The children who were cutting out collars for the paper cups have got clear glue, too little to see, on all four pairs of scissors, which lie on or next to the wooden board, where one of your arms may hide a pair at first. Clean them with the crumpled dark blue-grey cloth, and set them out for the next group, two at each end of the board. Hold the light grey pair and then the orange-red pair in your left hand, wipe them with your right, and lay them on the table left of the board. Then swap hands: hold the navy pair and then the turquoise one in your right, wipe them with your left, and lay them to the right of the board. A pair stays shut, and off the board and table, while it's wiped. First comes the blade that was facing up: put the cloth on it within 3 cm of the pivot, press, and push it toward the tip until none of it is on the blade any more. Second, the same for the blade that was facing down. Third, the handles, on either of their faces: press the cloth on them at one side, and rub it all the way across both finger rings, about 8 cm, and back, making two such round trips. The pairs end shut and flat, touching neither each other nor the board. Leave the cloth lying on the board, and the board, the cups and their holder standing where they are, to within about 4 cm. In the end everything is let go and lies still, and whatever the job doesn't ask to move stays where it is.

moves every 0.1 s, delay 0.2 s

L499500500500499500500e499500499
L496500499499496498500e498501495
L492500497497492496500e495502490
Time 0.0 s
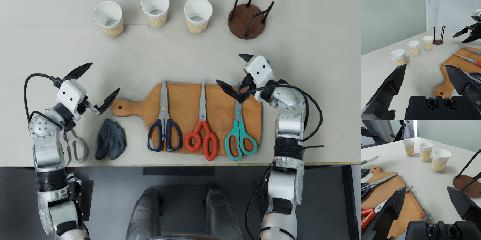C578 R531697326431539561566500575082e555674253 L460685317563522575574512434083e439683238

L488501494495488495500e492502485
L487502491493486495500e490502481
L488505486491485496500e489501479
L491510480488486497500e489500477
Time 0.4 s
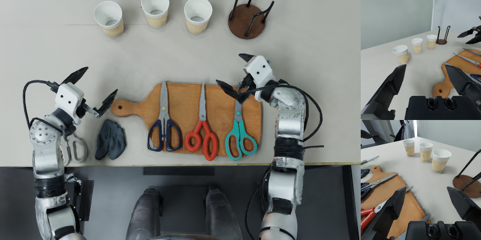C578 R531697326431539561566500575082e555674253 L457687315556523580581506442083e437684234

L496516474485487499500e488499475
L500521468483489502500e489497475
L504525462482492506500e489495475
L506527459482494508500e490494477
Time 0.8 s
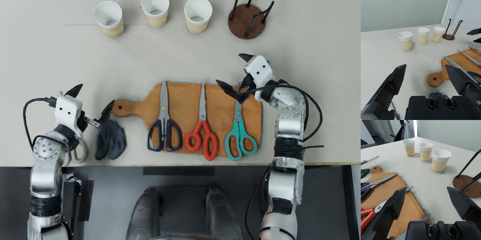C578 R531697326431539561566500575082e555674253 L454693308542535583590496456083e433684226

L506526459483496510500e492494480
L505523461485498510500e494494484
L503517468488500509500e495495487
L500511478492500506500e497496492
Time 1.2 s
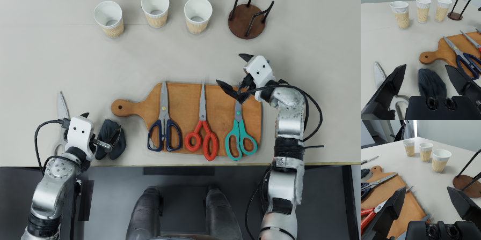C578 R531697326431539561566500575082e555674253 L457702293533556576593497463083e430682218

L498506489496500504500e498498496
L496503496
L495502499
L495502499
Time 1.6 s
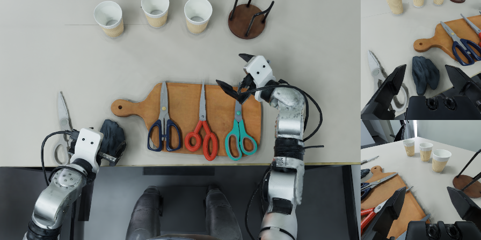C578 R531697326431539561566500575082e555674253 L458705286530564570592499461083e429681215

L495501500
L495502500
L495501500
L496501500
L498501500
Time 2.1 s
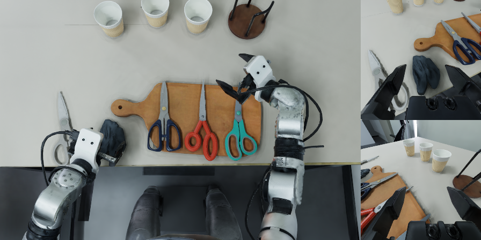C578 R531697326431539561566500575082e555674253 L458706286529565570592500462083e429681215

hold
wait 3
L501512499498499500500
L502524498496499501500
L503528498496499501500
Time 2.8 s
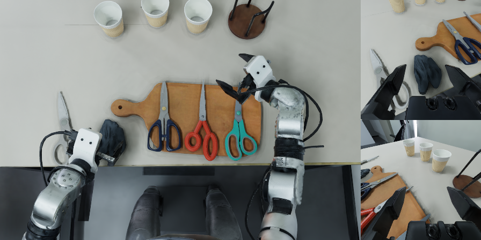C578 R531697326431539561566500575082e555674253 L457706286528565570593500463083e429681215

L503524498
L503519499
L501520497
L499518495496500501500
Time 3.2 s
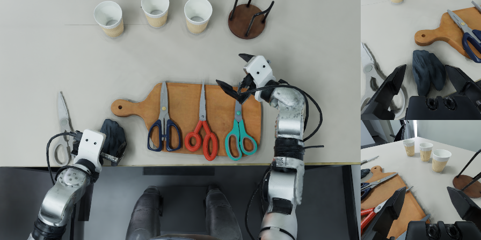C578 R531697326431539561566500575082e555674253 L458713287527566570593500464083e430683215

L498516493495499502500
L497515491494499502460
L497514491494499502460
L495513492494499503460
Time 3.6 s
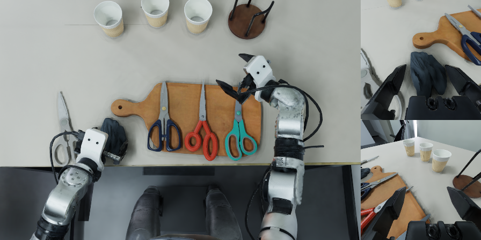C578 R531697326431539561566500575082e555674253 L459714288530563572593499462079e431684214

L495513492494498503460
L496513492495499503460
L496495492497495502490
L497476493498491501490
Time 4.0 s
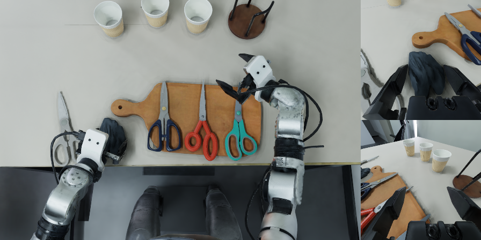C578 R531697326431539561566500575082e555674253 L459714288530563571593499462075e431684214

L500478493498485499490
L509481498502482497490
L508490500503480498490
L507494500502480499490
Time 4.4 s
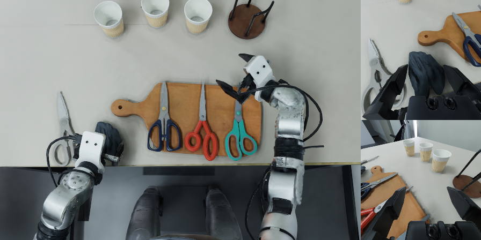C578 R531697326431539561566500575082e555674253 L457710285517567572597500477075e434687215

L506495500502479500490
L508496500502479500490
L508496500501480500490e525511505
L509496500501480500490e523508505
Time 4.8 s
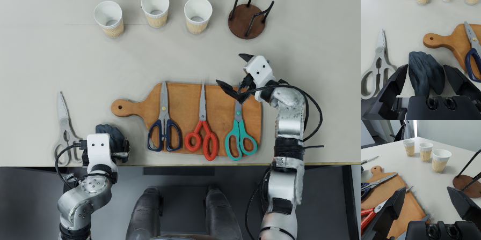C578 R531697326431539561566500575082e555674253 L459710285496567574600500505075e446695217

L511497501502480498490
L513498500502480497490
L510497501503479499490
L512496502503480499490
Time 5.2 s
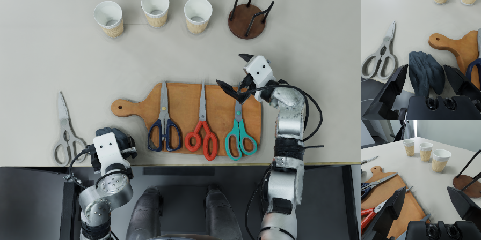C578 R531697326431539561566500575082e555674253 L460710284476567570595501531075e456699219

L510495502503488499490e528501503
L509494503503496499490e518500502
L506494503
L506494504503502499490
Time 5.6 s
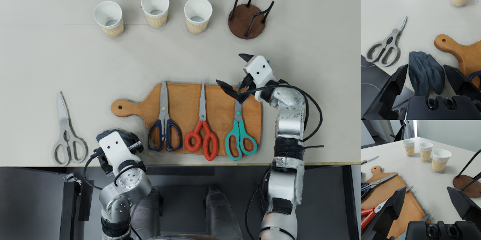C578 R531697326431539561566500575082e555674253 L461711284461567563586502551075e465700219

L508494504503502498490
L509494504503502498490
L507494503503502498490
L505496502
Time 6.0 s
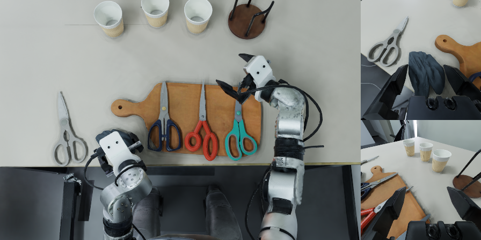C578 R531697326431539561566500575082e555674253 L461711284460566563585502552075e467700219

L503498501
L502500501
L502500500
hold
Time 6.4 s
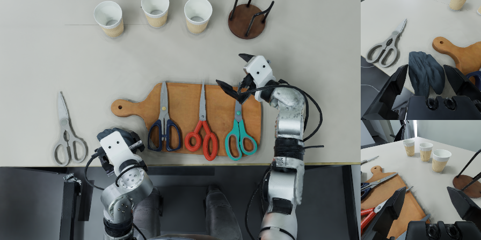C578 R531697326431539561566500575082e555674253 L462709285461565565586500551075e467700220

hold
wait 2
L499507501502500501490
L498515502505501503490
L497517502504500503490
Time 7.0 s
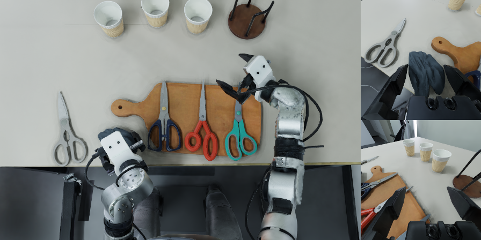C578 R531697326431539561566500575082e555674253 L463710285462565566586499551075e467700219

L498513503503500502490
L498507502
L498506499
L497506498498500502514
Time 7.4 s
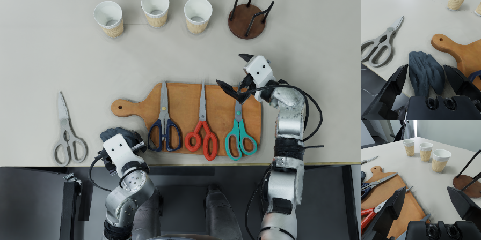C578 R531697326431539561566500575082e555674253 L463714286462562569587497550075e464700215

L497506497498500502508
L497506497498500502506
L497502499
L498500500
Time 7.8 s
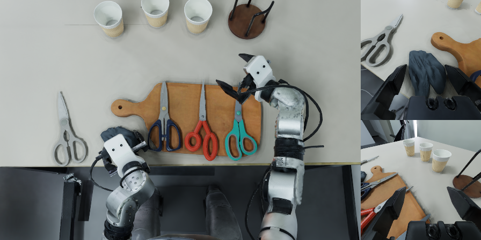C578 R531697326431539561566500575082e555674253 L463715286462562569587498550081e464700215

hold
L498478500504500502500
L498455501507500504500
L487454505508503504495
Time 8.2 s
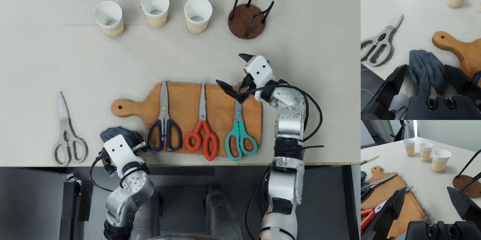C578 R531697326431539561566500575082e555674253 L462715285461561569587499550081e463700215

L475468507506506504495e491498514
L468480508504506503500e483497510
L466487510502507501488
L463494512499508500488
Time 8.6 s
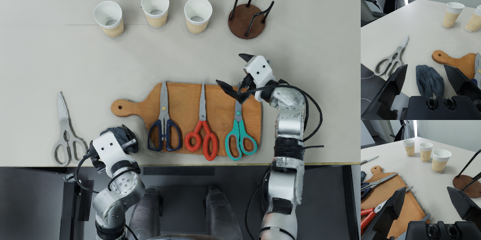C578 R531697326431539561566500575082e555674253 L456701288461553575589500546077e461699220

L463499512498509499493
L463501513496509497487
L464502512495508496488
L467502511495506495494
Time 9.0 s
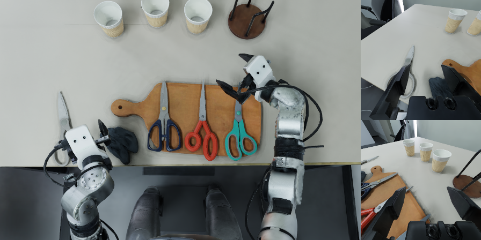C578 R531697326431539561566500575082e555674253 L443699292467552579593502537063e450696222

L475502508496504496500e472482500
L481505507496503496494e479485498
L486508506497503496494
L488511504496502497500
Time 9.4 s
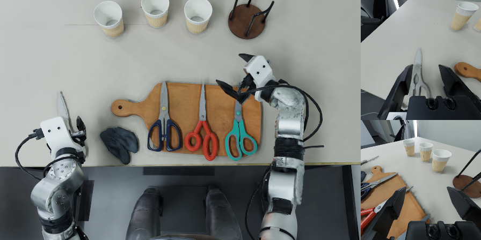C578 R531697326431539561566500575082e555674253 L433700295475559577596502529053e440690223

L487507504498500499500
L489505503498500499500
L489502503
L489501503499500499500
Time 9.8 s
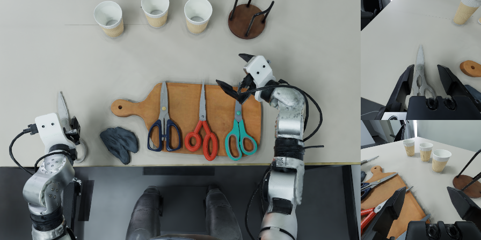C578 R531697326431539561566500575082e555674253 L430704296480563575597501525049e436687223

L489501504
L489502503499500499500
L491499503
L493496502
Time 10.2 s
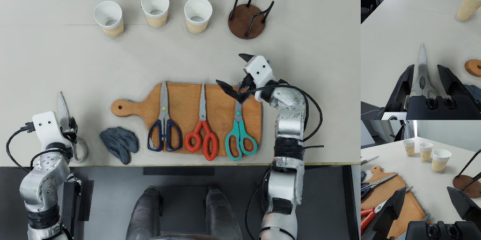C578 R531697326431539561566500575082e555674253 L428707297482566573597500523049e434686223

L495494502
L495493502
L495493502
L494493502
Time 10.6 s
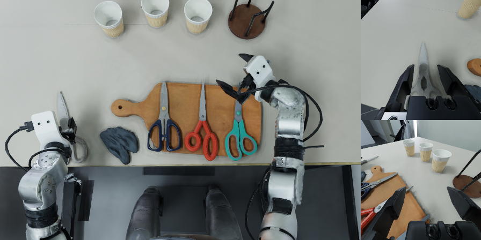C578 R531697326431539561566500575082e555674253 L428708297483567572597500523049e434685223

L495494502
L497496501
L498498501
hold
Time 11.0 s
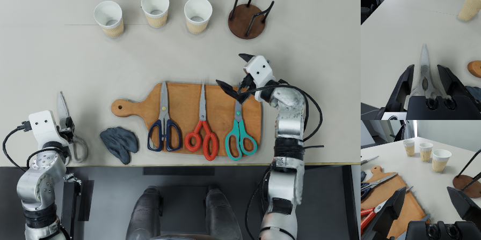C578 R531697326431539561566500575082e555674253 L426706297482566573597500524049e433685223

hold
hold
hold
R499500501e500500500
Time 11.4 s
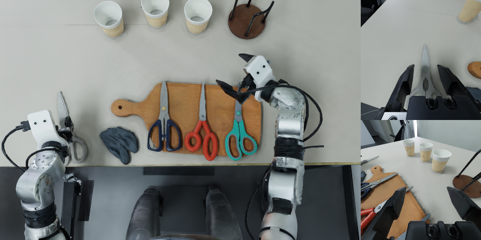C578 R531697326431539561566500575082e555674253 L426706297482566573597500524049e433685223

R497499502501501500500e499500500
R492498505501502501500e497501501
R486495507502503502500e495502501
R481497509502504503500e493502502
R477493510504505503500e492502502
R473494510503506504500e491503502
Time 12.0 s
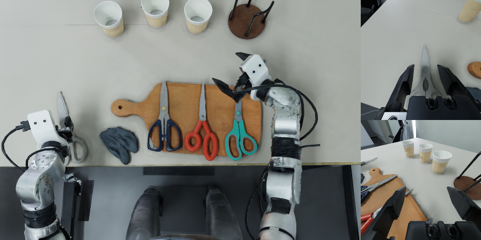C578 R528696327432537563568500574082e553674253 L426706297482566573597500524049e433685223

R468493510503506505500e489503503
R466496508501506505500e488503503
R462494506501507505500e487502503
R459494504500507505500e486503503
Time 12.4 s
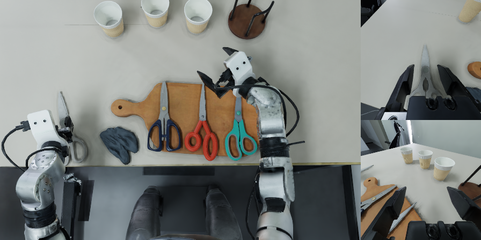C578 R518695331435532569573501568082e550676253 L426706297482566573597500524049e433685223

R456496500498506505500e485503503
R455499495496506505500e484502502
R454501490495506504500e485503501
R452503485494505503500e484503501
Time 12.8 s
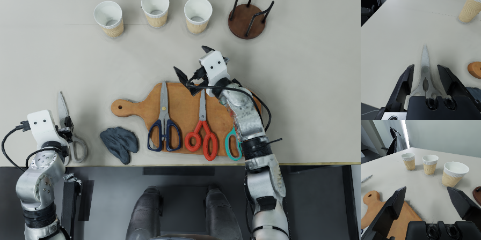C578 R504694332440529575579505561082e545677254 L426706297482566573597500524049e433685223

R451505480493504501500e483502501
R453508475492504500500e483502500
R455511470491503498500e484502500
R457512465490501497500e484501499
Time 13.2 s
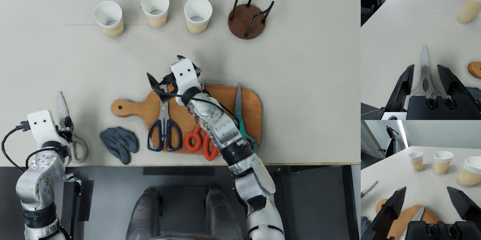C578 R489696326445533577583512554082e540678254 L426706297482566573597500524049e433685223

R460513462490500495500e484501499
R464513459490500494500e484501498
R469513458491499492500e485501498
R472513456492498491500e486501498
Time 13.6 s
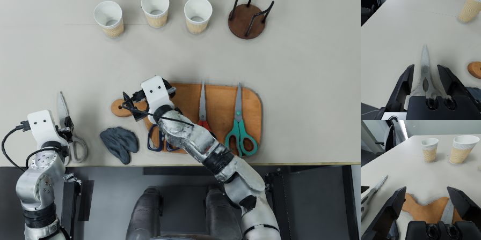C578 R475701315449545574585514550082e534678254 L426706297482566573597500524049e433685223

R477512457493497490500e487500498
R481511459494497490500e488501497
R485509461495496491500e489501497
R488507466496497492500e490501497
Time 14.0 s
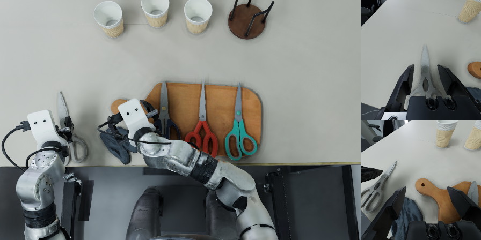C578 R466705300454557568586509551082e530679253 L426706297482566573597500524049e433685223

R491505470497497492500e492500498
R493504475498497494500e492500498
R495503481498497495500e495500498
R496501488499498497500e496500498
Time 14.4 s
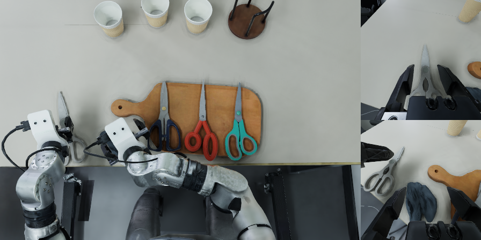C578 R463708289458564564584502554082e527679252 L426706297482566573597500524049e433685223

R497500493e497500499
R497499497
R497498498
R498498499
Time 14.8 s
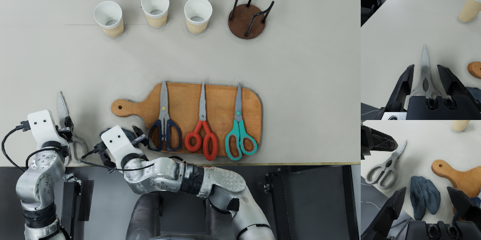C578 R462709285459567562583499555082e526679252 L426706297482566573597500524049e433685223

R498498499
R498498500
hold
hold
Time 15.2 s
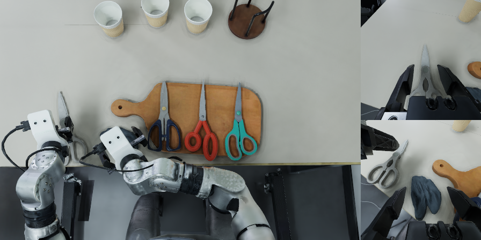C578 R462709284459567562583499556082e526679252 L426706297482566573597500524048e433685223

hold
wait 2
R501510498499501500500 L501511499499500500500
R502519496498501499500 L501522498497500500500
R502522497 L500528497497500500500
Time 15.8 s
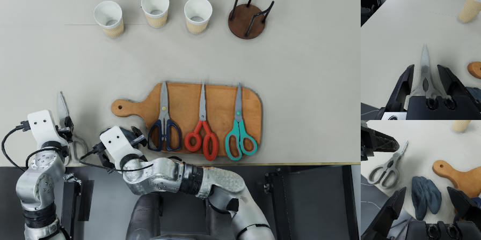C578 R462709285459567562583500555082e526679252 L426706297482566573597500524048e433685223

R501519498 L501528497497500499500
R500515499 L501522498
R500514499 L501517500
R501510499 L501511499500500500487
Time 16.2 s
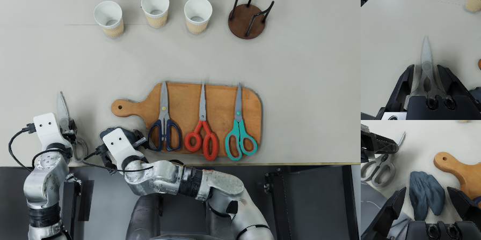C578 R462715284460568561584500554082e525681250 L426714297482568571597500524048e434686222

R501507498 L501506499500500500487
R502507497 L501505498499500500493
R502507497 L501505497
R502507497 L501505497
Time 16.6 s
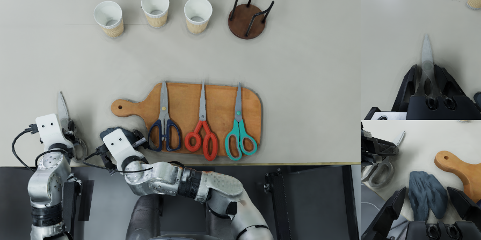C578 R462716284460567562584500554082e525681250 L426717297482567572597500524036e435687221

R503507497 L501505497
R503507497499500499460 L501504497498500500464
R503507497499500499460 L501504497498500500464
R501506496498499499460 L500504497498500500475
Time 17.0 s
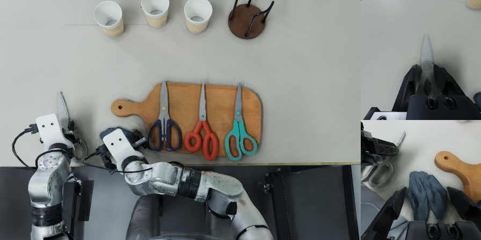C578 R462716285460567563584499554078e525681250 L426717297483567572597500524031e435687221

R501506496498499499460 L500504497498500500475
R501506495498499499460 L500503498498500500475
R501487496500499500490 L502482498502501501490
R501469496502499501490 L504460498505502502490
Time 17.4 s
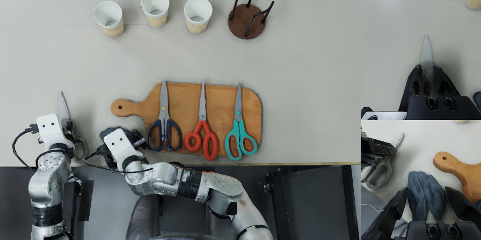C578 R462716285461566564585499553074e526681250 L427717297483567572597499524026e435687221

R507457499504497502490 L513455502507508503490
R512454505505496503490 L520454510511513504490
R512465504503496502490 L519468509509512503490
R516470505502495501490 L522475509508514502490
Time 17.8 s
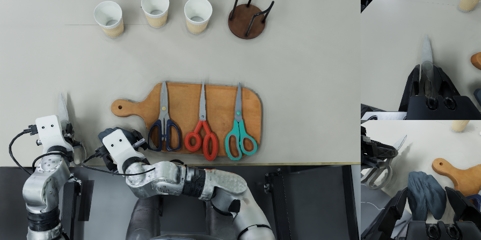C578 R464708284459565564583498556074e528680252 L429710295484567572598503518025e433686221

R523472507502493500490 L525480509507516503490
R522475508502494499490 L522482508507514503490
R522475508501492499490 L523482509507514503490
R524475509501491499490 L524482509507515504490
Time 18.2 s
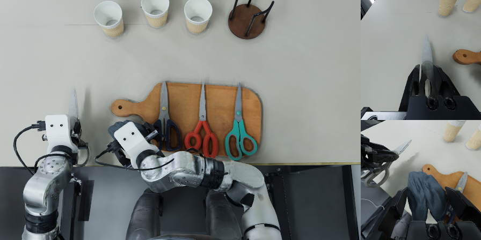C578 R472700287457565563580495560074e536676256 L437705296495564576600506502025e431683221

R524478510502493499490 L521482509507513504490
R522477510503491499490 L523482509507514503490
R525476514505489498490 L526481510507516503490
R523478516506491498490e521484500 L522481509507514503490
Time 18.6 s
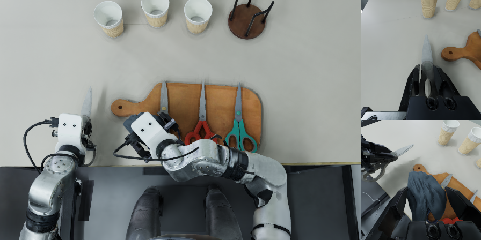C578 R481694289453566558573492568074e545670258 L444704296505564577599510486025e430681222

R520480517507489499490e520485498 L525482508507515503490
R523478522509488499490 L529481509508518504490
R529478528512488497490 L534479510508521504490
R524476527512486498490 L534480509508521504490
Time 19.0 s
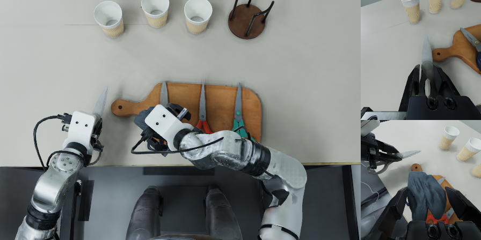C578 R490689293447566553562488577074e553665258 L452702297516563576594514469025e429679224

R521478526513485498490 L534481507507521504490
R520480526512486497490 L534482507507522505490
R512484523512486497490 L533482507507521504490
R505487520512488498490 L529483506507519504490
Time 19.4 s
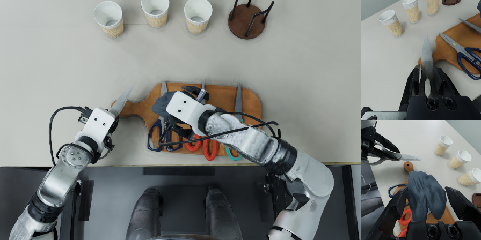C578 R499685301440563549547478586074e561658256 L463699298531562572582520447025e428676229

R502490516510491498490 L522486506506514503490
R497491512509494499490 L517486506506511502490
R492493509507495499490 L514486506505509501490
R489493507507496500490 L513485506505508500490
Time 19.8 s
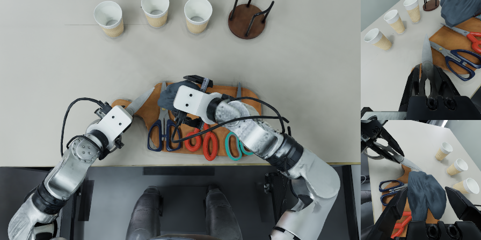C578 R500685305435561545533469589074e562655255 L472697299542562566569526432025e429673234

R491493507506497500490 L511485506505507499490
R493492507506497500490 L510485506506506499490
R493492507506497500490 L511484506506506499490
R493491507506497501490 L511483507506506499490
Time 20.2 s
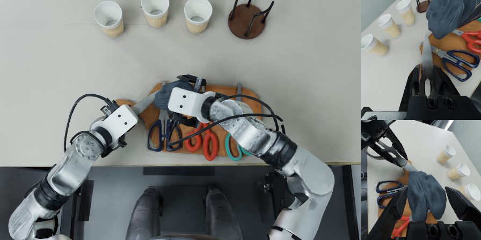C578 R497686306434561543527466590074e561656257 L475697299546563562563527427025e429672236

R493491507506498501490 L511484507506506499490
R496490507505499501490 L508485506506504499490
R498489507504500501490 L505486506506502498490
R500488507504501501490 L504485506506502498490
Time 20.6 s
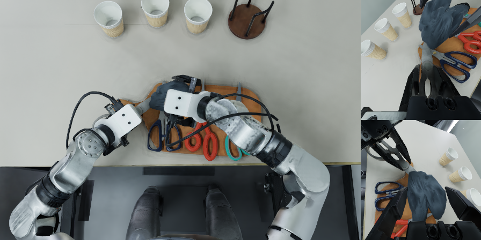C578 R495688306432561541523464590074e559657257 L478696299548563561559528424025e430671237

R499488506504501502490 L504485506506502498490
R499488506504500502490 L504485506505502498490
R499488506504500502490 L503488504504501498490
R500489505504501501490 L501491503503500499490
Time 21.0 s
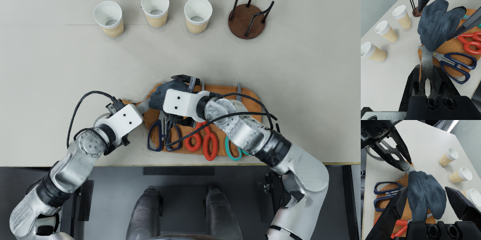C578 R495688306432561542523464590074e559657258 L478695300549562561558529424025e430671238

R500493503 L500495502
R501496502 L501498501
R501498501
hold
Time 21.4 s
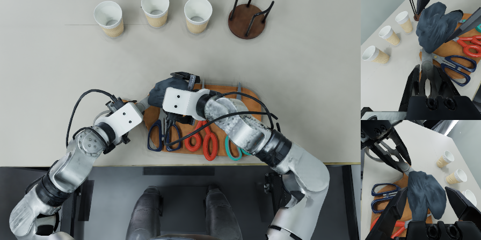C578 R494685307432559544523461589074e559656258 L479693301550560562558530424025e430671238

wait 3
Re496514499
Re492528498
Re486537496
R503497504e487528496
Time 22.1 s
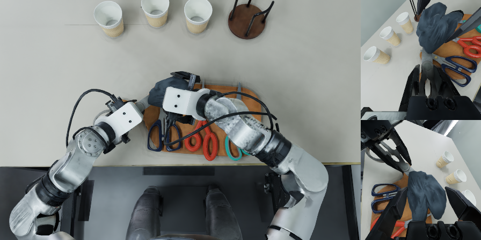C578 R494685307432559543523461589074e558658257 L479692301550559563558531425025e430671238

R505498504
R503503500
R501506497496500501490
R500504498497500501490
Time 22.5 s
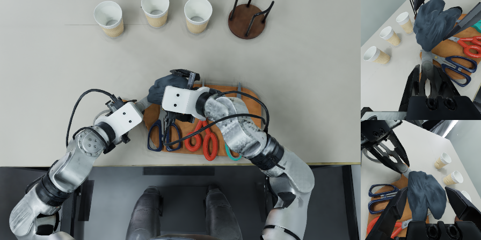C578 R494683308432558545523458588074e555665257 L479692301550559563558531425025e430671238

R499502498
hold
hold
hold
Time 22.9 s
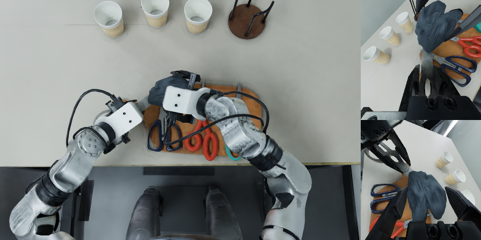C578 R494684308432558544524461589074e555667256 L479693301550559563558531425025e430671238

hold
R496508502
R493515504
R494518506
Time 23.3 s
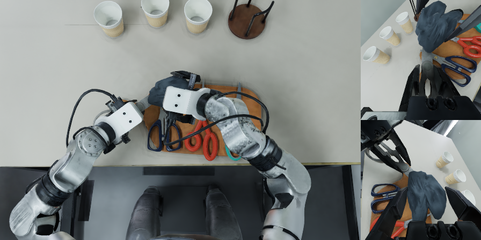C578 R494685307432558544524461589074e554668256 L479693301550559563558531424025e430671238

R498517506
R503510506
R507507505 L502497500
R514506508 L502496500
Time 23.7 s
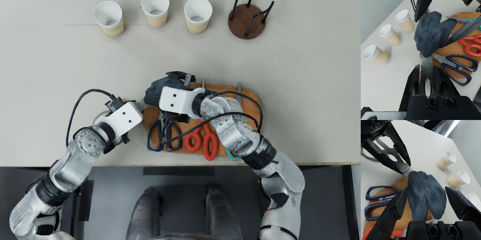C578 R491688309430557543523461589074e552670256 L478693301549561563558531425025e430671238

R520506512 L502497500
R525506516499502498490 L502497500
R526505517499502498490 L501497501
R526505517499502498490 L501497501
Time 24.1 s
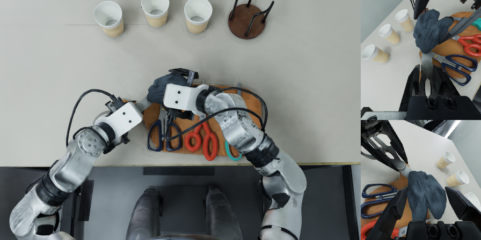C578 R494689311429556542522461589074e553669256 L478694301549561562558530424025e430671238

R525506516499503498490 L500497501
R525506515499503498490 L500498501
R523503515
R522501515
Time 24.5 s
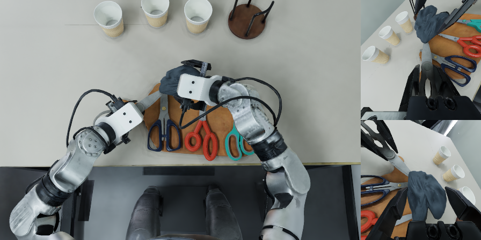C578 R501689316429557543522461589074e554667256 L479693301550560562558531424025e430671238

R522501515
R517499511 L498503499
R511495509 L496507498497499501490
R505484502498499508490 L500502496497499494490
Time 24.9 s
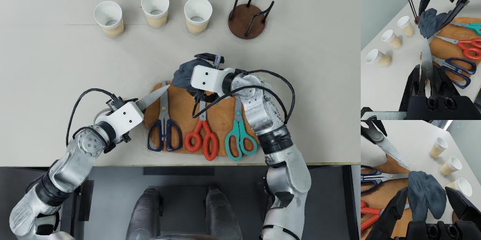C578 R509691321431559543524462589074e554666257 L480691301551558564557532425025e430671238

R501474497496498515490 L504497494497499487490
R497466493494498521490 L508490494498499482490
R497465493494498523490 L510486495499499480490
R497467492493498523490 L510485495499499480490
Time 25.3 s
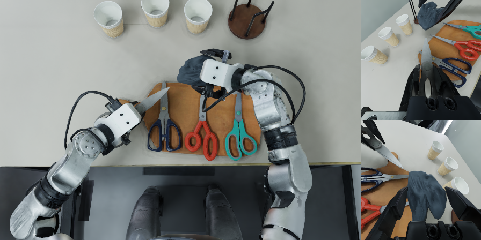C578 R511687321425553540526467591074e554665258 L480692300555556562561524424025e430672236

R496469492493498523490 L510485495499499480490
R497471492492499523490 L510485495499500480490
R496472492493498523490 L510486494499500479490
R495473491493497523490 L510486494498500479490
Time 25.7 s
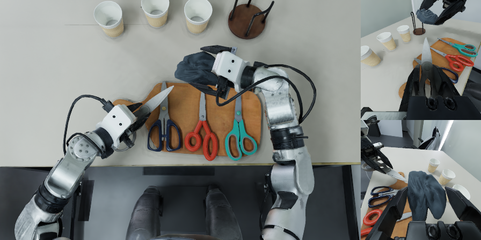C578 R510676319413535536532483593074e556665257 L483687298566542562566508425025e430677233

R494474491493497523490 L509486493498500480490
R494476491493498523490 L509486493498500480490
R493476491493497523490 L509487493498499480490
R494477491493497523490 L511486492499500479490
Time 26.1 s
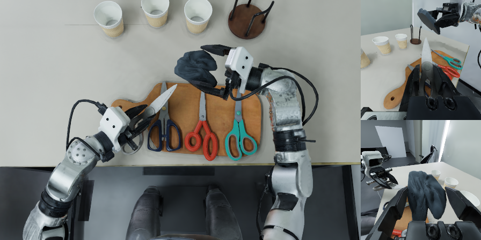C578 R509668317406514533533501594074e556667256 L486683296574527562566490426025e433681230

R494478491493497523490 L510487492499500480490
R495480490494498523490 L510487492499500480490
R495480490494497523490 L510487492498500480490
R495481490494497523490 L511487491498501480490
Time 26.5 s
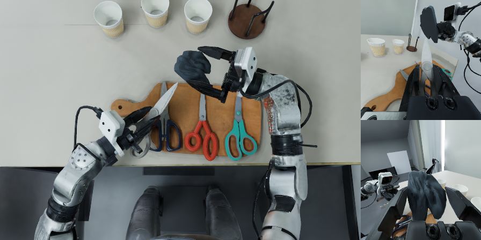C578 R507662314405491531529518594074e555671254 L489679294577509563563473427025e436687226

R495482491494497523490 L511487491498501480490
R496484490493497523490 L511487491498501479490
R497485490494497523490 L511487490498501479490
R498486489494497522490 L511487490498501480490
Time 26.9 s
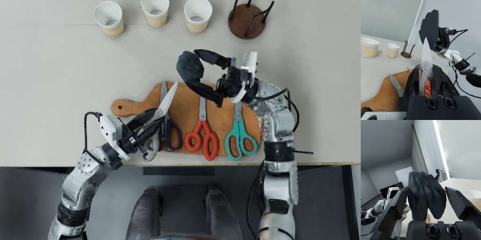C578 R506657312411468532521533592074e553676252 L492674293576492565556457429025e441691223

R498486489494497522490 L512488490498501480490
R498487489494497522490 L513488489498502480490
R498488489494497522490 L513488488498502480490
R499490489495497521490 L513489488499502481490
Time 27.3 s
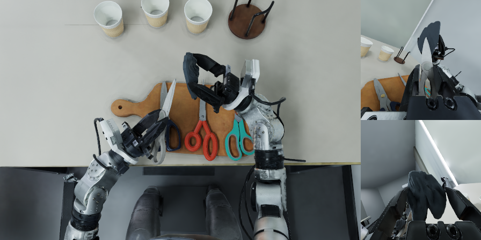C578 R506654309422448535509546588074e549682248 L494670291571476567546444431025e447695220

R499491489496497518490 L513490489499502483490
R498492491497497515490 L512491490499503486490
R497493491497497513490 L512492490499503487490
R497494491497497513490 L512492490499503487490
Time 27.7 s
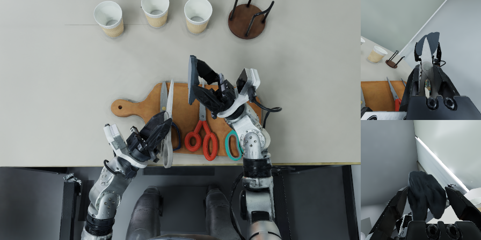C578 R507652306436434539497553585074e544687244 L496667289563463568534435433025e454698217

R497494490497496513490 L512491489500503487490
R496494491498496510490 L512492490500503489490
R496496493499497506490 L510495491500504493490
R494497495500497503490 L509497492500504496490
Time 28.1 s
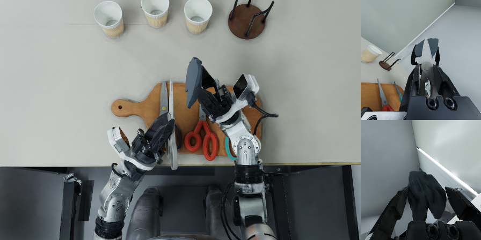C578 R507650305446427542488556582074e540690241 L497665288557456569526430434025e459699215

R494498496500497501490 L509498493500504498490
R494498496500497501490 L509498493500504498490
R493498496501497501490 L509498493500504498490
R494498496 L508498493500504498490
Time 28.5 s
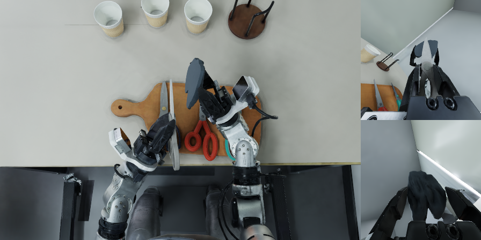C578 R508650304448425542486556581074e539690241 L497664288555454569524429434025e460700215

R496499497 L506498494500503498490
R498499499 L504498496
R499499499 L502499498
hold
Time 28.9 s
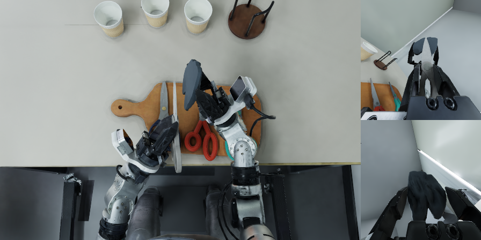C578 R506650303448425541484556581074e539690241 L499664287557453568521429433025e460700214

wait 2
R494501497499503502490
R488503495499505504490
R486503496499505503490
R485501498
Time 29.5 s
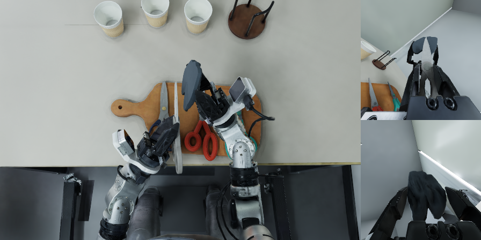C578 R506649303451424542483555582074e538691240 L500664286557453568521429433025e461700214

R491498501
R494498504 L502501500
R495493509 L503501499
R495488513 L502501499
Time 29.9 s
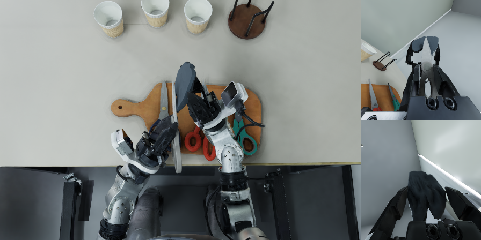C578 R503649302455422544485555582074e534691239 L499663287555452568521429433025e461700214

R495487516 L502501499
R495487516 L502502500
R495487516 L501502500
R495487516
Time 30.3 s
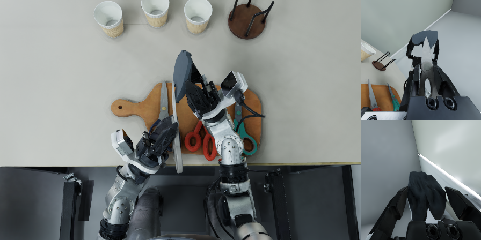C578 R502644307454422543485555583074e534689243 L499663286556452568520429433025e461700214

R496487517
R497487517
R498487518
R501488518 L496498502
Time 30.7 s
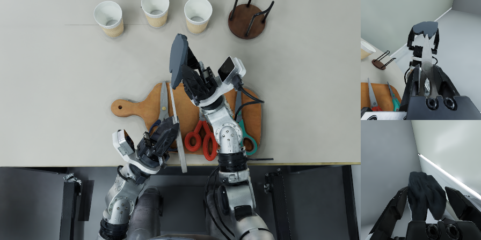C578 R500638312453423543484555582074e533684249 L500664286557453567520428433025e461700214

R503491515 L496498502
R503493512 L497499501
R509504502499498495490 L494487510502499499490
R516514494499494491490 L491476518503500499490
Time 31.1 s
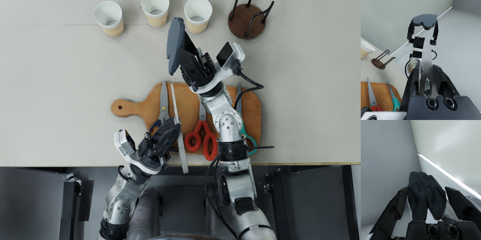C578 R499634317453423543484556582074e533679253 L500664286557453567520428433025e461699215

R518520488499491489490 L489470522502502498490
R509520485499489489490 L488472523501502497490
R501521484499489489490 L487472524501502497490
R498521484499490489490 L487472524501501497490
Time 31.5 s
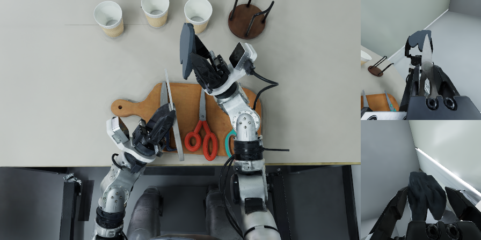C578 R504640315442429541485559580074e540680253 L497655292557449565519431430025e459698223

R498522485499490489490 L487471524501501497490
R499524486499490488490 L487470524501501497490
R499523488499491489490 L487472523501501497490
R501518493498494492490 L490482516
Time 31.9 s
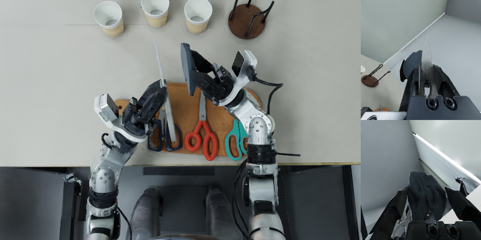C578 R504647309428438533482561577074e545680251 L494644300556446562516433428025e457694235

R497515494498496494490 L492485514500501498490
R494514495499497494490 L493484512
R493514495499497494490 L493483512502501498490
R494511496500497495490 L493486510
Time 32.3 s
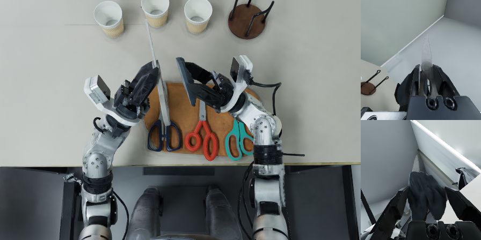C578 R502653306420446527482564574074e548680251 L491637306556444562514433427025e456690242

R497509497500498496490 L494488508
R499508499499499497490 L495487505
R499507499499499497490 L496488504
R499507499 L496488504502500498490
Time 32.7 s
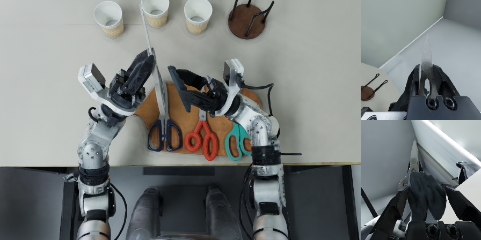C578 R499657303416451523481565573074e548680250 L489634310556444561513433427025e456687246

R500507500499500497490 L495489505
R500506500500500497490 L495488504
R501503500 L496490502
R503501502 L497492500
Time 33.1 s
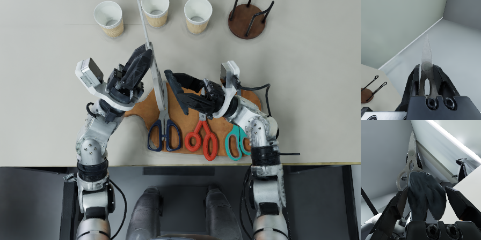C578 R497659302414453521482567572074e548680250 L488632312555443561512433427025e456685248

R504499502 L498493499
R504499503 L499493499
R504499503 L498493499
R504499503 L499495499
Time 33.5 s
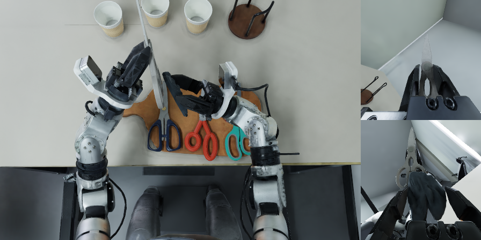C578 R497660302413454520482567572074e548680250 L488631312555443561512433426025e456684248

R503499502 L499497499
R502499502 L500498500
R501499501
R501500501
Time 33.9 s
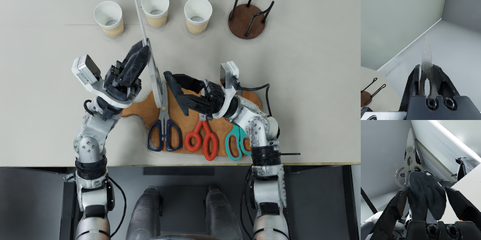C578 R498660302413455521483567572074e549680250 L488630312555442560511434426025e456684249

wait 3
R492500500501500502490
R483500500502501503490
R481501499502501502490
R483502499
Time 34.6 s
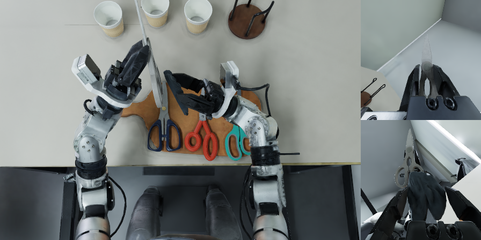C578 R497660303414453521482566573074e548681250 L488630312555442560511434426025e456684249

R490499494
R495495490
R499487480 L502501499
R501481475499498501490
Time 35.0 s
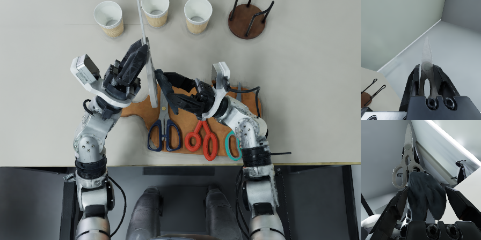C578 R493659302415452523484565575074e545682250 L487630312554441560512434426025e456684249

R501476470
R501474468
R501474467
R501476469
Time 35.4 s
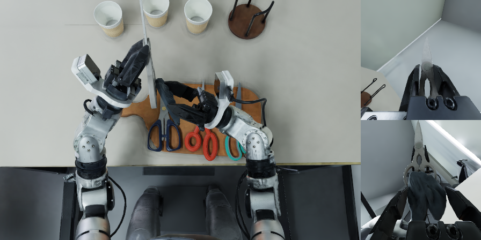C578 R494654295415453524484566574074e547686245 L488630312555441560511434425025e456684249

R501480474500499502490
R501483477
R499496491
R496507504
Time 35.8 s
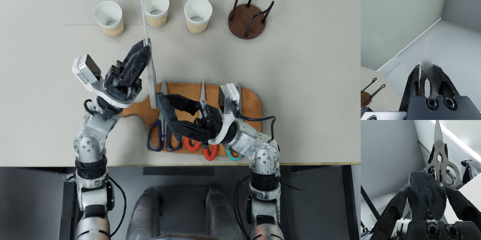C578 R495645286415452523484564575074e548688242 L488630312555442560511434425025e456684249

R494518517
R493522523
R493526526
R492529528
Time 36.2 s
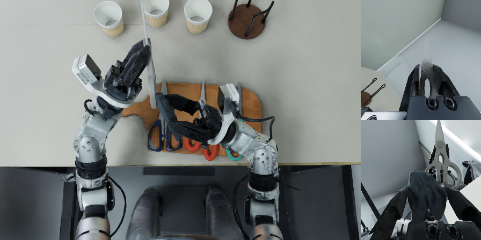C578 R494646288416450522482564575074e547688242 L488630312555441560511434425025e456684249

R493529527498500500490
R492530526
R492526521
R492523518
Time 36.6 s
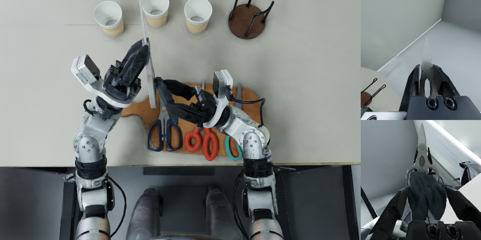C578 R493654298417449522482563575074e545685247 L487630312554441560512434426025e456684249

R495511503
R497501491
R498489478
R499481473
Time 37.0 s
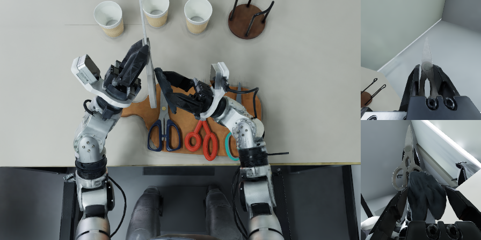C578 R492659303417450524483564575074e544683249 L487630312554442560512434426025e456684249

R500476469
R501474467
R500474466
R500476468500498502490
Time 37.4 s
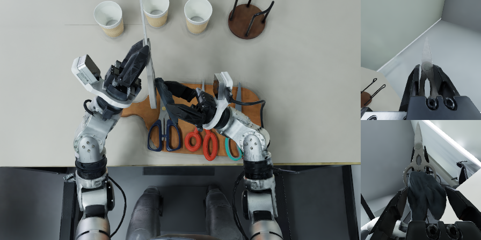C578 R493654295416451525484565574074e545687244 L488630312555441560512434425025e456684249

R501480473
R500483476
R498496491
R496507504
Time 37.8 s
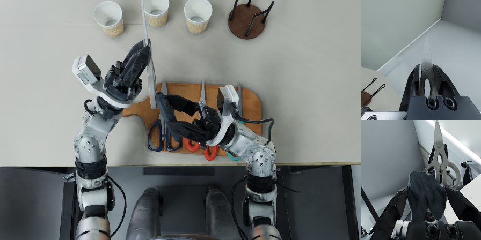C578 R494645286417450524483564575074e546689241 L488630312555442560511434425025e456684249

R494518517e492500503
R493522523e492498506
R493527526
R492530528
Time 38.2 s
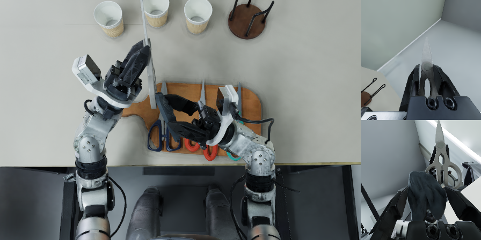C578 R494646288417449523482563575074e545689241 L488630312554441560511434426025e456684249

R492530527498500499490
R491530526
R492526521
R492523517
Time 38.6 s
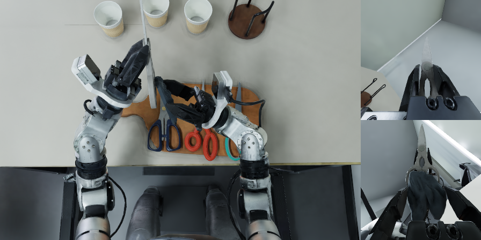C578 R493654298418448524482563575074e543686246 L487630312554442560512434426025e456684249

R503516510
R513510506
R525508501501500493490 L492511499497498506490
R532507500503502488490 L484523499493494513490
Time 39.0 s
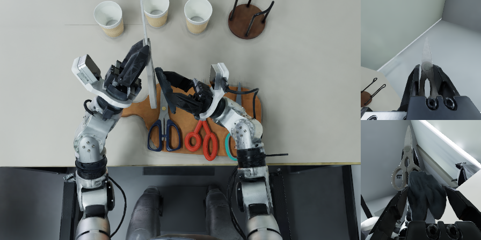C578 R493660304417449525483565574074e543683249 L488630312555442560512434426025e455684249

R535510499504503485490 L478531498490492517490
R534512498503503484490 L477531497490491518490
R533513498503504483490 L476530497490491518490
R531513498503504483490 L476530498490491517490
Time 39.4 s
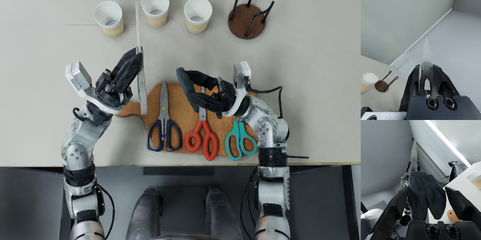C578 R505663305412461526495563577074e552680249 L483639311559457568527431433025e449685245

R528513498503504483490 L475531498490491517490e485501485
R527514499503504483490 L474532498489490517490e486500486
R526514499503504483490 L473532498490489519490
R526514500503504483490 L472533499490489519490
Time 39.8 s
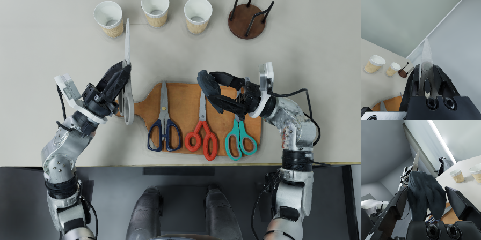C578 R517667305407479530513558580074e560676247 L476650310560479578548431445025e442685239

R526514500504505483490 L472533499490490518490
R526514500504505483490 L471533499489490518490
R525514500504505483490 L471533498490489519490
R524514500503505483490 L471533498490489519490
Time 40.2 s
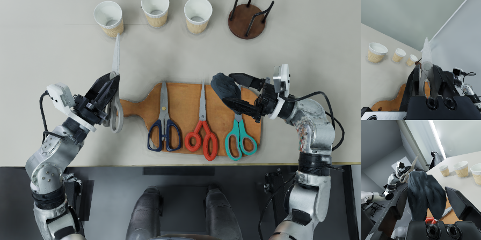C578 R526671305406498534528550582074e566672245 L468662309554503584568439460025e437684234

R525514500503505482490 L470533499490489519490
R525514500504505482490 L470534499490489519490
R525513500504505482490 L470536498489489519490
R524513500504506482490 L469537498489489519490
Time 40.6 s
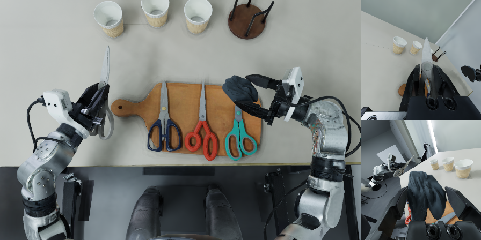C578 R535675305409516540542538582074e570669243 L460674308542525587584452474025e433682230

R525513501504506482490 L469536498489489519490
R525513501504506482490 L468537498489489520490
R518509501503504489490 L475524498493491514490
R517508501502504490490 L476522498493492512490
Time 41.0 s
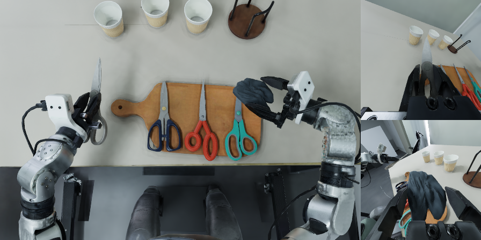C578 R542679305417532546554523581074e573667240 L452687307526544586594469488025e431680228

R517508501502504490490 L477522498493492512490
R519509501502505488490 L475524498493492513490
R513506500502503492490 L480514499496494509490
R511505500502503494490 L481510499497494508490
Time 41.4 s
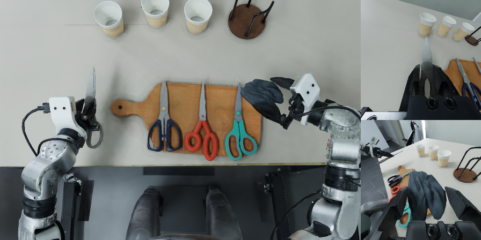C578 R547681306423541549559513580074e574666238 L447696306514555582598482496025e431680228

R512505501501503494490 L482509499497494508490
R513504501501503494490 L482510499497494508490
R512504501501503494490 L483508500498494507490
R511503501501503495490 L484506500499494506490
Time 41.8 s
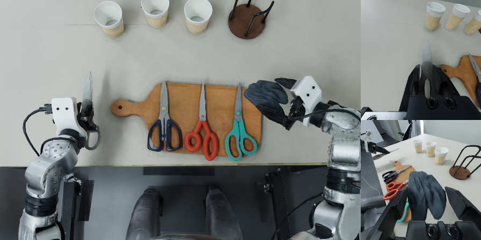C578 R550683305427545551560507579074e575665237 L445701305506560580599490500025e431680228

R510503500501503495490 L485505500499495505490
R510503500501503496490 L486505500499495505490
R510503500501503496490 L485506500499495505490
R510502500501503497490 L487503501499496504490
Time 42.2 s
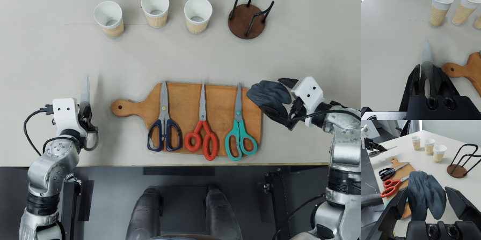C578 R552684306430548552561503579074e576665237 L442704305501563578600495502025e431680228

R508501500500503497490 L489500501500496503490
R507501500 L490499501501497502490
R506501500 L490499500501497502490
R506501500 L491498500501497501490
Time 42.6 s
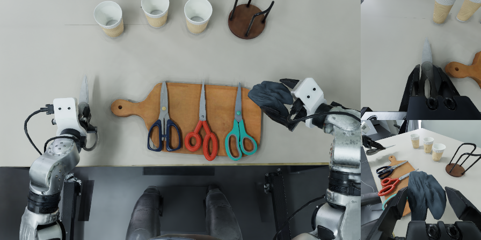C578 R553684306432550553562501578074e576665236 L441705305498564577600498504025e431680229

R506501500 L491498500501497501490
R505500500 L492498500501497501490
R503500500 L494499500
R502500500 L496499500
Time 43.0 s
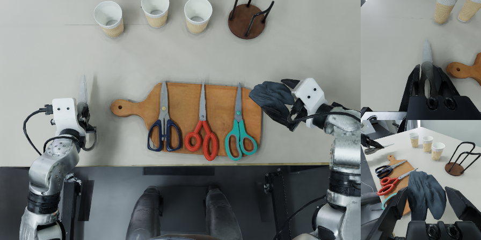C578 R553684305433551554563501578074e576665236 L440705305497564577600499505025e431680229

L498499500
hold
hold
hold
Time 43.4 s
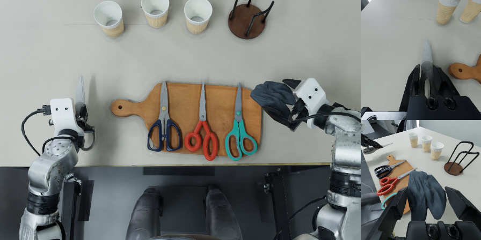C578 R554685305433551555564501577074e576665236 L439705305495563577600499506025e431680228

hold
L500511500
L500523500
L501528500501500500490
L503527501
L503521501
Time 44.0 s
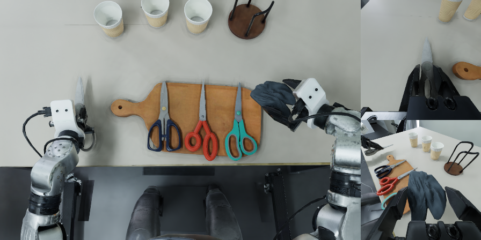C578 R554684305433551555564501577074e576665236 L438709305494563577600500508025e432681227

L503517501
L503511500
L504506500
L504504499500501499524
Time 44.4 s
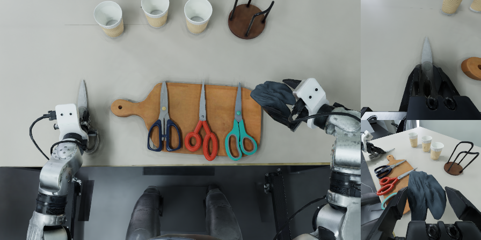C578 R554684305433551555564501577074e576665236 L438716305493562578600500508025e433684226

L505504498499501499524
L505504498499501499519
L505505498
L504504498
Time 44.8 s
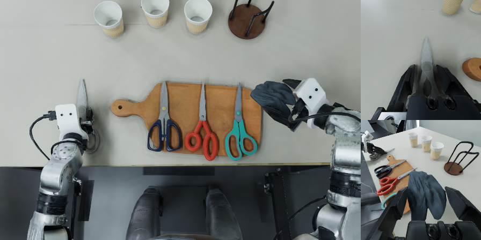C578 R554684305433551555564501577074e576665236 L437716306493561579600500508046e433684226

L502503499
L501501499
L501479499503501500500
L501457499506501500500
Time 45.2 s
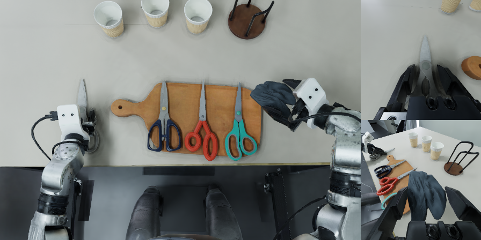C578 R554684305433551555564501577074e576665236 L438717305494562578600500508047e433684226

L512446500508500500500
L524447500507500500500
L535465499504501499500
L538482497
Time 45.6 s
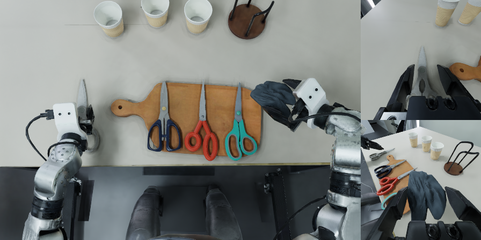C578 R554684305433551555564501577074e576665236 L441704305494557582600500507047e432682226

L537494497499501500500
L539497497497502501500
L540499497497502501500
L540501496497502500500
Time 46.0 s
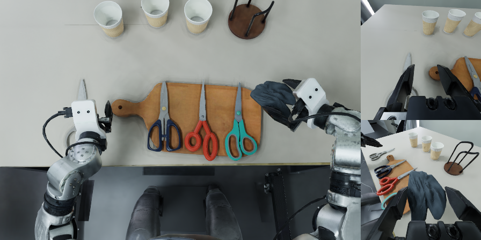C578 R554684305433551555564501577074e576665236 L454696305496555583600499506047e437685231

L540501496497502500500
L541500497497502500500
L540500497497502501500
L540502497497502501500
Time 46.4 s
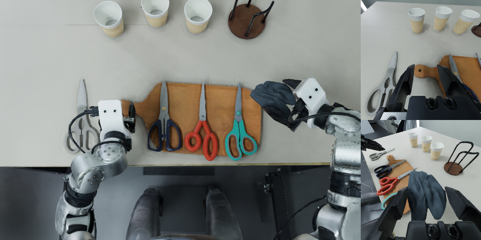C578 R554684305433551555564501577074e576665236 L469696304498557582600499504047e445688237

L541502497497502501500
L540501498498502501500
L540500498498502501500
L540500498e536500507
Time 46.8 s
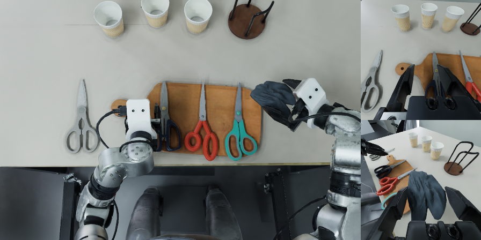C578 R554684305433551555564501577074e576665236 L483696304500560580600498501047e456690242

L541500498498502501500e537499505
L540500498498502502500
L537500499498501503500
L535500498
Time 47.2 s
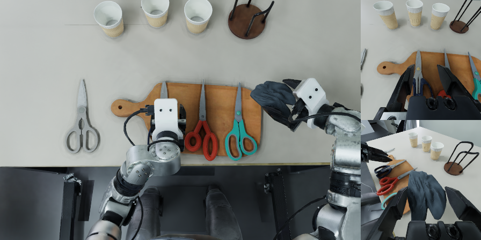C578 R554684305433551555564501577074e576665236 L497696303502562579600498500047e467689244

L527500498499501502500
L521504498499502501500
L518507499498502501500e516499496
L517507499e515499495
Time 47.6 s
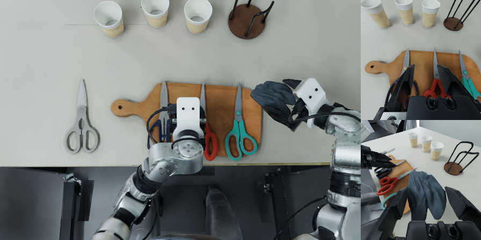C578 R554684305433551555564501577074e576665236 L507697303501564577600499500047e475687246

Re500500500 L511504499e508499498
L507504499500501501500
Re500500500 L509501498e501498502
L510502498499502500500
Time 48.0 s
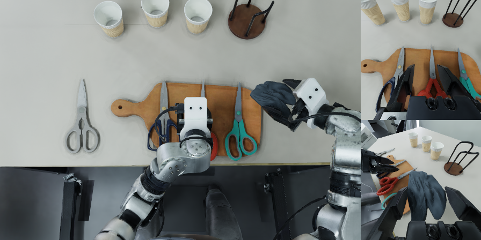C578 R554684305433551555564501577074e576665236 L511699303500566575600500500047e479687245

L512502498
Re500500500 L510501498e503497502
L512500498
L513500498500503500500
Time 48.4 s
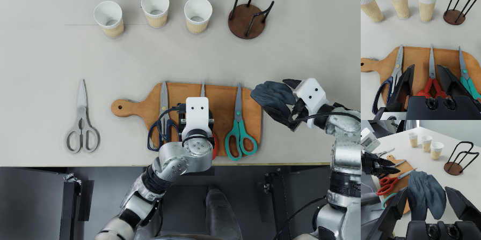C578 R554684305433551555564501577074e576665236 L512701303500567574600500500047e479687245

L512501498
L511499498
L509497499
L508496499
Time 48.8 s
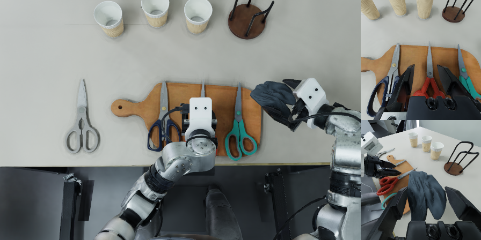C578 R554684305433551555564501577074e576665236 L513703303500568573600500500047e479687245

L507496499
L507496498
L507496498
L505496499
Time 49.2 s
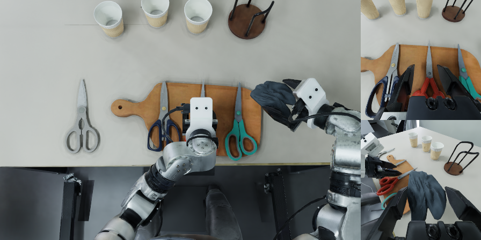C578 R554684305433551555564501577074e576665236 L514703303501568573600500499047e480686245

L503497500
L502499500
hold
hold
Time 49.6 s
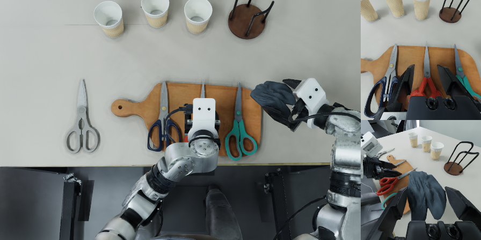C578 R554684305433551555564501577074e576665236 L515702303502567574600500498047e480686245

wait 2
L501510498498501500500
L502521496497502500500
L501526496496502500500
L499525497497502501500
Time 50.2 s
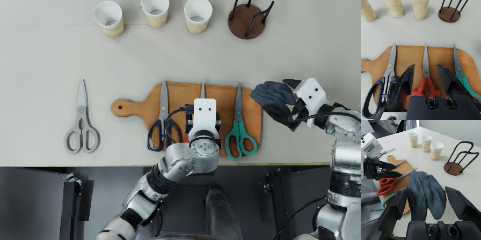C578 R554684305433551555564501577074e576665236 L516703302503568573600499496047e480686245

L499519499
L498517499
L498510500500499501488
L497506500500499501488
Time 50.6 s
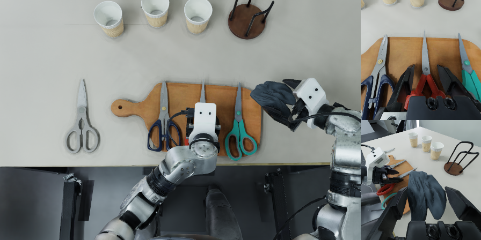C578 R554684305433551555564501577074e576665236 L517711301505570571600499494047e479688244

L497503500500499500493
L498503499
L498503499
L497503500
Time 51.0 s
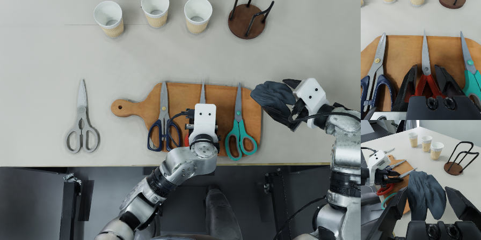C578 R554684305433551555564501577074e576665236 L517712301505570572600499494036e478688243

L497503499499500501464
L498503499499500501464
L499503499499500501479
L499504499498500501484
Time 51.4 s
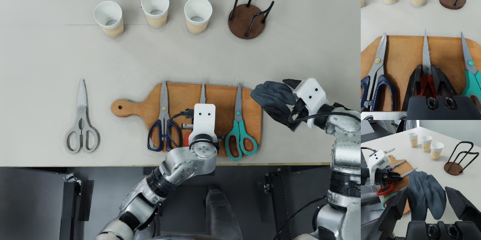C578 R554684305433551555564501577074e576665236 L517712301504569572600499495019e478689243

L499504499498500501484
L499504499498500501484
R490499500502498499490 L497489498501501501490
R479498501503496498490 L495474498503502501490
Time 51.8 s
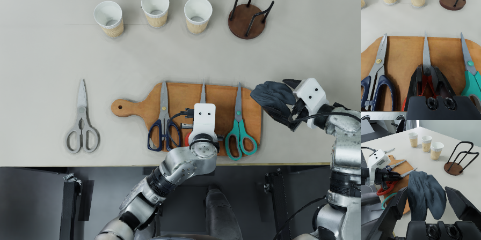C578 R554684305433551555564501577074e576665236 L517712302504569572600499495017e478688243

R471497500504495497490 L495461499505503500490
R465498500503495496490 L490462502507509501490
R459496500505494495490 L482468503507515503490e485499506
R470498500503495497490 L485479502506512503490e488500503
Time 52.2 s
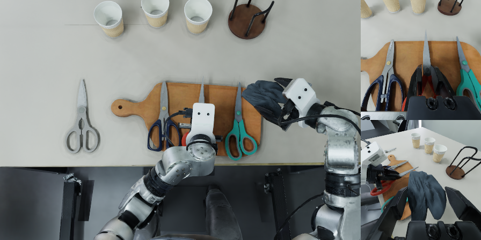C578 R548684306433551554561495579074e576665236 L515705301505568573600502491017e477688244

R469498499503495497490 L486484500505514502490
R466497501504495496490 L480489501505516504490
R471498500503495497490 L484491501503512503490
R471498500504495496490 L488490499503514502490
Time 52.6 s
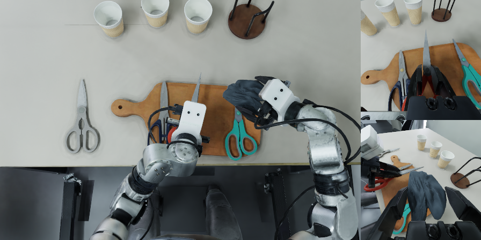C578 R536682306432552553556489582074e574666238 L508699301514564576597509475017e471688246

R466498500504495495490 L484489500504516502490
R472498500504496496490 L485489502504512502490e465487508
R472499500503496495490 L488488501504514502490e463482507
R467499501504496495490 L487488501504517502490
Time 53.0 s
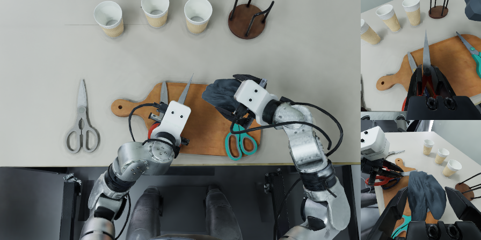C578 R525681305431552551549483585074e571667242 L499698301522563574590516460017e460686247

R472498501504496496490 L487489502504512502490
R473501501504496495490 L488487503505513501490
R468499502505495494490 L484486504506516502490
R472499501504495495490 L483486507507511503490
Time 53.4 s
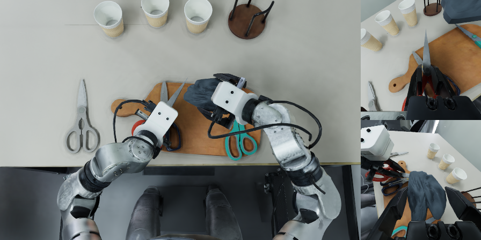C578 R515680305431553549544477587074e568667247 L494697300532564570581520445017e446680248

R476503500504496495490 L490485505506511501490
R476505501504496495490 L490485505505512500490
R473503501505494495490 L483485508507510502490
R482503502504496496490 L491485507507508500490
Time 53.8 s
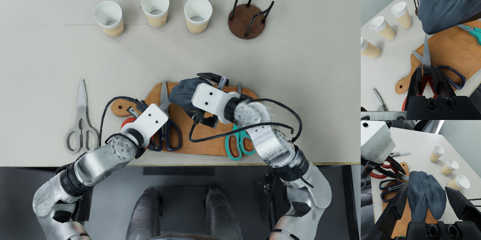C578 R506680305431555548538471588074e563667251 L489697299540564565570524433017e438674245

R486504502504497496490 L493485507506507500490
R487503501504497497490 L492486507505506500490
R487503501504497497490 L490487508505505500490
R488503502504497498490 L491486509506504500490
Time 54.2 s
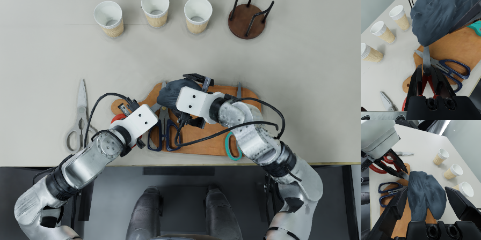C578 R500682305431556546532466588074e560667254 L485696299546564561561528425017e432669243

R488502502504497498490 L491486508506503500490
R489501502504497498490 L491487508506503500490
R489500501504497498490 L491487508506503500490
R490500501503498498490 L492488508505502500490
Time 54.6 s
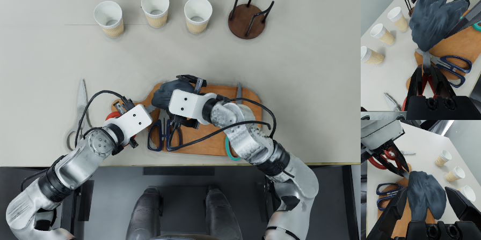C578 R497684305432557546528463588074e558667255 L482695299549564559555529422017e430666241

R492499501503499499490 L494488508505501500490
R495498502 L495488508504499499490
R497497502 L496488508505498499490
R496498501 L496488508504498499490
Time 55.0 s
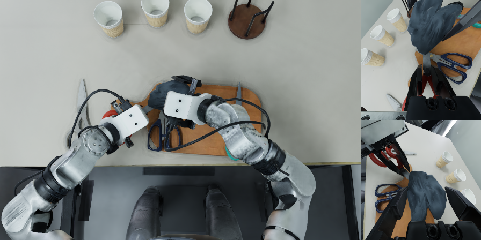C578 R495684305432557546526461588074e557667255 L481695299551564557551531420017e429665240

R496498501 L496488508505498499490
R496497501 L496487509505498499490
R498497501 L497489508504499499490
R499498500 L497493505
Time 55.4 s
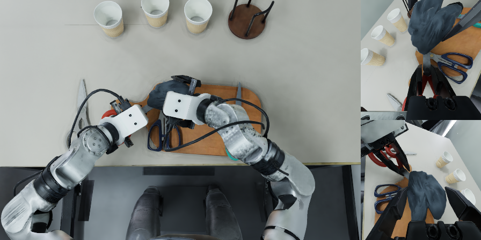C578 R494684305432557546526460588074e556667255 L481694299551564558552531420017e429665240

L499496502
L500497501
hold
hold
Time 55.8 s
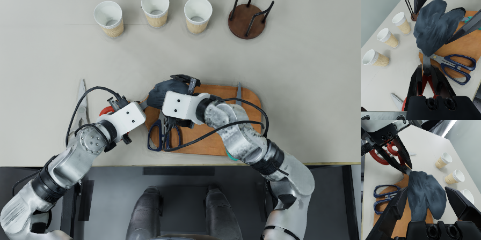C578 R494684306432557546526459588074e556667256 L480692301551562560553533422017e429665240

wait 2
R498507503500499501490
R497514505
R498518506
R500519505
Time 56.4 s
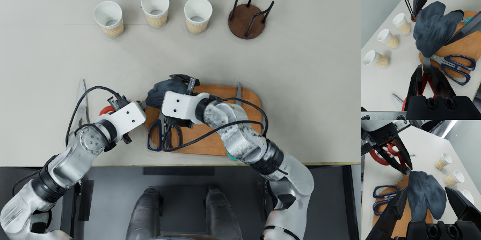C578 R493684306431556546525459587074e556668256 L480692301551562560552533422017e429664240

R504512505
R508509505 L502500499
R517507508 L503499499
R523508512498502499490 L503499499
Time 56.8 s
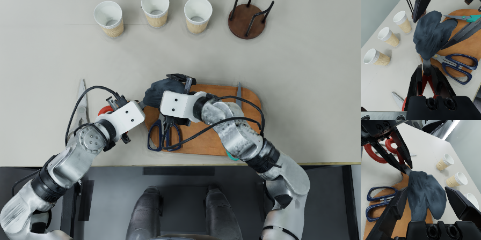C578 R492687307429554545524458588074e555669255 L479692301550562560553533422017e429664240

R528508516498503499490 L502500499
R530508518498504498490
R531509517498505498490
R531508517498505498490
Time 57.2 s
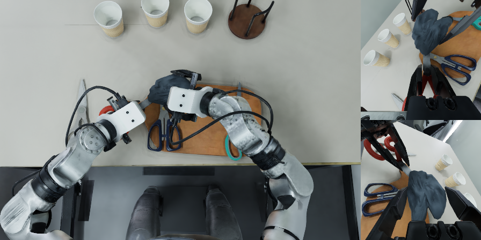C578 R495687310427553543522458588074e556669255 L480692301551562560552533422017e429664240

R532507518499505498490
R532508518498505497490
R532507517498504497490
R532507517498504497490
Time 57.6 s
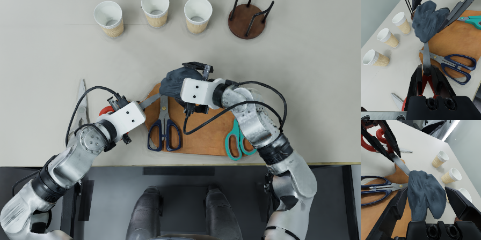C578 R502687314426552543522458588074e557667255 L480692301550562560552533422017e429664240

R533507516499504498490
R532507516499505498490
R527506513498504498490
R519503508
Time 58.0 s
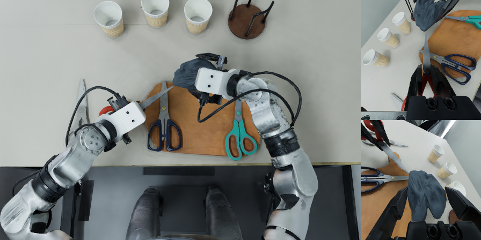C578 R510688320428554545523458588074e557666256 L480692301551562560552533422017e429665240

R507485500498499508490 L500499498498498494490
R500475494495498516490 L504495495497498487490
R496466491494498522490 L507490494497499481490
R497467490493498522490 L508486494498499480490
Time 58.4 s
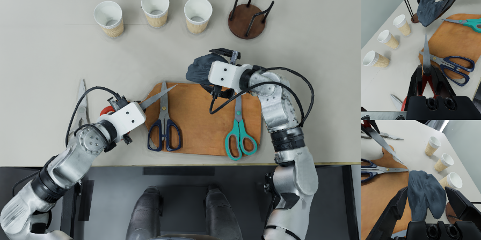C578 R516687323428554545526461588074e557664256 L481691300553560560554531422017e428665239

R496468489493498522490 L508485494498499480490
R495470489493497523490 L509486494497499480490
R495472489493497523490 L510486494497500480490
R495473490493498523490 L510486493497500479490
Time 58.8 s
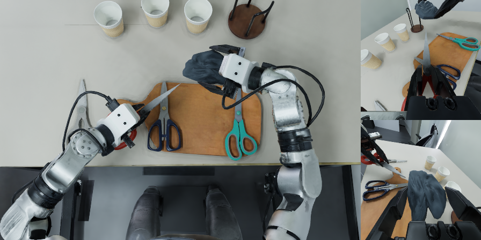C578 R514676320416537540532476591074e559664256 L484688298565548559561514422017e427668235

R493475489492497523490 L508487493497500479490
R492475489492497523490 L509486493498500479490
R492477489493496523490 L509485493498500480490
R492478488493496523490 L509486492497500480490
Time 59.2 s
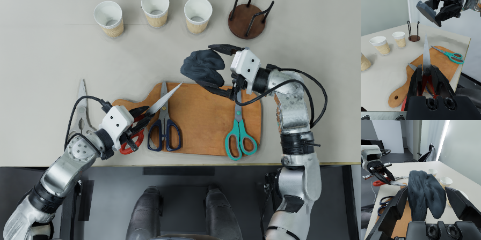C578 R513667317408517536535492593074e559666255 L487684296574533559563497422017e428672232

R493480489493497523490 L510486491497500479490
R493481489493497523490 L510487492497500479490
R495482489493497523490 L509487492498501480490
R496482488494497523490 L509487491497501480490
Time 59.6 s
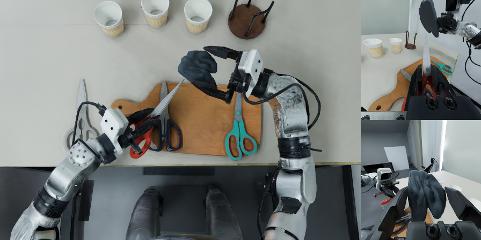C578 R510661313406495533532510594074e558669253 L490679294579515559561479423017e429677229

R498483488494497522490 L509487490497501480490
R498484488494497522490 L510487490497501479490
R499486488494496522490 L509488491497501479490
R499488488493496523490 L509489490497501480490
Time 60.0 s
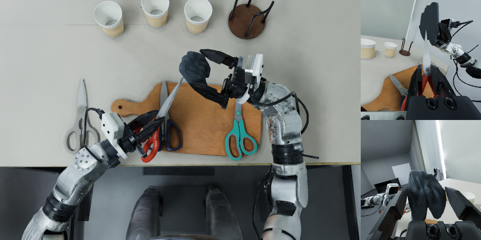C578 R508656310409473533526525593074e556675251 L493675292580497559554463425017e432682226

R499490488493497523490 L510488489497501480490
R498492488494497522490 L511488488497501480490
R497492488495496522490 L511489489496502480490
R496493488495497522490 L511490488496502480490
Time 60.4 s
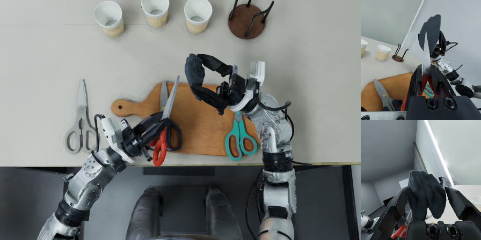C578 R508652307419453534515539591074e553681247 L495670290576479561545449427017e437688223

R497495491496497514490 L509494490497502487490
R498496491497497513490 L509495490498502488490
R499497491497497513490 L510495490498503488490
R498498490496497514490 L510495490498503487490
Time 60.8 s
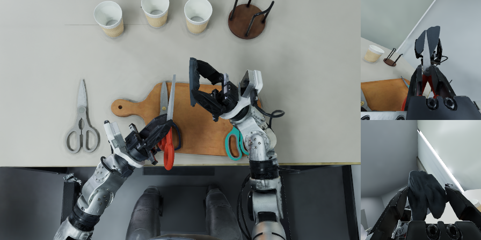C578 R507650305430438536504546588074e548686244 L497666288570466563534439429017e442692221

R500497490496497513490 L510495489498503488490
R500497490496497513490 L510495489498503487490
R500498490497497513490 L511494489498503487490
R499498491498497511490 L511495490499503490490
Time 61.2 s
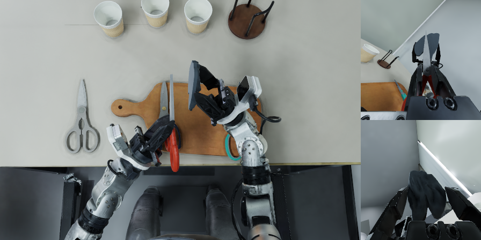C578 R507650303440430538496551586074e545689241 L498664287564458564526433430017e446695220

R498499493499497506490 L509498491499504494490
R497499494499498503490 L508500491500504498490
R496500495 L508501492499504499490
R496501495 L507501492499504499490
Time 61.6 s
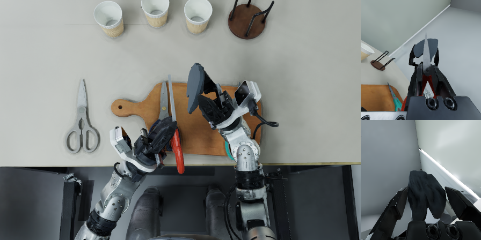C578 R508649301447425540490552585074e542691239 L499663287559452565520431431017e450697219

R496501496500497501490 L507501492499504498490
R496501496500497501490 L507501493499504499490
R496501496 L506500494500503499490
R498501498 L504499496
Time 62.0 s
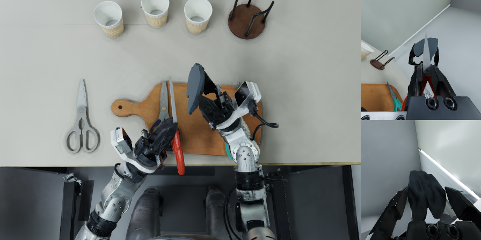C578 R508649301448425540489552585074e542691238 L499663286560452564519430431017e450697218

L502500498
hold
hold
hold
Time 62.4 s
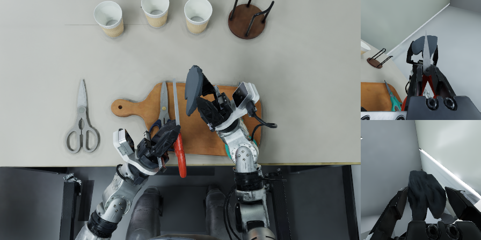C578 R507649300447425539488552584074e542691238 L500663285561452563517430430017e450697218

hold
R493502497500501501490
R485503494500503502490
R483502495500503501490
R484500497
R490498501
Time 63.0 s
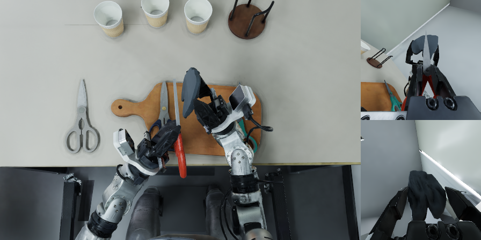C578 R505649299450423540488552584074e540692237 L500663285561452563517430430017e450697218

R494496504
R493491509 L502501499
R493486513 L502502499
R493484516 L504502499
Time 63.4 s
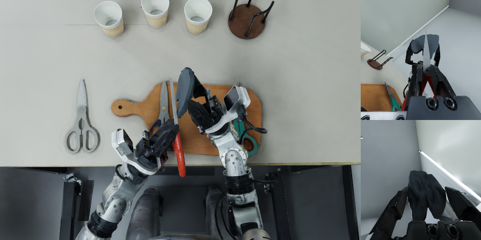C578 R503648299451423541489552585074e538692238 L499662285559451564517430430017e450697218

R493484516 L503502499
R493484516 L503501499
R494484517
R495485517 L497498501
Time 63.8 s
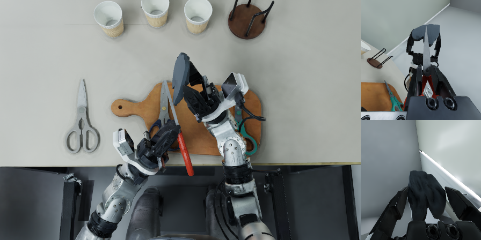C578 R501642304450423540489551585074e537688243 L501663285562452563516430431017e450697218

R497485518 L496497501
R498485518 L496497502
R498484518 L497498501
R499484518 L498498501
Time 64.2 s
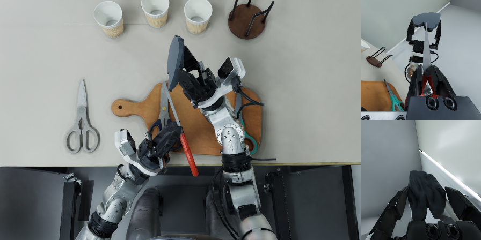C578 R499636310449424539488551585074e535683249 L501663284562453563516430431017e450697218

R500484518 L498499501
R501488515
R500491511
R509503503499497497490 L496488509
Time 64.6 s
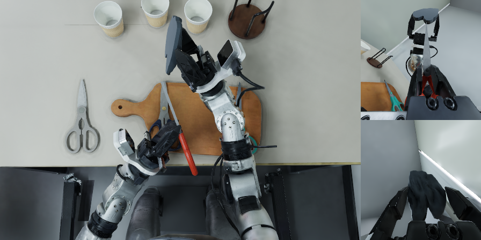C578 R498631315449424540489552585074e535678254 L501663285561452563517430431017e450697218

R518513497499494493490 L493478518501501500490
R524520492498491491490 L490472524501503500490
R514512493499492494490 L492484518
R506513491499492495490 L490485519
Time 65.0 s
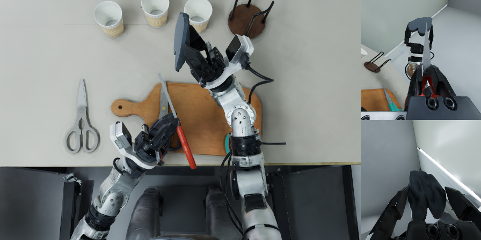C578 R502634317443428540489555583074e539676255 L499657288562450561516432428017e449695223

R501518489498492494490 L489480522498501501490
R501524487497491491490 L487473527499501501490
R500514490499493494490 L490484520
R499514491499493494490 L489484521499501500490
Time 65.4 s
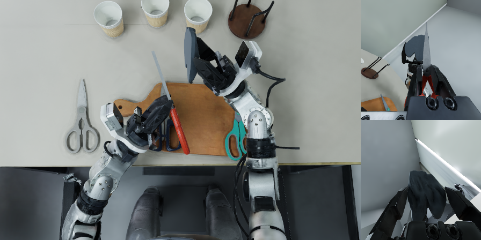C578 R505641313433435535486558580074e545677254 L496649295563450559514433427017e447692232

R499520491498492493490 L488479523
R500525491497492491490 L486473526500501500490
R500519493498494493490 L488481520e506489518
R495515493498495495490 L489486517499500500490e508492515
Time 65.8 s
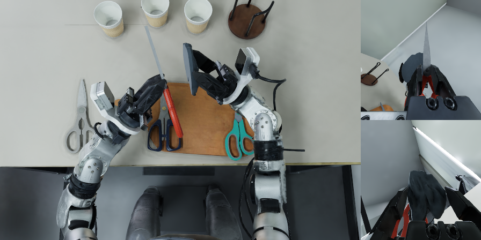C578 R505648309425441529483561577074e548678253 L494641302565450557514433427017e445686240

R491513494498496496490 L490487515
R490512494499496496490 L491487514500500501490
R490509495500497497490 L493489512
R493507497500498497490 L493489509
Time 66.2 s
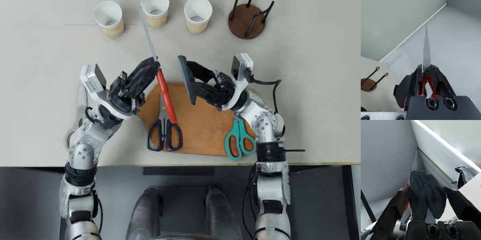C578 R503654306419448525482564574074e550678252 L491636308566450557513433427017e447683246

R494506498500499498490 L493490507e508495508
R496504498500499498490 L493490506e509497508
R496504498500499499490 L493491507
R496504498500499499490 L494492508501499501490
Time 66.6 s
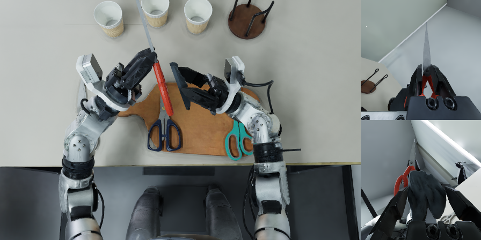C578 R499657305416451523482565573074e549679252 L490633310566450556511433427017e448680249

R497504498500499499490 L496493506
R498502500 L497494504
L497495502
R501498501 L498496501
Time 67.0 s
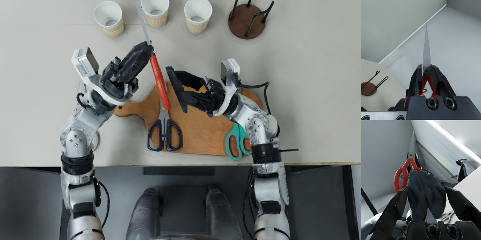C578 R498659303414453521481566573074e549679251 L489631312566450556512433427017e449679251

R502498502 L498496500e503499502
R502497502 L498495500
R502498502 L498495500
R501498502 L498497501
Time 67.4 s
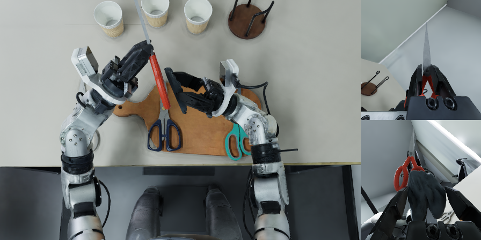C578 R497659303414453521481566573074e549679251 L489631312566450556512433427017e450679251

R500498501 L499499500
hold
hold
hold
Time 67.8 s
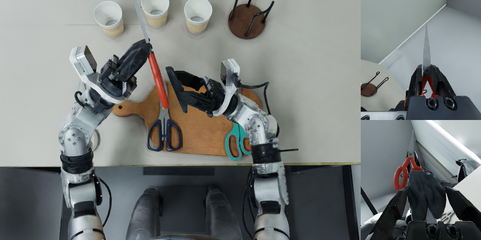C578 R498659304415453522482566573074e549679251 L488630313566450556512433427017e450678251

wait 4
R493501499499498498490
R486502499499496496490
R483503498498496497490
R484507498498498498490
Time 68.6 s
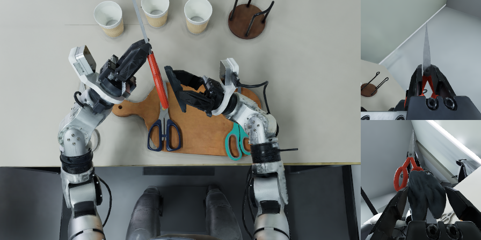C578 R497658304414453520481566573074e548679252 L488630312566450556512433426016e450678251

R491503494
R496499491 L502501500e507502502
R501491483 L502501500e508502502
R502483477499500501490
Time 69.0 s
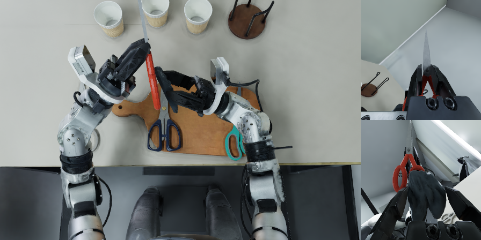C578 R493658303413455519481566572074e547679252 L488630313566450556512433427017e450678251

R502476471 L499501502
R503473469
R503474469500499502490
R502475470
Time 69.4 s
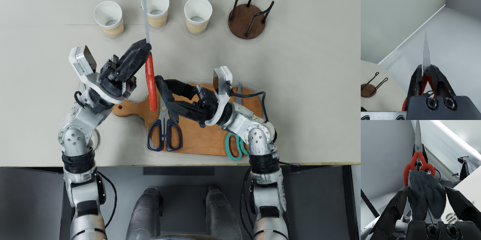C578 R493653296413455522483568572074e549683247 L488630312566450556512434426017e452679252

R501479474
R501482477500499502490
R498496491e490507496
R496508504499499502490e487505499
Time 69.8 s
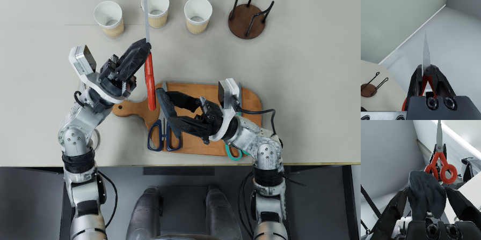C578 R494644287414454522483567573074e550686244 L488630313566450556512433426017e452679252

R495521518
R494527524498501499490 L501499498
R492532528497502498490 L501499498e506501501
R491534528497501498490 L501499498e506501501
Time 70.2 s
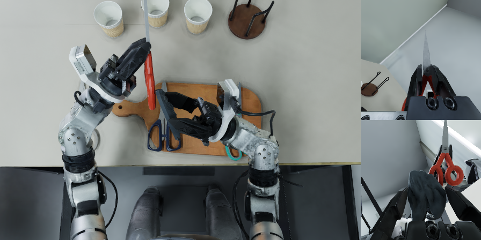C578 R494644288416450520479565573074e546687244 L488630313566451557513433427017e452679252

R490534528497501498490 L501500498
R491533526497500498490 L500498498
R492529522498501499490 L500498499
R493527519497501498490
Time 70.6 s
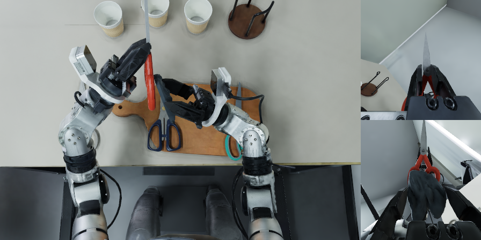C578 R492653298417449522480565573074e544684247 L488630313566450557513433427017e453679252

R496513505
R499501493498500499490
R501489480
R501481474
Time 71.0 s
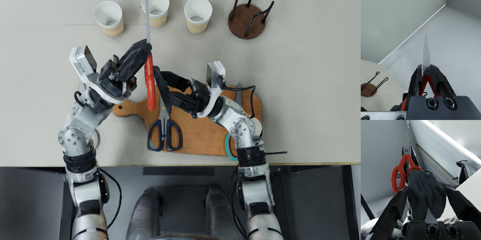C578 R491659303417451525482567572074e543683250 L488630312566450556512434426017e453679252

R501476470500499502490
R501475469 L500502501
R501475468 L500502501
R501476469500498502490 L501502501
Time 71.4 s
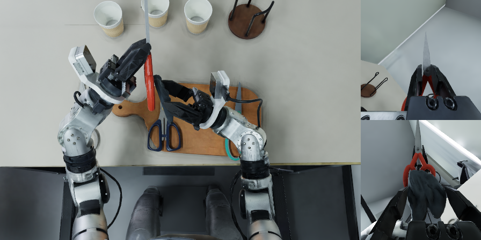C578 R492653296417450527483567572074e544687245 L488629312566450556512434426017e453679252

R500479472 L501502501
R499483476 L501502501
R496496490500499501490
R493508502
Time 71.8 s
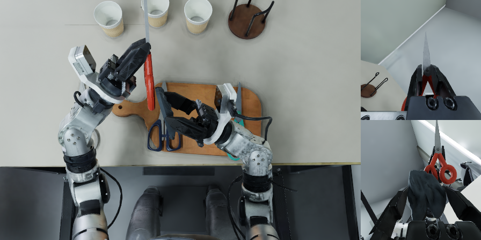C578 R493644287419449527483567573074e544689241 L488630312566450556512434426017e453679252

R492520514
R491527522498500500490
R489532526497500499490 L501499498
R488535528497500498490 L501499498
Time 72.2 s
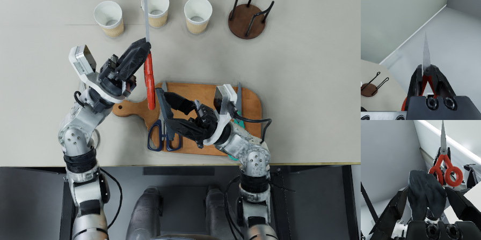C578 R493644288421445526479564574074e542689241 L488630313566450557513433427017e453679252

R488534526497500497490 L500498498
R489534525497500497490 L500498498
R490530521497500498490 L500498499
R491527518497500498490 L500498499
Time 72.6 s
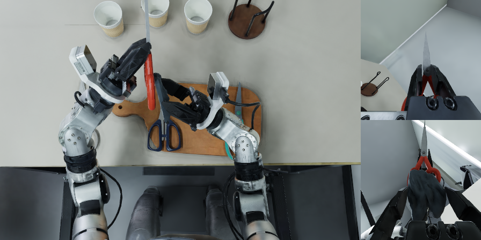C578 R491652298422444527480564574074e541687245 L488630313566451557513433427017e453679252

R502519511498499498490
R513512507498499498490
R519511502497502493490 L488509500497497505490
R519513502495507488490 L476520500494493510490
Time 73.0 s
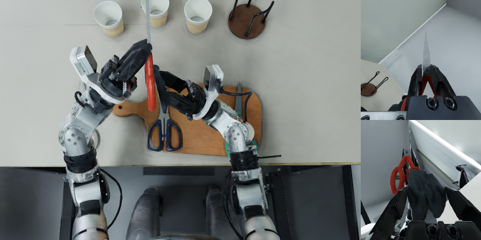C578 R490659304421446529481566573074e540685248 L489630312566450556512433426017e453679252

R511511500496506489490 L477519500494493510490
R510511499496506488490 L476519500494493510490
R513514500495508486490 L472523500493492512490
R512512500496507489490 L476520501494493509490e489502491
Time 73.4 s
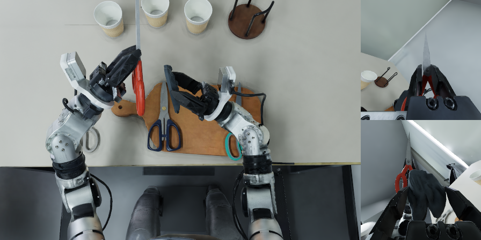C578 R496663305417457536495570571074e545685246 L483635312568460562523432431017e448680249

R510511500496507489490 L476519500494493509490e491502492
R511514501495508486490 L471523500493491512490
R510513500496506488490 L473521501494492511490
R508513500496507488490 L474521501494492511490
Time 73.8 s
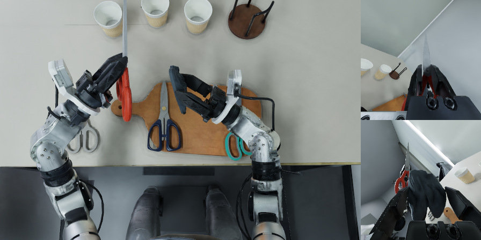C578 R500667306416472546513573568074e549686243 L476642311568473569536431438017e444680246

R509516501494509486490 L470525501493491512490
R508513500495507489490 L473521501494492510490
R507513500495507488490 L473520500494492510490
R508517500495509486490 L469523500493491512490
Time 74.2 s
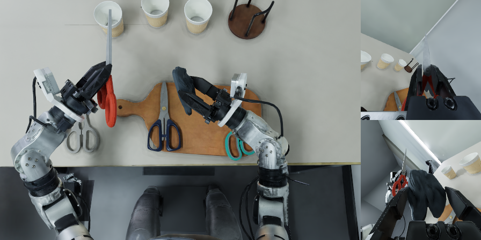C578 R503671307417488555531572562074e552687241 L467650311565489575551433446017e438679242

R507514499496507489490 L472520500494491510490
R507514500495507488490 L471521500494491510490
R507517501494509486490 L467524500494490511490
R506514500495507488490 L471519500495492510490
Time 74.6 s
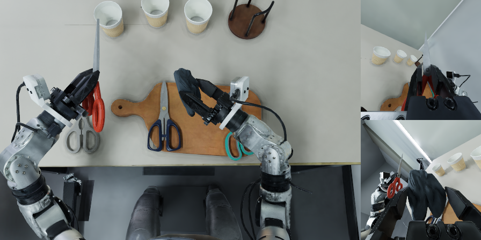C578 R505674307422502563547569556074e553687240 L460657310560503580563436455017e434678238

R505514500495507488490 L470520500495491510490
R505518500494508486490 L467523499493490512490
R504514500496507489490 L470520500494491511490
R502514499496507488490 L470520500494491511490
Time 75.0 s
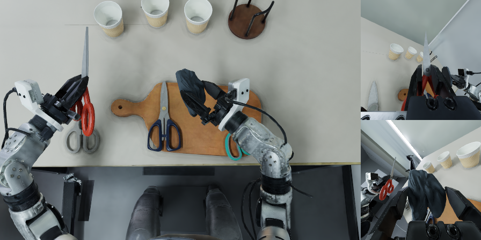C578 R508678308430517570562563547074e553687240 L452665309553515584574442464017e431676234

R503516500494508486490 L466525499493490513490
R503514499495506488490 L469521499494491511490
R502515499495507488490 L468520499495491511490
R503517499495508485490 L465524499494490513490
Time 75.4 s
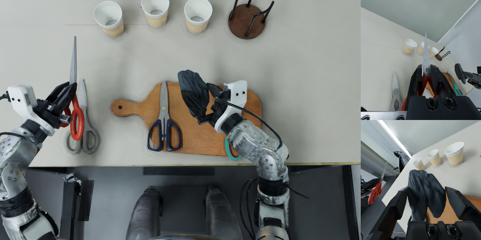C578 R509682309441530575576554537074e552687240 L444673309543529586583451475017e428675231

R502514499496506488490 L468520499495491511490
R504515500495507487490 L468520499495491512490
R504518500494509485490 L465523498494490513490
R503515500495507487490 L468520498494491512490
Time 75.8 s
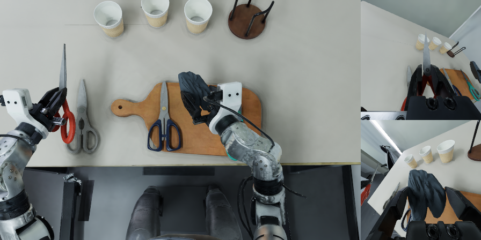C578 R510686309453541578585544528074e550687242 L436681308533539586590460484017e427673229

R504516500495508486490 L466520498494491512490
R505517500495509484490 L463524497494490514490
R504516499495507487490 L466519497495491512490
R505516500495507487490 L467519497495491513490
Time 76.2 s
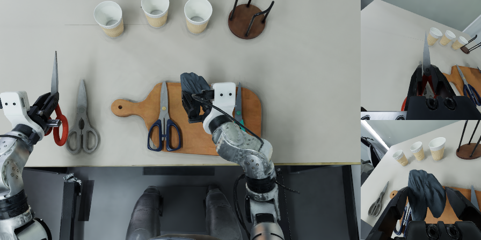C578 R511689309468551580593531518074e547687243 L428689308521549584595471493017e426673228

R505516500495507487490 L466519497495491513490
R504515500495507487490 L466518497495491513490
R504512499496505490490e489501501 L474510498497493509490
R503511499497504492490 L476507498497493508490
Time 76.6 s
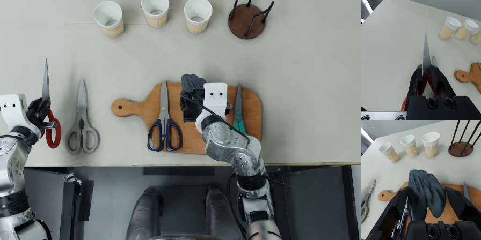C578 R512693309482558579598518508074e543687245 L420697307509557581598483501017e426672228

R504510499497504492490 L477507498498493508490
R504509500498504492490 L477508497498493508490
R502508499498503493490 L479506497498494507490
R501508499498502494490 L481505497498495506490
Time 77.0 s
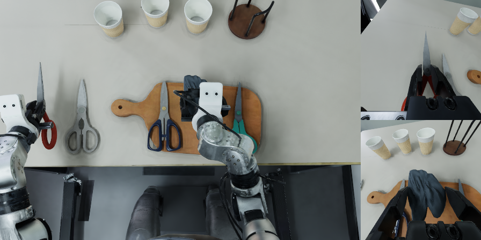C578 R513695310492561579599510502074e540687245 L416701307501561579599490506017e426672229

R501507499498502495490 L482505497498495506490
R501507499498502495490 L482504497499495506490
R501506499498503495490 L483504498499495505490
R501506500498502495490 L484503498499496505490
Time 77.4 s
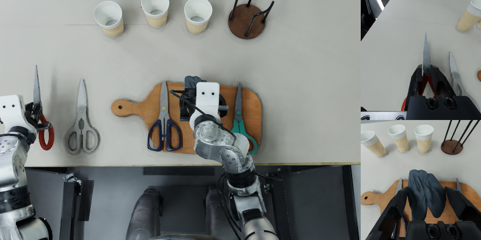C578 R514697310497563578600504500074e539687246 L413703307496563577599495509017e427672229

R500505500499501497490 L486501498500496504490
R500504499 L488499497500497503490
R500503499 L489498498501497503490
R500504498 L488498497500497503490
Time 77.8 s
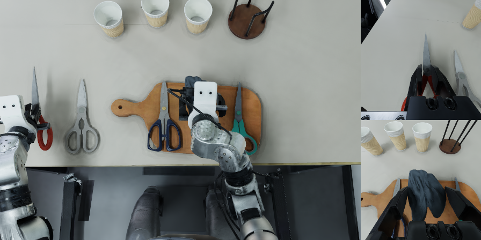C578 R514697310501564577600502498074e538686246 L411705307494564577599497510017e427673230

R500504498 L488498497500497503490
R500503498 L489498497500497503490
R500502499 L490498498500497502490
R500502499 L493497499
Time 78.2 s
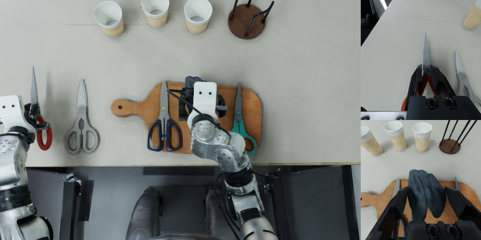C578 R514698310501564577600501498074e538686246 L410705306493564577599498511017e427673230

L496498499
L498498500
hold
hold
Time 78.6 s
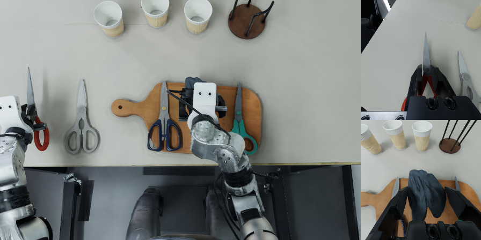C578 R514698309501564577600500498074e538686246 L408705306490564577599499513017e427672230

hold
Re513495504
Re526489508
R498501499
R495501499
hold
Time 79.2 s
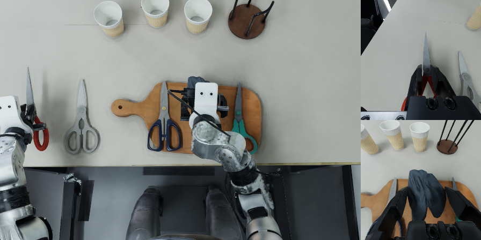C578 R515698310504563577600498497074e542685247 L408704306490564576599500513016e427672230

R505500501
R506499501
R503499501
hold
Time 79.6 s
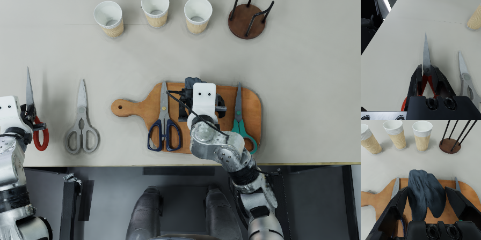C578 R514698309502564577600500498074e543684248 L408704306490564576599500513016e427672230

hold
hold
hold
R500512500498501499490 L500512500
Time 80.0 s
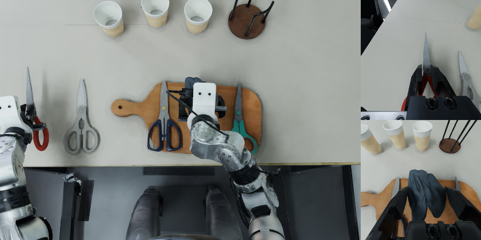C578 R514698309501564577600500498074e544684248 L408704306490564576599500513016e427672230

R500525500496503500490 L500523500
R501532499496504500490 L501528500499500500490
R501532499496503500490 L501529499
R500525499 L501524499
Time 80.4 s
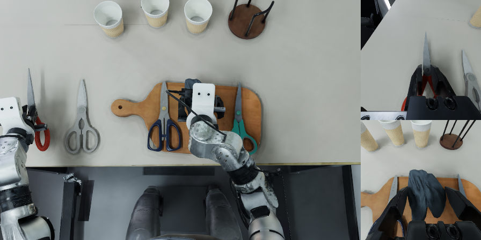C578 R514703309503566575600500496074e544685247 L408708306489564576599500514016e428674230

R500519500 L502518501
R500512499 L503510501
R500506499 L503506501
R500503499500500499514 L504506500500501499532
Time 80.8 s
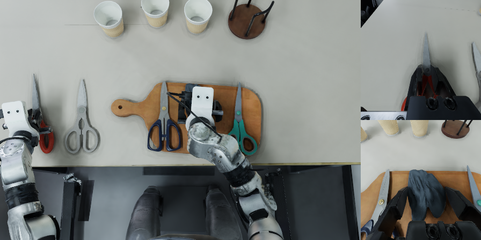C578 R514711309504568573600500494074e543686245 L407715306489564576599500514017e429676231

R499503499500500499510 L504506499499501499532
R499502498500500500508 L504506499499501499524
R500502498 L504505499499501499506
R500502498 L502504499
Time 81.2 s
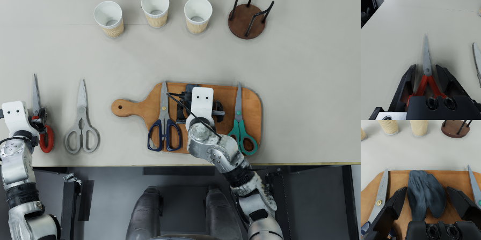C578 R514712310505568573600500494081e543686245 L407716306489564576599500514044e429676231

R500502499 L502503499
R500502499 L501502499
R500485499502499501500 L501478500503500500500
R500468499506497502500 L501454500507500501500
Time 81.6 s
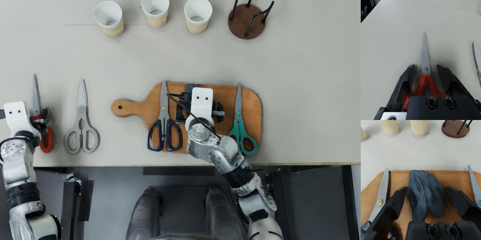C578 R514712309505568574600500494082e543687245 L408717306490564576599500513047e429676231

R493455500508496503495 L515443500508503501500
R488452501509495503495 L529443502509506500500
R479466500506495502485 L540461502506509499512
R472480498502495502488 L541475500503509499512
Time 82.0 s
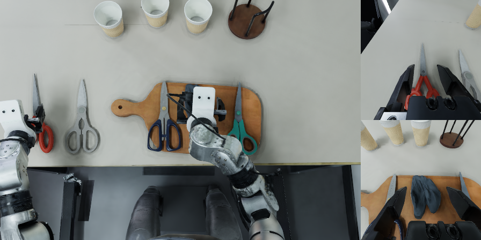C578 R513702309501563578600501497079e544686246 L411704306491560580599501511047e427674227

R470489498500495501494 L540485499501509500506
R480495499499497500500 L527492499500506499500
R481499499499498500488 L527495499500506499512
R475501499498497500488 L532494499500507499512
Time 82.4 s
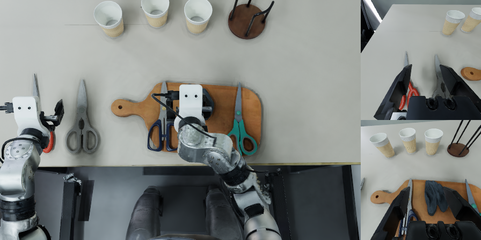C578 R504695309495561579600504503066e539684249 L425695306500557582600501499059e426674226

R472501500498497499494 L538494499500509500506
R481500501 L528496499500507500500
R489505501499501498494 L523497499500505500512
R493507501499502498494 L520497500500504499512
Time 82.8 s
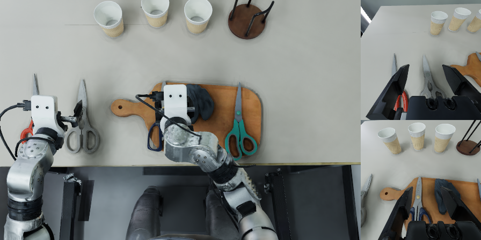C578 R496696308492563577600504506054e534683250 L436694306508557582600500490070e427675227

R493506501499501498500 L520496500500504499506
R494504502499501498500 L517497499500504500500
R494502502 L514498499500503500500
R495502502500501499500 L511498500500503500500
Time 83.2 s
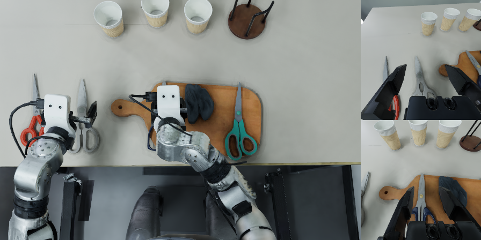C578 R494699307495566575600502504049e531682250 L443693306512557581599500485081e428676228

R496501501 L510498500
R495500501500500499500 L509498500500502499500
R495500501e491499499 L509498500
R495500502500500499500e491499498 L509498500500502499500
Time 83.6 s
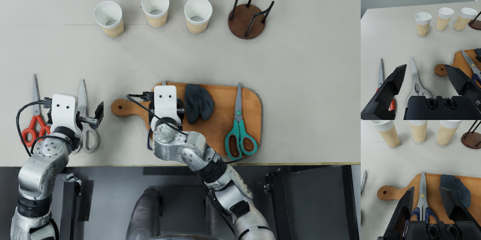C578 R493701307497567574600501503049e530682250 L447693306515557581598501481081e429676230

R498499502 L506498500
R501499502 L503499500
R499497501
R499497501
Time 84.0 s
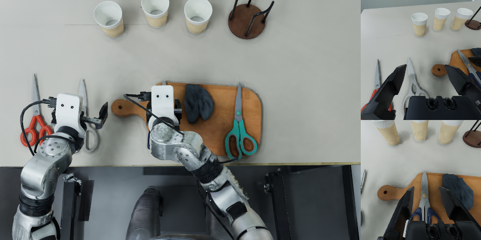C578 R491702307498568573600500503049e528682250 L449692305517557580598500479081e429677230

R499497501
R499497501 L501498501
R499497501
R499498501
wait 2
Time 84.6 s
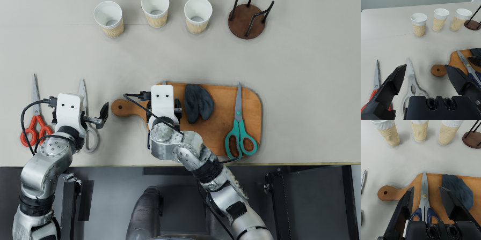C578 R491702308498568574600500503049e527682250 L450692306517557580598500479081e429677231

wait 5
R500511499499501499500
R500521498497501499500
R500527498497502500500
R501527498497502500500
R501522499
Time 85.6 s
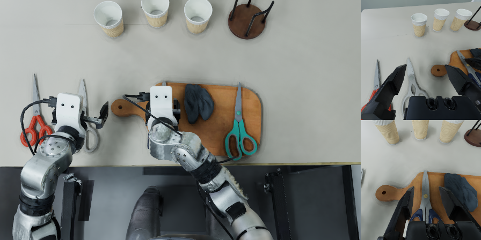C578 R491705308498568573600500503049e527682249 L449692306517557580598500479081e429677231

R502518499
R501511499499500500487
R501506498499500500487
R501506497498500500494
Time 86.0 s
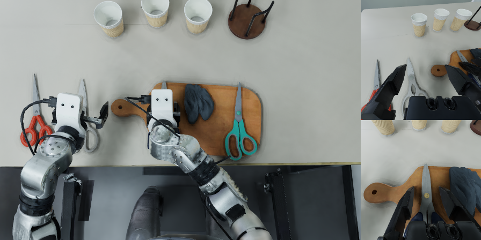C578 R491712308499569572600500501046e527684248 L449692306517557580598500479081e429677231

R501505497
R501505497
R501505497
R501505497499500499464
R501505498499500499464
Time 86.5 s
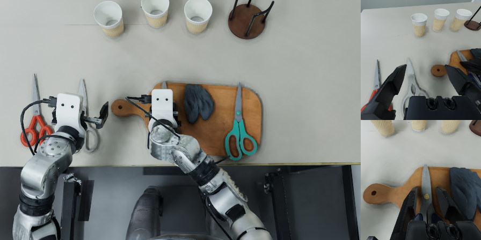C578 R491712308499569573600500501037e527684248 L449692306517557580598500479081e429677231

R500505498499499500479
R500505497498499500480
R500504497498499500480
R500504497498499500480
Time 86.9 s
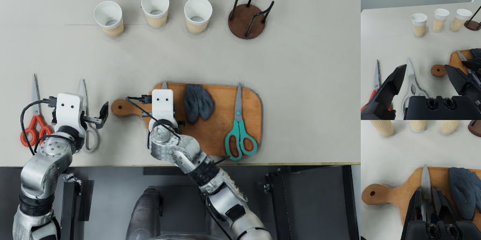C578 R491712308500568573600499500020e527684248 L449692306517557580598500479081e429677231

R500489498501499500490
R501473498503500500490
R502461500506501500490
R512455503508499502490 L515501500499499500500
R521457502509497502490 L529502501
R525461501508496502490 L537503500499499501500
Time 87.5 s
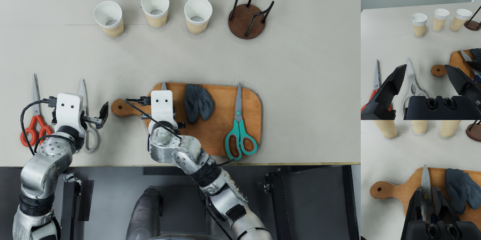C578 R492706306499568573600499503020e528684248 L450692306517557580598500480081e430677231

R529472499506495501490 L536505499498499502500
R533481498504493502490 L537505499498499502500
R538486498504493502490 L538505499498499501500
R523486500504496502490 L524504499
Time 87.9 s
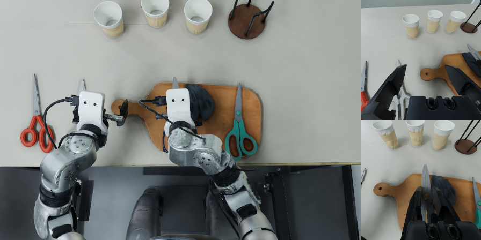C578 R502697305494565576600499509020e536684248 L462692307515557581598498482081e437682237

R522485500504495502490 L525503499498500502500
R529487500503495502490 L530503500498499502500
R539487499504494501490 L539505500e523503513
R537486499504493503490 L538506500498499502500e523502511
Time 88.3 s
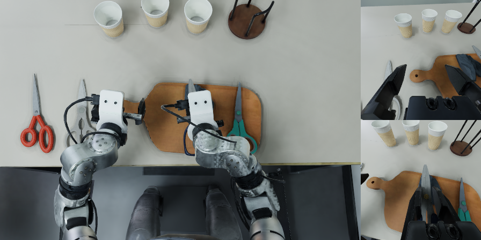C578 R512696304488564576599499517020e547685246 L472692307513558580599499485081e445685242

R538485499504493503490 L540505500
R538484500504494502490 L542504500499499501500
R539484500505494502490 L539504501
R540484502506494502490 L540503501499498502500
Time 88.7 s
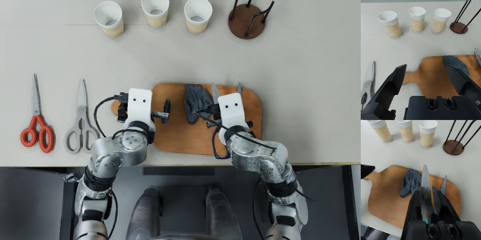C578 R527696302480565574597500526020e560682241 L486694308512560579599498486081e455686246

R543483503506495501490 L540503501
R541481505507494501490 L539505501499499502500
R542481505507495501490 L537506501499499502500
R539481506508496500490 L534506501
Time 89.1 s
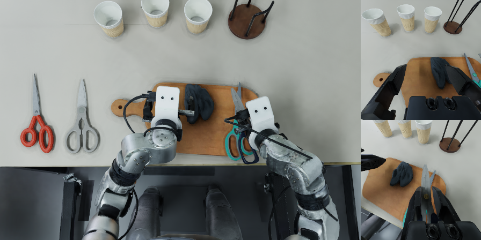C578 R540696299471565570593502536020e572676233 L500695309510562578599498489081e466686249

R529481508508497500490 L525504501500499502500
R518482510508499500490 L517509500499500502500
R510483510507501499490 L513513499
R508485509506502499490 L511513499499502501500
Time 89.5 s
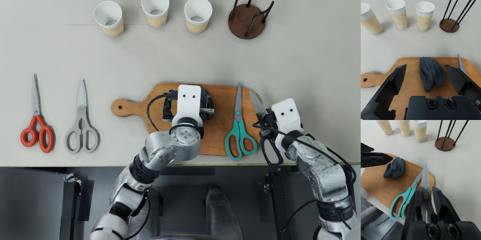C578 R550695298465564568590504542020e578669227 L509697310507564577600499492081e473684250

R508485508506503498490 L511511498499502501500
R508485508506503498490 L510509498499502501500
R508485508506502498490 L510507498499502501500
R505489507505501499490 L509506498
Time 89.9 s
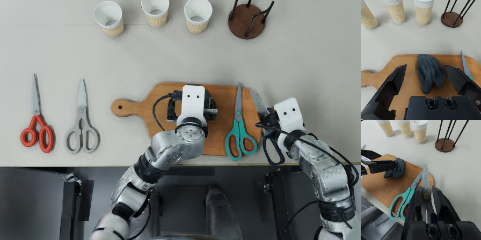C578 R551694298465563569590504543020e578669226 L510702310506566575600499493081e475684250

R503492505504501499490 L510505498
R502495503 L510504499500502500500
R500498501 L509503498
L507500498
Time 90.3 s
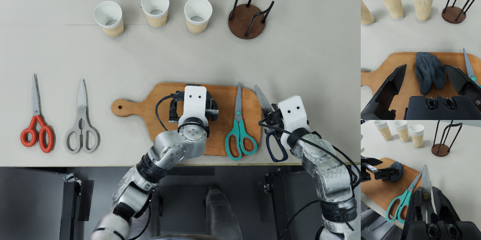C578 R552692300466561572591501542020e578668226 L511705310505568573600500493081e475684249

L507497499502502500500
L507497499502502500500
L507496499502502500500
L507496498502503500500
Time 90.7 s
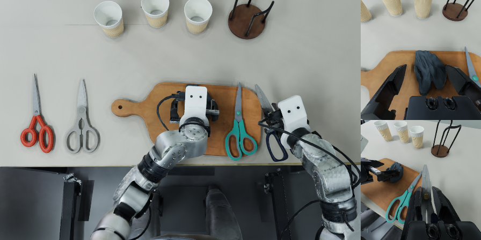C578 R552691300467560573591500542020e578668226 L512707310505569572600500493081e476684249

L505497499502502500500
L504497499
hold
hold
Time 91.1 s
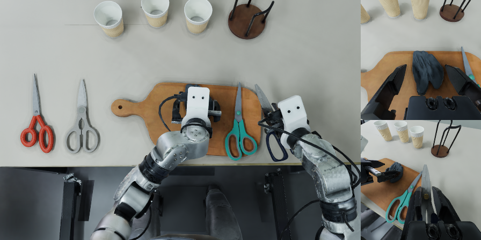C578 R552691300467560573591500542020e578668226 L513706309507568573600499492081e476684249

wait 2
L500507500
L500514500
L499517500
L498516501
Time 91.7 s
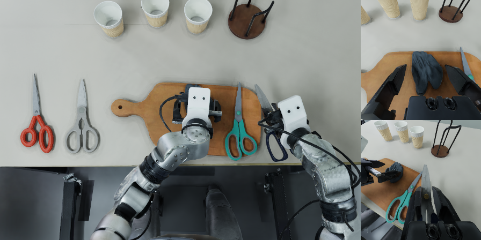C578 R552691300467560573591500542020e578668226 L514706309507567573600499491081e476684249

L497514501
L496514501
L497510500
L497506500
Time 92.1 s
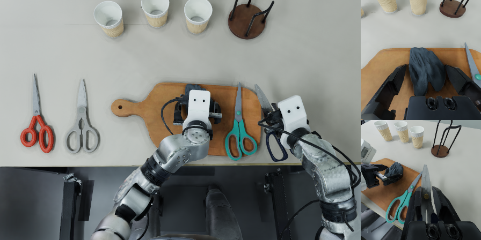C578 R552691300467560573591500542020e578668226 L514711309508567573600499491081e476685248

L497505499498500501460
L497505499498500501460
L497505499498500501460
L497505499498500501460
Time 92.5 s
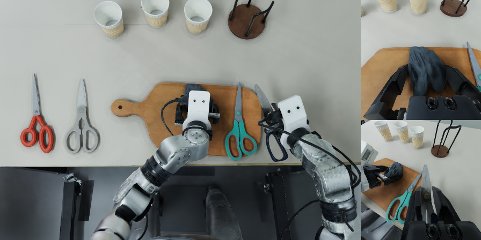C578 R552691300467560573591500542020e578668226 L514712310507567574600499491074e476685248

L497504499498500501460
R497500501500498499490 L497489499501501501490
R493500502501496498490 L497474499503503502490
R490500502502494496490 L500460500506505501490
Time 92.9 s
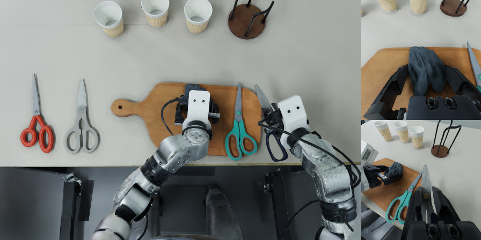C578 R552691300467560573591500542020e578668227 L514712310507567573600499490074e476685248

R492500501502496497490 L503466501506504499490
R490500502502495496490 L502467501508509500490
R487499503503493495490 L501464501511514501490
R484500504503491494490 L501462500512519502490
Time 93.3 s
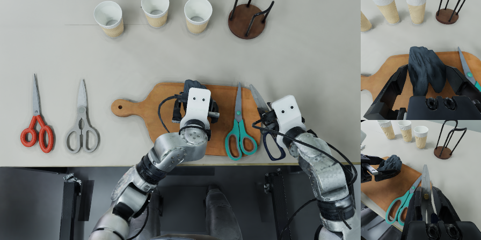C578 R549691300465560572589497546020e578668228 L513703309510565575599502485074e474684250

R483501503503491494490 L502467497511522502490
R483501503503491493490 L500475496509523503490
R482501503503491493490 L497479497509523504490
R482501503503491494490 L497482496507523504490
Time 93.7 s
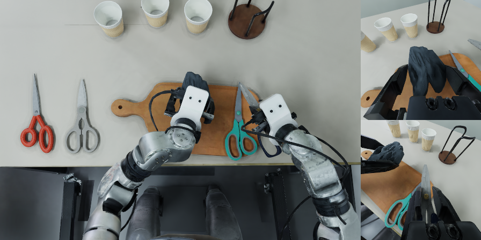C578 R544691301462560571583489554020e577668230 L511693310524557579593510465074e466681253

R483502503503491494490 L496483496507523504490
R483502503504491494490 L495485497507522504490
R483501503504491493490 L494485498507522504490
R483501503504491493490 L495484498507522503490
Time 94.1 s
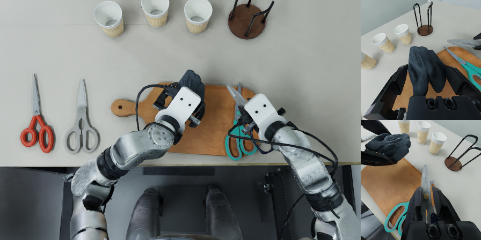C578 R538692302458560568576482563020e576667233 L508690308541555573579519441074e454676254

R483501503503491493490 L495484498508523503490
R483501503503491494490 L496485498508523503490
R483501503503491494490 L497485499509523504490
R483501503504491494490 L500487500509522504490
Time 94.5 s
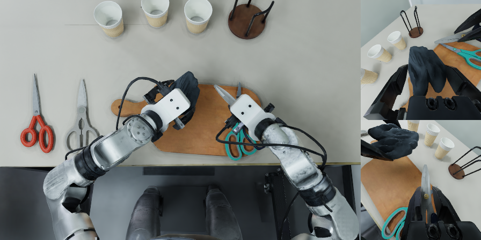C578 R532692303455560566567473569020e575667237 L505688306556555562559526423074e444669254

R483501504504491493490 L502489501509522504490
R487501503503493494490 L508492502508517502490
R492501503502496496490 L511494504507511501490
R495501502501497497490 L512495504506507500490
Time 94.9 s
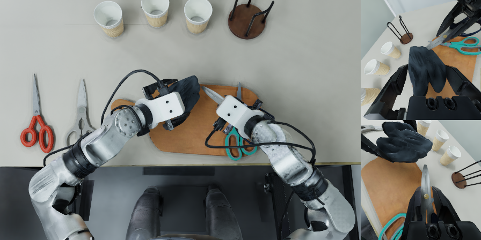C578 R525692304452561563557466575020e573667240 L505687305568555548534534412074e441664253

R496499503502498498490 L511494505505506499490
R496498503502498498490 L509493505505505499490
R496498503 L508492505505504499490
R496498503502498498490 L508492504505504499490
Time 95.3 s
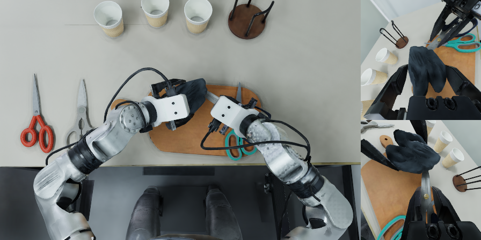C578 R524693304452562562553464577020e572666242 L508689304572556542524537410074e443664254

R497498502 L509492504505504499490
R498498502 L507491505504503498490
R498497502 L505490505504502498490
R499497503 L503489505504501498490
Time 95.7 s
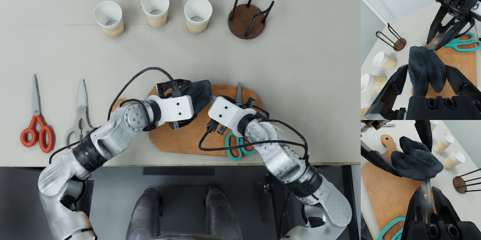C578 R523693304451562562551463577020e572666242 L510690304573556539519538410074e444665255

R499497503 L502488504504500498490
R499498502 L502488504503500497490
R500499502 L502488504503500497490
L501489505503500498490
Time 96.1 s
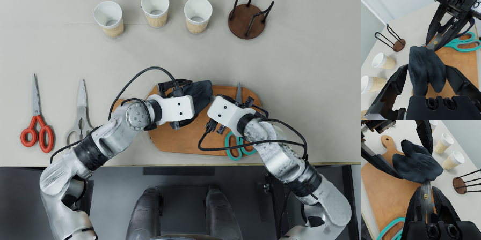C578 R522693304451561562551462577020e572666243 L511691304573556539518539410074e445665255

L501493503
L500496501
hold
hold
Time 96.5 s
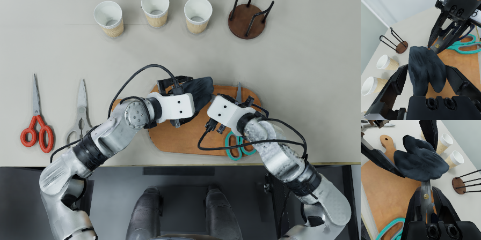C578 R522692305452561562551461577020e572666243 L511688306574554540519541411074e445664256

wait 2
L503509503
L505518505500499499490
L504521507
L501519506
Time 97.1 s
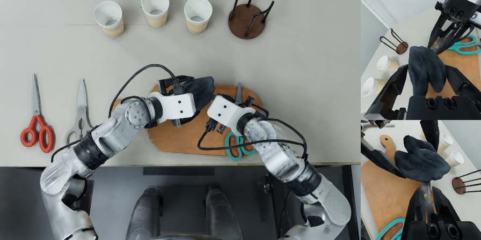C578 R522692305452561562551461577020e571666243 L512689306575553540519541411074e446665256

L497511506
R498498499 L492509505
R497497499 L485509508498499503490
R498498499 L479509512498498503490
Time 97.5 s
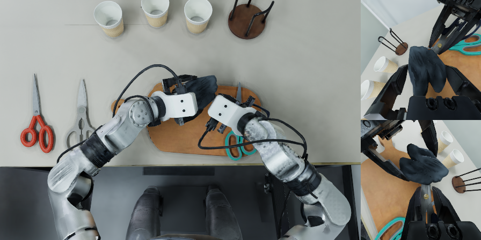C578 R523693305453562563551461577020e571666243 L514691308576550540519542411074e448667256

R499498500 L474509515498497503490
R499498500 L472509516498497502490
L472508516499498502490
L473507516499498502490
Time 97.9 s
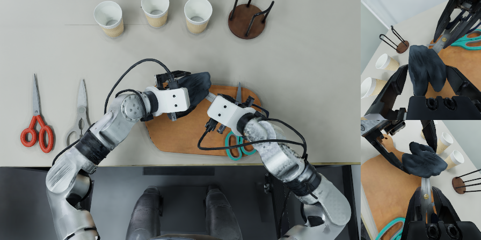C578 R522693305452562562551461577020e571666243 L509692311577551539518541411074e447667256

L473506516499497502490
L473506516498497502490
L479506512
R504505500 L489500508
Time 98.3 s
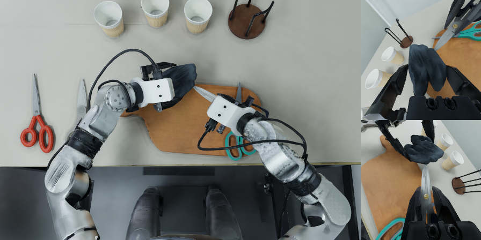C578 R522692305451560563550461577020e572666243 L500693316575552540519541411074e447666256

R501500497497501506490 L494490500497501493490
R497496494497501513490 L496481494494502486490
R493491493497500519490 L498473490492502480490
R491487494498500520490 L497474490491501479490
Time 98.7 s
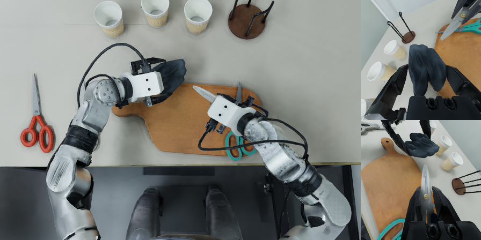C578 R522692304449560562552464577020e572667242 L495692318577551539521538410074e448666257

R490486493498500521490 L498474489490501478490
R490487492497500521490 L499474489490501478490
R490486492497500521490 L500475489490502478490
R489486492497500522490 L500476490491502478490
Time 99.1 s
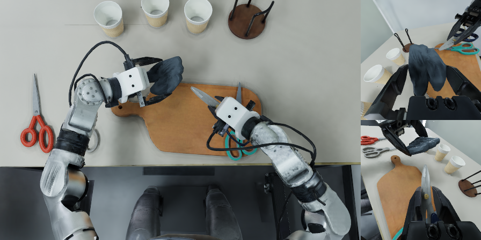C578 R520688302437549561560480578020e573670238 L495683315588534534528522407074e445666255

R490487492497500522490 L500477490491502478490
R490487492498499521490 L500477490490502478490
R491486492498500521490 L500477489490502479490
R491487491497500521490 L500478489490502479490
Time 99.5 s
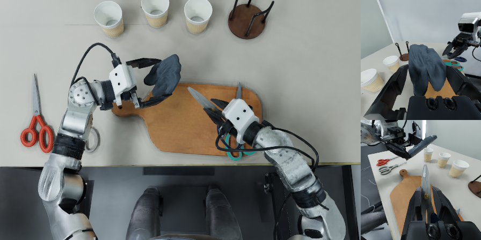C578 R517684299428534560563498577020e572675234 L495675312594513530530505405074e443669253

R491487491497500521490 L501480489490502479490
R490487491497499521490 L502480490490501478490
R490487490497499521490 L502481490490501478490
R490487490497499522490 L503481490491502478490
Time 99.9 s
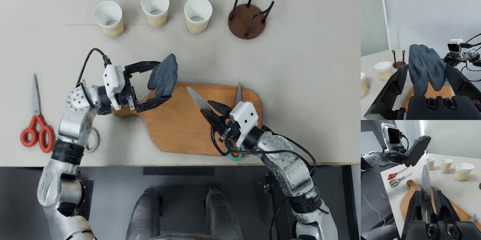C578 R514680297422518560563516576020e570679230 L495668308596493528527487405074e442672251

R490487489497499522490 L503482490491503478490
R490487489497499522490 L503482490491503478490
R490487489497499521490 L503483489490502478490
R490487489497499521490 L503484489490502478490
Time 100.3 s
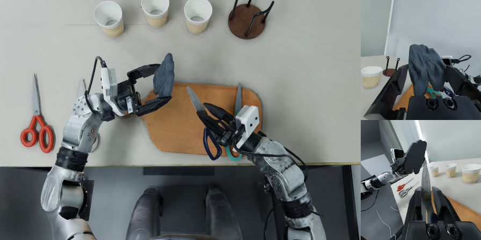C578 R512676295421500561557534575020e567684227 L495661306591471529521470407074e442676248

R490488489497499521490 L503485489490502478490
R490488488497499521490 L502486489491503479490
R490488488497499522490 L502486489491503479490
R488489487497498522490 L502487489491502479490
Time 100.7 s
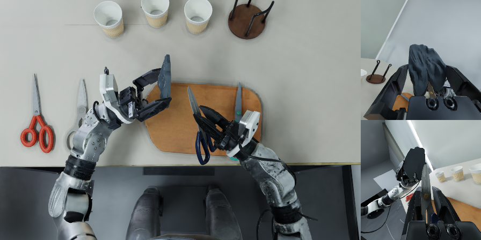C578 R510672293424483562548549573020e562689223 L496656302581452533510456411074e444682244

R488489487497498522490 L502488488491502478490
R488488487497497521490 L502488488491502479490
R487487487497497521490 L502489488491503479490
R487487486497497522490 L502490488491503479490e524519484
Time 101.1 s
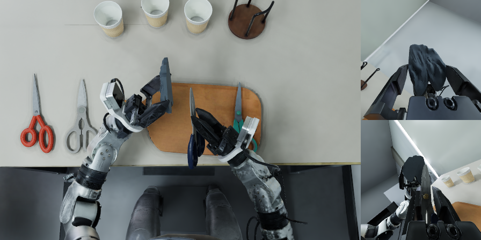C578 R508668290431467565536562570020e555693219 L496652299567436538496446416074e448688240

R489492488498497515490 L503494491494503486490e518514488
R491496491500497508490 L503498494497502495490
R492497492500496503490 L505501496
R493499493500496503490 L506503495
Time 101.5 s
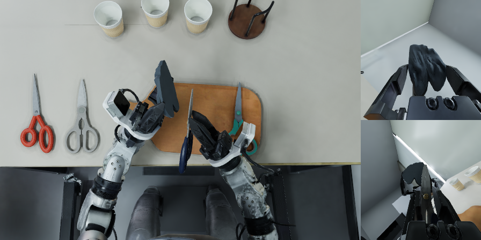C578 R506665289439456566524569568020e549696217 L495648297551426543482441421074e454693236

R492499493499496502490 L506503496
R493499493499497503490 L506504496
R494499494499497502490 L505503496
R497500497 L504502497
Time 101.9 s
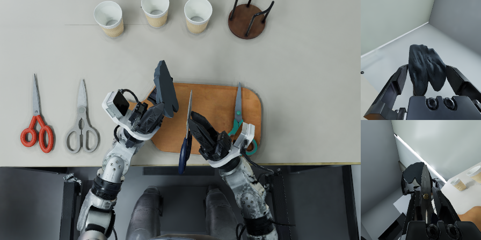C578 R505664288439455565522569569020e549696216 L496648297552426544483441421074e454693236

R498499498 L502501499
hold
hold
hold
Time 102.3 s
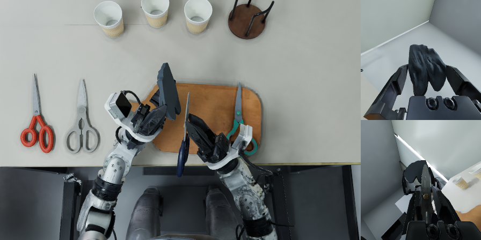C578 R504664287438455564520570569020e549696216 L497649296553427543482441422074e454693236

hold
L507501497500500501490
L514501493499500502490
L516500493
L515498495
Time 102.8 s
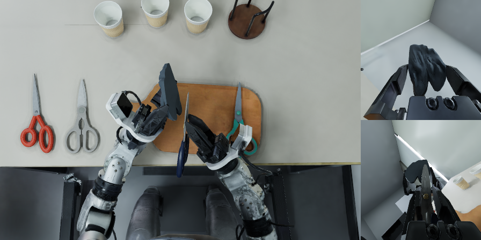C578 R504664287438454564520570569020e549696216 L498649296554428544482440422074e455693236

L510496499
R498502500 L507494501
R497502499 L506489506
R497502500 L506485511
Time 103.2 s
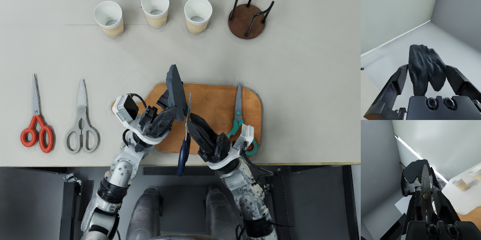C578 R505664287440454565520570569020e549696216 L501649295553429546485439422074e457694236

R498502500 L505482515
R498501500 L506482515
L506482515e513491516
L505483515e513490516
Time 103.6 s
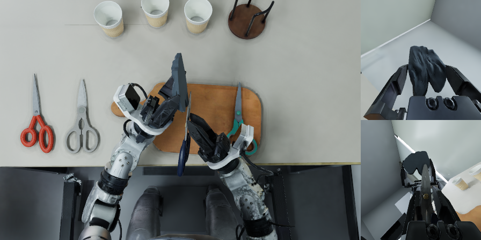C578 R505664287439454565520570568020e549696216 L502644300554429545485440422073e458691241

L505483516
L504483516
R507497503502504501490 L500487515
R506498503501503501490 L499491511
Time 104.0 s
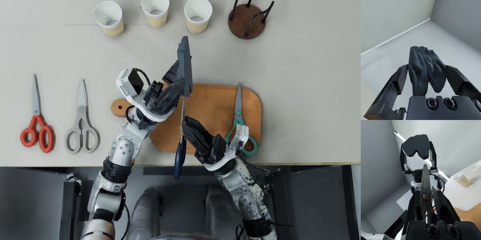C578 R503665286436456563519570568020e549696216 L504637305555429543483440422073e461687246

R508487511502501501490 L492504504499502503490
R509477519502500501490 L486515499499504507490
R511471524502499501490 L481522495500506510490
R513473525501499501490 L490522493500507510490
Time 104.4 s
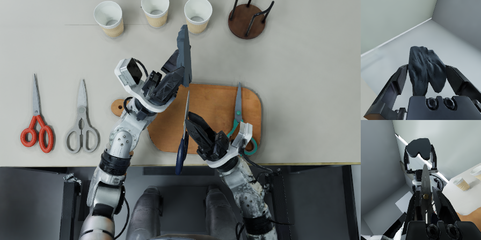C578 R505661289438453563519569570020e550695219 L503637308558431544485438423073e460685249

R514473526502499501490 L497523492499507510490e491502495
R514472526502499502490 L502524492499507510490e496503495
R515472527 L501525494499506511490
R515472527501500502490 L501525496499506511490
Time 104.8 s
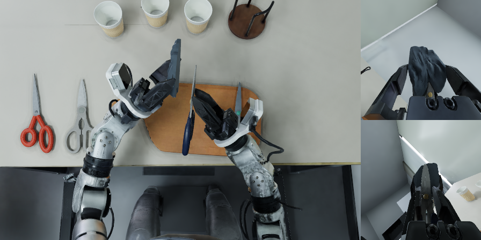C578 R508651297437450560517566573020e552692231 L500646306570440540487435425073e453685247

R514474525501500502490 L501524497499505510490
R512482518 L502518498499504507490
R511484514501500501490 L505514498500504506490
R509484513 L509512498500503505490
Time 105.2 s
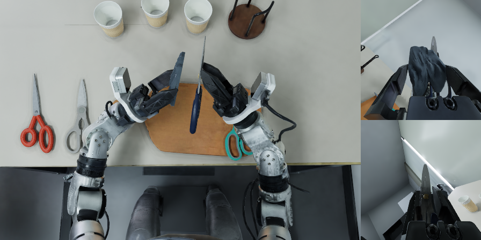C578 R511641306437448558516564575020e553686241 L501655304580451535491433427073e451685246

R509483513502500501490 L510511498500503505490
R508486510 L508508499501502504490
R508488508502500501490 L507505499501502503490
R507488507 L506503500
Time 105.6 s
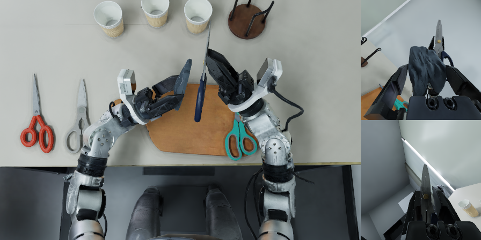C578 R513637310437448557515564575020e554682246 L504661303585458532493431428073e451684246

R507488506e495494508 L505502500501501501490
R506488505502500502490e495495508 L505501500501501501490
R506489506 L505501500501501501490
R506491506 L504500500501501501490
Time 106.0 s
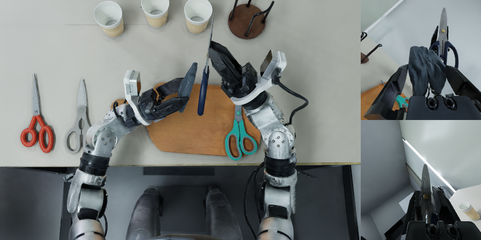C578 R514634312437447556514564576020e554680248 L506664303587461531494431428073e451684247

R505492503 L502499500
R504493501 L500497500
R503493500 L499495501
R503494500 L499495501
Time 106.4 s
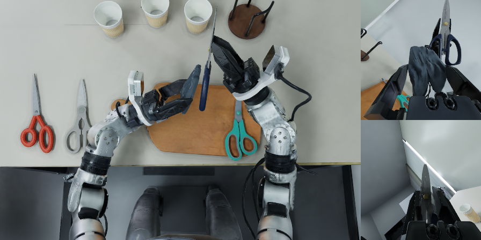C578 R515633314437446556514564576020e553679250 L508665302588463530495431428073e452684247

R503493500 L499495501
R503493500 L499496501
R502495500 L499496501
R502498500 L499497501
hold
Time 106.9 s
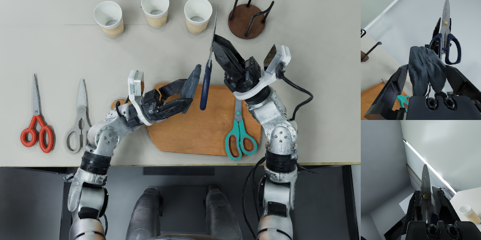C578 R515632314437446556514563577020e553678250 L508665303588463529495431428073e452684247

hold
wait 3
L508500500499497497490
L516501500498495494490
L518501500498496495490
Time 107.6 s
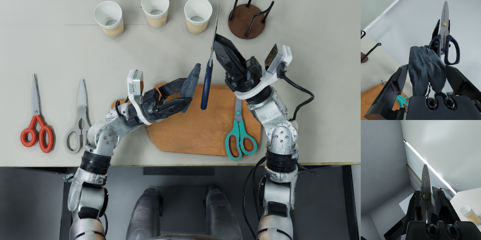C578 R515632314437445556514563577020e553678250 L508664303587462530495431428073e452684247

L514502500
L508501495
L503498490
R498500500 L501490480
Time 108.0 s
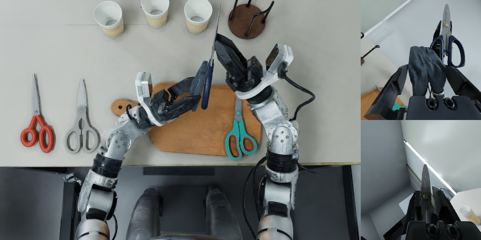C578 R516632314438445556514562577020e553678250 L512663304583457535494430428073e456687246

R498501500 L499483473
R498501500 L499478468
R499503501 L499474465
R499502501 L499477467
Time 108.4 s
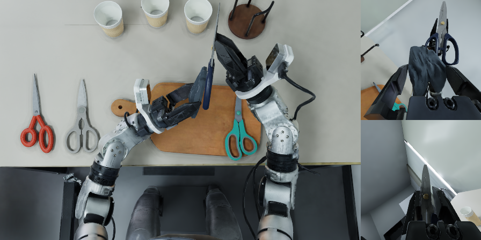C578 R516631314438445555514562577020e553678250 L511660298583458536495429429073e454689242

R499502501 L499478467
R499503501 L498476470502502498490
R499504501 L497475473503501497490
R499505501 L500484488504501496490
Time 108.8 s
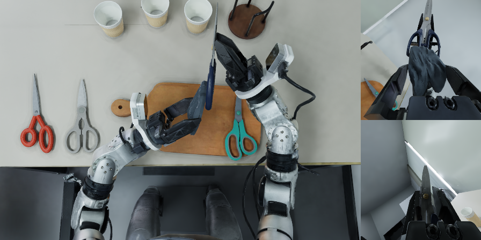C578 R516630314438444555513562578021e553678250 L511655289585462537498428431073e451691238

R503499500 L505505504e511503501
R503497500 L508520517e513502504
R502497499e495501501 L508526523
R501498499e495501501 L508529527499500503490
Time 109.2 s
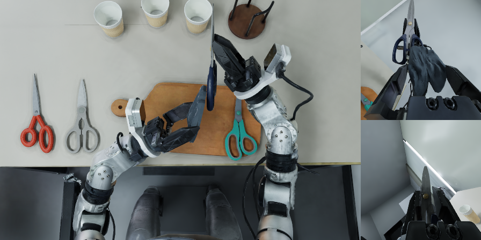C578 R515632314437446556514563576020e553678250 L510649286582455535493431428073e452692238

R502497500 L508530528
R500497499 L508530527
R500497499 L508529526
L507526522
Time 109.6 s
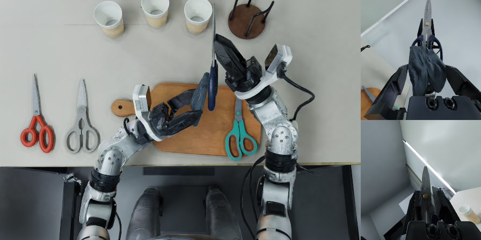C578 R516632314437446556514563576020e552679250 L512656295583455535493431428073e456690241

L506523519
L503511504
L499500492499500501490
L498489478
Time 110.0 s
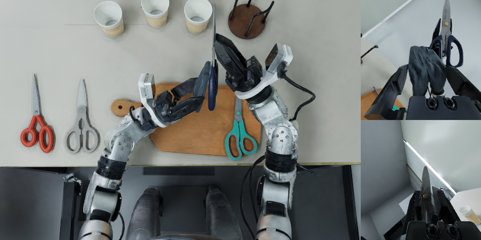C578 R516632314438445556514563577020e552679250 L514663303582456536494431428073e458688245

L497483474
L497479471
L497477469
L497478469
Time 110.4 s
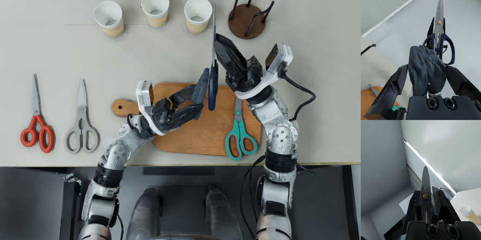C578 R516632314437445556514563577020e552679251 L513659297582456536494430429073e457690241

L497480470500501500490
L498484474
L498487478
L502499493
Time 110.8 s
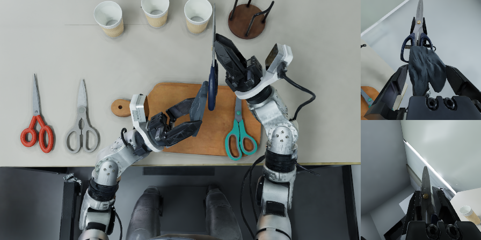C578 R516632314437445556514563577020e552679251 L511651288582455536493431428073e455693237

L505510505
L507520518
L508524523498499501490
L508527527e510498508
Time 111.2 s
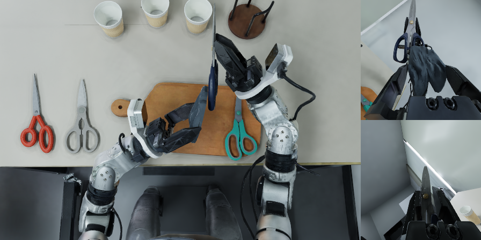C578 R516632314437445556514563577020e552679251 L511649286582455535493431428073e455693237

L508529528
L508529527
L508529526
L508526521
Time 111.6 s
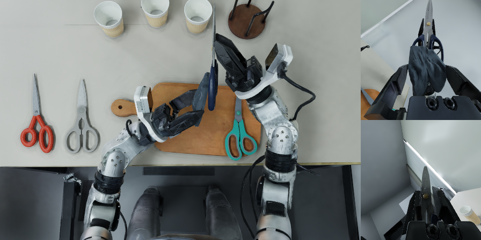C578 R516632314437445556514563577020e552679251 L513656296581454536493431428073e458691240

L507523518
L495516511
L484510506
R509512499497503493490 L478509501502500507490
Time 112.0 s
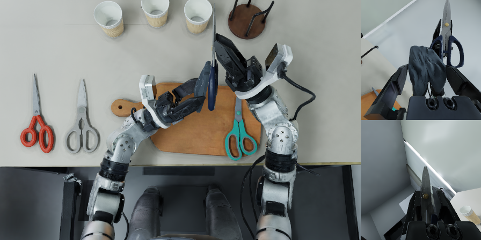C578 R516632314437445556514563577020e552679250 L514663304581454537494430429073e459689245

R518524499493507487490 L477509500503499512490
R524532498490509483490 L478511498504498516490
R525532497490509484490 L479511497504498518490
R526531497490509484490 L480512498503498518490
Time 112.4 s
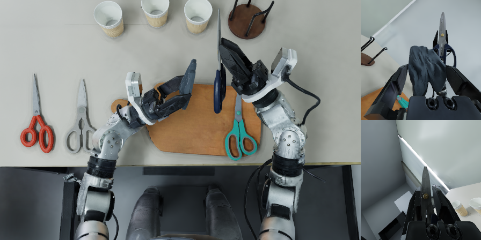C578 R519637314435455562525564573020e556679248 L506666305584461538501432427073e454687245

R527531498490509484490 L481512499503497518490
R528531497490509484490 L483513499503497518490
R528532497489510484490 L484513499503497518490
R528532498489510483490 L486514500503497519490
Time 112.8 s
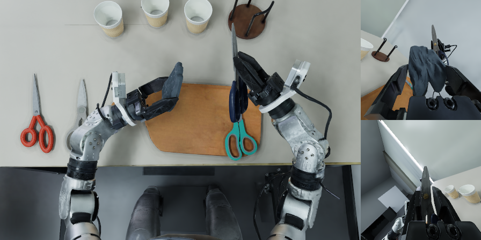C578 R528649313435477573546565561020e564679241 L498669305589477538517438424073e446684244

R529532498490510483490 L487514500503497519490
R531533498490511483490e510497486 L488513500503497519490
R531534498490511483490e509498487 L488512500504497518490
R532533498490511482490 L488512501504496518490
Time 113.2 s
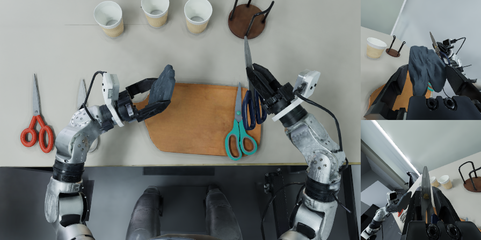C578 R537660312441500581565560547020e569677236 L493672304591495541532446422073e441680243

R533534498489511482490 L488512501504496519490
R533535498489511482490 L489512501504496519490
R532536497489511482490 L489512501504496519490
R533537497489511482490 L488513502504496518490
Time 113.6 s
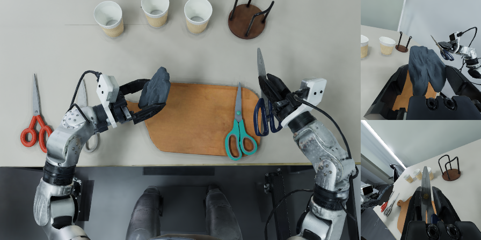C578 R546672311453521585581549533020e572676232 L490675304589512544544458421073e437677242

R533537496489511482490 L487512502504496519490
R524525497493508488490 L491509502502497513490
R525526497492509488490 L490509502502496513490
R529530497491510486490 L489510503503495514490
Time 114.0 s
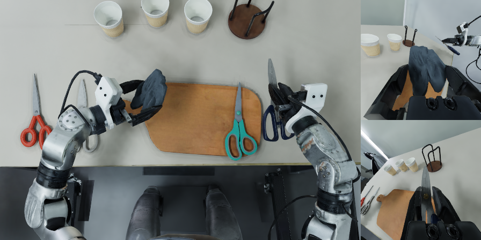C578 R555683310468540586592534519020e574674230 L487678304584527547554472420073e435674242

R525525497492508488490 L490508502503496512490
R525524496493508488490 L490507503503497512490
R525523496493508489490 L489507503502496512490
R527524496493508488490 L488508503502496513490
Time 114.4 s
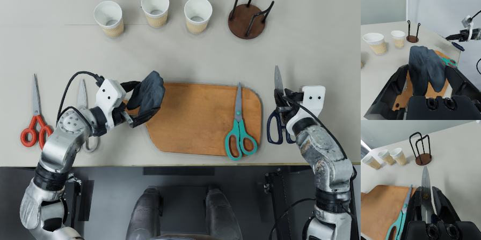C578 R560691310480550584597522510020e574674229 L486681304579536550558481421073e433673242

R521517497495506492490 L490506502502497508490
R519513498496506493490 L491505503502497507490
R518511498496506493490 L491505503502496507490
R518510498497506493490 L490505503502496508490
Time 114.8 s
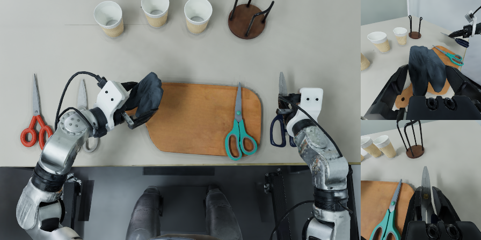C578 R565698309489558581599513504020e574674229 L484682304574543551560489421073e432671242

R516509498497505494490 L490504503501497507490
R515508498497504495490 L490504504501497506490
R513508498497504495490 L491504504501497505490
R513508498498504495490 L491504503501497505490
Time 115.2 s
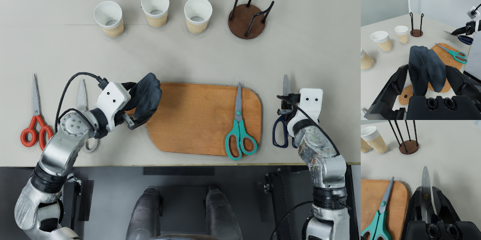C578 R568702309496561579600506500020e574674230 L483683304571547553562494422073e432670242

R514508498498504495490 L491503503502496505490
R513505499499504496490 L491502504502497505490
R511503499499503497490 L492502504501497504490
R508500499500503499490 L492503503500497503490
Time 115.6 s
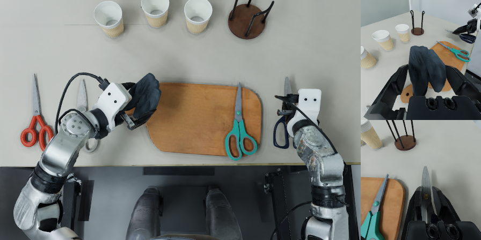C578 R570704308500563578600502498020e574675230 L483684304569548554562497422073e432670242

R508500499 L492502503500497502490
R508499499 L492501503501497502490
R508499499 L494501503
R507499499 L496500502
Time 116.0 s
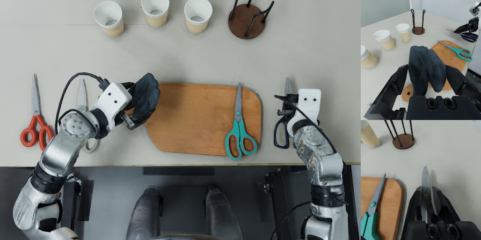C578 R570705308501564577600501498020e574675230 L482684304568550554563499422073e432670242

R505500499 L498500501
R504501499
R502501499
hold
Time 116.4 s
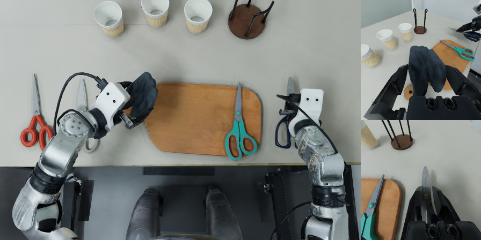C578 R572705308502563577600501496020e574675230 L481684305566550556564500424073e432670241

hold
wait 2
R500510500501499499490
R500521500503499499490
R499528500
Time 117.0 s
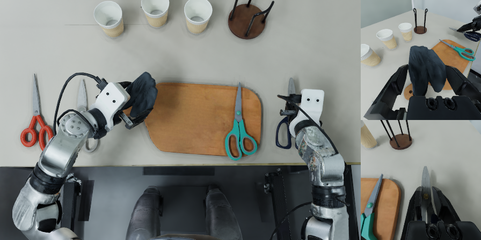C578 R572705308503563577600501495020e574675230 L481684305566550556565500424073e432670241

R498528500502499500490
R499521500
R498517499
R497511500
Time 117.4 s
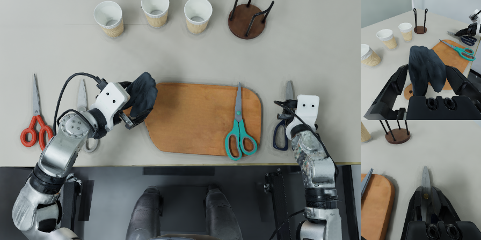C578 R573713308504561579600500495020e572678228 L481684305566550556565500424073e432670241

R497507500
R497505499499499500529
R497505499499499500529
R496504499499499501522
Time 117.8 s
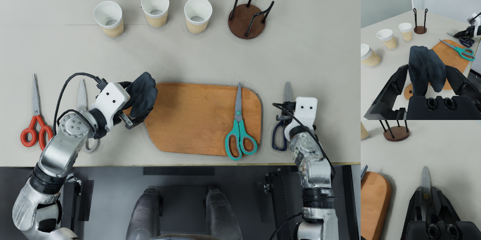C578 R573715308504560580600500496023e571679228 L481684305566550556565500424073e432670241

R496504498
R497503499
R498503499
R499502499
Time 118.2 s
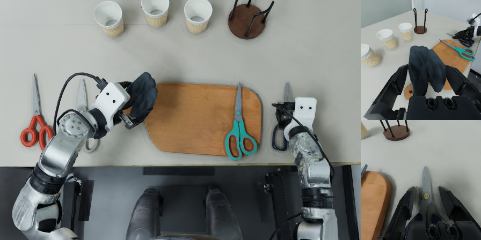C578 R573716308504560580600500496048e571679228 L481684305566550556565500424073e432670241

R498480499502500500500
R498459499505500500500
R488446499507500500500
R478446499506500501500
R467464497
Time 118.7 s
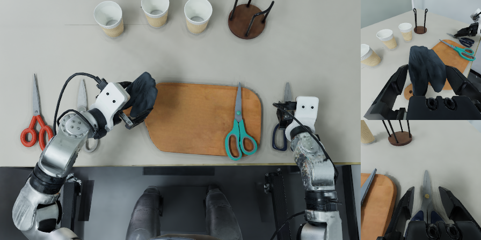C578 R572709308504558582600499496048e572678227 L481684305566550556565500424073e432670241

R463479496499499500500
R463489496
R462494495496499500500
R463498495496499500500
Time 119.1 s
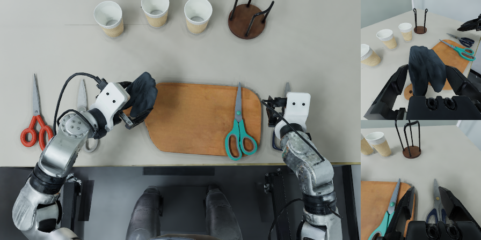C578 R561697307503555583600500497048e572678229 L481684305566550556565500424073e432670241

R466499496496499500500
R476500496497500500500
R481505497496500500500
R485508498496499500500
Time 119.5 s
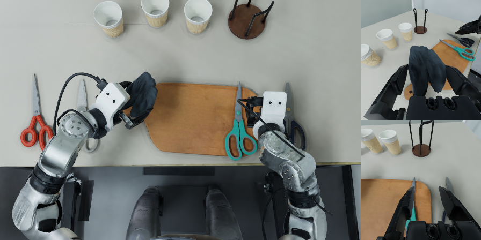C578 R548696306502559581600500497048e567681234 L481684305566550556565500424073e432670241

R487509499496499500500
R490508499497500500500
R491507499
R492506500498499500500
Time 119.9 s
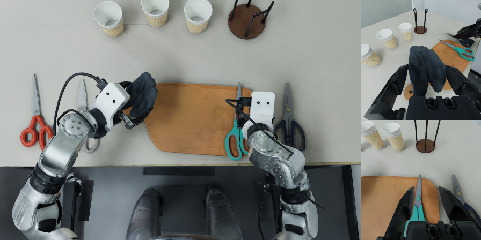C578 R543698305502562578600500497048e564683236 L481684305566550556565500424073e432670241

R493505500
R493505500498500500500
R493504500
R495502501
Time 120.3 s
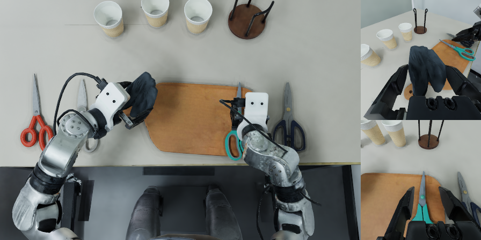C578 R541701305501565576600501498048e562684237 L481684305566550556565500424073e432670241

R497500501
hold
R499499501
R499499501
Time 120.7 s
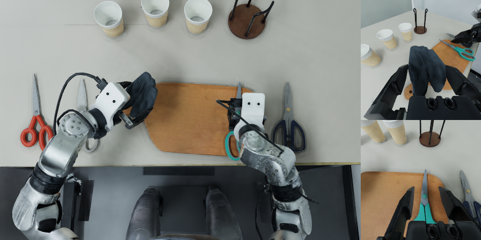C578 R539702304501566575600500498048e561684237 L481684305566550556565500424073e432670241

R498499501
R499499501
hold
hold
hold
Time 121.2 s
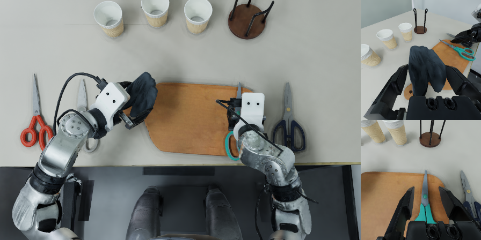C578 R539702305501565576600501498048e561684237 L481684305566550556565500424073e432670241

hold
R500510498498500500500
R500521496497501500500
R501527496496501500500
R500527496497501500500
R501521498
R500517498
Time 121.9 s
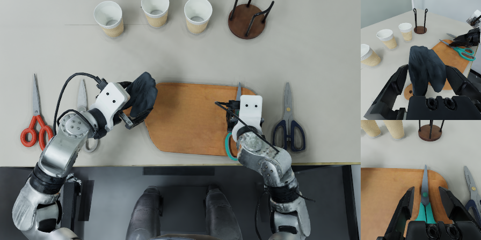C578 R539708304502567574600500497048e561686235 L481684305566550556565500424073e432670241

R500510499499500500488
R500506498499500500488
R499506496498499500494
R498506496
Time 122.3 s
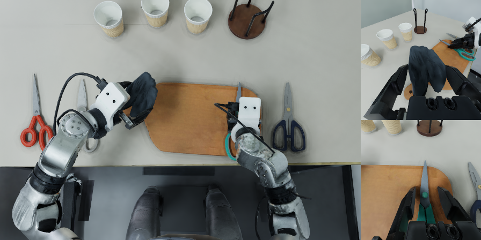C578 R540712304504567574600500496040e560686234 L481684305566550556565500424073e432670241

R498506496
R498506496
R499506496498499501463
R499506496498499500463
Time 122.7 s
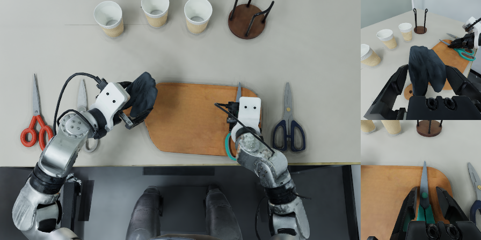C578 R540712304504567575600499496037e560686234 L481684305566550556565500424073e432670241

R498505496498499500479
R498505496497499500483
R499505497498499500483
R499505497498499500483
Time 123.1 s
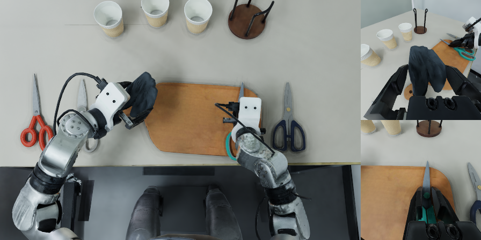C578 R540712305504566575600500496018e561686234 L481684305566550556565500424073e432670241

R498489497500498500490 L504500500501502501490
R497474497503497499490 L508499500502504502490
R497462499505496499490 L511499500503505503490
R497457506510492498490 L515500499504507503490
R494462508510486496490 L517500499505508504490
R491471507509483494490 L519499499506509505490
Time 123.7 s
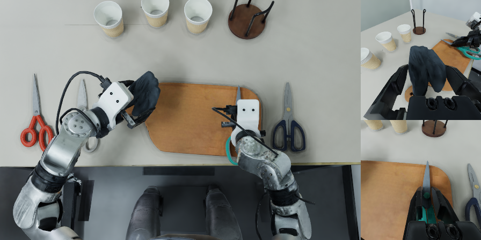C578 R538707302499568574600498503018e562685234 L483684305567550555562504422073e432669242

R489476507509482494490 L519499499506509505490
R489480507509481493490 L519500499506508505490
R490481508509481493490 L519500500506508505490
R489481508509481493490 L519499499506509505490
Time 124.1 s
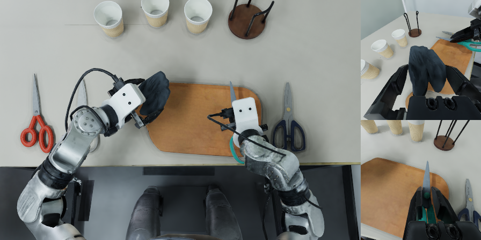C578 R535701301487564575597491525018e566680236 L488684305569550552554513417074e434669245

R489481509509481494490 L519499499506509505490
R489481509510481494490 L519501500506508505490
R489481509510480494490 L520502500506508505490
R488480509510480494490 L520503500506508506490
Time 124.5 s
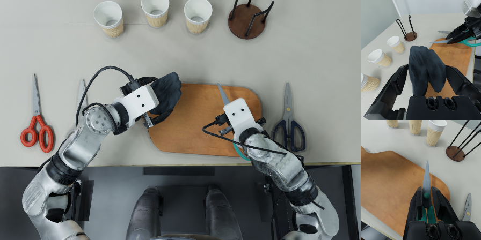C578 R531700301473564572586483548018e570675237 L495683305571551549544522413074e437668248

R488480509510480493490 L520504500506508506490
R489481509510481494490 L520505500506508505490
R491482510510484495490 L519506500505507504490
R493482510509487496490 L515505500504506504490
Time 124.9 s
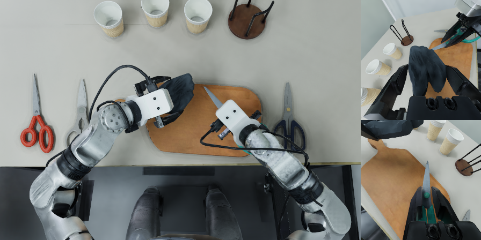C578 R526698301459564565569475568018e573669239 L501684305572552546534531411074e440668251

R494482510509490497490 L513505500504505503490
R497482510509492497490 L511504500503504502490
R497481510508493498490 L511503500503503502490
R497481511508494498490 L510503500502503502490
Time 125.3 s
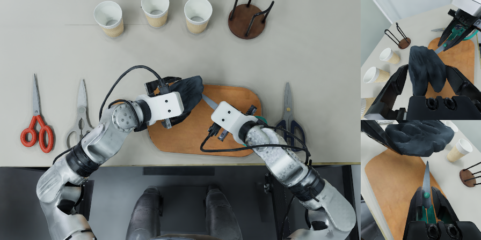C578 R524698300452564560556470577018e573666240 L506686305573553543527536411074e443669253

R497481511508494499490 L510502500503503502490
R498482511509494499490 L510502501503503502490
R498482511509496499490 L508501500502502501490
R499482511508498500490 L505499500
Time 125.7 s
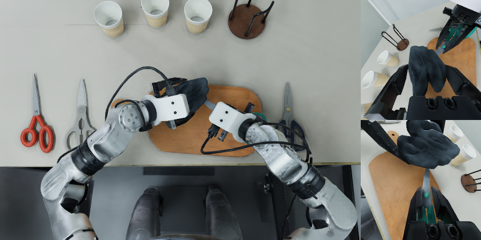C578 R523697300449565556549468581017e573665241 L509688305573553542523538411074e444669253

R500482510508499500490 L503498500
R500482510508500501490 L503498500
R500482511508500501490 L503498500
R499485509506500501490 L503498500
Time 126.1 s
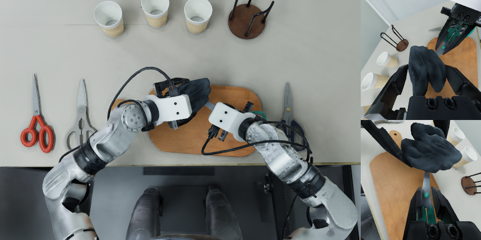C578 R522697301448565555546467582017e573664241 L509688305573554542522539411074e445669254

R500490506504500500490 L502499500
R501496502
R501498501
hold
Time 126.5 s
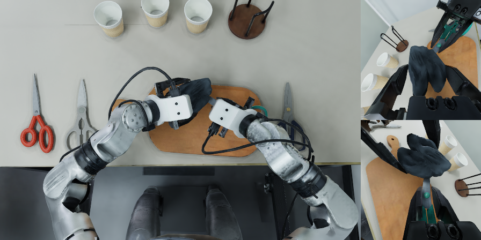C578 R522693303447561559546462580017e573664241 L510688305574553542522540411074e445669254

hold
hold
L505507502
L509515503501501499490
L507517505
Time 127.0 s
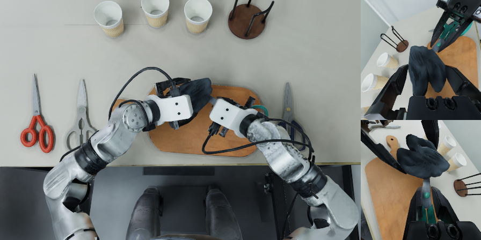C578 R522693303448561559546462580017e574663241 L510688305574553542522540411074e446669254

L502517506
L496511506
R497499499 L491509505498498502490
R496498499 L484509508497497502490
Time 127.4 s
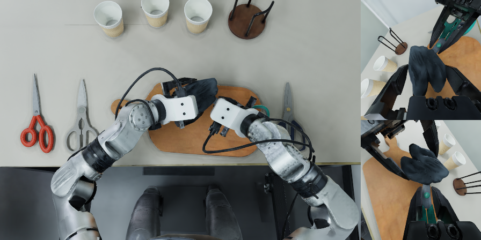C578 R523693303449562560547461579017e574663241 L514691306576550541521542411074e448671254

R496498499 L478509511497497502490
R497498499 L474508515498497502490
R498498500 L473509515498497503490
R498498500 L473509515498497503490
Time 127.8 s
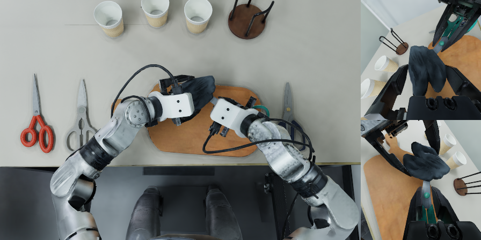C578 R523693303449562559546462580017e574663241 L511691308577549540520542411073e448671254

L472509515498497503490
L472509515497496502490
L472510515497496502490
L472509514497497502490
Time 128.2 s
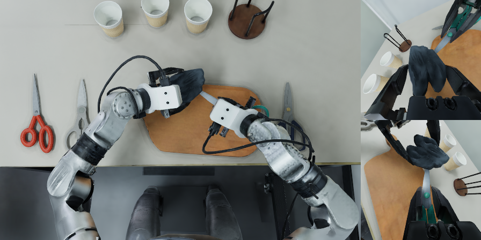C578 R523693303448562559546461580017e574663241 L505691313577549540519542412073e447670255

L474506513498498502490
R504504501 L482501509
R506507500497502499490 L488498507
R501501497497502506490 L493489500497501492490
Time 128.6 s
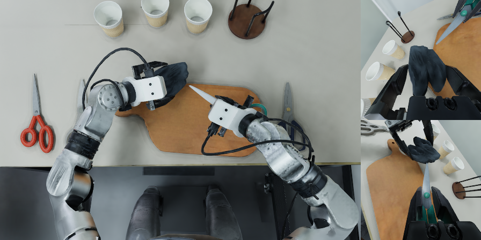C578 R521691303446559560545460580017e574663241 L496694318574553542522540411073e447669255

R497496494497501513490 L496478494493501485490
R494490493497501519490 L498471491491501479490
R492486494498501521490 L497471490490501478490
R491485494498501521490 L499472489490502478490
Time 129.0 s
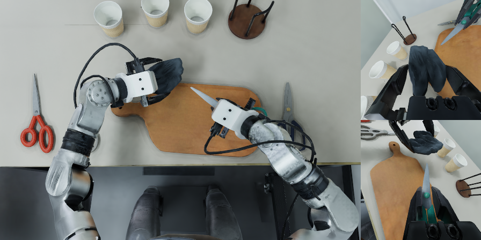C578 R521691302442557558550468581017e574665240 L494690318579547540525535410073e447668255

R491485494498501521490 L499472489490502478490
R492485494498501521490 L500473489490501478490
R492486494498501521490 L499473489490501477490
R492486493498500521490 L500474489491502477490
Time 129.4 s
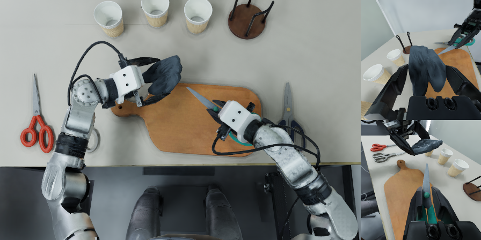C578 R518687299431543558557484580017e575668236 L494680314589529534530517406073e445669254

R492486493498500520490 L501474489491502478490
R493486493498500520490 L501475490491502478490
R492486492497500521490 L502476489490503478490
R492486491497500521490 L501477490490502477490
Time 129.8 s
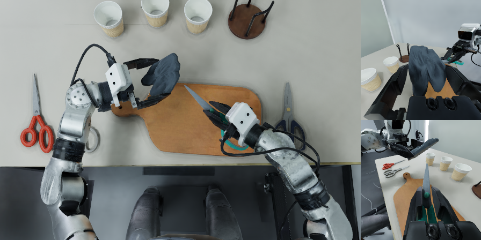C578 R516683298423527558560501580017e574673232 L494672311595508531532498405073e443671252

R492486491497500521490 L503478489490502477490
R492486491498500521490 L503479488491502477490
R492486491498500521490 L503479488491502478490
R492487490498500520490 L502480489491503478490
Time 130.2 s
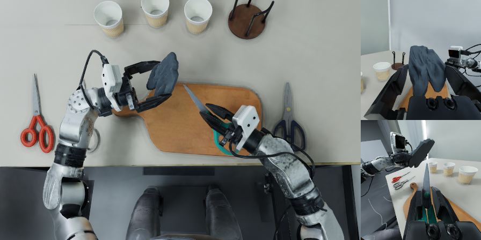C578 R513679295419509559559519578017e572678229 L495665308594487531528480406073e443675250

R492487490497500520490 L502480489491503478490
R491487490497500521490 L502482489491503477490
R491487491497500521490 L502483488491502478490
R492488490497500521490 L502484488491502478490
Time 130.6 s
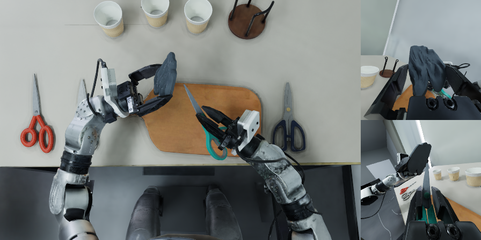C578 R511674293420491560554535577017e569683225 L496659305589466532519463409073e445680247

R492489489497499520490 L501484487491503478490
R490489489497499520490 L501484487491503478490
R489489488497498521490 L501485487492503478490
R489489488497498521490 L501486487492503478490
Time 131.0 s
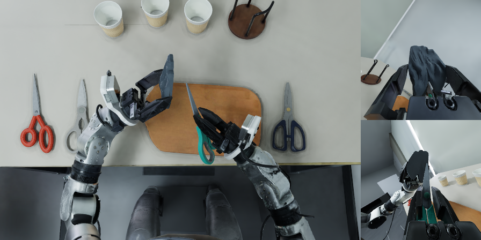C578 R509669291426473562545549575017e563688222 L497654302577448537507450414073e448686243

R490490488497498521490 L500487488492502478490
R489489487497498521490 L501488487491503479490
R489489487497498521490 L502489486491503479490
R491492489498498514490 L502492489495503486490
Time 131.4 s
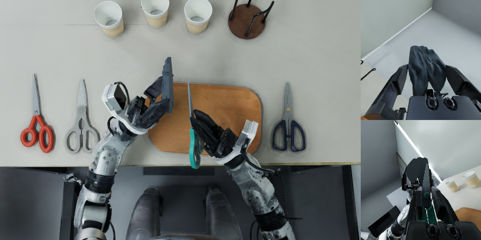C578 R507665289435458564532561573017e557693219 L497650299562434542491441420073e453691238

R493496491499498506490 L502496492498502494490
R493499493499497502490 L503500495
R493500493499497502490 L504501495
R494501494499497502490 L504501496
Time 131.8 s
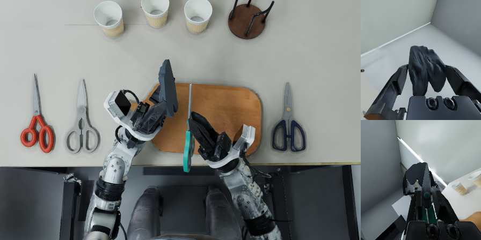C578 R506663288442450565524566572017e552695217 L496648297552428546482438423073e458694235

R494501494499497502490 L504501496
R495500495 L504501496
R497500496 L502501497
R498500498 L501501498
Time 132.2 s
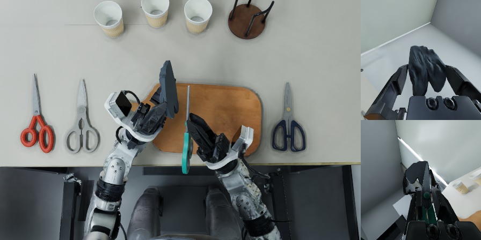C578 R505663287442450564522566571017e552695217 L497647296552428546481438424073e458694235

hold
hold
hold
hold
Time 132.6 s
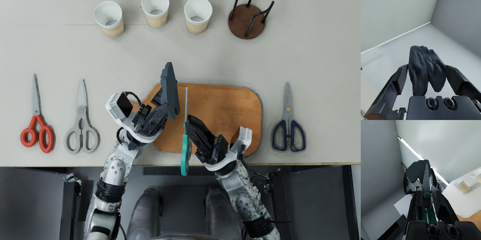C578 R504663286441450564521567571017e552695217 L497648296552428545481438424073e458695234

L506500498499498498490
L512501496498496496490
L514499497499496497490
L514498497
L510496501
L507494503
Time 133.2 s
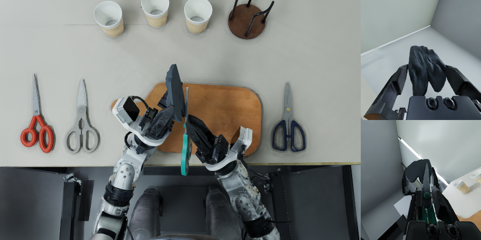C578 R505663286442450564521567572017e552695217 L500648295548427549481437424073e461696233

R498501499 L506490507
R498501499 L506487511
R497501499 L507484513
R498501499 L507485514
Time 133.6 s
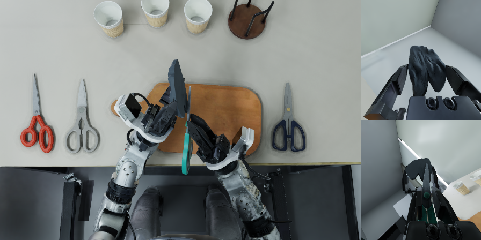C578 R505662286443449564522566572017e552695217 L501646297547427549483438424073e462695235

R498501499 L507485514
L507485514
L506485515
R502499501 L505485515
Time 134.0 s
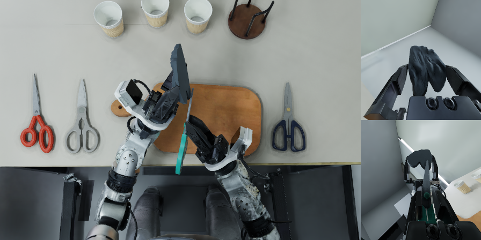C578 R504663286441450564521567571018e552695217 L502640302548427548483438423073e463691242

R502499501 L503485516
R504498502 L500485518
R504499502 L500489515
R503499501 L500492511
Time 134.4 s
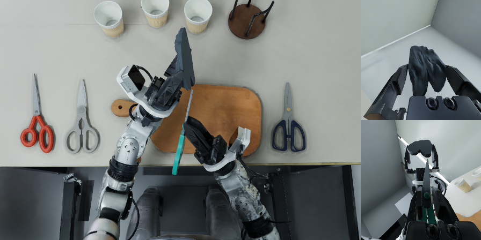C578 R504663286441451563520567571017e552695217 L504635307549427547481438424073e465687247

R505488510502500500490 L494505504499501504490
R509477518502498500490 L487515498499503509490
R511471524502497501490 L482522494499505511490
R509481517 L488512493500504507490e489504494
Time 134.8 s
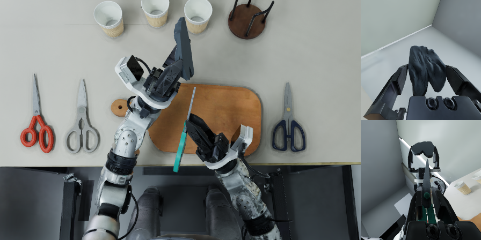C578 R505660288441449563521565573017e552694219 L503635311551429549483436425074e464685249

R510481518500498502490 L497512493500504506490e496504495
R511476521501498501490 L501516492501504509490
R513470526502497501490 L502524491500505512490
R511480519 L502516493500503508490
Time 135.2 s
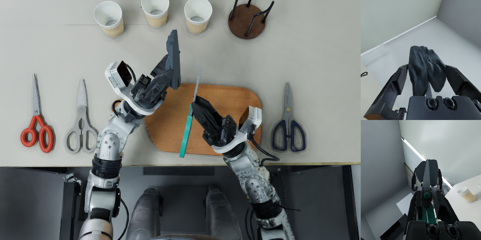C578 R507652294439447559518564575017e555692228 L499642308561436547486433427074e458687247

R512480519500498502490 L504517494500504508490
R513475521502498502490 L504519494500504509490
R514469524503498502490 L504525495499504511490
R512478519 L503519497499503508490
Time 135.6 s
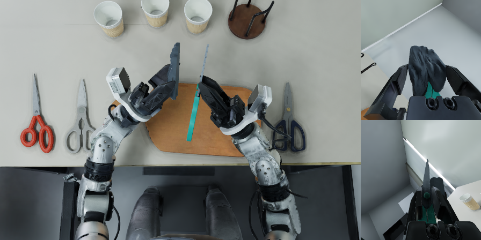C578 R510643301438445556515562577017e557687237 L500649306571444544491431428074e454687245

R511482516501499502490 L507515498500502506490
R510482513e494490515 L510514498500502506490
R510481513502499501490e493490515 L511514498500502505490
R509484511 L509511499500501504490
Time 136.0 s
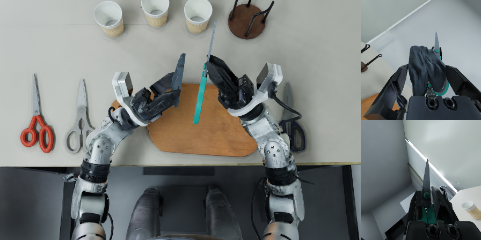C578 R513636308437444554512561578017e557681245 L502656304578453541495430429074e452687244

R507487509 L507508500500500503490
R506488506501499501490 L506506500500500502490
R506488505 L505505500500500502490
R506487505 L504505501500500502490
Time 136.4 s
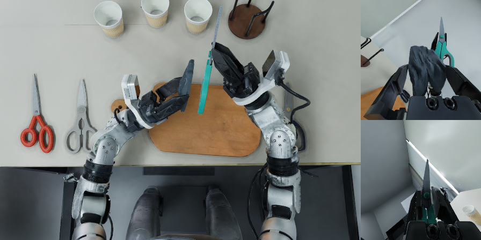C578 R515633311437443553511561579017e555679248 L506661303581457539497429429074e453688244

R505487505e494494509 L504505501500500502490
R505487504503500501490e493494509 L504504501
R505490503 L503501501
R504493502
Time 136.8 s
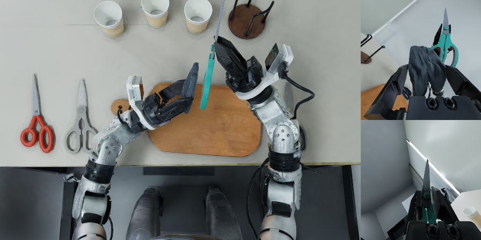C578 R515630313436443552510561579017e555677250 L508663302583461539499429430074e453688244

R502493500 L499499502
R501493499 L498498502
R501492499 L498498502
R501492499 L499498501
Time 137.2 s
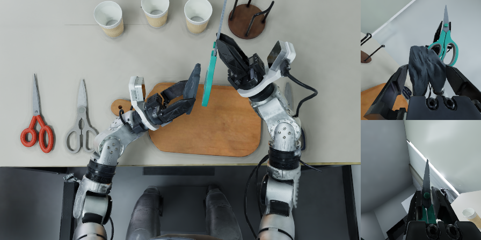C578 R516630314437443552510560579017e554676251 L509664302583461539499429430074e453688244

R501495499 L499498501
R501498500 L499498501
R501498500
hold
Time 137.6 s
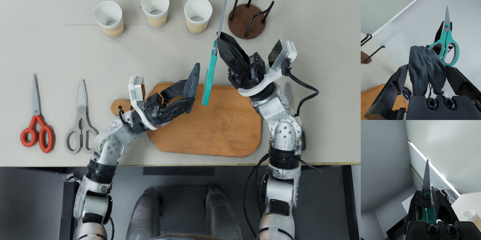C578 R516629314437442551510559580017e554676252 L508664303583460539499429430074e454688244

hold
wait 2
L506499501501503502490
L513499503502504504490
L516502501501504504490
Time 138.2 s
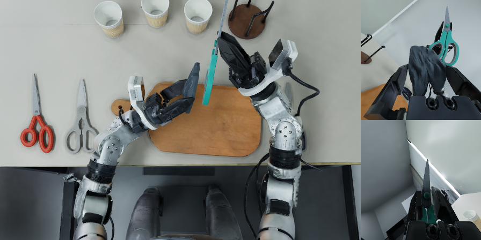C578 R516628314437442551510559580017e554676252 L508663303583460539499429429074e454688244

L516505499499502503490
L508501494
L503497491
R498500499 L501489480
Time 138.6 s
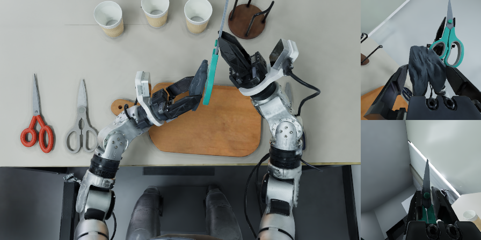C578 R517628314437441551510559580017e554676252 L512663304585462537500430428074e455686246

R498501499 L499483474500502499490
R498500499e494502501 L499477469
Re493502501 L499475467
R499502501 L500475467
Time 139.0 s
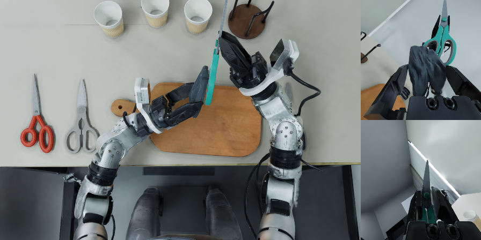C578 R517628314437441551510559580017e554676252 L512659298585463538501430429074e454688243

R500502501 L500476468
R499504501 L499476471501502498490
R500502501 L500485476e504506492
R500502501 L503498490e508505496
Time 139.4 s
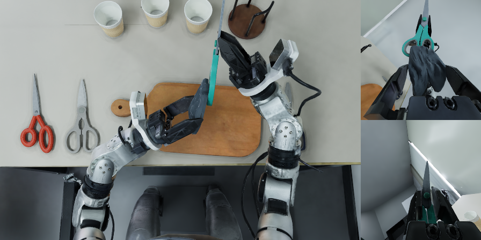C578 R516628313437441550510558581017e552676252 L511650289584462537500430428074e452690239

R501501501 L505508503
L507519515
L507524522499501501490
L508527526
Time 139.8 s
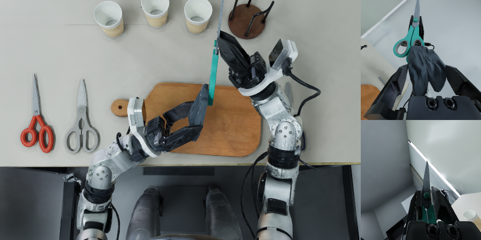C578 R516628314437442551510559580017e552676252 L511648287584460537499431428073e454691239

L508529528
L508529527
L507529525498500501490
L506524522
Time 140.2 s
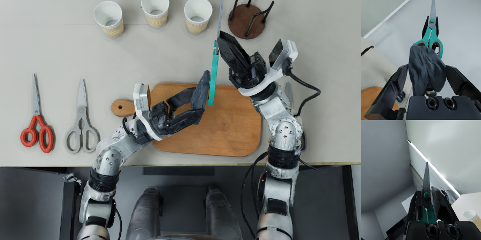C578 R516628314437442551510559580017e552676252 L513656296584460537499431428073e456690242

L506522518
L502509504
L499499492
L499486479
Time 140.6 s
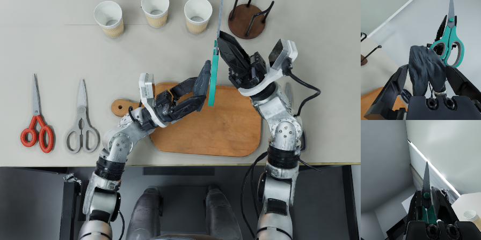C578 R516628314437442551510559580017e552676252 L514663304584460538499430429073e458688245

L498480474500501499490
L498476470
L499475468
L498476469
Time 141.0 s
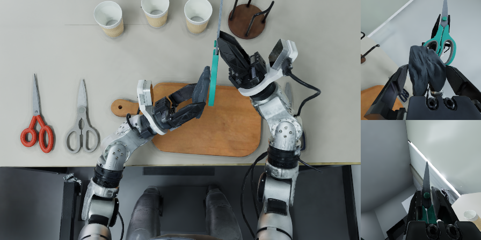C578 R516628314437442551510559580017e552676252 L513659298583461539500429429073e457690242

L498476468501501498490
L499480472
L500485477
L503496492
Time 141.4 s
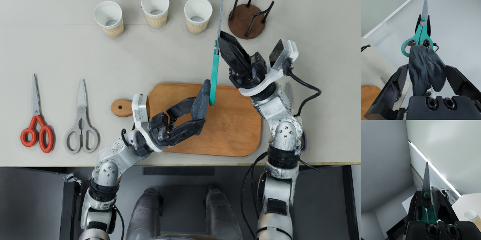C578 R517628313437441551510559580017e552676252 L512651288583460539499430429073e456692238

L505508504
L507518516
L508524522e509499505
L508527525498501501490e510498507
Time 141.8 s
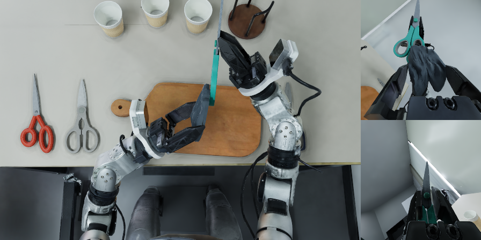C578 R517628314437441551510559580017e552676252 L512649287582458539499431428073e456693237

L508529527
L508530526498501502490
L508528525
L507524521499500500490
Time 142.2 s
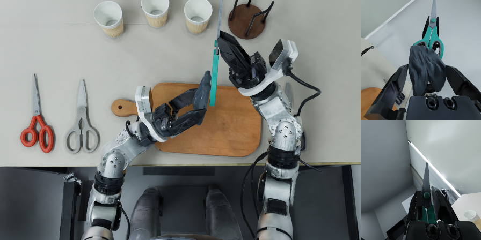C578 R517628314437441551510559580017e552676252 L513656296582458539499430428073e459692240

L507521518
L495513511
L484507507
R511510500496503495490 L481507501499499506490
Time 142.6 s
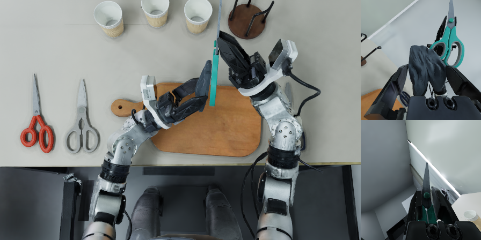C578 R516628314437442551510559580017e553676252 L515663304581458540498430429073e460689244

R522521499493506489490 L484510500499497511490
R524520498493506490490 L491509498499497511490
R524518497494506490490 L492510498499496512490
R527521497493507489490 L490513498498495514490
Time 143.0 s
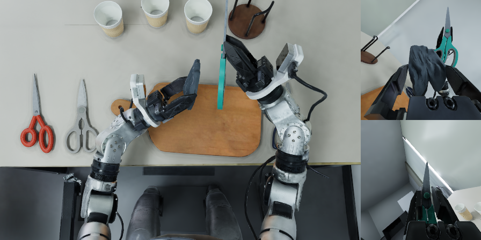C578 R521633314434450557519562576017e557677249 L509666305583465542506429430073e456689244

R525519498494507490490e513501488 L491511498499496512490
R525518498494506490490e512500489 L493511498499496512490
R529522499493508488490 L493513499498495514490
R527521499493508489490 L493513499498496512490
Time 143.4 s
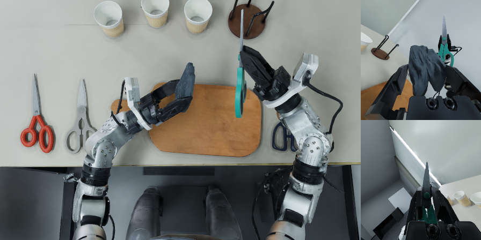C578 R529641313433464565533564569017e563677244 L506670305585478547520430431073e452689242

R528521499493508489490 L494513499498496513490
R530522498493508488490 L494515500498495514490
R528520499494508490490 L495513499499495513490
R528521499494508490490 L496513499499495513490
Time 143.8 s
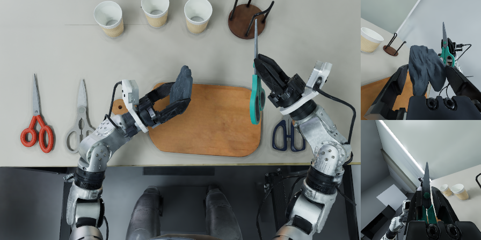C578 R538649312434480573548564560017e568676240 L504673305585492552534433434073e449688241

R531523499493509488490 L496515499498495514490
R529519499494508489490 L497514499498496513490
R529520499493508489490 L497515499498496513490
R533523499493509488490 L497516499498495515490
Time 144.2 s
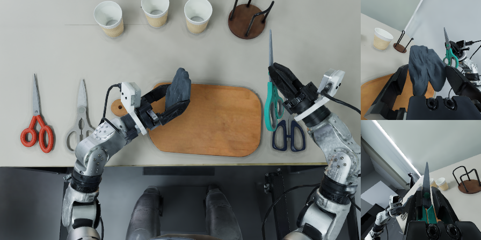C578 R547658312439496579562560550017e572673236 L502677305582505557548439437073e447688240

R530521499494508489490 L498514499498495513490
R530522499493508489490 L498514499498495513490
R533524498493509488490 L498514500499495514490
R531521498494509489490 L498512499499496513490
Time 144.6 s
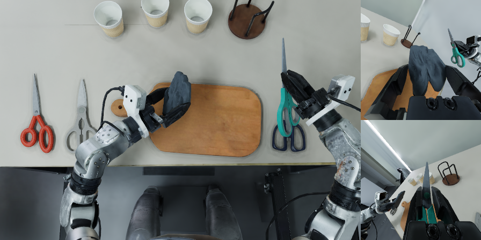C578 R556665311446511583573555540017e575671232 L502682304577519561560446441073e447687240

R531521498494509488490 L498513500499495514490
R533523499493509487490 L498514500498494515490
R531521499493509488490 L498513499499495513490
R532523498493509488490 L499513498498496513490
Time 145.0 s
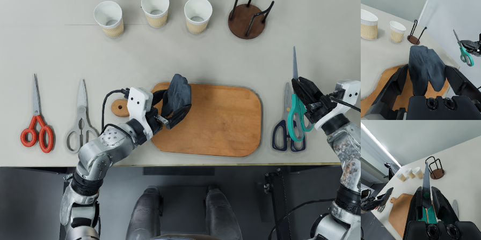C578 R565674311455526586584546530017e577669230 L501685304569531565571456445073e447687241

R535525497493509487490 L500514499498495514490
R533522497494509488490 L500513499498496512490
R533523497493509488490 L500514498498496512490
R535525497492509486490 L499515499498495514490
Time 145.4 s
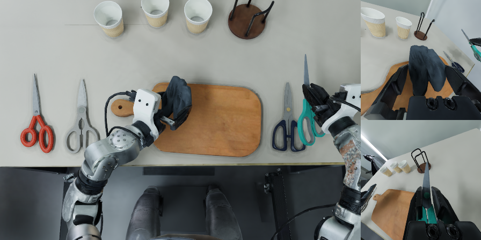C578 R574683310467539586592536519017e578668229 L501689304560542568580467450073e449686243

R533523497493509487490 L500513499499495513490
R533521498494509487490 L498513498499495513490
R533520498494509487490 L498513499499495513490
R532521497494509488490 L498512499498496513490
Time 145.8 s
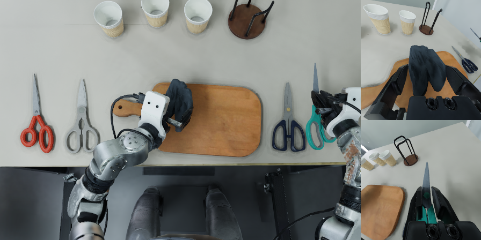C578 R582692309480551584597524509017e578667230 L501693304549551570587478455073e451686244

R523513497496506492490 L498509500499497509490
R520510498497505493490 L497510499498497508490
R519509499497505493490 L498508499499497507490
R519509498497505493490 L498508500499497507490
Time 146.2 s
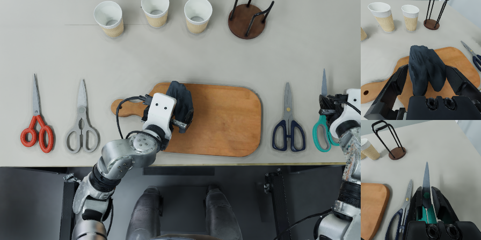C578 R590699309492558581599513501017e577667231 L501696304539557572591489459073e454686246

R517508498497505494490 L499507500499498506490
R515506498498504495490 L498506500499498505490
R514505498499504496490 L498506499499499504490
R513505498499504496490 L498505500499499504490
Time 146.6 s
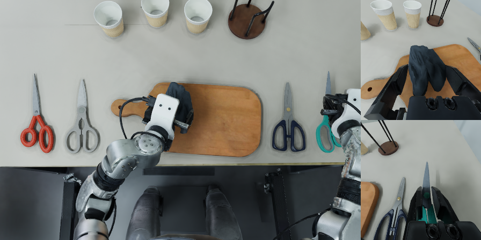C578 R594702308498562579600506497017e577667232 L501698304534560572592494462073e455686246

R512504498499503496490 L499505500499499504490
R512503499499503496490 L499505500499498505490
R511502499499503497490 L499505499500498504490
R509500499500503498490 L499504500
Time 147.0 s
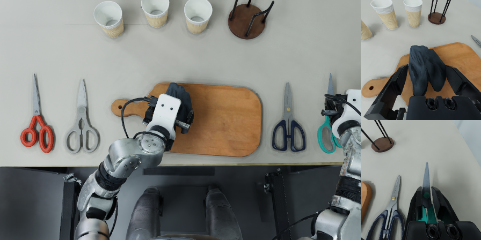C578 R596705308502563578600503495017e576667233 L501699304531562572593497463073e456686247

R507499498 L499502500
R506498498 L498502500
R506498498 L498502500
R506499498 L499502500
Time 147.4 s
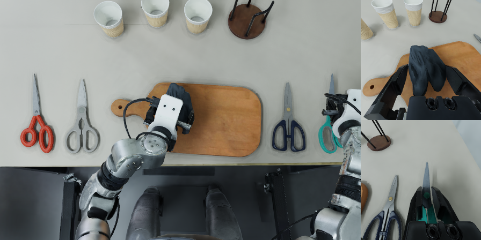C578 R597705308503564577600502495017e576667234 L501699304529562573593499463073e457686247

R506498499 L499502499
R505499499 L499502499
R503500499
hold
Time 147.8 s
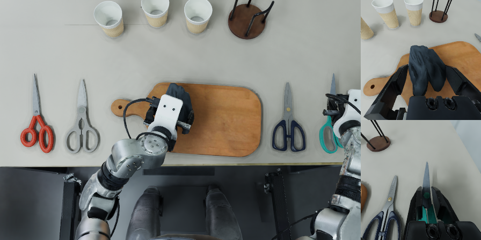C578 R598705308504563577600501493017e576667234 L501700304528563573593500464073e457686247

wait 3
R500510500 L500512500498501501490
R500521500 L499524500496501501490
R501528499 L500531500495501501490
R499528499500500499490 L498530501496500502490
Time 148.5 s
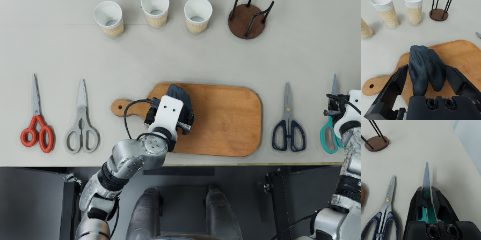C578 R599706308505563578600501492017e576668234 L501702303528564572593500463073e457687246

R499520501 L499523501
R498516501 L499518501
R498511500 L499510501
R497506501 L498506500
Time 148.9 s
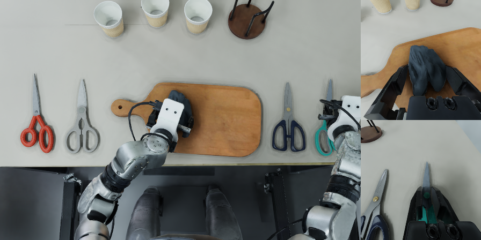C578 R599715308507562578600500491017e574671235 L501711303528567569593499463073e456688245

R496504500499499501532 L497507498498500501514
R496504500499499501532 L497506498498500501510
R495504501499499501524 L497506498498500501508
R496504501499499501505 L497505499
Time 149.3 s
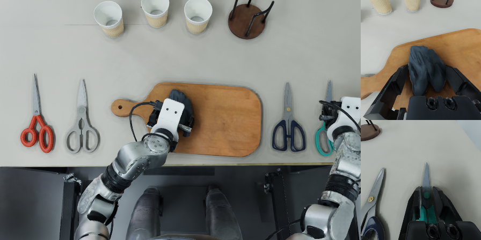C578 R600716308507562578600499491033e573672236 L502712304528566570593499463077e456688244

R497503500 L497505499
R498503499 L497505499
R498502500 L497505498
R498481499502500500500 L497483498501499500500
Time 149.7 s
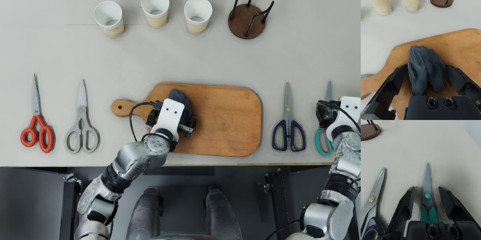C578 R599716308507562578600500492048e573672236 L502712304529566570593499463081e456688244

R498460499505500500500 L497461498504499499500
R497443501509499500500 L494441500508500496500
R497434505512499500500 L493432502511501494500
R498434504513500500500 L487434500512501493500
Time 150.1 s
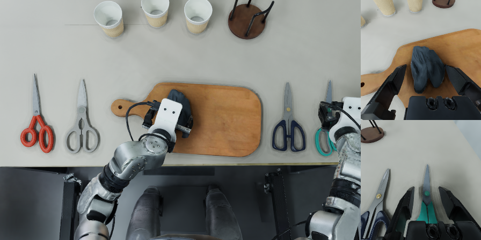C578 R599710307506561579600499493048e575670232 L499706303526566570593501464082e456687245

R499435503514500500500 L480437500512501493500
R500455503511501500500 L486457500509501495500
R501476502506501501500 L496477500505501496500
R502490501503501501500 L502490500502501498500
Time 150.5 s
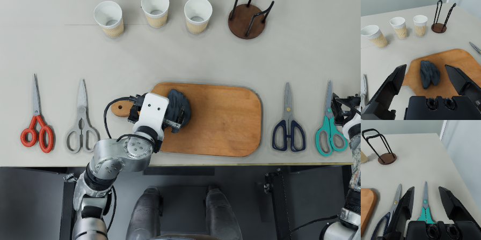C578 R598690308506550586600499494048e579665227 L494686304530555578593501464082e454684248

R503493500 L502492501
R504492500 L502493501
R504493500 L502494501
R503495500 L502495501
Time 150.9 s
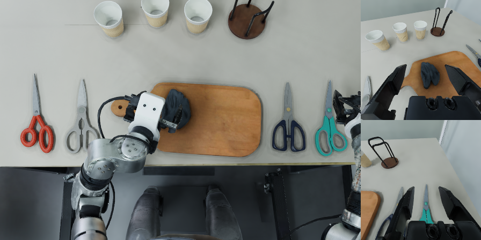C578 R598687308506548587600500494048e580665227 L493683303531554578593501463082e453683249

R502497500 L501496501
L501497500
hold
hold
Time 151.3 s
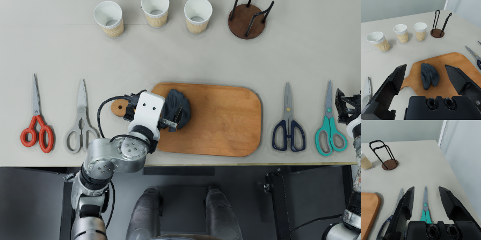C578 R598686308506547588600500493048e580664226 L493682304531553579593500463082e453682249

hold
hold
hold
hold
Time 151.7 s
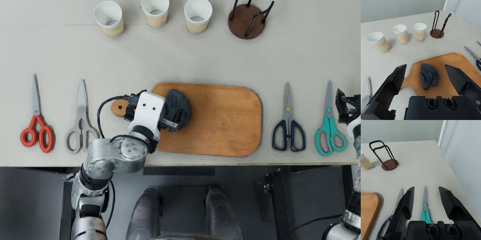C578 R598685308506547588600500493048e580664226 L493682303532553579593500463082e453682249

hold
hold
hold
hold
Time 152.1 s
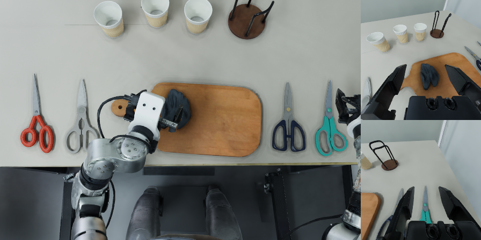C578 R598685308506547588600500493048e580664226 L493682303532552579593500463082e453682249

hold
hold
hold
hold
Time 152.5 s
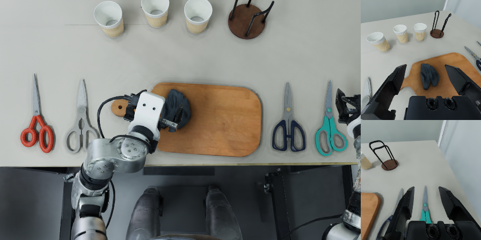C578 R598685308506547588600500493048e580664226 L493682303532552579593500463082e453682249

done
